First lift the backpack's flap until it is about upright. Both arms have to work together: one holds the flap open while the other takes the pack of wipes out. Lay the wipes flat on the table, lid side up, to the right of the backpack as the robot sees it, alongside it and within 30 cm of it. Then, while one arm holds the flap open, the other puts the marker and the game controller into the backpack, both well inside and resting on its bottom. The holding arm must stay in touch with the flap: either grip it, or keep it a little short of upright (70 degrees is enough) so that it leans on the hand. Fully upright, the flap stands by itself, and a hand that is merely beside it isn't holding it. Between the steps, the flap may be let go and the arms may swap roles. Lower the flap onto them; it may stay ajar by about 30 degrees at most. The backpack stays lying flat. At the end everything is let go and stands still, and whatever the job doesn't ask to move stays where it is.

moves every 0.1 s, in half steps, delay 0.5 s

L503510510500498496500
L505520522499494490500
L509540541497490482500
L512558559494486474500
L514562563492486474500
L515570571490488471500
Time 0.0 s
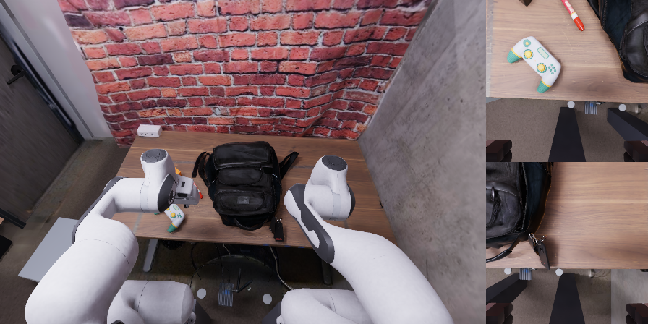C550 R565693352500600500600500496079e561608237 L438695355500600498600500498078e436608241

L517572577490488471500
L517572579490488471500
L518576581490486469500
L518578583492486466500
L515570573494488472500
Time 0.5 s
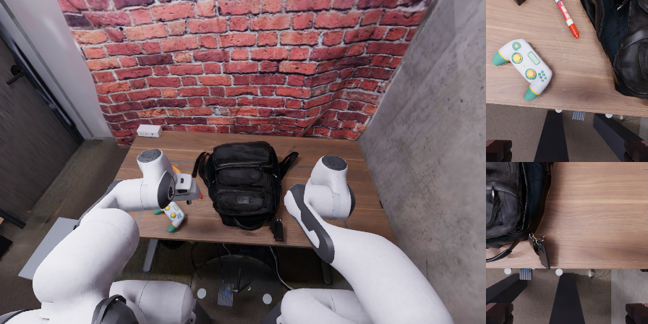C550 R565693352500600500600500496078e561608237 L440701361512599499599488506078e435604251

L522566559500488470500
L531562544506486468500
L540554523513484463500
L542548505517482463500
L543544491519482463500
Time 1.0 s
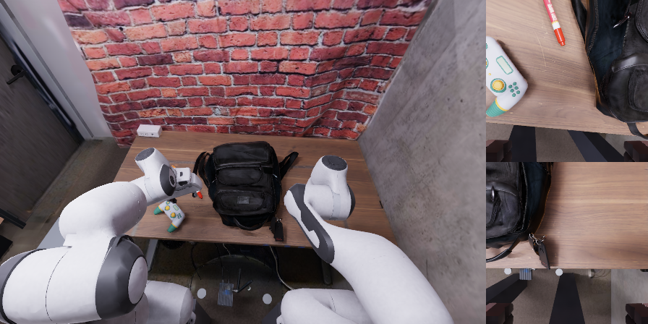C550 R565693352500600500600500496078e561608237 L443712373532595498593469518078e433601272

L545542479522480464500
L542542475522480464500
L542542473522480464500
L542540475522480464500
L544540475522482464500
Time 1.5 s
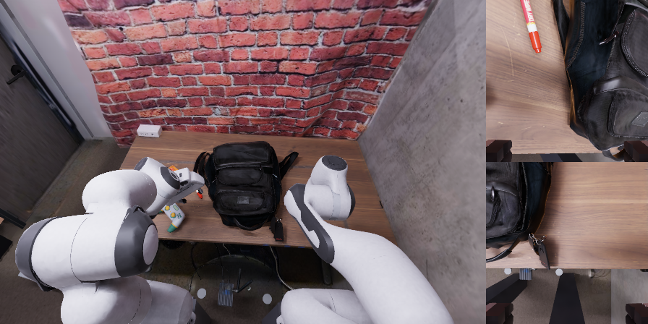C550 R565693352500600500600500496078e561608237 L451720380554584508580446526078e434601286

L545538477522482464500
L541534479522484466500
L531530482518488473500
L525526484514490477500
L519522489513490481500
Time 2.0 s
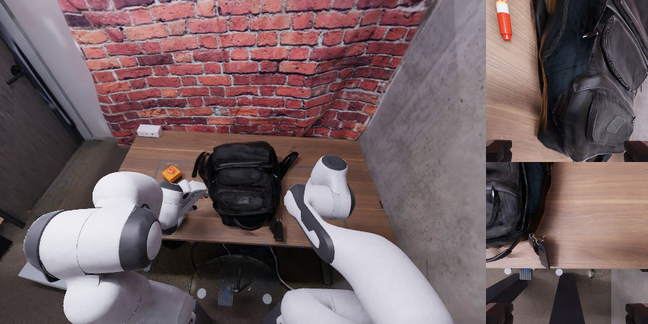C550 R565693352500600500600500496078e561608237 L460726377570566529560425527078e435602289

L517520489511492483500
L515520489511492485500
L513520489509494485500
L513520489509494487500
L513520489509492487500
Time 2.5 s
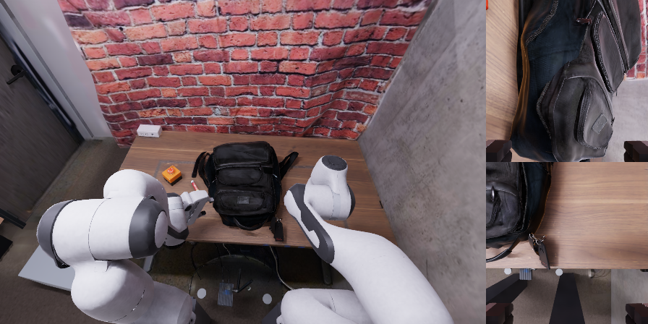C550 R565693352500600500600500496078e561608237 L467730374577548542542412523078e436603295

L509516489507494489500
L505514490506496494500
L501512492
L500508494
L500508494
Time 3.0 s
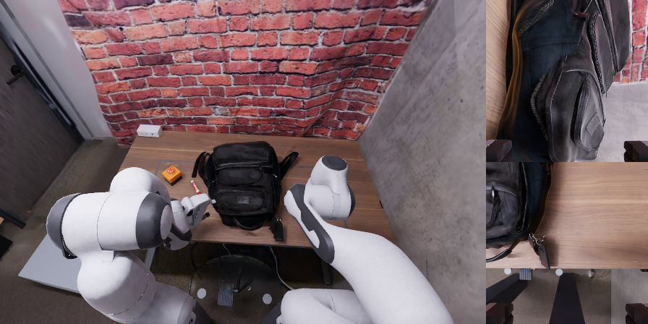C550 R565693352500600500600500496078e561608237 L470732373579538548532408521078e437604299

L500508494
L500508494
L500508494
L500508494
L500508494
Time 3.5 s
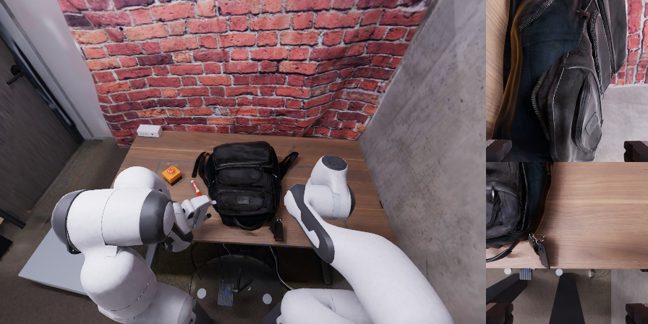C550 R565693352500600500600500496078e561608237 L471733372579535550529406520078e438605301

L500506494
L506506500500500500495
L512504505500500500495
L523506512500500500492
L531508516500502500492
L533510520500502500492
L529510520500502500495
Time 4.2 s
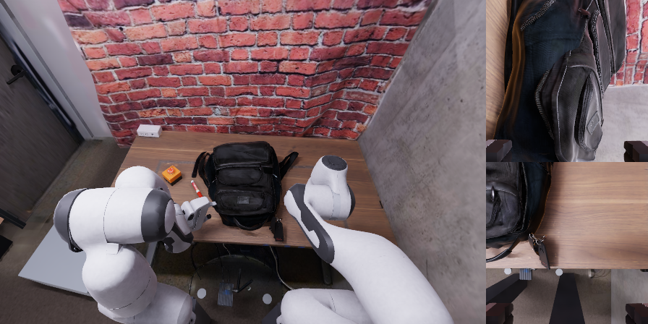C550 R565693352500600500600500496078e561608237 L471734372579534551529406519075e438606302

L525510520498502502492
L523510518
L523510518
L523510518
L523508516
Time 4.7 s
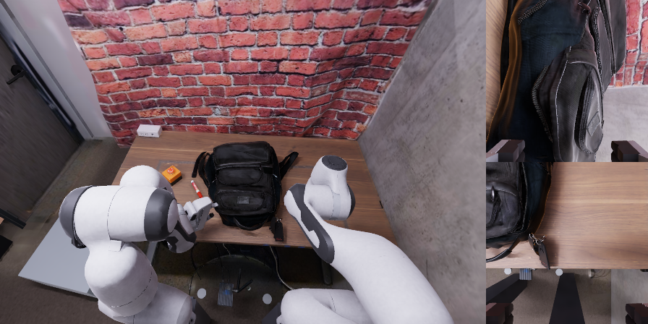C550 R565693352500600500600500496078e561608237 L474735372579533552528406518056e439606304

L521508517
L517506513
L513506511
L509504509
L509502509
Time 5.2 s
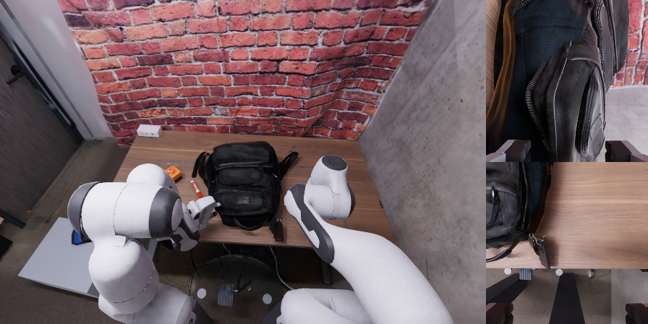C550 R565693352500600500600500496078e561608237 L477736374579533552527406518052e441607306

L509502509
L509502509
L509502509
L509502509
L509502509500502502495
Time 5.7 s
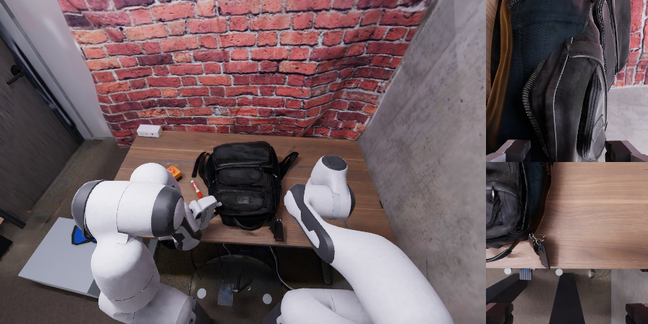C550 R565693352500600500600500496078e561608237 L478737375579533552528406518052e442608307

L507502508498502502495
L504502506498502502492
L502502502498502502492
L502502502498500502492
L502502502498500502492
L502502502498500502492
L502502502498502502492
L502500502498502502492
L502500502498502502495
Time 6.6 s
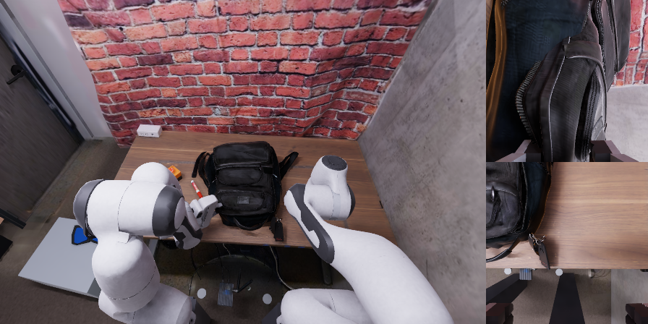C550 R565693352500600500600500496078e561608237 L479736376579533552528406518032e442608308

L502498502498502502493
L502498502498502502495
L502498502498502502495
L502498502498502502506
hold
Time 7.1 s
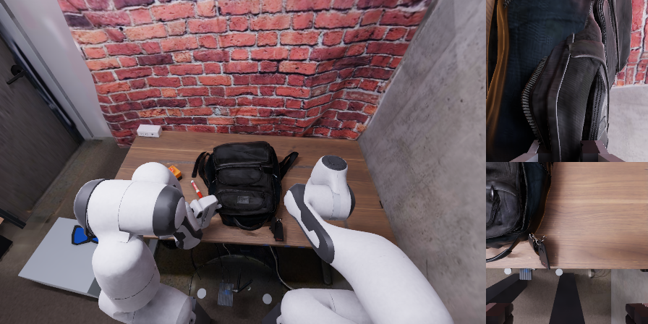C550 R565693352500600500600500496078e561608237 L479737376579533552528406518017e442608308

hold
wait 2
L502498502
L502496502
L502496502
L500492502496500498500
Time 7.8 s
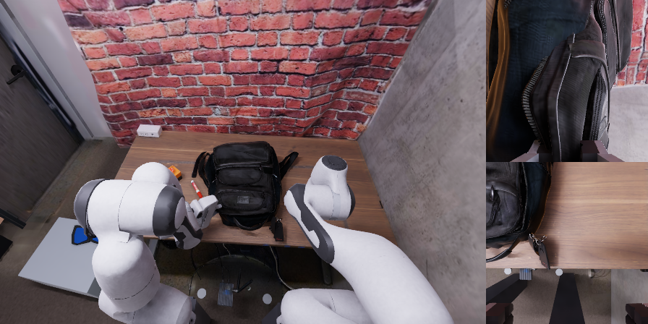C550 R565693352500600500600500496078e561608237 L479737376579534551528406518016e442608308

L498486502492502499500
L494472502482502499500
L490458503474502498500
L488438505462500499500
L486422505454500497500
L485412509448500498500
L483406511446498498500
L483408517444498498500
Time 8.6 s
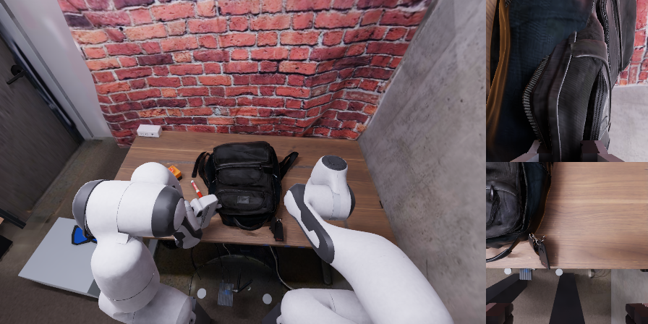C550 R565693352500600500600500496078e561608237 L479736376579536549529407522016e442608306

L483412521442498498500
L482418525442498498500
L480424529442498498500
L478430536442498496500
L479434538439500494500
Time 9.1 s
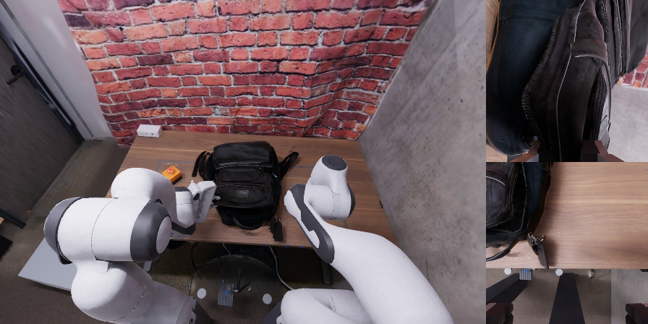C550 R565693352500600500600500496078e561608237 L477723378581547535529416547016e438603293

L479442544437500492500
L479448550435502492500
L482454557435504492500
L484458563435504492500
L487464567435506492500
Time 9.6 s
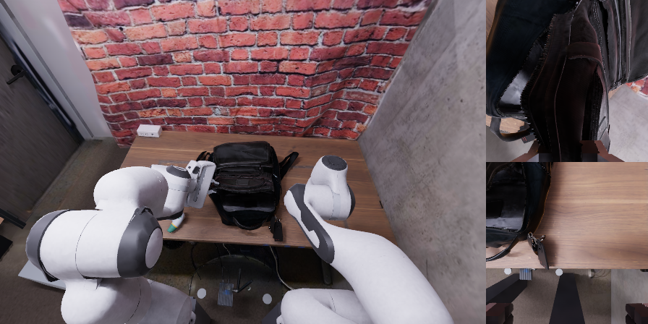C550 R565693352500600500600500496078e561608237 L476707387580557517530437572016e436602288

L487468571433506493500
L489474573433508495500
L489480575433508495500
L491486575437508494500
L491492569441508494500
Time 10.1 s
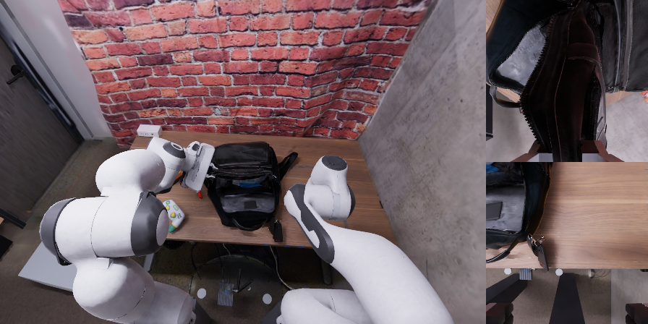C550 R565693352500600500600500496078e561608237 L475696398581558498527465590016e437604297

L493496549454510495500
L493500541460510497500
L494502532466508496500
L494504528468508496500
L495504520474508496500
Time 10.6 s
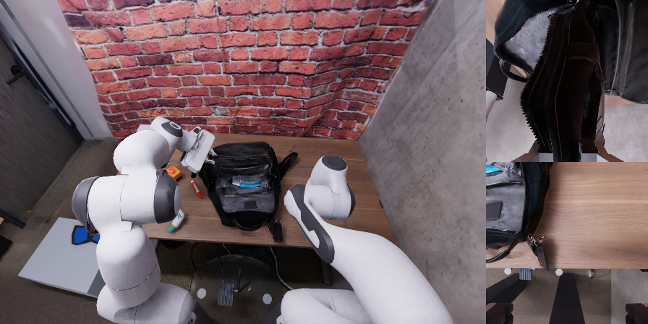C550 R565693352500600500600500496078e561608237 L474691412583551479526497596015e438612315

L495504516476506496500
L495504512476506494500
L497504512476506494500
L497504508478506494500
L496504506479506493500
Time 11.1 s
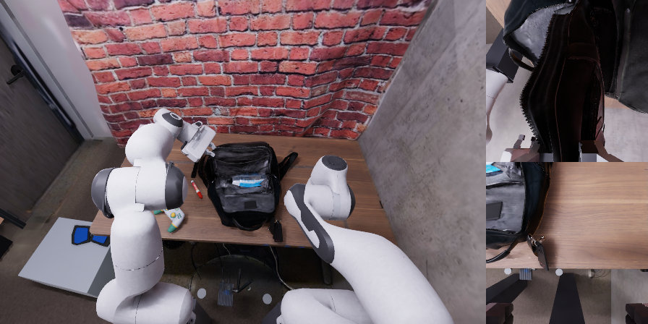C550 R565693352500600500600500496078e561608237 L474691421583546469528514595015e438621328

L496502504481506493500
L498502500483504493500
L498502496485504493500
L498502494487504493500
L497502492489504493500
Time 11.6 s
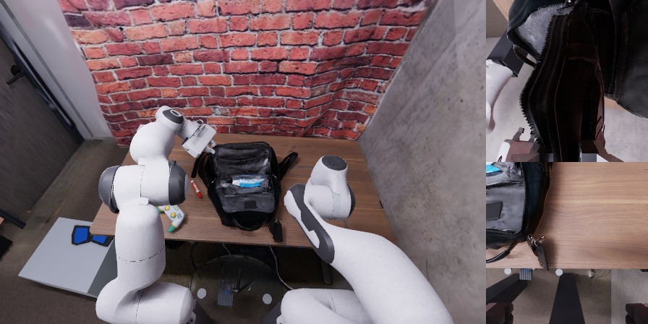C550 R565693352500600500600500496078e561608237 L473691425583544464529522593015e438626333

L497502490490504495500
L497502490490504495500
L497502490490504495500
L497502490489504493500
L497502490489504493500
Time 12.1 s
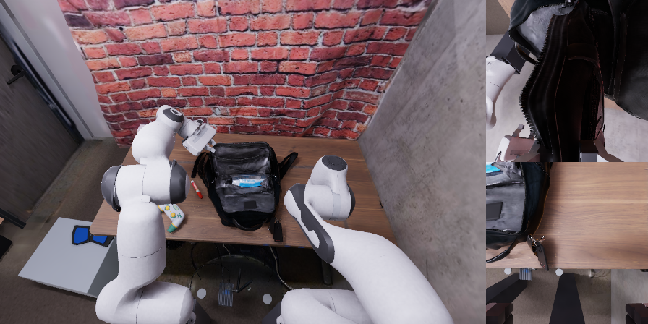C550 R565693352500600500600500496078e561608237 L473691426583542463529525592015e437628335

L497502490489504493500
L497500490489504493500
L497502488489504493500
L497502490492504495500
L497502488492504495500
L497502488494504494500
L497502488494504494500
L497502488494504494500
L497502488494504496500
L497502488494504496500
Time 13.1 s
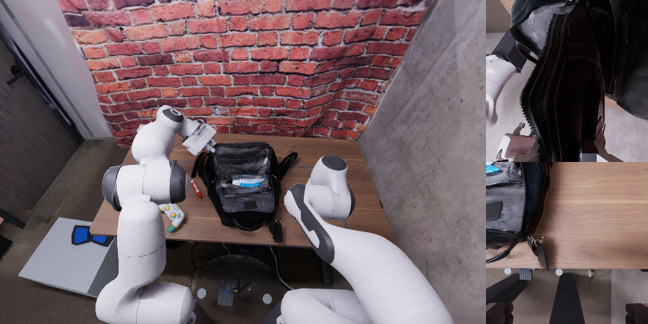C550 R565693352500600500600500496078e561608237 L473691426583541462529526592015e437629336

L497502490494504496500
L497502490494504496500
L497502492494504496500
L497502492494502496500
L497502492494502496500
L497502492496502496500
L497502492
R489506509502500500500 L497502492
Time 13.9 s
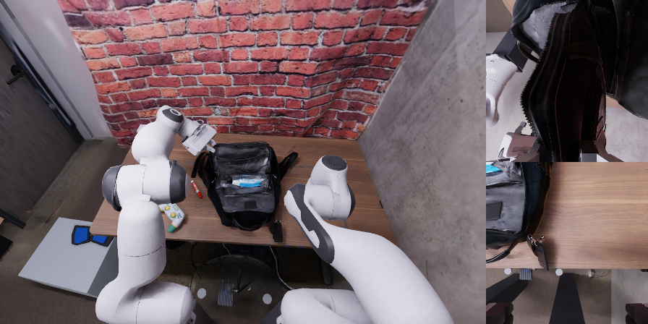C550 R565693352500600500600500496078e561608237 L473691426583540461530527592015e437629336

R479512519506500500500 L497502492
R458526537510498499500 L497502492
R441540550512498501500 L497502492
R435548551512498501500 L498502494
R432554555512500501500 L498502496
R430554557512500501500 L498502496
R428554559514500503500 L498502496
R428554561514500503500 L498502498
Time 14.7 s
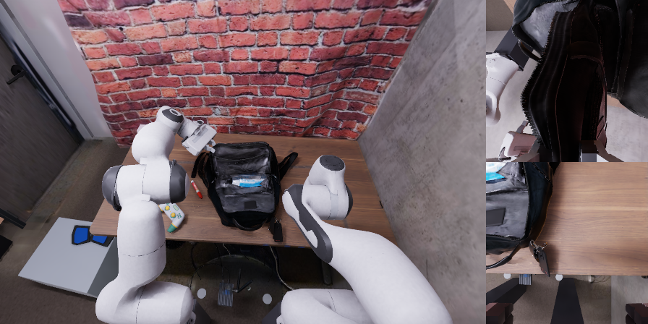C550 R563694355501600505600499497078e561607238 L473691426583539460530528591015e437629336

R426554563514500503500 L498502498
R426554565514500503500 L498502498
R426552567514500503500 L498502498
R427552571512500503500 L498502498
R427550573512500501500 L498502498
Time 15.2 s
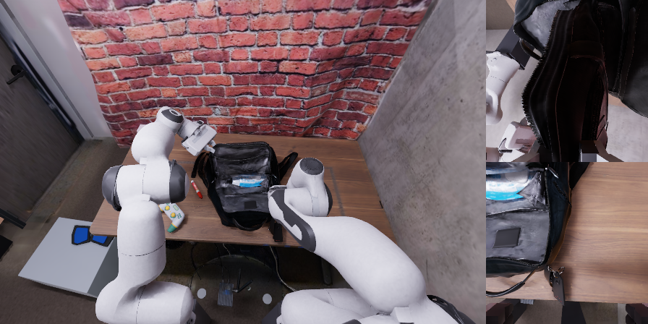C550 R551701365501599516600499500078e560603249 L473691425583538460531528591015e437630336

R431554575514500499500 L498502498
R433556577516498499500 L498502498
R441556574514498501500 L498504498
R445560576514498503500 L498504498
R447562578516500503500
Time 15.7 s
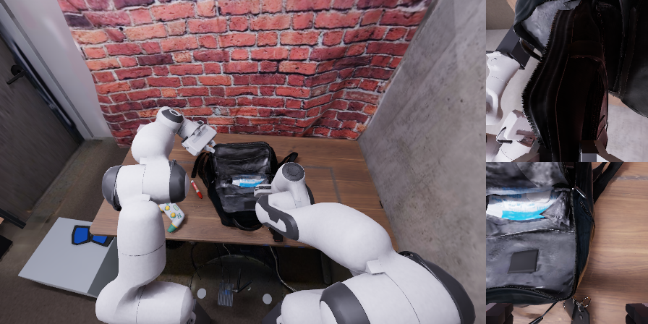C550 R538709376499596527600501501078e558601264 L473691425583538460531528591015e437630336

R453560571514500503500
R456558565512500505500
R462552561510500505500
R468544554510500505500
R471538548508500503500
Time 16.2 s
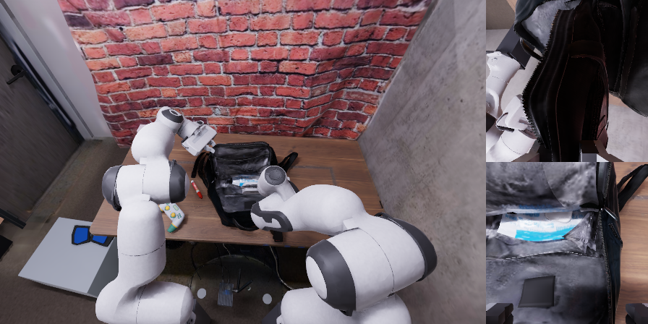C550 R527716385500593536600499503078e555602281 L473691425583538460531528591015e436630336

R473532540506500504500
R476526532504500504500
R480522527504498504500
R484520525504498502500
R486520523504498502500
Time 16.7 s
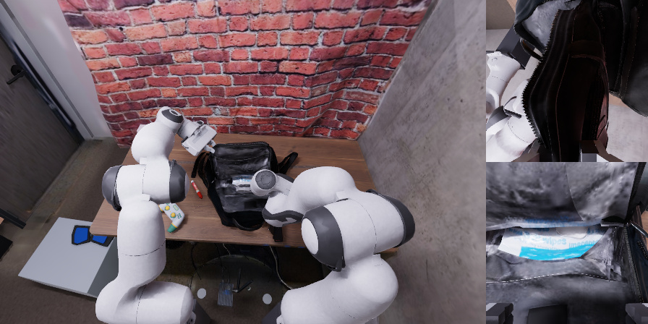C550 R521724395499589545600499504078e557606299 L473691425583538460531528591015e436630336

R486522523504500502500
R487520521
R489518517
R493514513
R495512510
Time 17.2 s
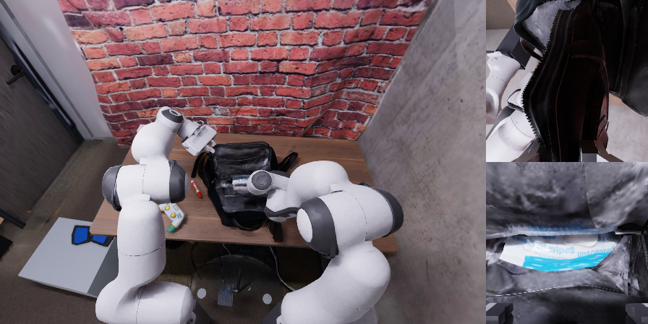C550 R518727399499588548600499504078e556609305 L473691425583538460531528591015e436630336

R497510508
R497510508
R496510506
R496510506
R496510506
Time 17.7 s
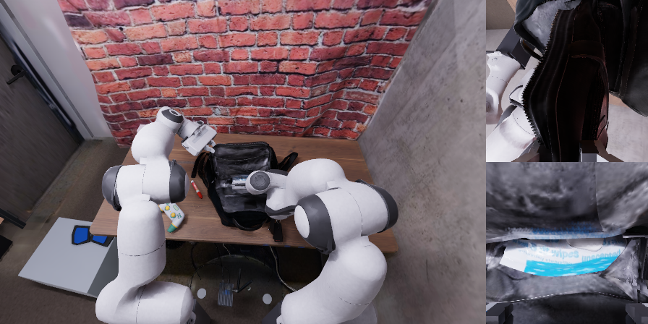C550 R516729401499587549600499504078e556610308 L473691425583538460531528591015e436630336

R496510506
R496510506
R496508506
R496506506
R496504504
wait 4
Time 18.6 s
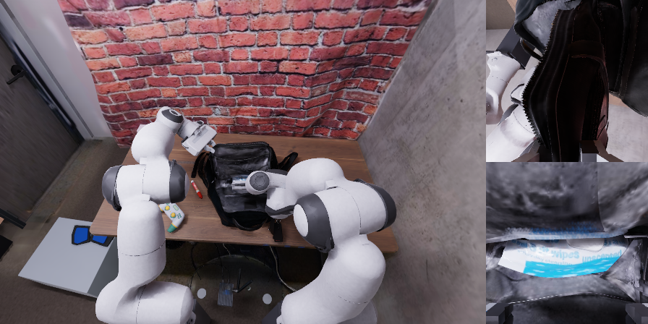C550 R516730402499587549600499504078e555611309 L473691425583538460531528591015e436630336

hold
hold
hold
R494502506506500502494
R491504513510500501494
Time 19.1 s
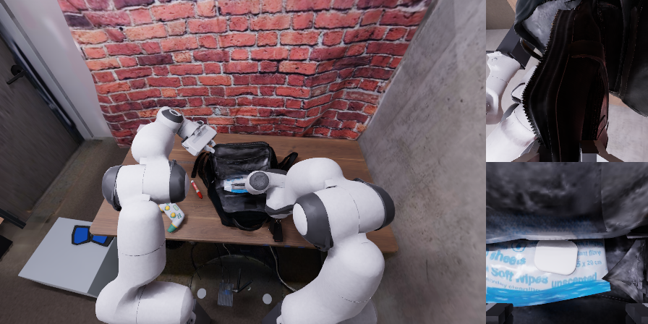C550 R516730402499587549600499504078e555611309 L473691425583538460531528591015e436630336

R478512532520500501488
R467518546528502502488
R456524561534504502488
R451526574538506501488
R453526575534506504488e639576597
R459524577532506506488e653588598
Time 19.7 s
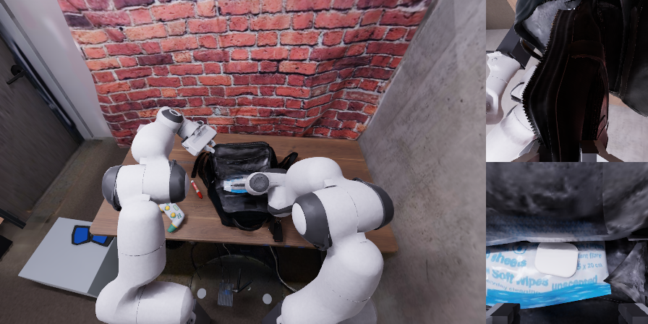C550 R515730402498586551600500505068e555611310 L473691425583538460531528591015e436630336

R471518578527506508488e643592590
R479516576519506511488e624590580
R486520563509506509489
R491526547502504506488
R490526529502502500491e557564540
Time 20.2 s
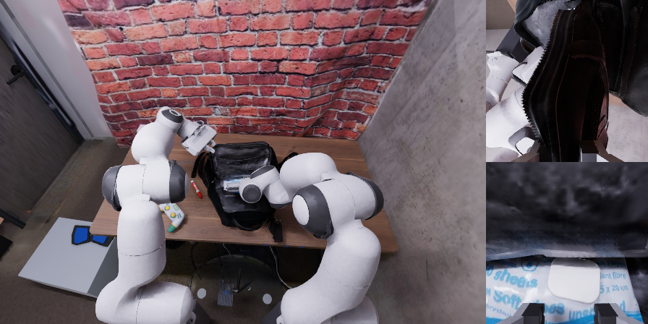C550 R509736409499575566600496506036e558618319 L473691425583538460531528591015e436630336

R491522517502500498496e556558532
R495522508500500496495
R498528504
R500528502e558558524
R500528500e562562522
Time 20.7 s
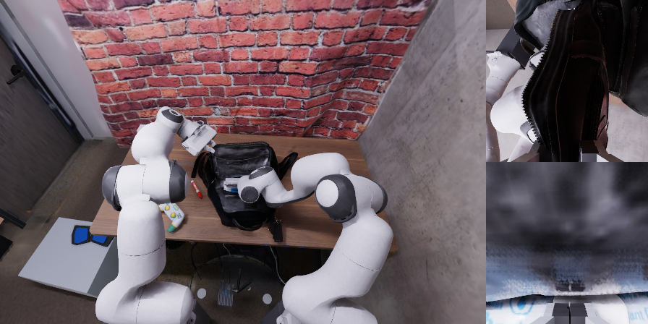C550 R507740419497569573600501503004e575630331 L473691425583538460531528591015e436630336

R502526496
R503526490496498496500
R505524480496498496500e563554510
R506524470496500494500e565554508
R507524457494500494500
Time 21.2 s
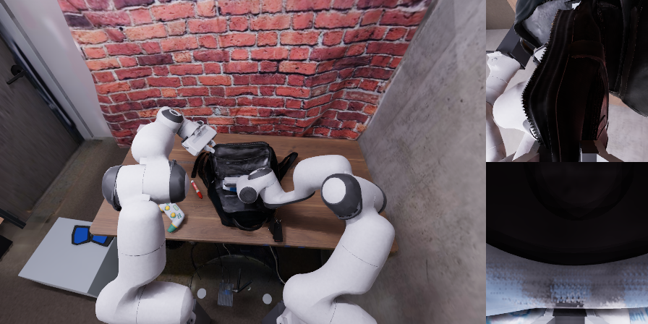C550 R506742422497567574600502502000e580635334 L473691425583538460531528591015e436630336

R508524445492498495500
R509524433492498495500e566540491
R509524423491498493500e567538489
R509522425491498493500
R509520429492498495500
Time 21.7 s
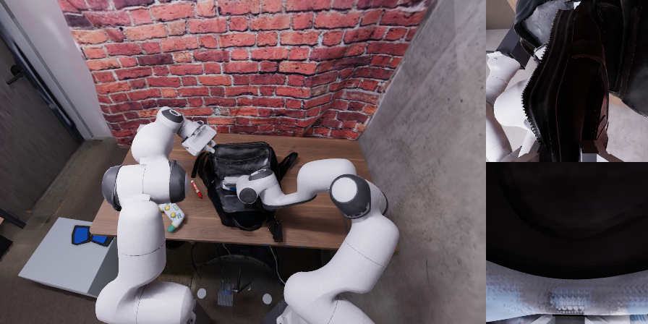C550 R506742422497566575600502502000e587641335 L473691425583538460531528591015e436630337

R508514441492498495500e559540488
R509508449489498493500e557542488
R507490459483498493500
R508468469478500494500
R508448471469502492500
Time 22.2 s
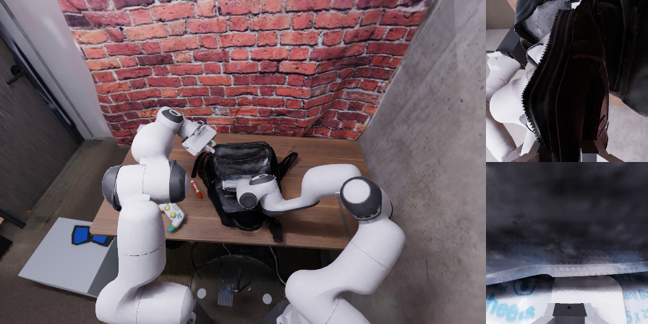C550 R506742417497566575600503502000e595646334 L473691425583538460531528591015e436630337

R508436469465502490500
R505440458463500490500
R507448449463500488500
R511462451471498488500
R513470453477498488500
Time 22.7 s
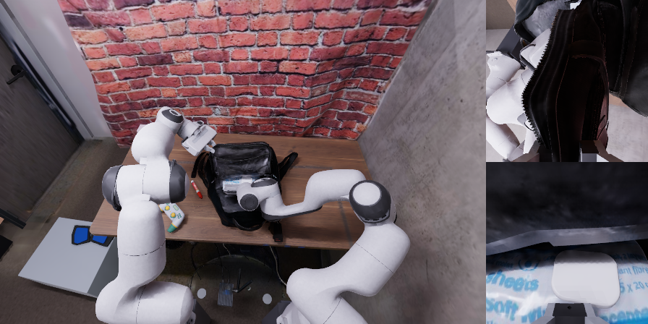C550 R506743411496571570600504501000e601650333 L473691425583538460531528591015e436630337

R515480459485496487500
R518486465489496487500
R518490469491496487500
R516490471493496486500
R514490473495496486500
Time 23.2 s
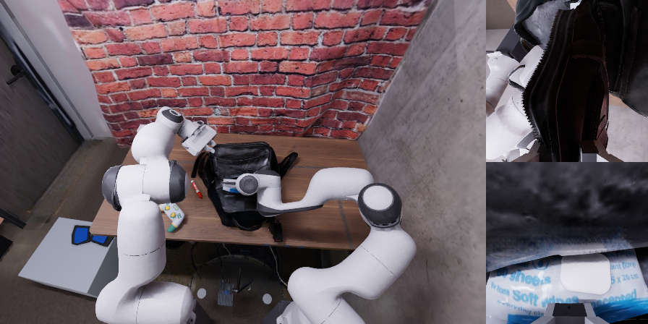C550 R505734408496584555600506498000e603647330 L473691425583538460531528591015e436630337

R514490473495496486500
R514488473495496486500
R514488473495496486500
R514488473495496486500
R514488473495496486500
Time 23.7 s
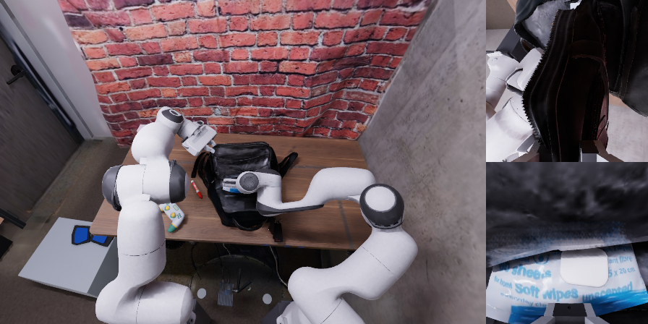C550 R505734406496585552600506498000e604647329 L473691425583538460531528591015e436630337

R514488473495496486500
R512490477495496488500
R511492483497498490500
R507496491
R504498496
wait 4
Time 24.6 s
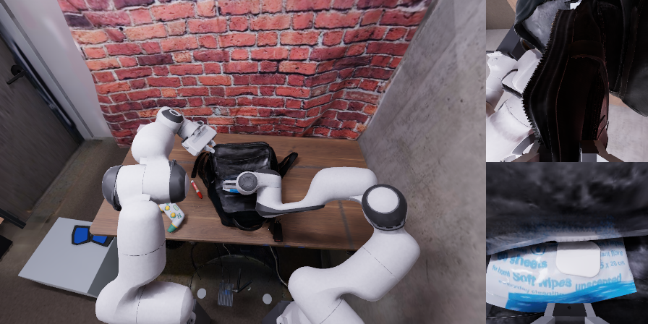C550 R506733404499587550600501499000e604644328 L473691425583538460531528591015e436630337

hold
R503502508500500502540
R503504516500502502540
R506510534500504502540
R510516551500506502540
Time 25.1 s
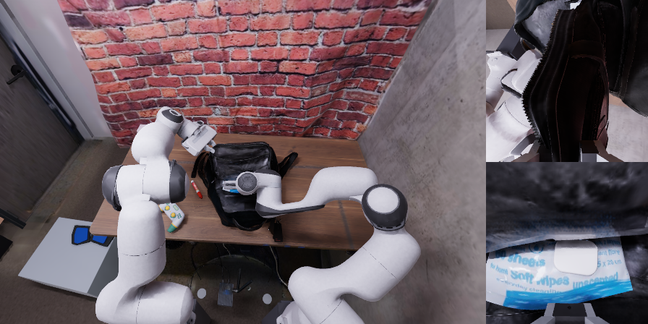C550 R507732403501587550600499499000e603643328 L473691425583538460531528591015e436630337

R511524567500508502532
R509532576500508502516
R501538574498506502500
R495542571498506504500e475542542
R490546557498504504500e477544540
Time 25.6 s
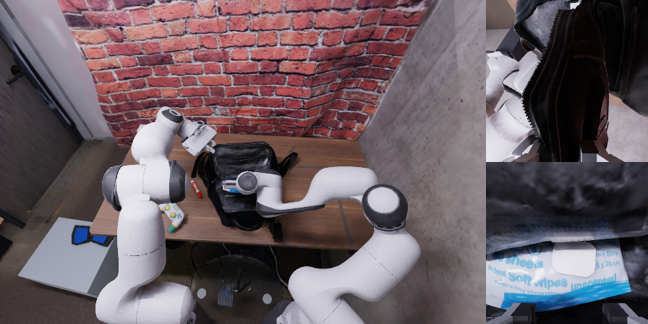C550 R508732404502587550600499498054e603643328 L473691425583538460531528591015e436630337

R487548547
R484550535498498506500
R486550527498498506500
R485550521499496508500
R485546519501496508500
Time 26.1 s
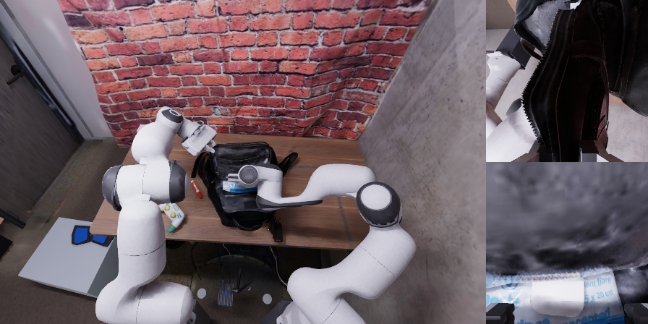C550 R512735414506586551600497493076e601645330 L473691425583538460531528591015e436630337

R485542519503496508500
R483540517503496508500
R483540515503496508500
R483538515503496508500
R483536513503496508500
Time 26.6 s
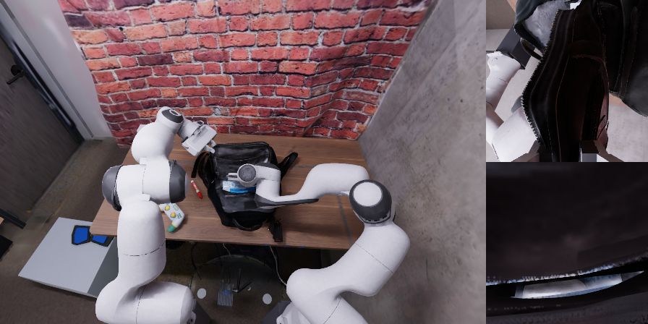C550 R512740417507587549600497491076e599648333 L473691425583538460531528591015e436630337

R483534513505496508500
R483530515505498508500
R485528515505498508500
R485526515505498508494
R485526515505498508494
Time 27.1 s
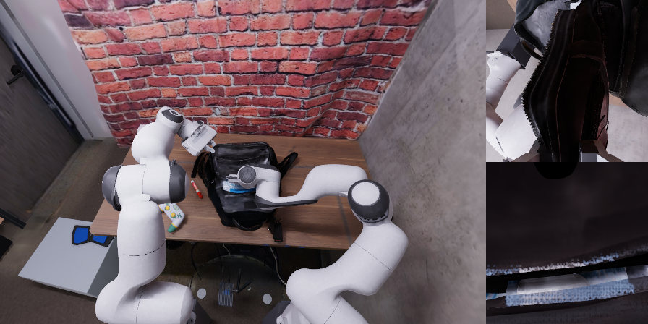C550 R512743417507587548600496491076e599650334 L473691425583538460531528591015e436630337

R485526515503498508488
R487526515503500508488
R487526515503500508494
R487526515503500508488
R487524515503500508488
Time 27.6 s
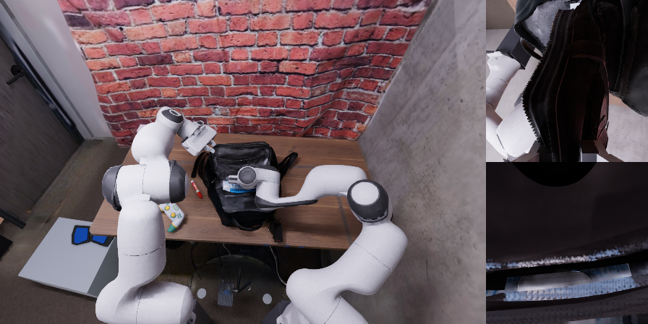C550 R512744417507587548600496492070e599651335 L473691425583538460531528591015e436630337

R487524515503500508488
R487524513503500508494
R487524513503500508494
R489524511503500508494
R489524511502500506504
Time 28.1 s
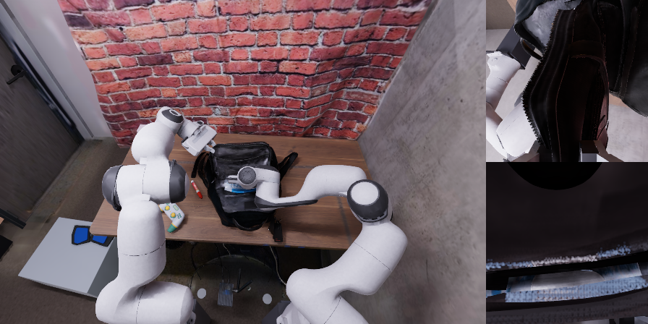C550 R511744417507587548600497492054e599651335 L473691425583538460531528591015e436630337

R489524511502500506500
R489524511502500506500
R489524511503500508500
R489524511503500508500
R489524509500500506500
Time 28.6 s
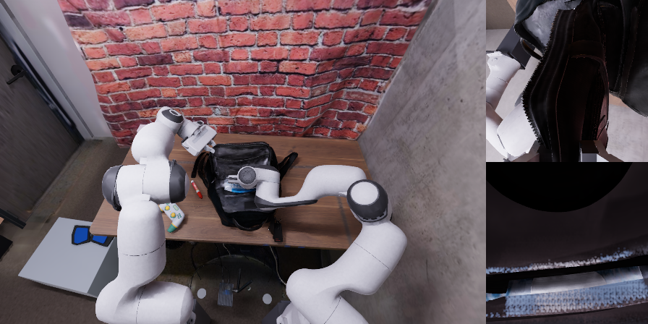C550 R511744417507587549600497492053e599651335 L473691425583538460531528591015e436630337

R490524507500500506500
R490524507500500506500
R490524505500500506500
R490524505498500506500
R492520503498500506500
R492516503498502506500
R494508500498504506500
R496498496498506506500
R500488494498508506500
R501480490498508506500
R505472484498510504500
R508464475498510504500
R515462461500510502500
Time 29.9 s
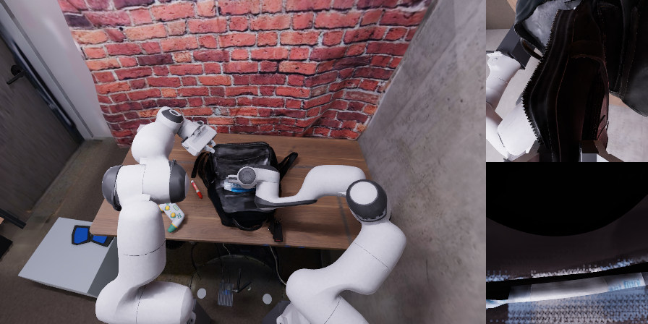C550 R511744418506586550600497492054e599651335 L473691425583538460531528591015e436630337

R522462446500510500500
R530466434500510498500
R533466428500510496500e513430449
R535466423502510496500e508424445
R533464422502510494500
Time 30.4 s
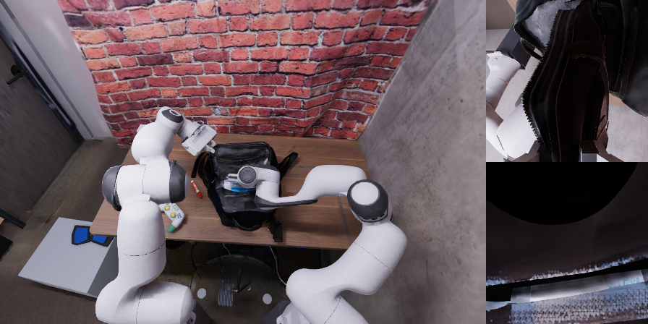C550 R511742418505587549599500489054e600651334 L473691425583538460531528591015e436630337

R529462420502508494500
R524462418502506496500
R523460422502504496500
R521460428502504496500
R518452443
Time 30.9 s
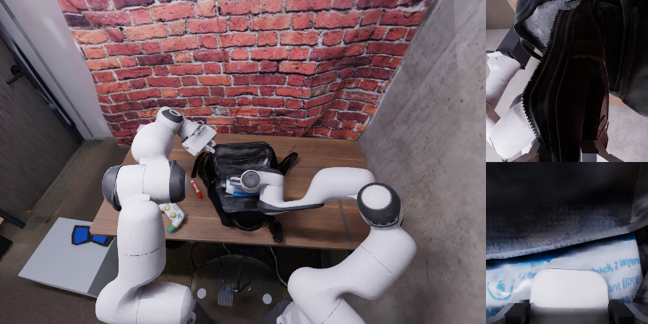C550 R514740409506587548599502485054e604646329 L473691425583538460531528591015e436630337

R515444455
R516416469504502496500
R518394475504502494500
R543392479502500494500
R567402481501500492500e515432395
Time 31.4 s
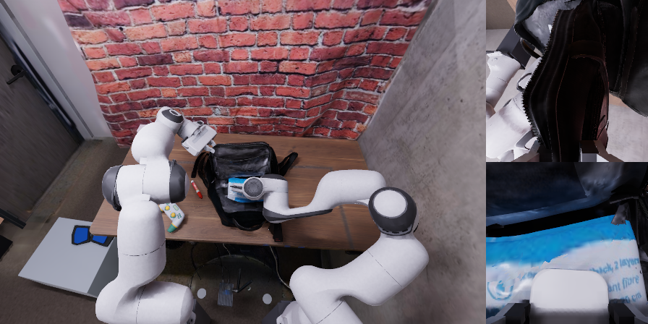C550 R517736397507587548599502483054e606639322 L473691425583538460531528591015e436630337

R591438480501500490500e523448396
R603468479499498492500
R603490477498496494500
R599498475
R595498477
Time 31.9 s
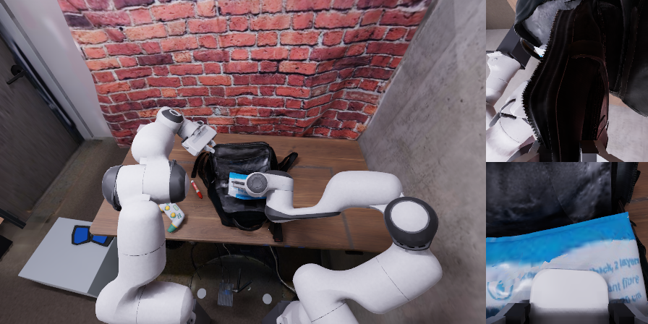C550 R519720394506587549598504481054e610632312 L473691425583538460531528591015e436630337

R591494480e528494418
R561492484e520494437
R561490484
R565490486
R577492485
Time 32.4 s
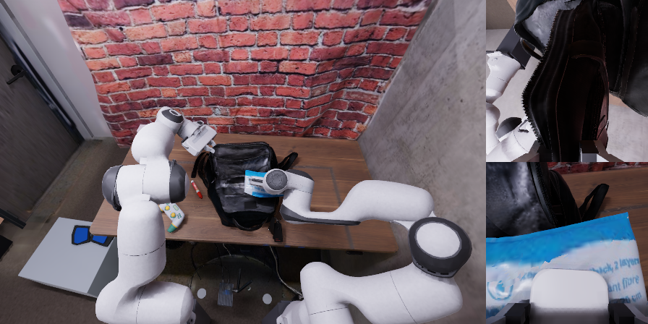C550 R539716393510587549598500480054e616629297 L473691425583538460531528591015e436630337

R561490488504496502500
R565492488504494502500
R567492487504494502500
R577494489504494502500
R559494490504494502500e512508447
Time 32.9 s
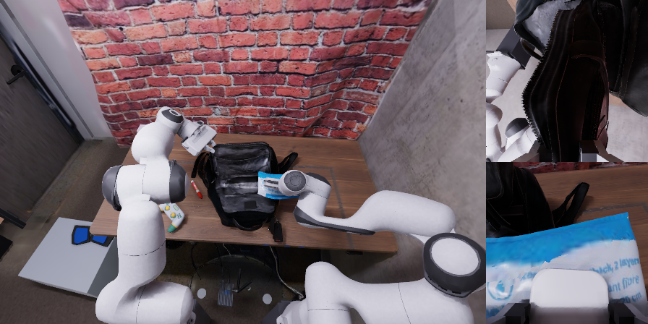C550 R554716392511587547598499480054e620629286 L473691425583538460531528591015e436630337

R563500490504494502500e512510447
R567504489504492502500
R580506491504492500500
R560502492504494502500
R562512496504494502500
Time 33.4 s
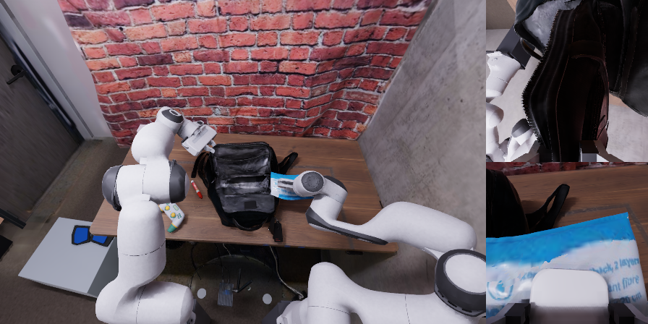C550 R569716391511587547598499479054e624630276 L473691425583538460531528591015e436630337

R562520502504494502500
R573530505504494502500
R579538507506494502500
R579544509506494502500e520528493
R577546509506494502500e520530497
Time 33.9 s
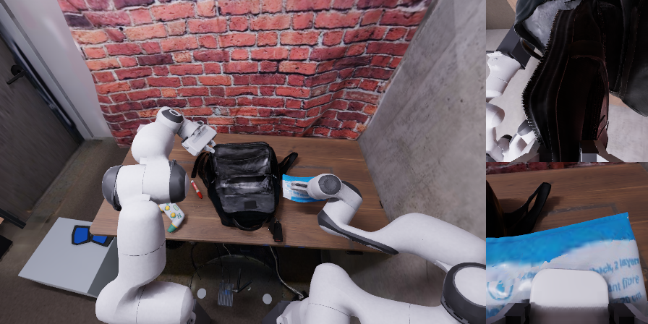C550 R583718389511588547598499479054e626632269 L473691425583538460531528591015e436630337

R555530510506494502500
R551534513506494502500
R549538517506494502500
R551544519506494500500
R547558517506494502500
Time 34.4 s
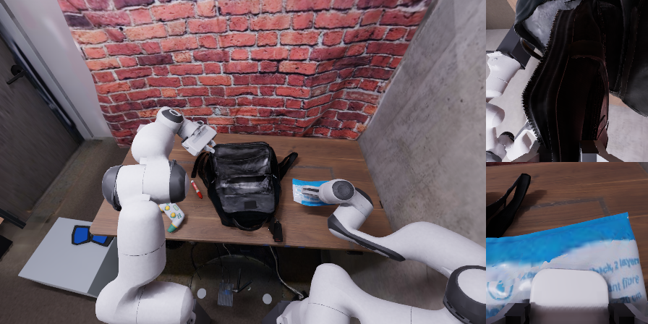C550 R597726389511588547598499480054e628636266 L473691425583538460531528591015e436630337

R537566517506494502500
R521552517506494502500e525546518
R509550517506494504500e523544520
R503542518506496504500
R501536518506496502500
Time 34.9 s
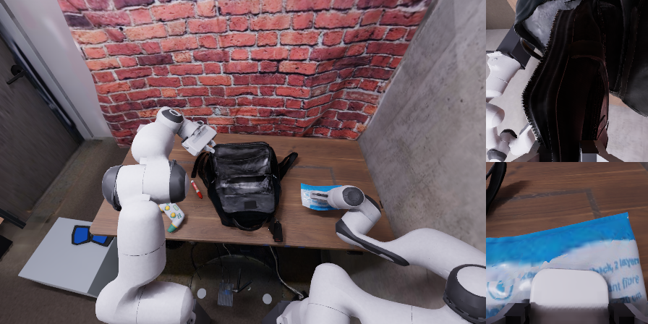C550 R609736388511588547598499480054e631641266 L473691425583538460531528591015e436630337

R501530518508498501500
R499524516508500503500
R499520516508500503500
R497510514506500504500
R497508514506500504500
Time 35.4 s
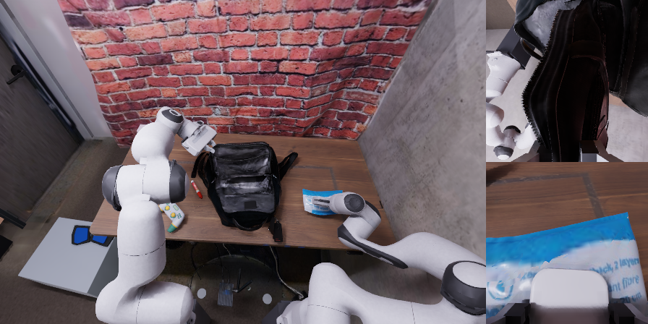C550 R613747388510588546598498481054e635648269 L473691425583538460531528591015e436630337

R497508512506500502500
R497510512506500502500
R497510510506500502500
R497510510
R497514508
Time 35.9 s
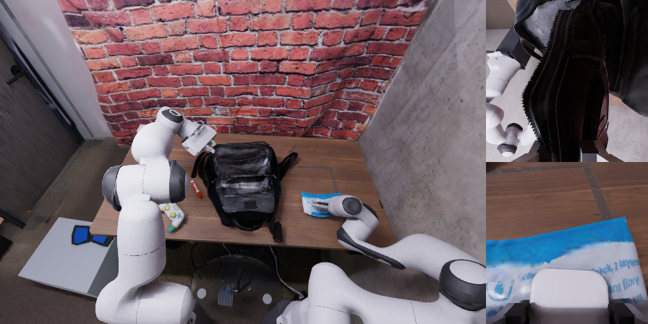C550 R614753389510588547598499482054e637653271 L473691425583538460531528591015e436630337

R496512506
R496512504
R496510504
R496510504
R496510504
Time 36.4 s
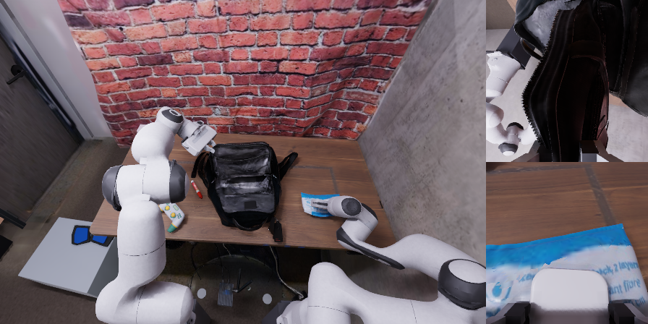C550 R614754390510587548598498482054e638654272 L473691425583538460531528591015e436630337

R496510504
R496510504
R496510504
R496510504502500504514
R496510504502500504511
R496510504502500504507
R494506504
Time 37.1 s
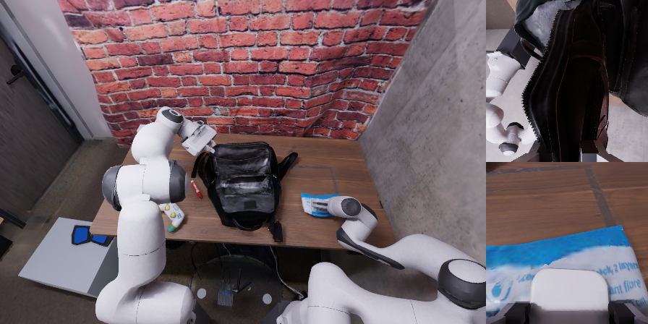C550 R614754390510587548598498482054e638654272 L473691425583538460531528591015e436630337

R496506504
R498504502
R498504502
R498504502
R498492500
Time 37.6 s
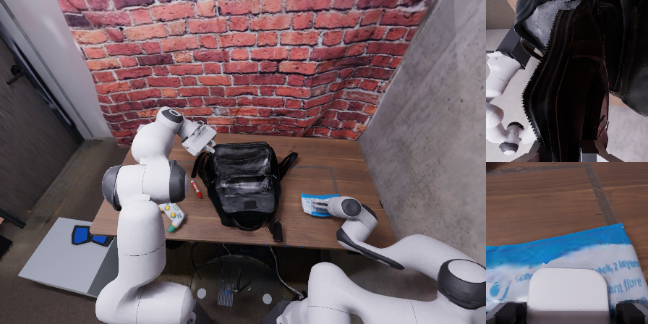C550 R614755390509587548598499482064e638655272 L473691425583538460531528591015e436630337

R498482500
R498456496
R498428494
R490412495492506507500
R481406491483510509500
R467414492471514514500e451398511
R458428497463516517500e453406523
R452438499457518519500
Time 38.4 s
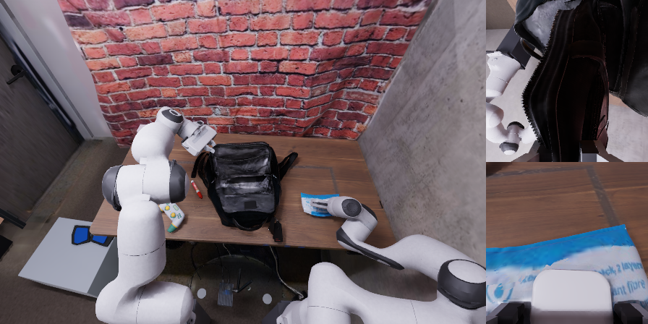C550 R613754391508586550598501482062e638655272 L473691425583538460531528591015e436630337

R446446504455518521500
R446448508455518523500
R451448513455518523500
R453448515458518525500
R451446517458518527500
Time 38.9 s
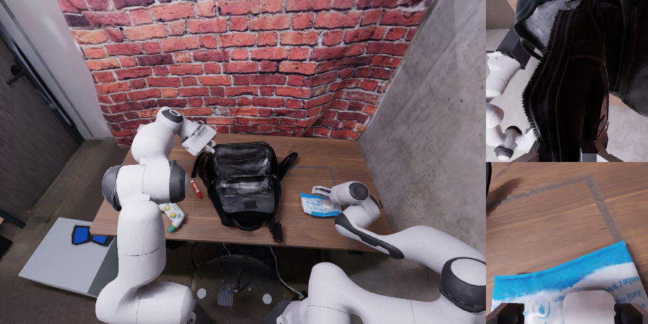C550 R609740395500591541595513472062e635647273 L473691425583538460531528591015e436630337

R449444520458518529500
R447444520458520531500e486496557
R443442522458522533500e486500559
R441442522458522535500
R441440522458522535500
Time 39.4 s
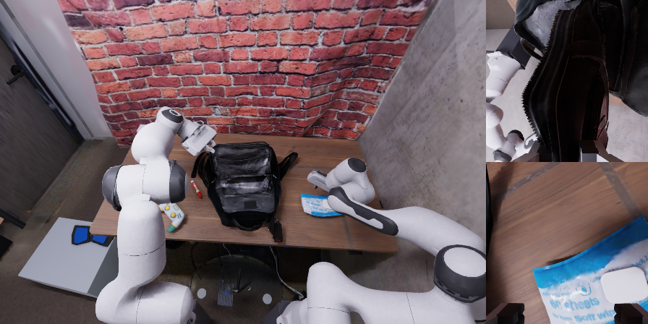C550 R599731398488597519587520454062e632643280 L473691425583538460531528591015e436630337

R439438522458522537500
R439436522458522537500
R439436522459522539500
R441436522459522539500
R442436524457520539500e484522559
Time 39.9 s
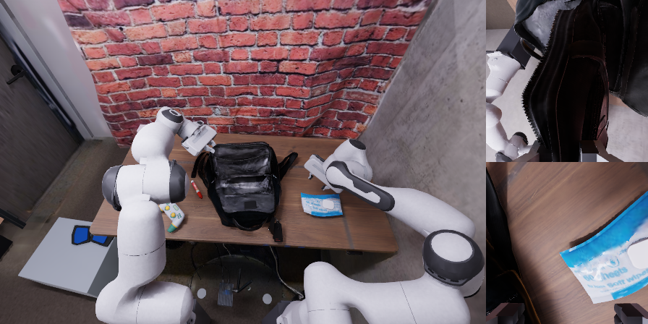C550 R591723404471596499574522437062e629642291 L473691425583538460531528591015e436630337

R442436524457520539500e482522557
R442434526459520539500
R442432526459520539500
R444430526461520539500
R444430526461520541500
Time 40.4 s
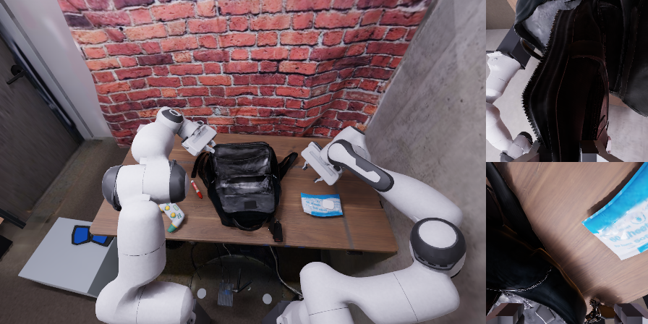C550 R581714409451586485558519421062e627646301 L473691425583538460531528591015e436630337

R446428524461520541500
R440430524459520541500
R434432525461520541500
R422436525461520541500e484520533
R411442524463520541500e484516531
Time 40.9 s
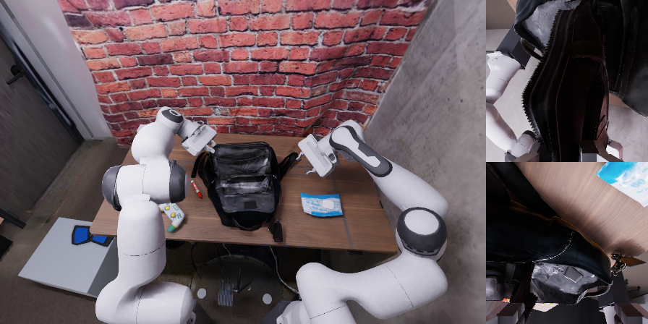C550 R571705415431568476540509409062e624650310 L473691425583538460531528591015e436630337

R433452519474514530500
R429454521474514528500
R425452521472516530500
R439454516478514526500
R431458513478514528500
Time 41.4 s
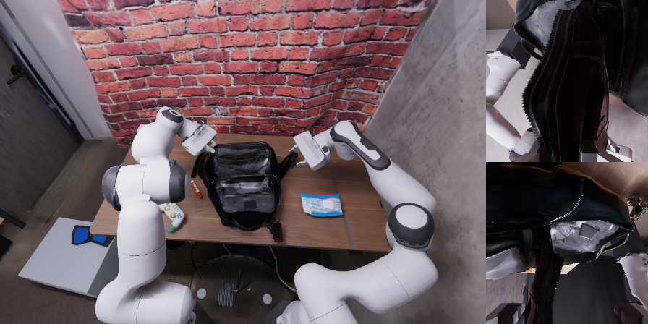C550 R559697421414545475524493403062e623656317 L473691425583538460531528591015e436630337

R427458511478514528500
R440462504484510523500
R439466494489506519500e494492502
R443466488493504515500e496486498
R451468485495502512500
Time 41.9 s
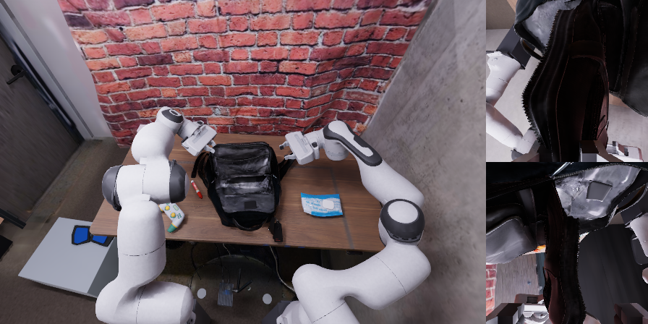C550 R547694426407529479515480403062e620659321 L473691425583538460531528591015e436630337

R455472483497500508500
R459472483498500506500
R463472483500500506500
R469470484
R473468484
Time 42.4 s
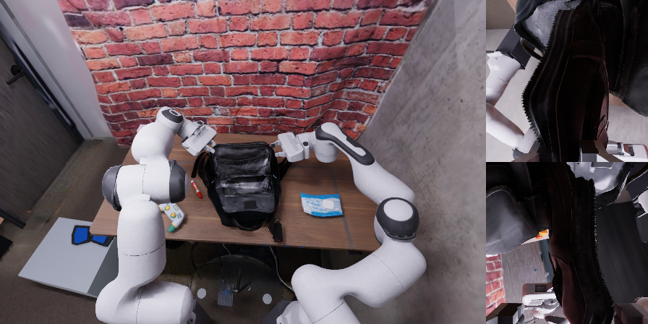C550 R537693428403519483512472405062e619661323 L473691425583538460531528591015e436630337

R473468484500500506500
R473468484500500506500
R475466484500500506500
R477466484502498506500
R479466483502498506500
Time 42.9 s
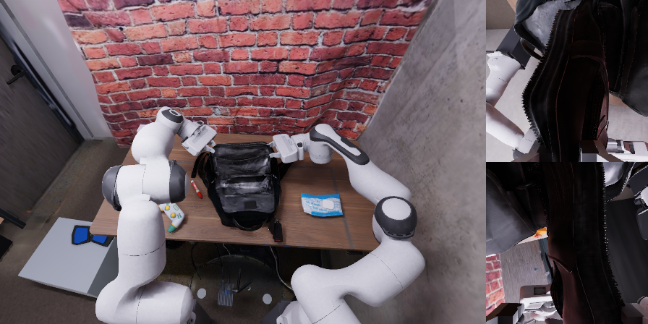C550 R531694428403517483511471405062e618661324 L473691425583538460531528591015e436630337

R483464485502498506500
R485464485502500506500
R487464487502500506500
R489464487502500506500
R489464485502498506500
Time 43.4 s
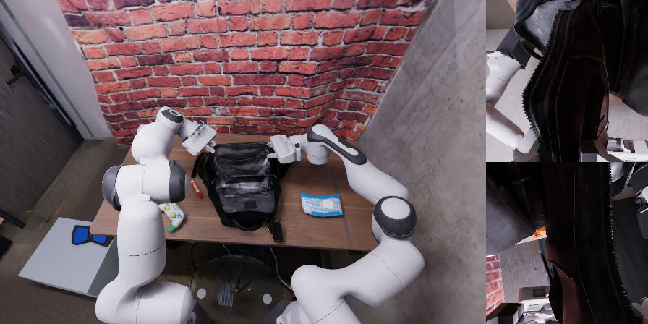C550 R528695427403517483511471405062e617661325 L473691425583538460531528591015e436630337

R489462485502498506500
R489462485502498506495
R489464485502498506495
R489464485502498506491
R493470486502498504491
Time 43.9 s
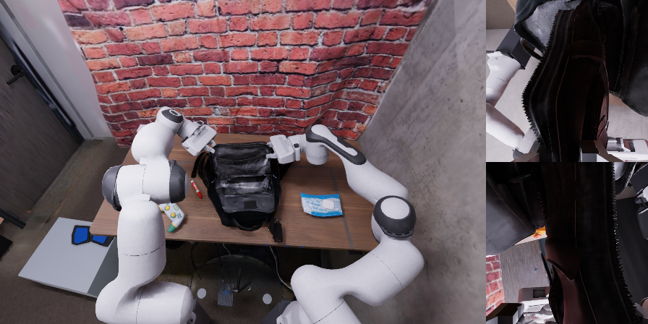C550 R527695427403517483511471405062e617661325 L473691425583538460531528591015e436630337

R499480488502500502495
R505490492502500500491
R506496494502500500491
R506498494502500500491
R504498494502500500491
R504498496502500498491
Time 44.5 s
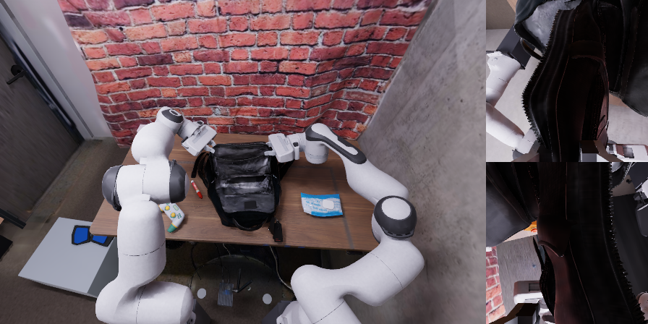C550 R526691427403515483512471405041e617661325 L473691425583538460531528591015e436630337

R504498494502500498491
R504498496502500498495
R504498496502500498495
R504498496502500498491
R504498496502500500495
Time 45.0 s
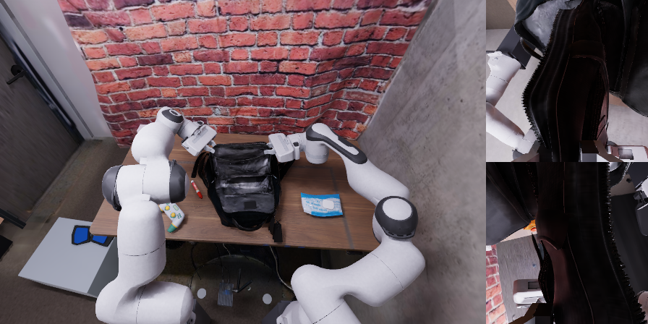C550 R526690426402514483512471405021e618660324 L473691425583537459532528591015e436630337

R504498496502500500495
R504498496502500500495
R504498496502500500506
R504498496
R504498496
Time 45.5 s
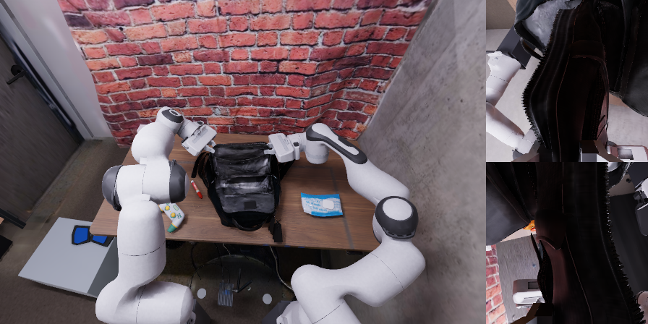C550 R526690426402514483512471405019e618660324 L473691425583537459532528591015e436630337

R504498496
R504498496
R504498496
R504498498
R504498498
hold
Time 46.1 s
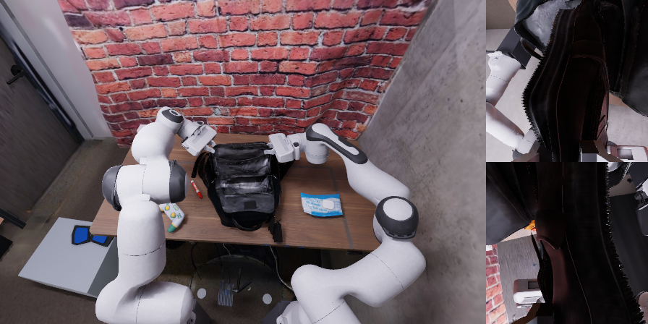C550 R526690426402514484512471405019e618660324 L473691425583537459532528591015e436630337

L496502502
R502500500500498500504 L496502502500500502532
R500502500 L496502502500500502532
L490494507500500502521
L481482513
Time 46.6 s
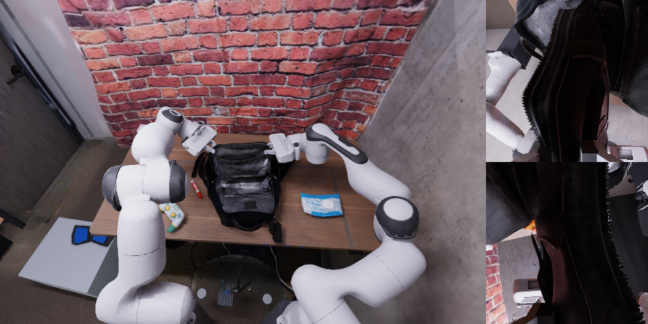C550 R526690426402515484512472405019e618659324 L473691425583537459532528591015e436630337

L459468519504500502500
L440458526506500504500
L423464511515506511534
L413474494519510519534
L416488472528516524519
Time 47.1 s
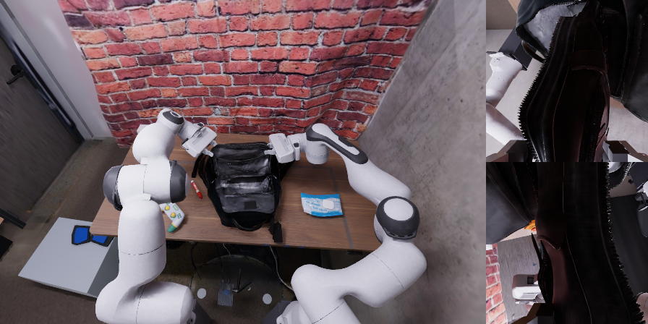C550 R526690425402515484512473405019e618659324 L473693425583537458532530590047e436631337

L423492455532518526500
L445486456527514520500
R500502504 L448490449530512522500
R498502504 L446494442534514524500
R498502504 L456494447531510520500
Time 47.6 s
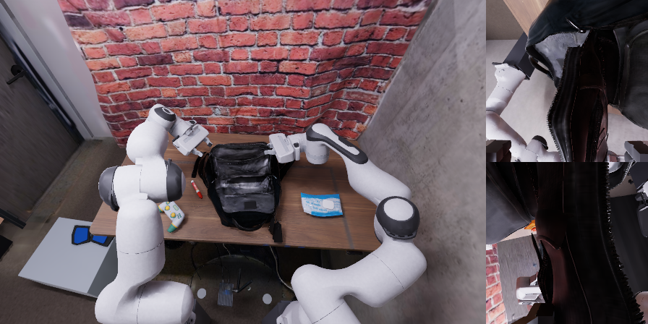C550 R526690425402515484512473405019e618659324 L463692426580543458532529590079e433631338

R498502504 L452494441531512520500
R498502504 L445496436534512522500
R498502504 L454496443531512520500
R498502504 L450496437533512520500
R498502504 L445498434536514522500
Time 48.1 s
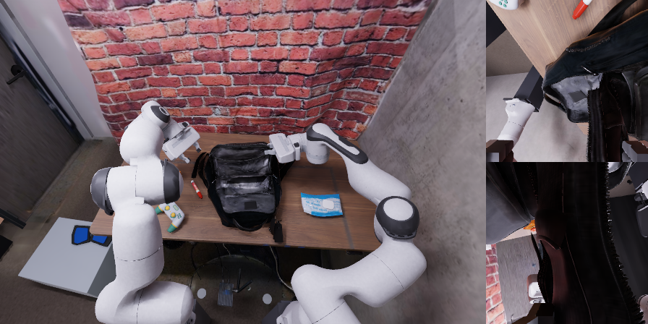C550 R526690425403514483512472405019e618659324 L448696418565562456540522589076e434625332

R498502502 L456496441531512518500
R498502502 L451496435531514520500
L447500431536514522500
L456498441531512518500
L460508437533514520500
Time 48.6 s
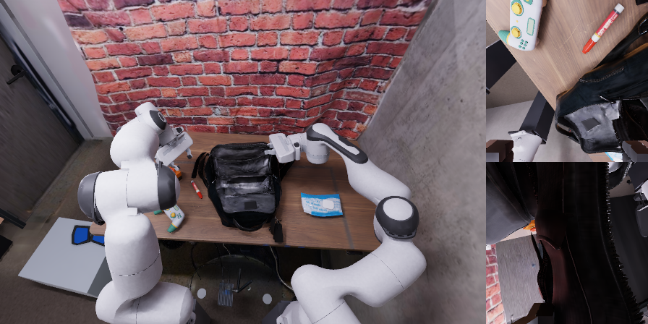C550 R526690425403514483513472405019e618659324 L438699410551577461545515588076e434616322

L461520432538518523500
L476516446531514518500
L490530445531514518500
L496544448533516520500
L499542456529514516500
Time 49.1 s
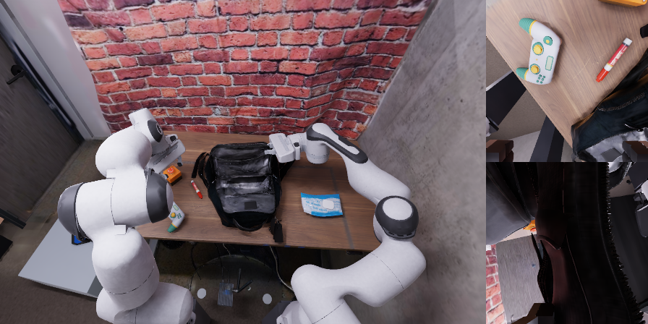C550 R526690426403515483513472405019e617659324 L427703401535588469552510585076e434609310

L505550452531514518500
L503554452533516520500
L505544458531514518500
L507548453531514518500
L505552456533514520500
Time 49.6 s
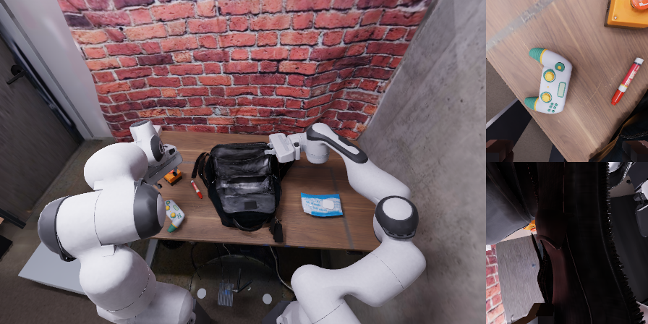C550 R526690426403515483513472405019e617659324 L421711393518596480559506581076e433605300

L505544462529510518500
L508552463527508514500
L506554472525506512500
L503550480523502510500
L499552490516500505500
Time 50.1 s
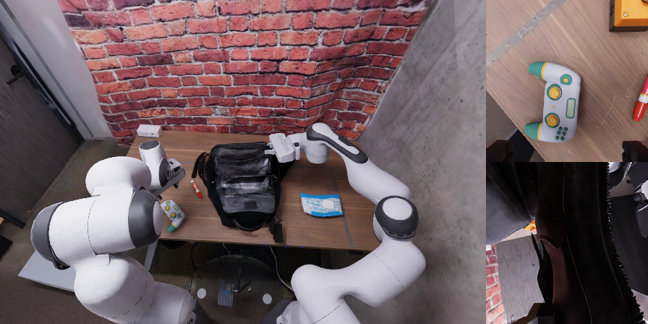C550 R526690426403515483513472405019e617659324 L419725387502600493568504574076e433604296

L496548500512496501500
L492542507510496501500
L493536511510494499500
L495528510508494499500
L495520512508494499500
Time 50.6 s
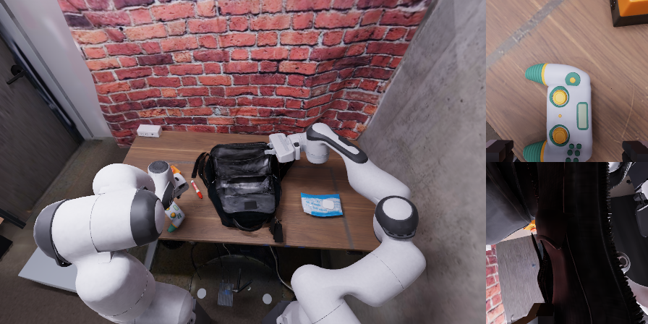C550 R526690426403515483513472405019e617659324 L420737381491599505574503568076e434604298

L495514514508494497500
L497510516510494497500
L495508518510494497500
L495510518508494497500
L493506519508494497500
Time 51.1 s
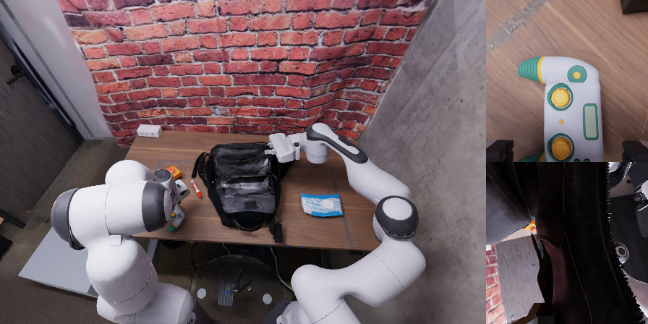C550 R526690426403515483513472405019e617659324 L419746379490599507574503567076e435607306

L495502518508496499500
L495496518508496499500
L495492516508496499500
L495490516508496499500
L495488516508496497500
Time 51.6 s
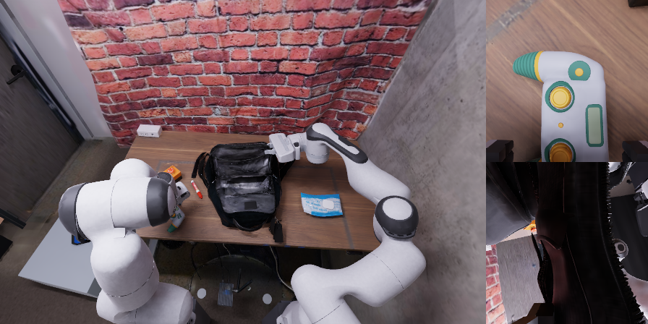C550 R526690426403515483512472405019e617659324 L419749379490599507573503568076e435609310

L495488516508496497500
L495490516508496497500
L495490514508498499500
L495490514508498499500
L497490514508498499500
L497490514508498499500
L495490514508498499500
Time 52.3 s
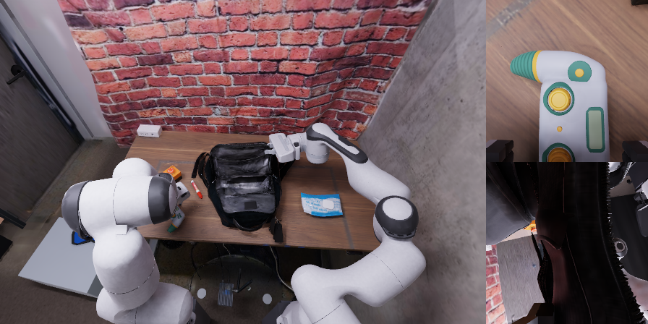C550 R526690426403515483512472405019e617659324 L419751380490599507573503568076e436610312

L495488514508498499500
L497488514508498499500
L497488514508498499500
L495488514508498499500
L495488514508498499500
L497488514508498499500
L497488514508498499500
L495488514508498499500
L495488514508498499500
L497488514508498499500
L497488514508498499500
L495488514508498499500
L495488514508498499500
L495492516510498499500
L495494518512498499500
L494502522514496497500
L494512522514496497500
L492522523512496497500
L489526521510496499500
L489522521510498499500
L490518523508498499500
L492514523508498499500
L492510523508498499500
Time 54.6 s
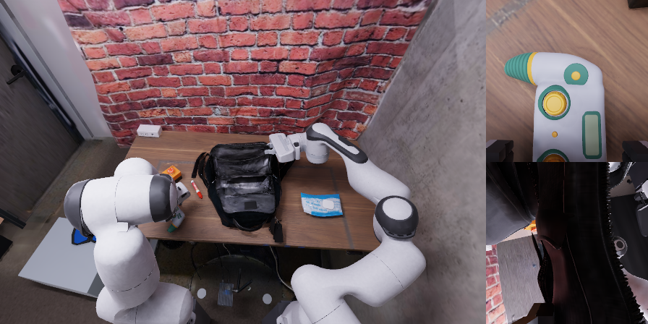C550 R526690426403515483512472405019e617659324 L419752381491599510573500569076e435611314

L492508523508498499500
L491508521508496499500
L489506521510496499500
L489502519510496499500
L491496519508498499500
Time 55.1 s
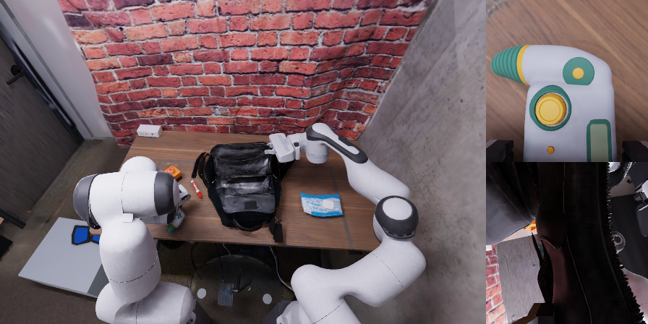C550 R526690426403515483512472405019e617659324 L419758381491599510573500569076e435614319

L491492519508498499500
L493490519508498499500
L493488517508498499494
L493488517508496499494
L493488517508496499489
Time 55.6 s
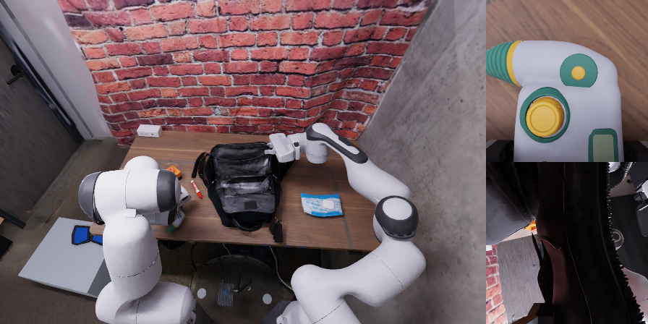C550 R526690426403515483512472405019e617659324 L419761382491599510573500569076e435616322

L493488517508496499489
L493488517508498499489
L493488517508498499494
L493488515508498499494
L495488514508498499494
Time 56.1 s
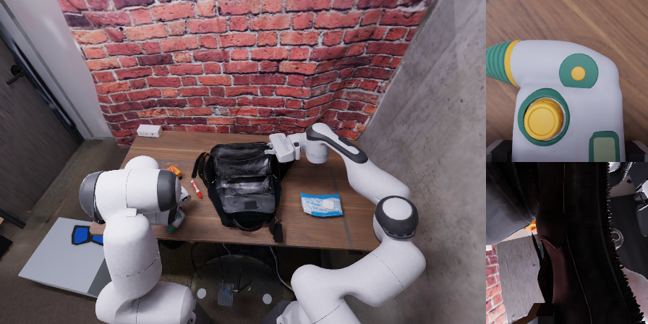C550 R526690426403515483512472405019e617659324 L419761382491599510573500569067e435617323

L495488514508498499504
L495490512506498500500
L495490512506498500500
L495490512506498500500
L495490512506498500500
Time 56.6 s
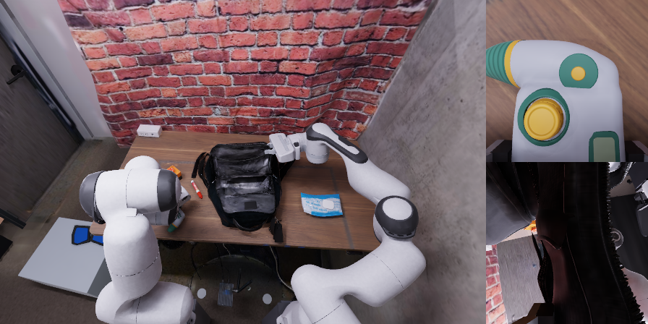C550 R526690426403515483512472405019e617659324 L418761382491599511572500569066e435617323

L495490512506500500500
L495490512506500500500
L495490510
L497490510
L497490510
L497490508
L497492508
L497492508
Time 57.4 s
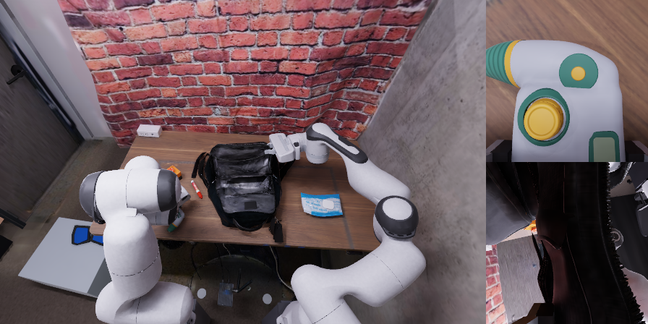C550 R526690426403515483512472405019e617659324 L418761383491599511572499569066e435617323

L497492508
L497492508
L497490508
L496492506
L498494504
L500494502
L500494502
L500494502
L500494502
L500494502
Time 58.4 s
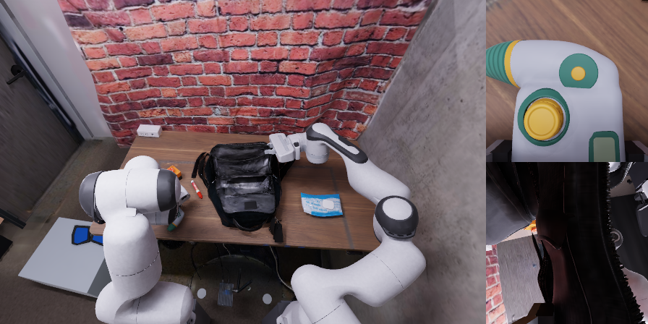C550 R526690426403515483512472405019e617659324 L418760384491599513572498569066e435617323

L500494502
L500494500
L500496500
L500496500
L500496500
L500486498
L502476496
L506450496
L510426493498502498500
L536404496494512498500
L560390498492522499500
L588384502488532497500
L607384507486538497500
L613386510484542497500
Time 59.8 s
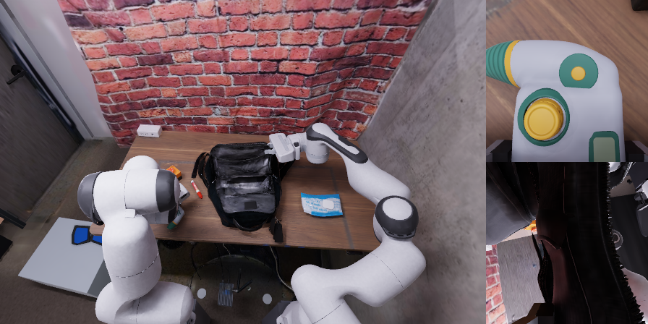C550 R526690426403515483512472405019e617659324 L417758386491598515572497569066e435615321

L616390518484542499500
L607410513486538499500
L599432507486534499500
L588450502486530499500
L586470496486528499500
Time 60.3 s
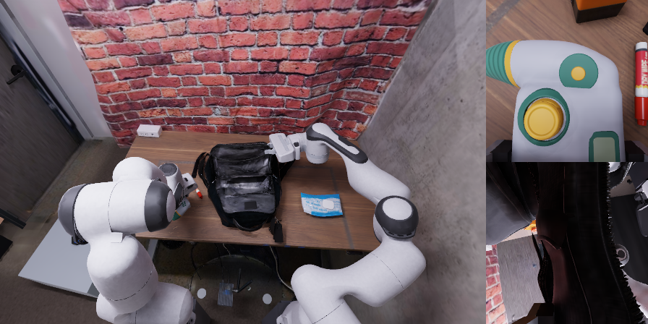C550 R526690426403515483512472405019e617659324 L430740389495599512582498557066e437607307

L590480494486528499500
L594486492488528499500
L570490491490520501500
L570494493488520501500
L572496495488520501500
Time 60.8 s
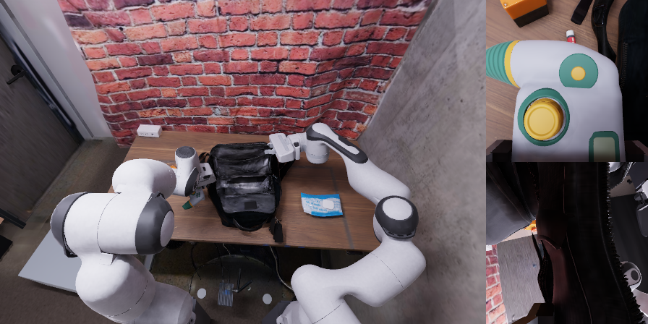C550 R526690426403515483512472405019e617659324 L450726393498600507593499536066e439604297

L584496496486524501500
L568500497488518501500
L574502499488520501500
L578504501488520501500
L588504500486524501500
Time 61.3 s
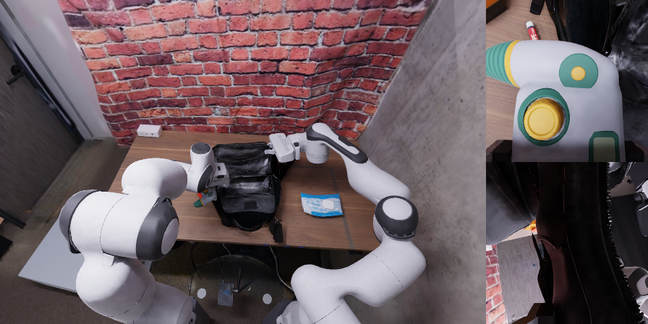C550 R526690426403515483512472405019e617659324 L466723392500600503598499520066e442604297

L594518504488520503500
L595530508488518503500
L579538511490512503500
L565554520490506503500
L558566528492502505500
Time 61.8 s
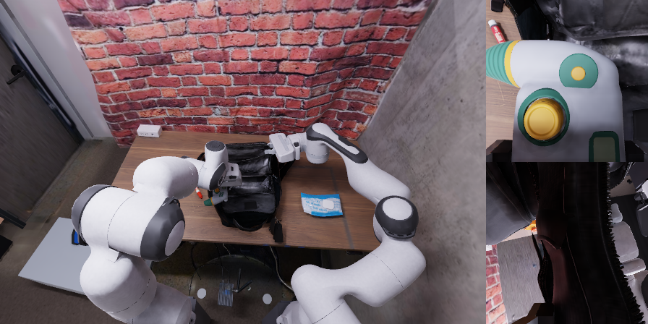C550 R526690426403515483512472405019e617659324 L480722391502600499600498506066e445605300

L540556527494498504500
L533562536496496504500
L525562540498496504500
L517550537498496504500
L512548535500496504500
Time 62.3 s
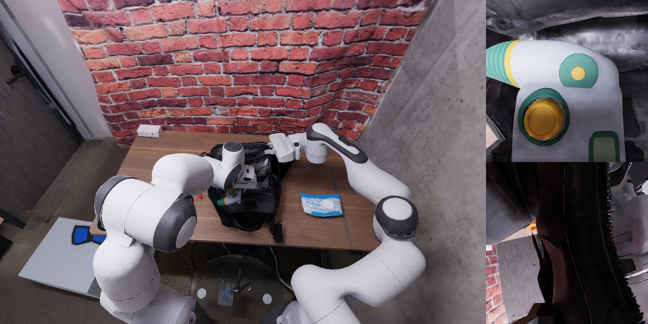C550 R526690426403515483512472405019e617659324 L495726392502600496600498495066e450609306

L508544534500496504500
L506540530500496504500
L504534526500496506500
L502530522500496506500
L499528518500496506500
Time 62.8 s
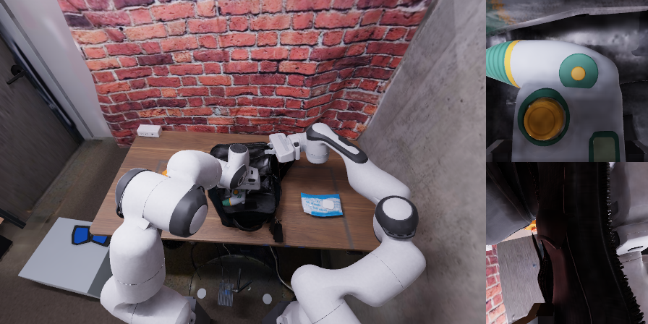C550 R526690426403515483512472405019e617659324 L500736397502600493600497494066e455615316

L499526516502496506500
L499526514502498506500
L499522512502498506500
L499522512500498506500
L499522512500498506500
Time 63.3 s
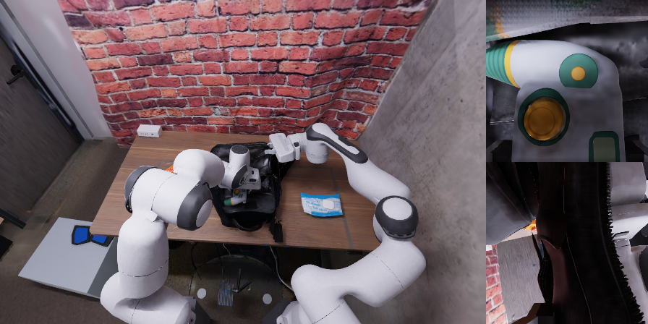C550 R526690426403515483512472405019e617659324 L501741400503600493600497495066e456618321

L497518510500498506500
L497514510502498506500
L497510508502498506500
L497508508502498506500
L496508506500498506500
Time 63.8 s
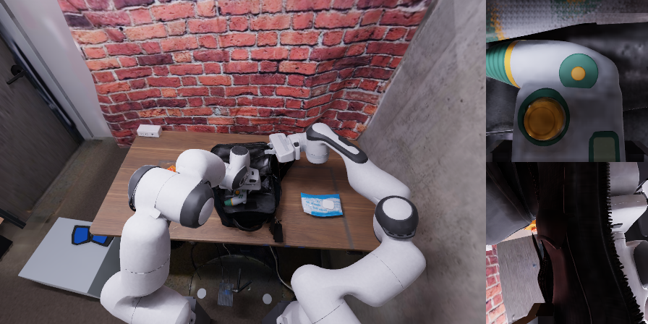C550 R526690426403515483512472405019e617659324 L502744401503600493600497496066e457620323

L496508506500498506500
L496508506500498506500
L496508506500498506500
L496508506500498506500
L496508504500498506500
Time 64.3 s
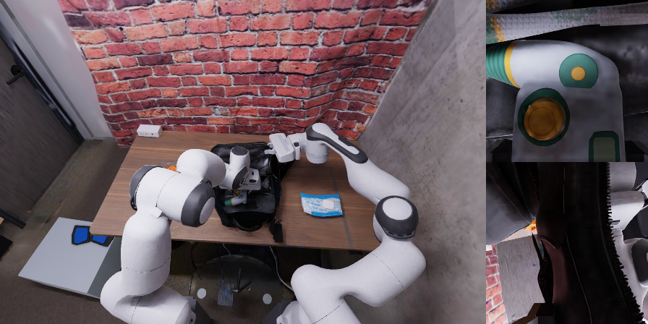C550 R526690426403515483512472405019e617659324 L502745402503600493600497496066e458621324

L498506502
L500504498
L500504496
L502502496
L502502496
L502502496
L500502496
L500502496
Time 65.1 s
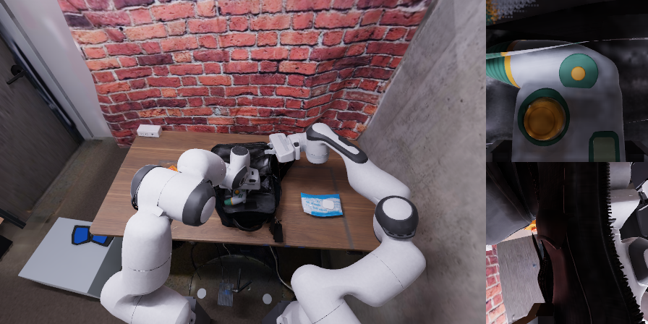C550 R526690426402515483512472405019e617659324 L501746403502600494600498496066e458622324

L500502496
L500502496
L500502496
L502502496
hold
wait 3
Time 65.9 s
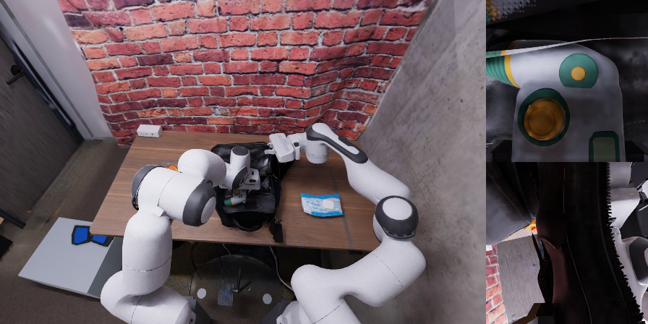C550 R526690426402515483512472405019e617659324 L501746403501600494600499496066e458622324

hold
L500500498500500500514
L498500498500500500513
L498500498500500500510
hold
hold
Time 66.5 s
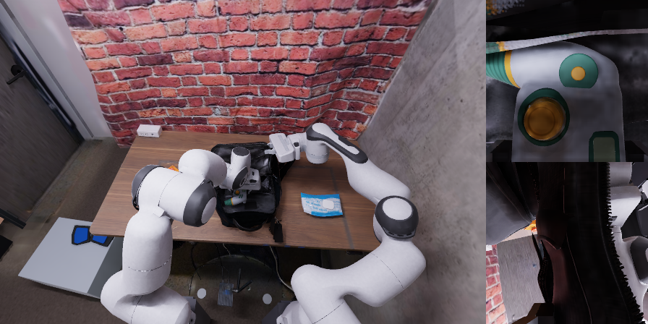C550 R526690426402515483512472405019e617659324 L501746403501600494600499497066e458622324

hold
hold
hold
L498490498
L498482496
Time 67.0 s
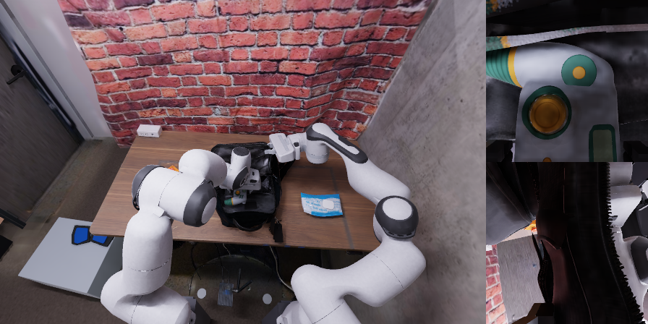C550 R526690426402515483512472405019e617659324 L502746403501600493600499497077e458622324

L497458490
L497436486
L487420479504510498500
L476412470506518496500
L455420455510532493500
L438428444511542491500
L424438441513550491500
L418446443515552489500
L415460454517554487500
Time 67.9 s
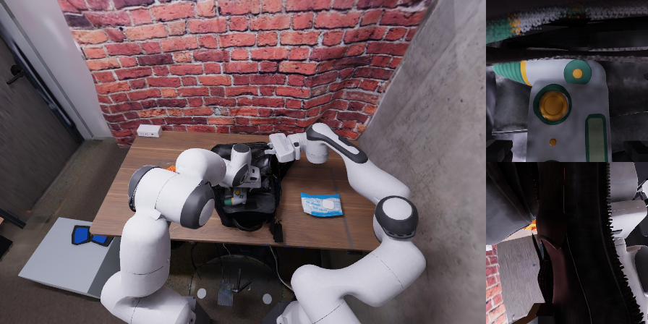C550 R526690426402515483512472405019e617659324 L501740403500600494600499496077e457619321

L413472462517554485500
L410486474519554485500
L407496482519554485500
L405500488519554487500
L405502492519554487500
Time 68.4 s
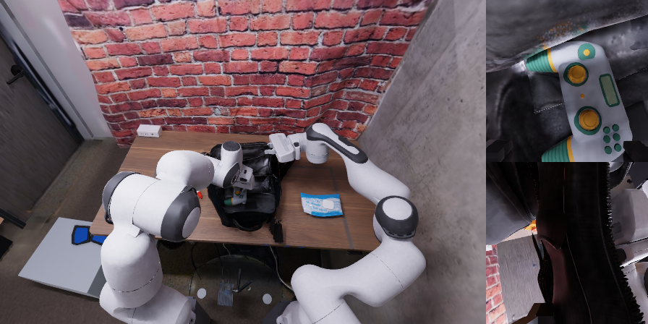C550 R526690426402515483512472405019e617659324 L491729398502600499596498471077e450611310

L407500494521554487500
L410500496521554489500
L410500496521554489500
L410500496521554491500
L414512502521548491500
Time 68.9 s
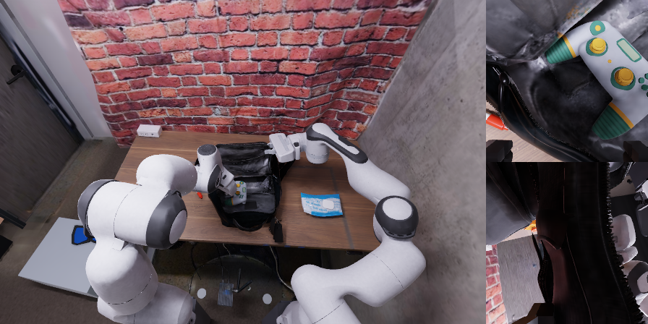C550 R526690426402515483512472405019e617659324 L474728396511599505581494441077e444607304

L418522508520540493500
L431546517516528495500
L444564526512518497500
L458568531508510499500
L468566536506506500500
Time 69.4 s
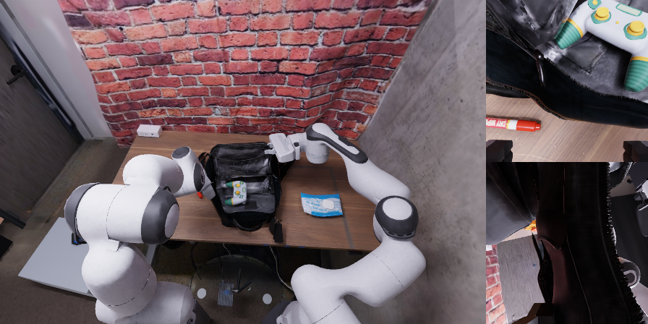C550 R526690426402515483512472405019e617659324 L457729397521597508557495418077e440607304

L475558538506504500500
L478550536506504500500
L480542531508502499500
L482534527508502497500
L484528523508502497500
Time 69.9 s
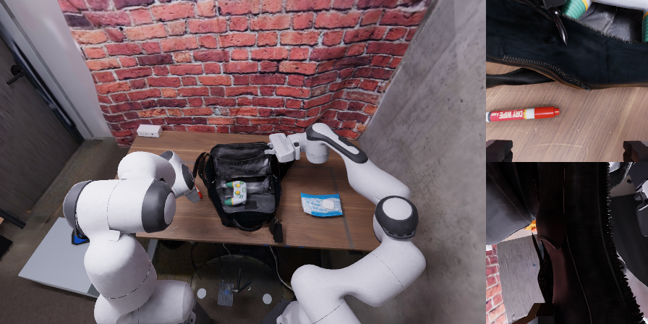C550 R526690426402515483512472405019e617659324 L445737399525596510545498411077e437609310

L485524521506502500500
L485522519506502500500
L485520519506502500500
L485520519506502500500
L485518517508502499500
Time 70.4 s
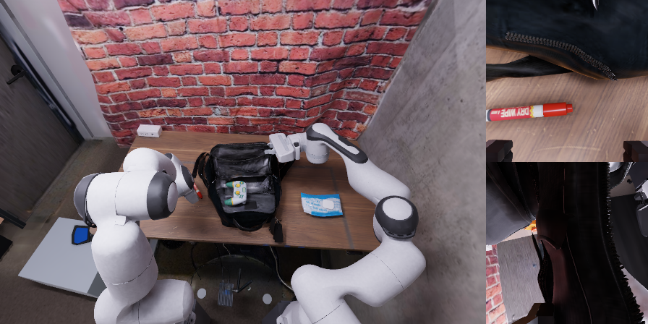C550 R526690426402515483512472405019e617659324 L443745403525596510544498410077e435614318

L487514513508502499500
L491510511508500499500
L493506509506500500500
L495504508506500500500
L495502508506502500500
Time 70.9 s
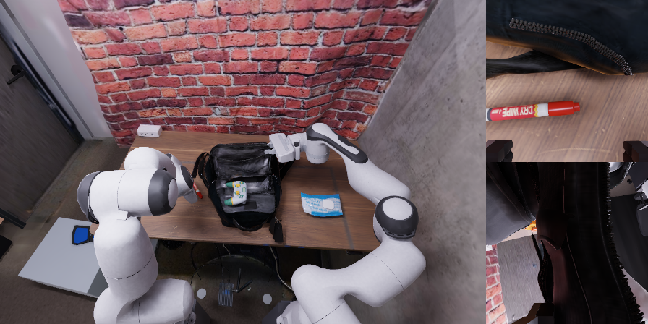C550 R526690426402515483512472405019e617659324 L441748405525596509544497410077e434616321

L495504508506502500500
L495504508506502500500
L494504506506502500500
L494504506506502500500
L494504506506502500500
L492504507506502500500
L492504507506502500500
L494504506
L494504506
L496502506
L496502506
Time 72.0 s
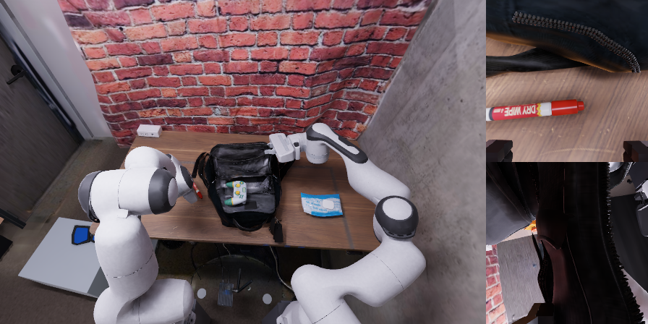C550 R526690426402515483512472405019e617659324 L441749406525596510544498410077e434616322

L496502506
L494502504
L494502504
L496504502
L496502502
L498502502
L496502502
L496502502
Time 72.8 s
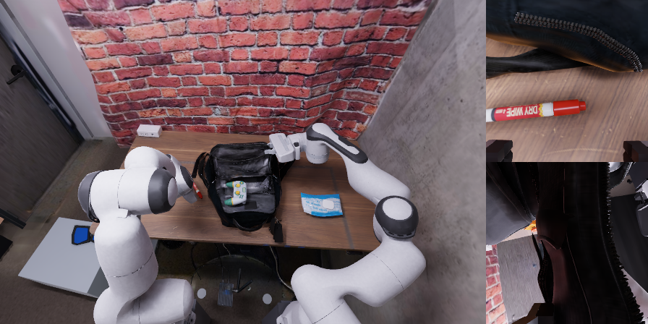C550 R526690426402515483512472405019e617659324 L440749406525596511543498410077e434617323

L496502502
L504506500504504498500
L512510497506508494500
L531518486507518487500
L545526479509528481500
L552534474509532479500
L554538470509534479500
L545544477507526483500e442530526
L537546485505518488500e438538530
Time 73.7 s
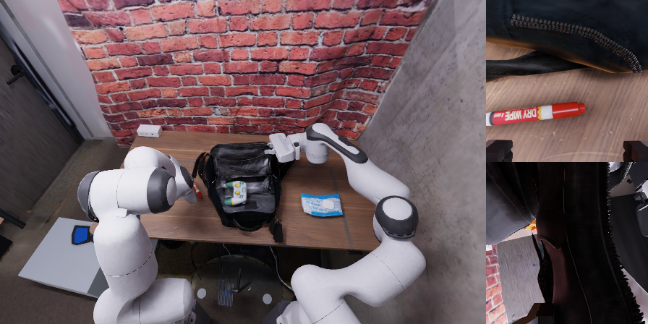C550 R526690426402515483512472405019e617659324 L442750406528595511541499409077e433617323

L526548494504510494500
L518548497502506498500
L514542501
L512534505e462536525
L502524506e455530515
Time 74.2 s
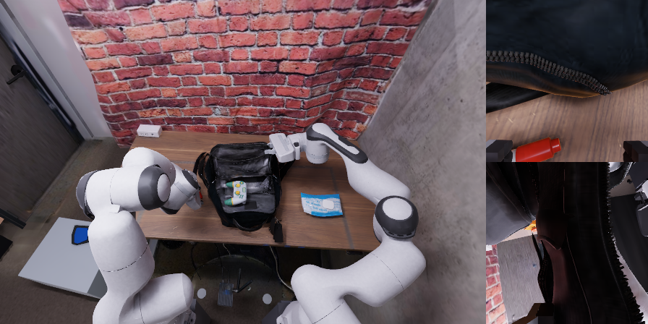C550 R526690426402515483512472405019e617659324 L452755402541591510524499403077e428621327

L492518505
L476512502
L466508498
L460504497e451508489
L456502495e445508486
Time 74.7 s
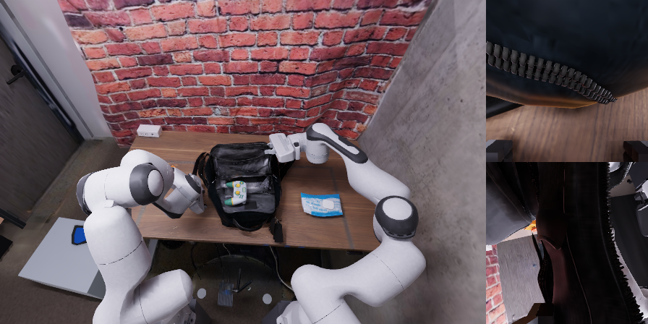C550 R526690426402515483512472405019e617659324 L456763402543590509521500402077e421626331

L451502489
L449504483
L452504479
L458502479e452504477
L462502479e448506475
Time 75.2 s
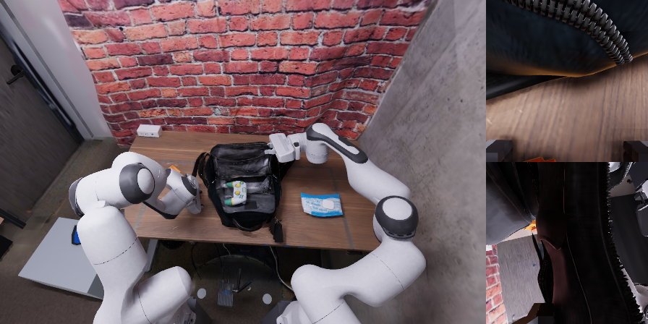C550 R526690426402515483512472405019e617659324 L450764403544589510520501402077e414629332

L460502479
L466502478
L476500478494500498500
L489482479494502498500e474490472
L497466480494502500500e480480465
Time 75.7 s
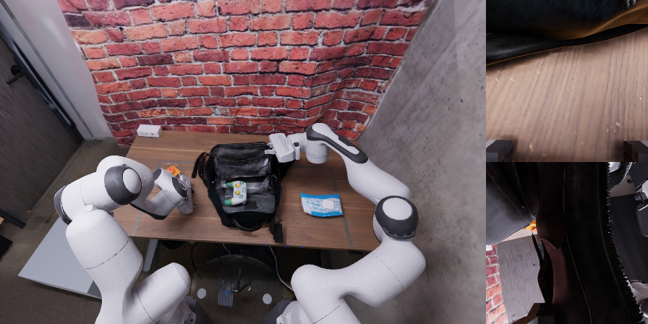C550 R526690426402515483512472405019e617659324 L440764403543590512521502402077e406630329

L499452482492494501500
L499448480490486503500
L498456478488474505500
L498464476486464507500
L496472476484454507500
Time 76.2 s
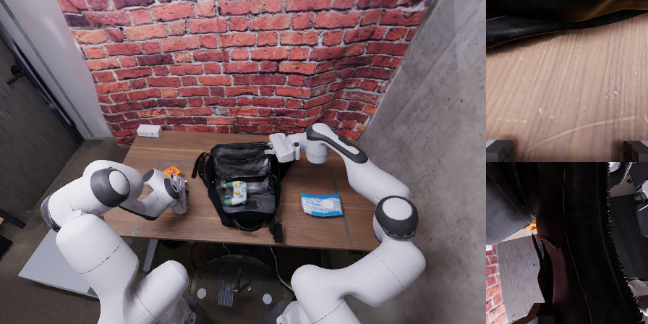C550 R526690426402515483512472405019e617659324 L434763402543589512521503402077e400630325

L495478478485448509500
L495482480487446511500
L495484482487444513500
L493484482487444513500
L493484482487444513500
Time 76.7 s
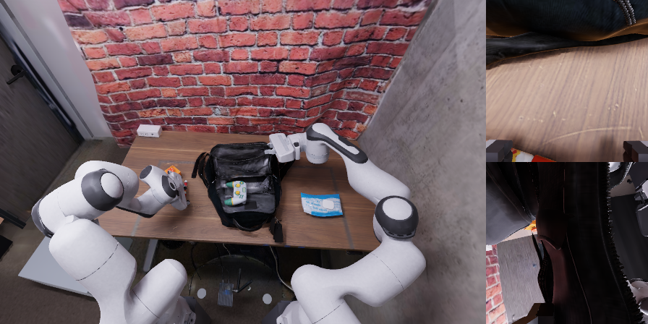C550 R526690426402515483512472405019e617659324 L433757404543589515531501405077e399628322

L491482483487444511500
L489480485487444511500
L489478485489442511500
L489478487489442511500
L491476487491442511500
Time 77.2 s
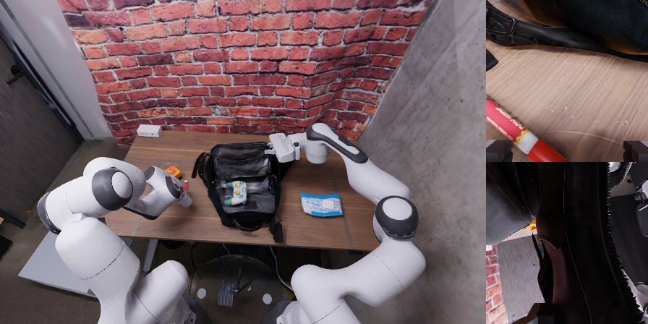C550 R526690426402515483512472405019e617659324 L432755404534591522563495423077e406624322

L491476487491442511500
L491474487491442511500
L491472489491442509500
L493472488493442509500
L495472488492442507500
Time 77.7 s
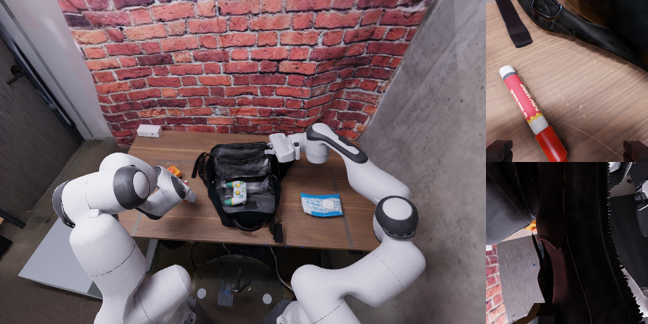C550 R526690426402515483512472405019e617659324 L430754405523594525586493449077e417620324

L495474488490444507500
L495474488490446505500
L497476488492456505500
L499478488492466503500
L501482488494478500500
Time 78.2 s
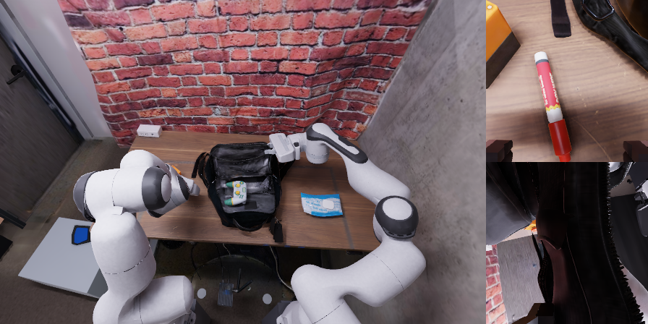C550 R526690426402515483512472405019e617659324 L429752406509596525598496482077e430618324

L501484488496486498500
L501486488496492498500
L501486488496494498500
L501486488496496498500
L503486490
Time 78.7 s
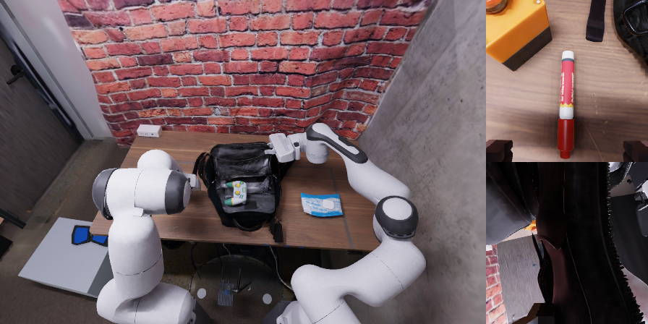C550 R526690426402515483512472405019e617659324 L428751406498597523600500509077e441618324

L505486490
L505486490
L505486490
L505486490
L505486490
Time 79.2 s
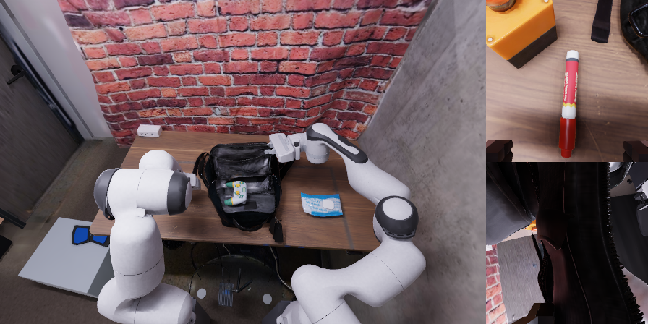C550 R526690426402515483512472405018e617659324 L427750406497597523599500512077e442617323

L503486490
L501490490
L501494490
L499498490
L499500490
L499500490
L499500492
L501500492
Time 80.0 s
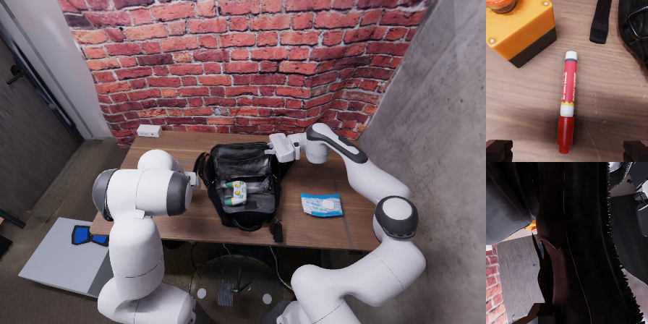C550 R526690426402515483512472405018e617659324 L428749406498598521599499513077e442617322

L501500492
L502500494
L500500494
L500498496
L500498496
L500498496
L500506498500502500495
L498512502500504500495
L497526510500508500495
L493542519500514500495
L492558525500516500495
L488568531502514502495
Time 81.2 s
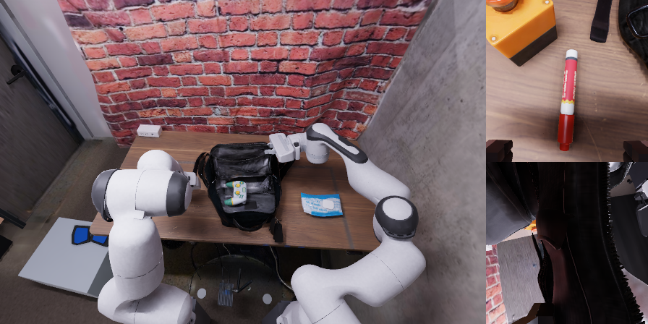C550 R526690426402515483512472405018e617659324 L428749405498598521599499513077e442616322

L488562533504510502495
L490558533504506502495
L494554530504506502495
L494548528504504502495
L496542526506504502500
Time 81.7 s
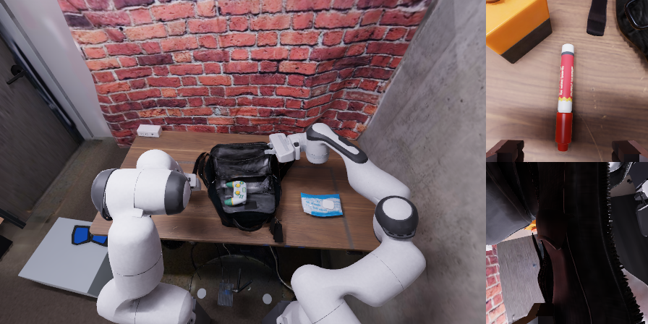C550 R526690426402515483512472405018e617659324 L428752405499598519600499509061e441618324

L494540526506504500500
L494538524506504500495
L492538523506502500495
L494534522
L493532521
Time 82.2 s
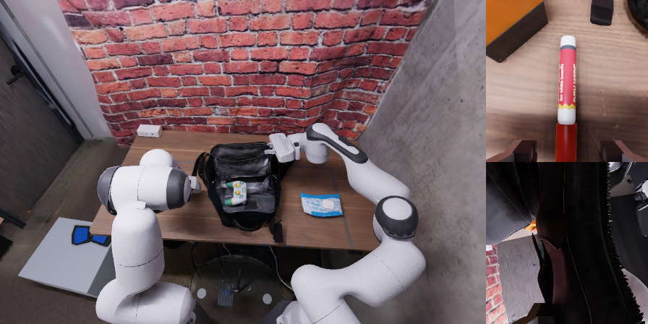C550 R526690426402515483512472405018e617659324 L427759407499598519600499507047e440622330

L495530520
L495526520506502500500
L495522518506502500500
L493520519506504502500
L493518517504504502500
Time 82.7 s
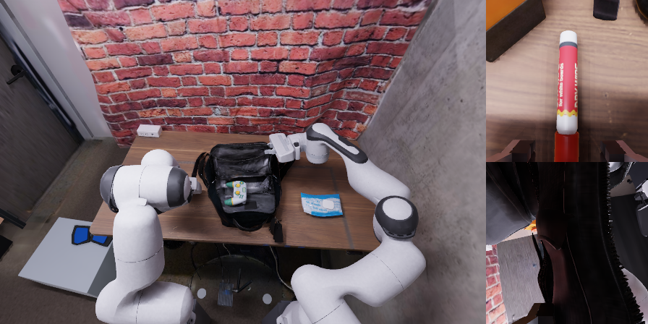C550 R526690426402515483512472405018e617659324 L427762408499598519600499507045e439625332

L493518517
L495518516
L495518516504502500495
L495520514504502500495
L495520514504502500495
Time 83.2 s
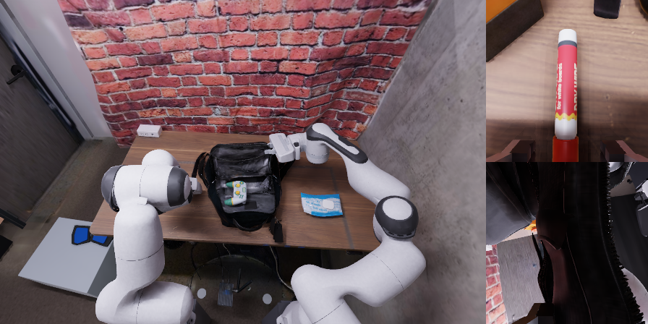C550 R526690426402515483512472405018e617659324 L427763408500598519600499507045e439626333

L495520514504502500495
L495518514504502500495
L495518514504502500495
L495518514504502502495
L495514512504502502495
L495514512504502502495
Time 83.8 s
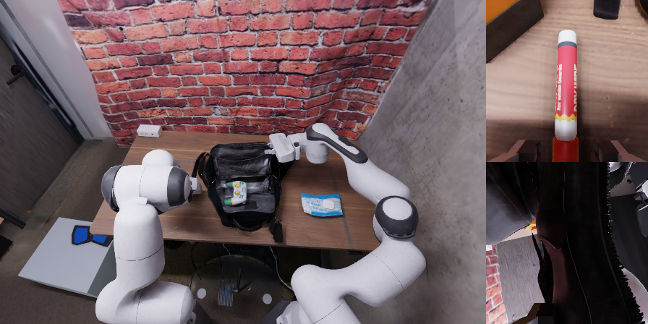C550 R526690426402515483512472405018e617659324 L427763409500598519600499507033e439626333

L497514510504502502495
L497512510504502502495
L497512510504502502495
L497512510504502502495
L497512510504502502507
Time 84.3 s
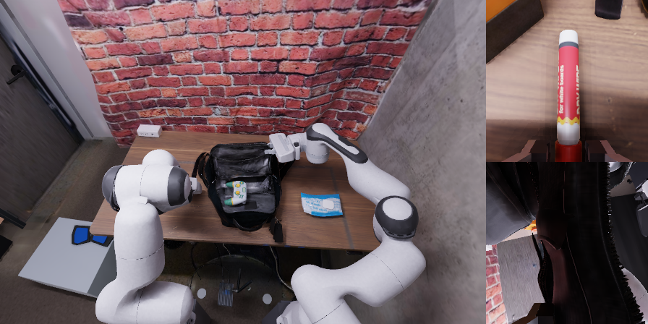C550 R526690426402515483512472405018e617659324 L427764409500598519600499507021e438627334

L497512510
L497512508
L498512506
L498512502
L498512502
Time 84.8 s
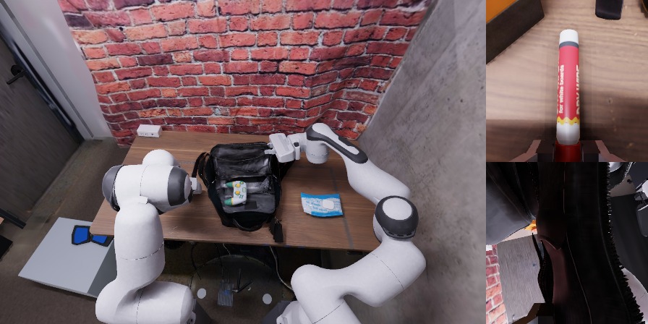C550 R526690426402515483512472405018e617659324 L427764409500598520600499507017e438627334

L500512500
L500512500
L500512500500502500514
L500512500500502500512
L498512500500500498507
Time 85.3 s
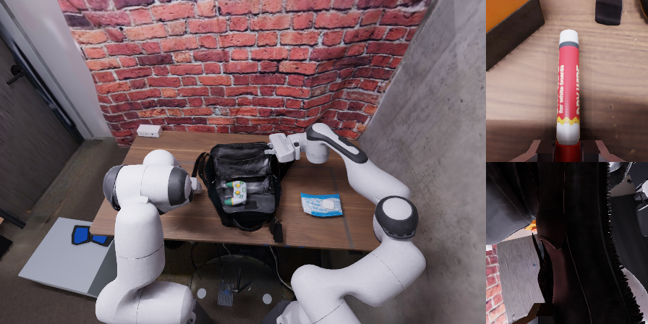C550 R526690426402515483512472405018e617659324 L427764410499598521600500506017e439627335

L498506502
hold
L498496502
L500494502
L500496502
L500498500
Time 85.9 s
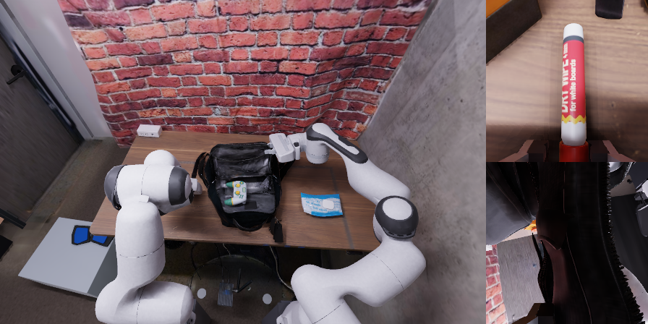C550 R526690426402515483512472405018e617659324 L427766410499598521600500506027e438628335

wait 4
L498496502500500500495
L500496500500500500495
L500496500500500500495
L500498500500500500495
L500498500500500500495
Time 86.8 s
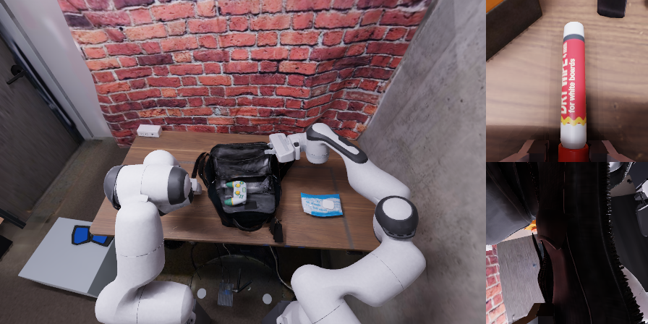C550 R526690426402515483512472405018e617659324 L427766410500598521600499506026e438629336

L500498500500500500495
L500498500500500500495
L500498500500500500495
R498502498 L500498500500500500507
hold
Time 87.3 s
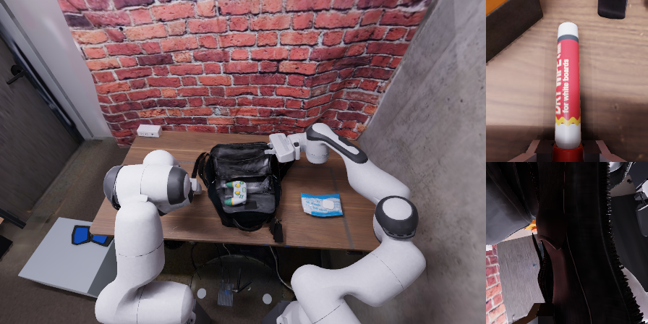C550 R526690426402514483512472405018e617659324 L427766411500598521600499506018e438629336

R498502498
hold
hold
R498502498
hold
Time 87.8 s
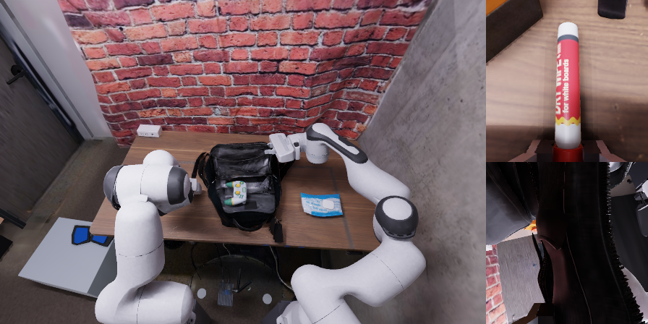C550 R526690426402514483512472405018e617659324 L427766411500598521600499506018e438629336

hold
L500494496
L499490492
L501480484
R498502498 L500470476
R498502498 L504458464
R498502498 L507448449
R498502498 L509434433496502500500
L515422421492502501500
L522404412486504501500
R498502498 L530388406480504499500
R498502498 L552380414478504498500
L573378421476502498500
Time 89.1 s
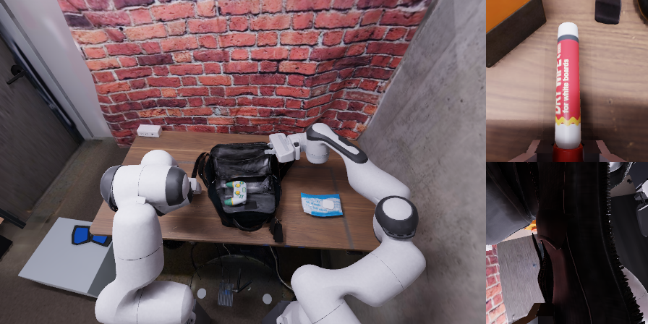C550 R526690426402514483512472405018e617659324 L427763409500598522600499506018e438625332

R498502498 L596384433474502498500
L610392444474500498500
L607416455476500500500
R498502498 L598438463478498502500
R498502498 L586454472480498503500
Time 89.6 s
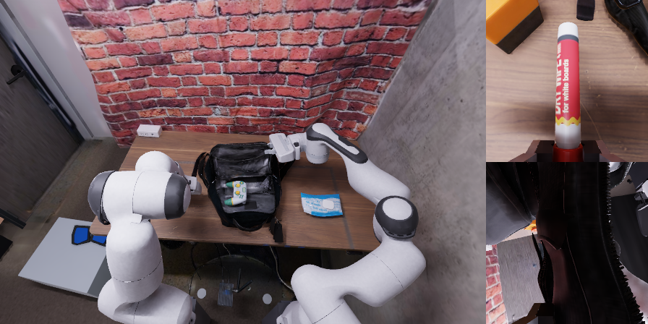C550 R526690426402514483512472405018e617659324 L429749400499599516600501502018e442615319

R498502498 L585470480480498503500
R498502498 L587480484480498505500
R498502498 L589486488480498505500
R498502498 L564492492484498505500
R498502498 L564498496486496505500
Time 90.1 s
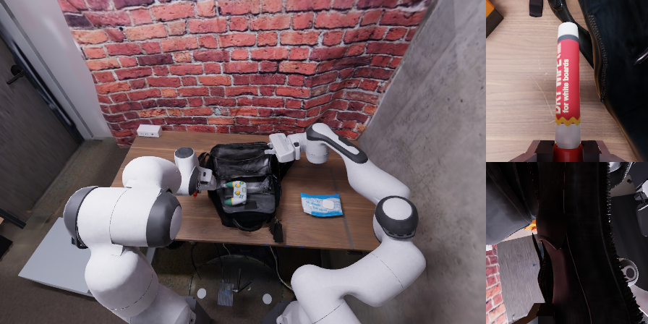C550 R526690426402514483512472405018e617659324 L451730393502600502600498497018e442606302

R498502498 L570504495486496505500
R498502498 L584504494486496505500
R498502498 L566506495488494507500
R498502498 L570508497490494507500
R498502498 L574510499490494507500
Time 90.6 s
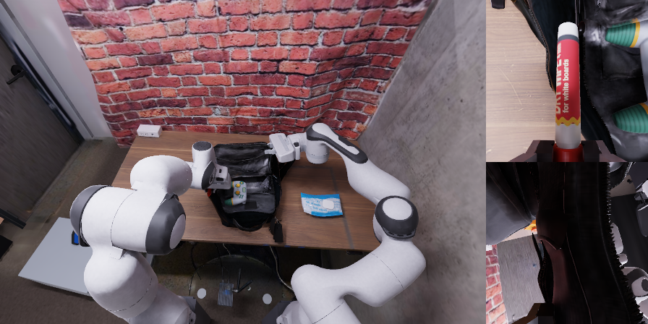C550 R526690426402514483512472405018e617659324 L467725391502600494600497495018e445606300

R498502498 L584512498492494505500
R498502498 L564510500492494505500
R498502498 L568512499494492504500
R498502498 L572512499494492506500
R498502498 L584512498494492506500
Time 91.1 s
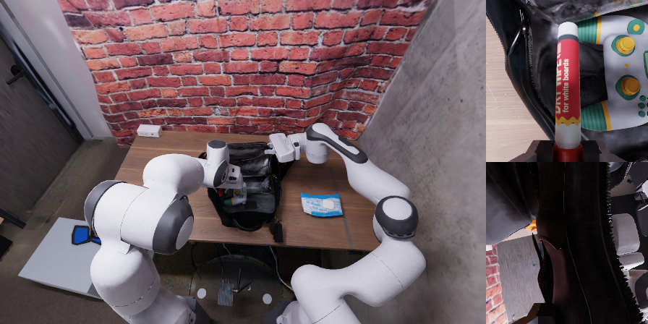C550 R526690426402514483512472405018e617659324 L481725390502599490600497493018e449607303

R498502498 L566512497494494506500
R498502498 L570514499494494506500
R498502498 L574514501494492506500
R498502498 L584514500494492506500
R498502498 L590526502494492506500
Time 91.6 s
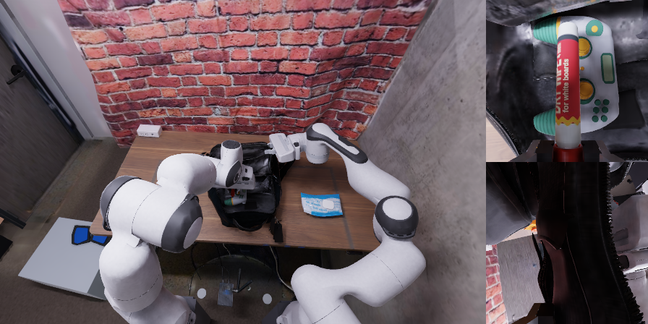C550 R526690426402514483512472405018e617659324 L495726391502599489600497493018e453609306

R498502498 L590540504494494506500
R498502498 L567538505494494506500
R498502498 L547554511494492506500
R498502498 L531562514494492506500
R498502498 L523558514496492506500e540538531
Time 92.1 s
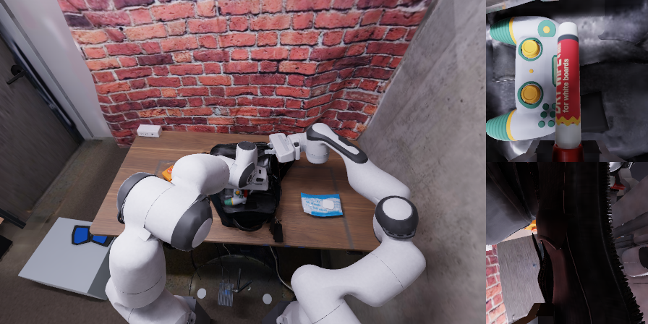C550 R526690426402514483512472405018e617659324 L510727390502599489600497493018e459612309

R498502498 L519558513498492504500e538536527
R498502498 L517552511500494504500
R498502498 L513546511500496504500
R498502498 L509536509500496504500
R498502498 L505530510502496504500
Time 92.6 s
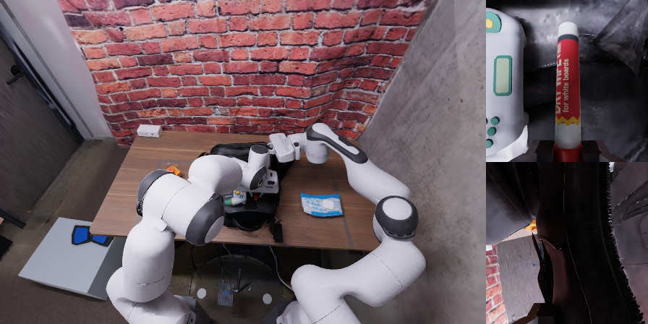C550 R526690426402514483512472405018e617659324 L521735391502599487600497493018e465618315

R498502498 L503526508502496504500
R498502498 L502524506
R498502498 L502524504
R498502498 L502524504
R498502498 L500524504
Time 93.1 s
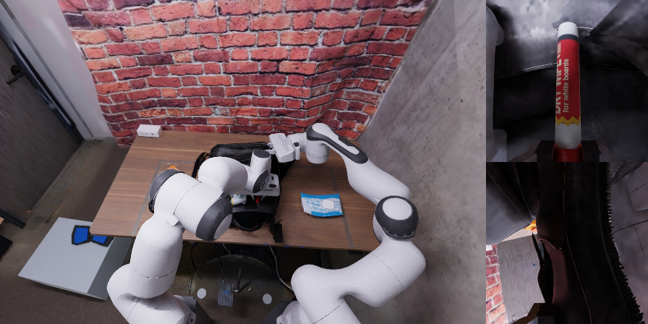C550 R526690426402514483512472405018e617659324 L523743392502599486600498495018e469622319

R498502498 L500520504
R498502498 L500514506
R498502498 L500510506
R498502498 L500508506
R498502498 L500506504
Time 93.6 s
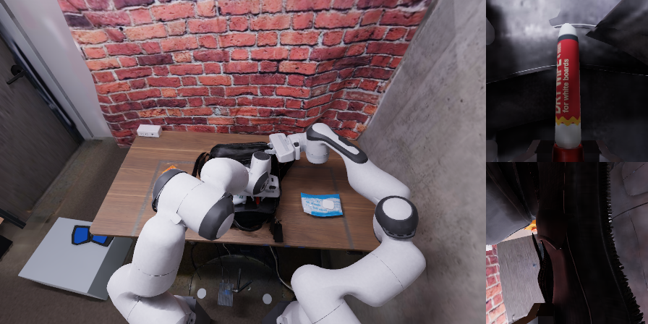C550 R526690426402514483512472405018e617659324 L523746392501599486600498495018e470624320

R498502498 L500508504
R498502498 L500506502
R498502498 L500506502
R498502498 L500504502
R498502498 L500504502
R498502498 L500504502
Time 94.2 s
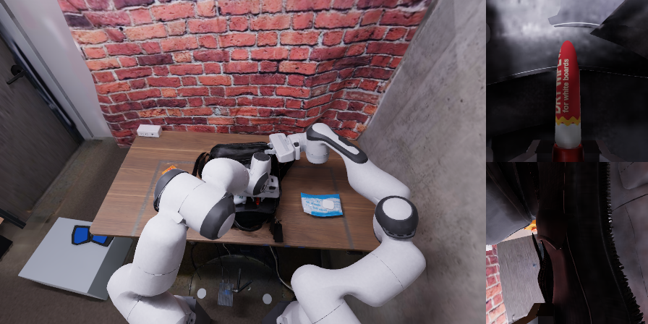C550 R526690426402514483512472405018e617659324 L523747392501599486600498495018e471625321

R498502498 L502504502
R498502498 L502504502
R498502498 L502504500
R498502498 L500504500
R498502498 L500504500
R498502498
R498502498
R498502498
R498502498
R498502498
R498502498
R498502498
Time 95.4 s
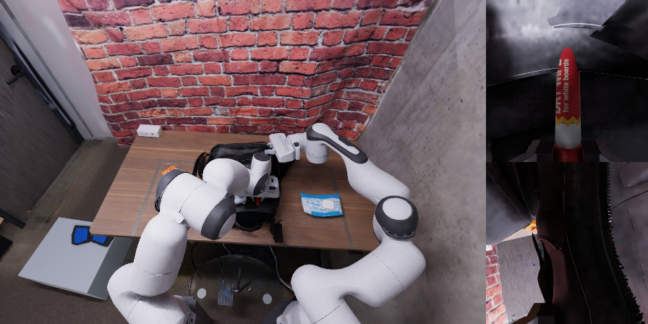C550 R526690426402514483512472405018e617659324 L523748393501599486600499495018e472625321

R498502498
R498502498 L498500500500500500520
R498502498 L498500500500500500520
R498502498 L498500500500500500513
R498502498
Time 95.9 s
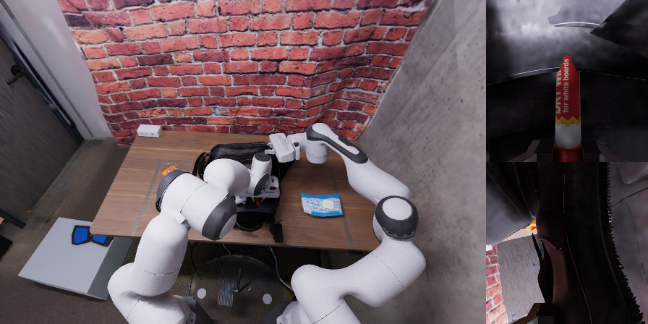C550 R526690426402514483512472405018e617659324 L524748393500599486600499497018e472626321

R498502498
R498502498
R498502498
R498502498
R498502498 L500490498
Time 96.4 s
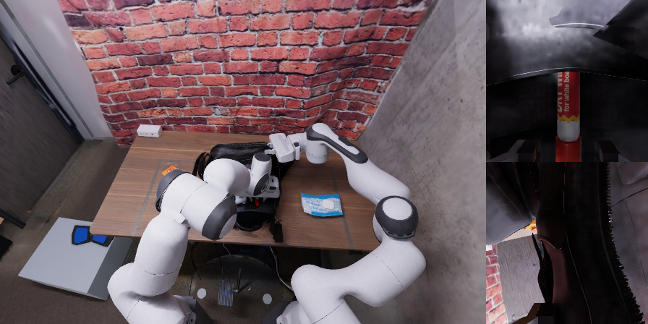C550 R526690426402514483512472405018e617659324 L523748393500599487600499497037e472625321

R498502498 L500478498
R498502498 L500452496
R498502498 L497424492
R498502498 L483402483
R498502498 L468386474
R498502498 L433386460500502504500
R498502498 L404390444
R498502498 L387412438502502504540
R498502498 L383428434502502502540
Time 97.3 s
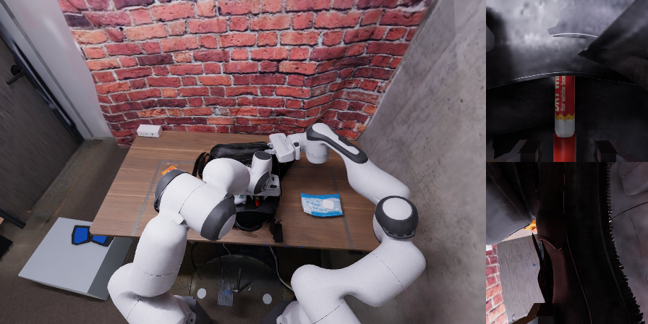C550 R526690426402514483512472405018e617659324 L524744394501599488600498497036e471624319

R498502498 L385442436502504502527
R498502498 L386458440502506500506
R498502498 L386468446502506500500
R498502498 L386474450504506500500
R498502498 L415480460504508500500
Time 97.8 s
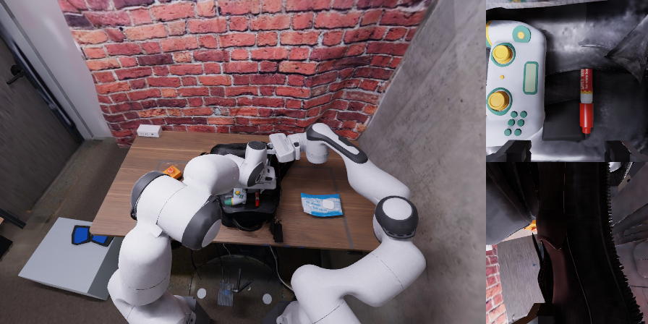C550 R526690426402514483512472405018e617659324 L515727392501599490600499498062e462614310

R498502498 L417482460504508498500
R498502498 L415482460506508498500
R498502498 L403482459506508498500
R498502498 L421484463504508498500
R498502498 L417482462504508498500
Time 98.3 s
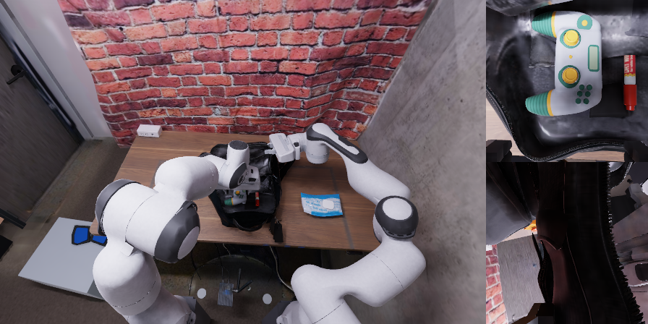C550 R526690426402514483512472405018e617659324 L498721386500600490600500500078e453607301

R498502498 L415482460506508498500
R498502498 L403482459506508498500
R498502498 L423484461506508498500
R498502498 L419484459506508498500
R498502498 L417484458506508498500
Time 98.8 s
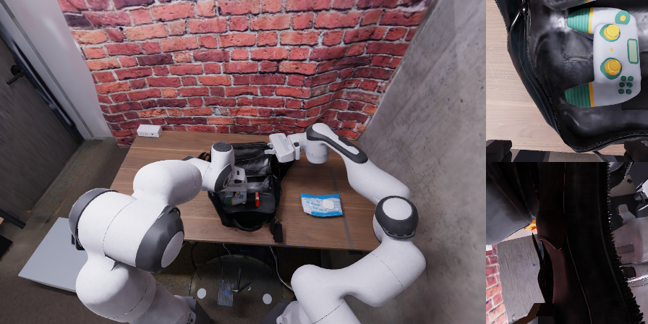C550 R526690426402514483512472405018e617659324 L483719383500600492600500500078e445604294

R498502498 L407484456506508498500
R498502498 L427486461504508498500
R498502498 L423484461506508498500
R498502498 L421484459506508498500
R498502498 L411484458506508500500
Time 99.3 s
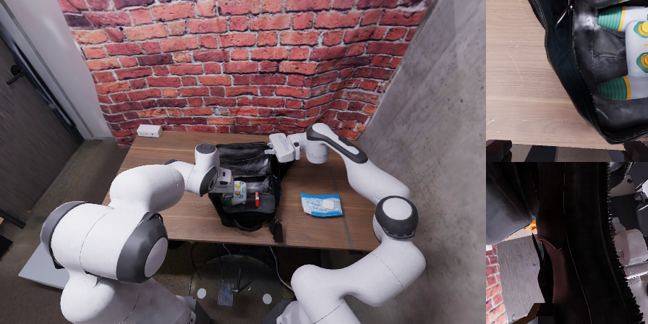C550 R526690426402514483512472405018e617659324 L469717380500600494600500500078e438602288

R498502498 L429488461506508498500
R498502498 L433488460506508498500
R498502498 L441490462504510498500
R498502498 L443492464504510498500
R498502498 L450492467504508498500
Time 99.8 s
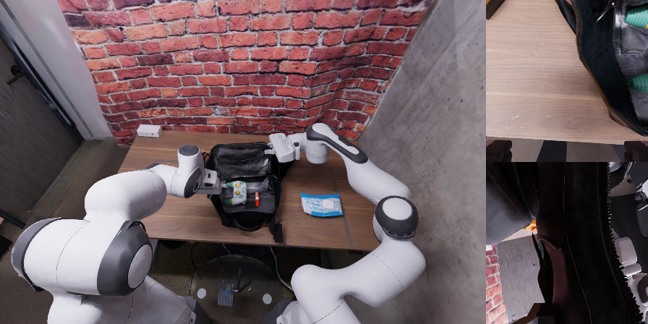C550 R526690426402514483512472405018e617659324 L456715377500600496600500500078e433601281

R498502498 L456494469504508498500
R498502498 L466494470504508500500
R498502498 L472496472502508500500
R498502498 L476496472502508500500
R498502498 L478496473502508498500
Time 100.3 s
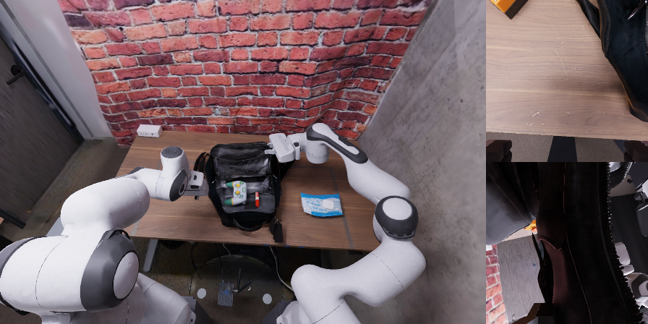C550 R526690426402514483512472405018e617659324 L442713374500600498600500500078e429601274

R498502498 L476498474502508498500
R498502498 L476498472502508498500
R498502498 L480498473502508500500
R498502498 L486498475502508500500
R498502498 L492498476502508500500
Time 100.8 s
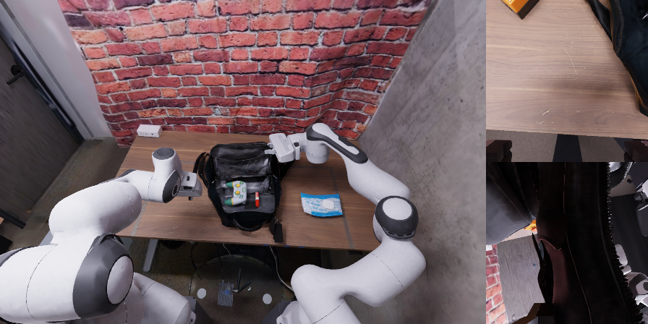C550 R526690426402514483512472405018e617659324 L437712373500600500600500500078e427601271

R498502498 L494500476502508498500
R498502498 L496500476500508498500
R498502498 L496500478500508498500
R498502498 L496500478500508498500
R498502498 L496500478500508498500
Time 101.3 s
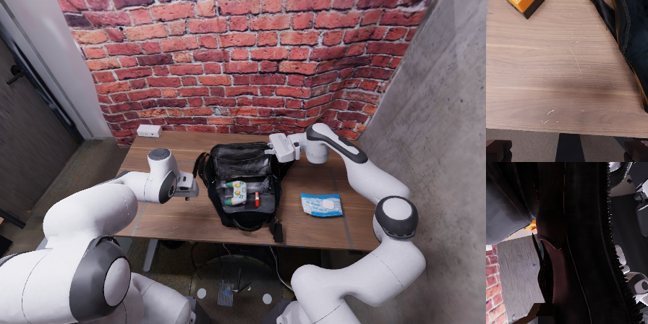C550 R526690426402514483512472405018e617659324 L434712372500600500600500500078e426601270

R498502498 L496500478500508498500
R498502498 L496500478500508498500
R498502498 L497500480502506498500
R498502498 L497498484
R498502498 L497498490
R498502498 L498498496
R498502498
R498502498
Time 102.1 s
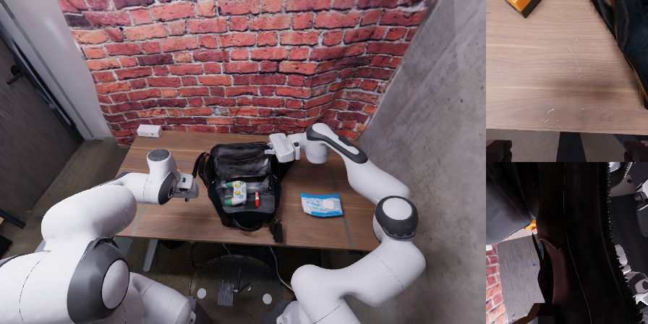C550 R526690426402514483512472405018e617659324 L434712371501600500600499498078e426601269

R498502498
R498502498
R497500492504498500500
R499498488508498499500
R498496474518498499500
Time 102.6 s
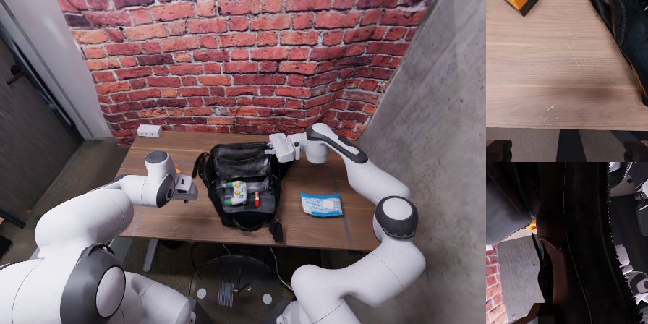C550 R526690426402514483512472405018e617659324 L433712370502600501600498497078e425602266

R499496460526498500500
R502494438540498501500
R503496422550498503500
R502500410558498502500
R503504404560498502500
R503510402562498504500
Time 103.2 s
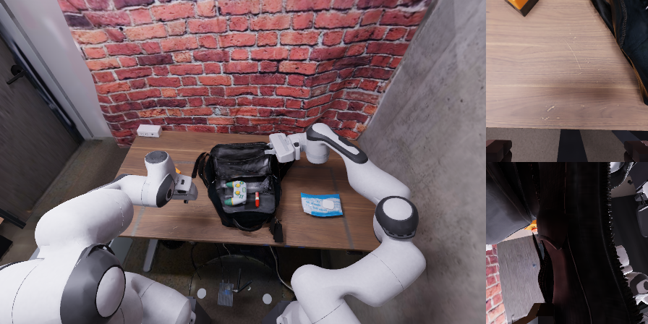C550 R526690426403515483512472405018e618659324 L433712369501600501600499497078e425602266

R503516402562498504500e550494414
R503524404562498504500e546502417
R504530406562496504500
R504538410562496504500
R504544414562498504500
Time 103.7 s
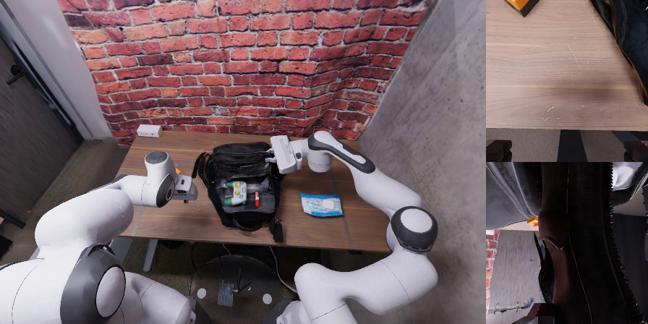C550 R527691416403518486514497401018e624658315 L433712370501600501600499497078e425602266

R504552418562498504500
R503558422562498504500
R503564430562498504500
R503568434562498504500
R504574442560498504500
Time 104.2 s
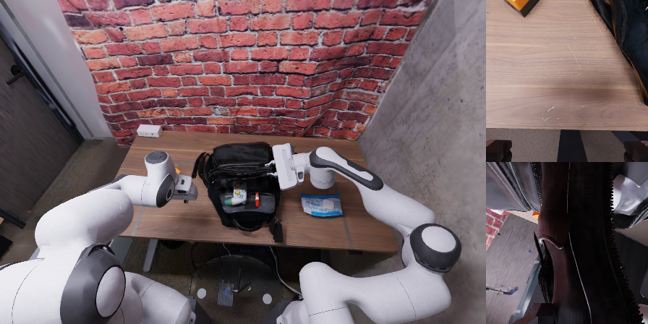C550 R527696400403521492516536408018e633660302 L433712370501600501600499497078e425602266

R502578448560498504500e519550455
R503582456560498504500e515548463
R504582464558500502500
R502560474542500501500
R505554482536502502500
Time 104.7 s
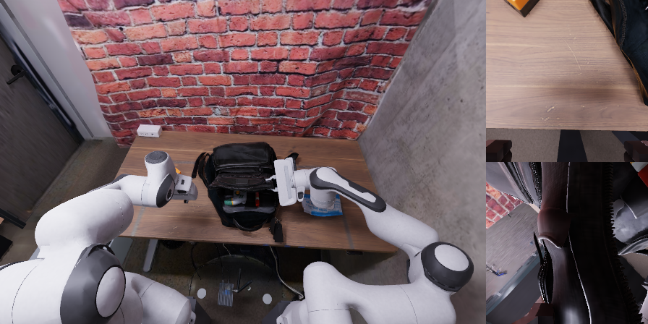C550 R528707388402522498517567428018e639668291 L433712370501600501600499497078e425602266

R505550486532502500500
R505546490530502500500e501514492
R505542492528502500500e502506496
R506538494524502500500
R506532496520502499500
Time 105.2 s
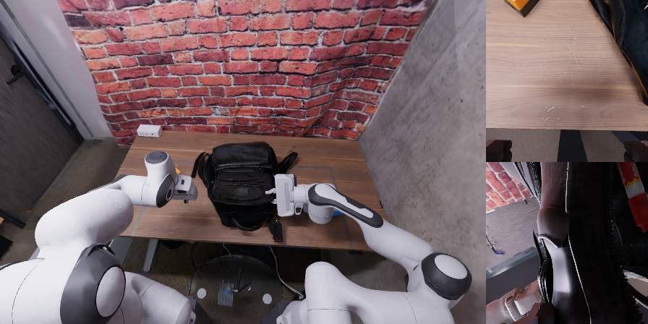C550 R529720381402519502516587454018e641677285 L433712370501600501600499497078e425602266

R506528498518502499500
R506526500516502499500
R506526500516502499500e498490504
R506524502514502499500e498486506
R506520502512502499500
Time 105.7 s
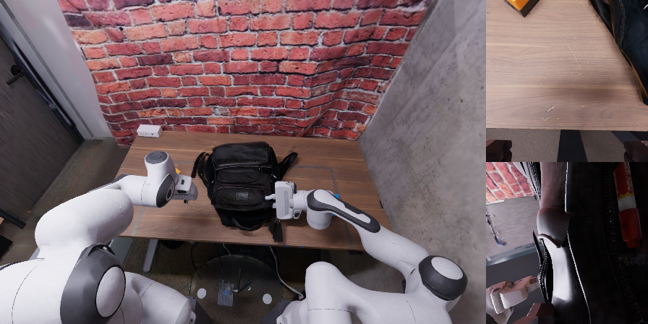C550 R529727379402518504515594468018e642682284 L433712370501600501600499497078e425602266

R506518502508502499500
R506514502506502500500
R506510504
R506508504e498478506
R506508504
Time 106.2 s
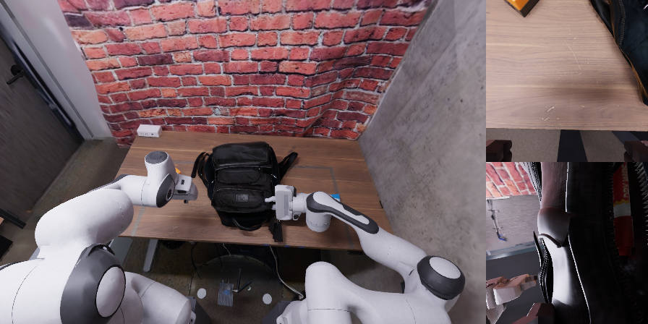C550 R529730379402517506515596477018e642683284 L433712370501600501600499497078e425602266

R506508504
R506508504
R506508504
R506508504
R506508504500502494514
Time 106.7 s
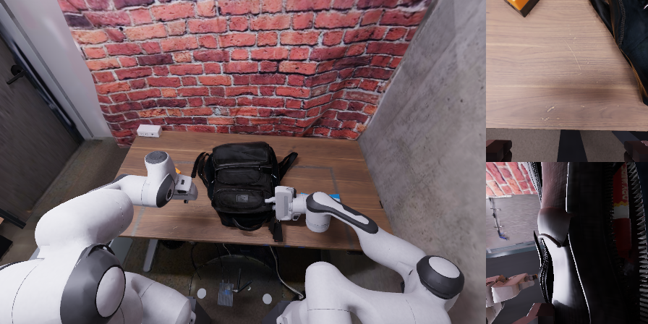C550 R529731379402516506515597480018e641684284 L433712370501600501600499497078e425602266

R506506504500502494509
R506504502500502496505
R506500498
R508498497
R508498497
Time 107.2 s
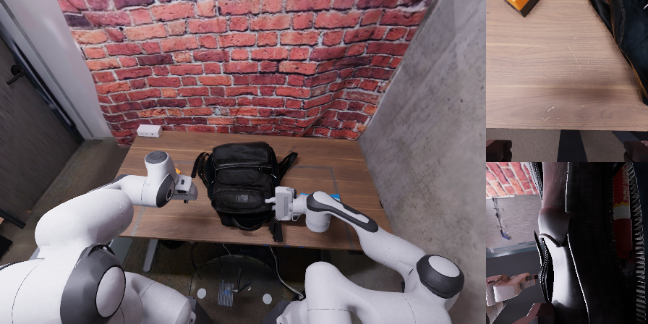C550 R529732379401515507513597481020e641683285 L433712370501600501600499497078e425602266

R508498497
R514496497
R520496497
R536492494
R548488493
R563476488e507460451
R575462485e506452441
R577432483500496502540
R577408481500496500540
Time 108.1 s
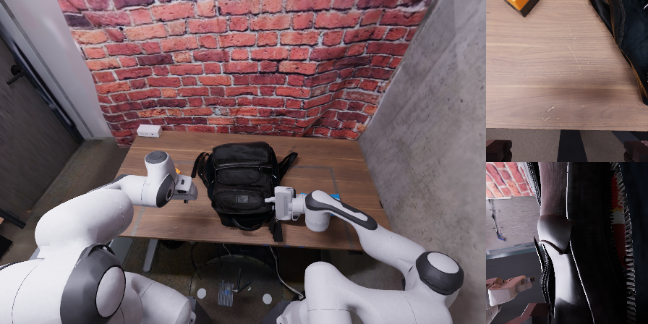C550 R530733380402517508516597481025e641681286 L433712370501600501600499497078e425602266

R565386480498494498537
R553374476496496498516
R536394473494496496506
R524418472494496496500
R514456471492496499500
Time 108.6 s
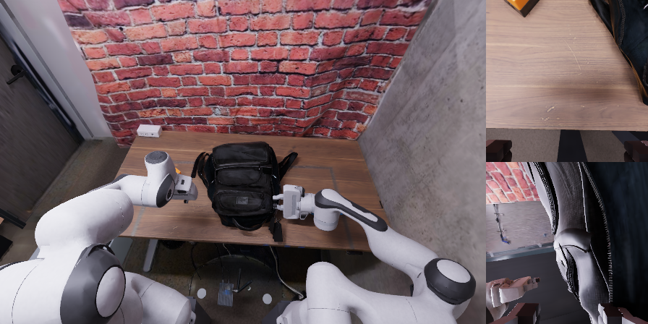C550 R540728381402516510514597481051e642676279 L433712370501600501600499497078e425602266

R508480473492496499500
R506492476492496501500
R506494476494496500500
R508494477494498500500
R508494477494498500500
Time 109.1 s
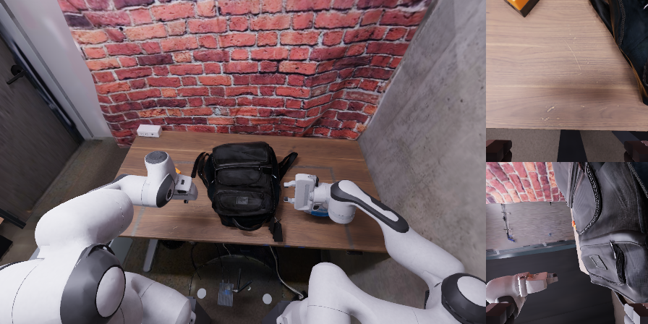C550 R548709381402517510515597483076e641667271 L433712370501600501600499497078e425602266

R508494477494498500500
R508494477494498500500
R508494477494498500500
R508494477494498500500
R509494479
R507496485
R503498492
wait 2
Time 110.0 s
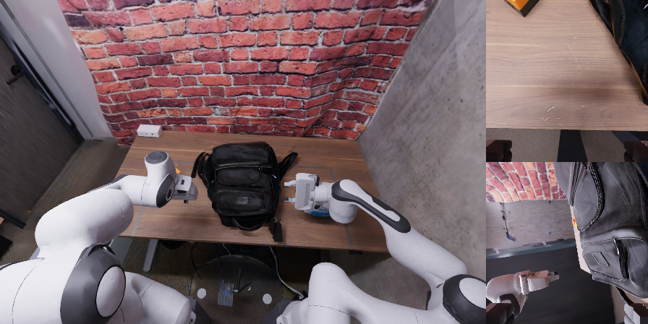C550 R548707380402517509515597482076e641666270 L433712370501600501600499497078e425602266

R496500502
R498500504
R498502504
R498502504
R498502504
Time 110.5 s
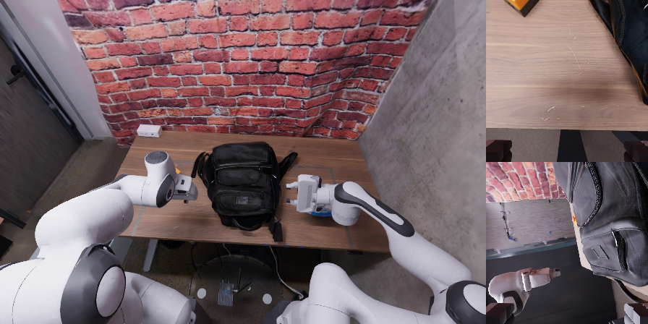C550 R549707377402516508514597480076e641666266 L433712370501600501600499497078e425602266

R498502504
R498502504
R498502504
R498502504
R498502504
R498502504
R500502504
R502502504
R504502504
R504502504
R502502504
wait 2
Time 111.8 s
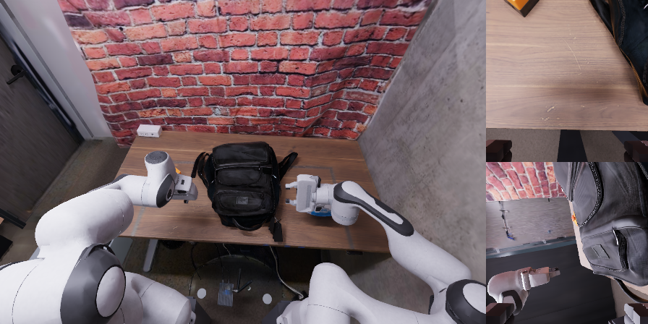C550 R548706377402517508515597480076e641665267 L433712370501600501600499496078e425602266

hold
hold
hold
hold
hold
hold
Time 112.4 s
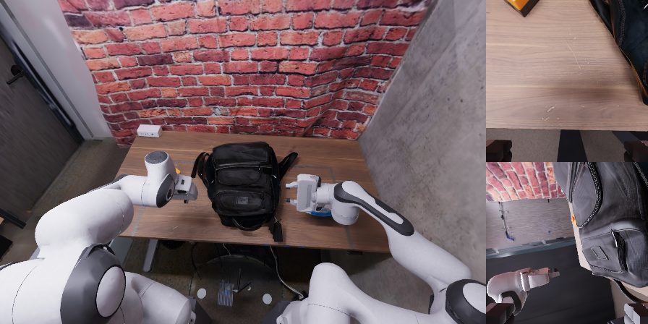C550 R549707378402517508515597481076e641665267 L433712370501600501600499496078e425602266

hold
hold
hold
hold
hold
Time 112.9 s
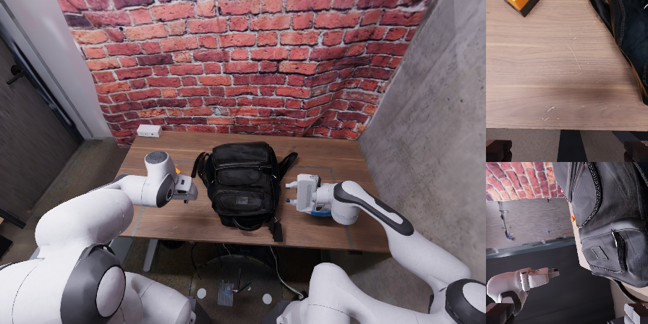C550 R549707378402517508515597481076e641665267 L433712370501600501600499496078e425602266

hold
hold
hold
hold
hold
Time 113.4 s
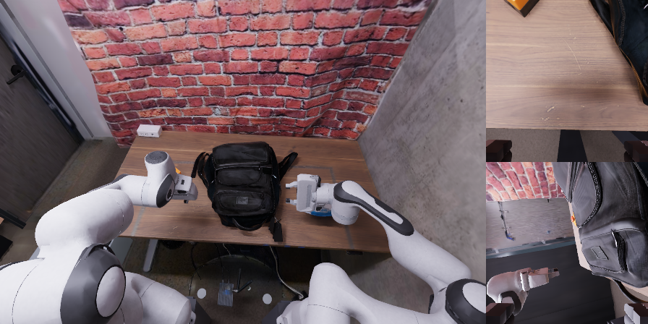C550 R549707378402517508515597481076e641665267 L433712370501600501600499496078e425602266

done
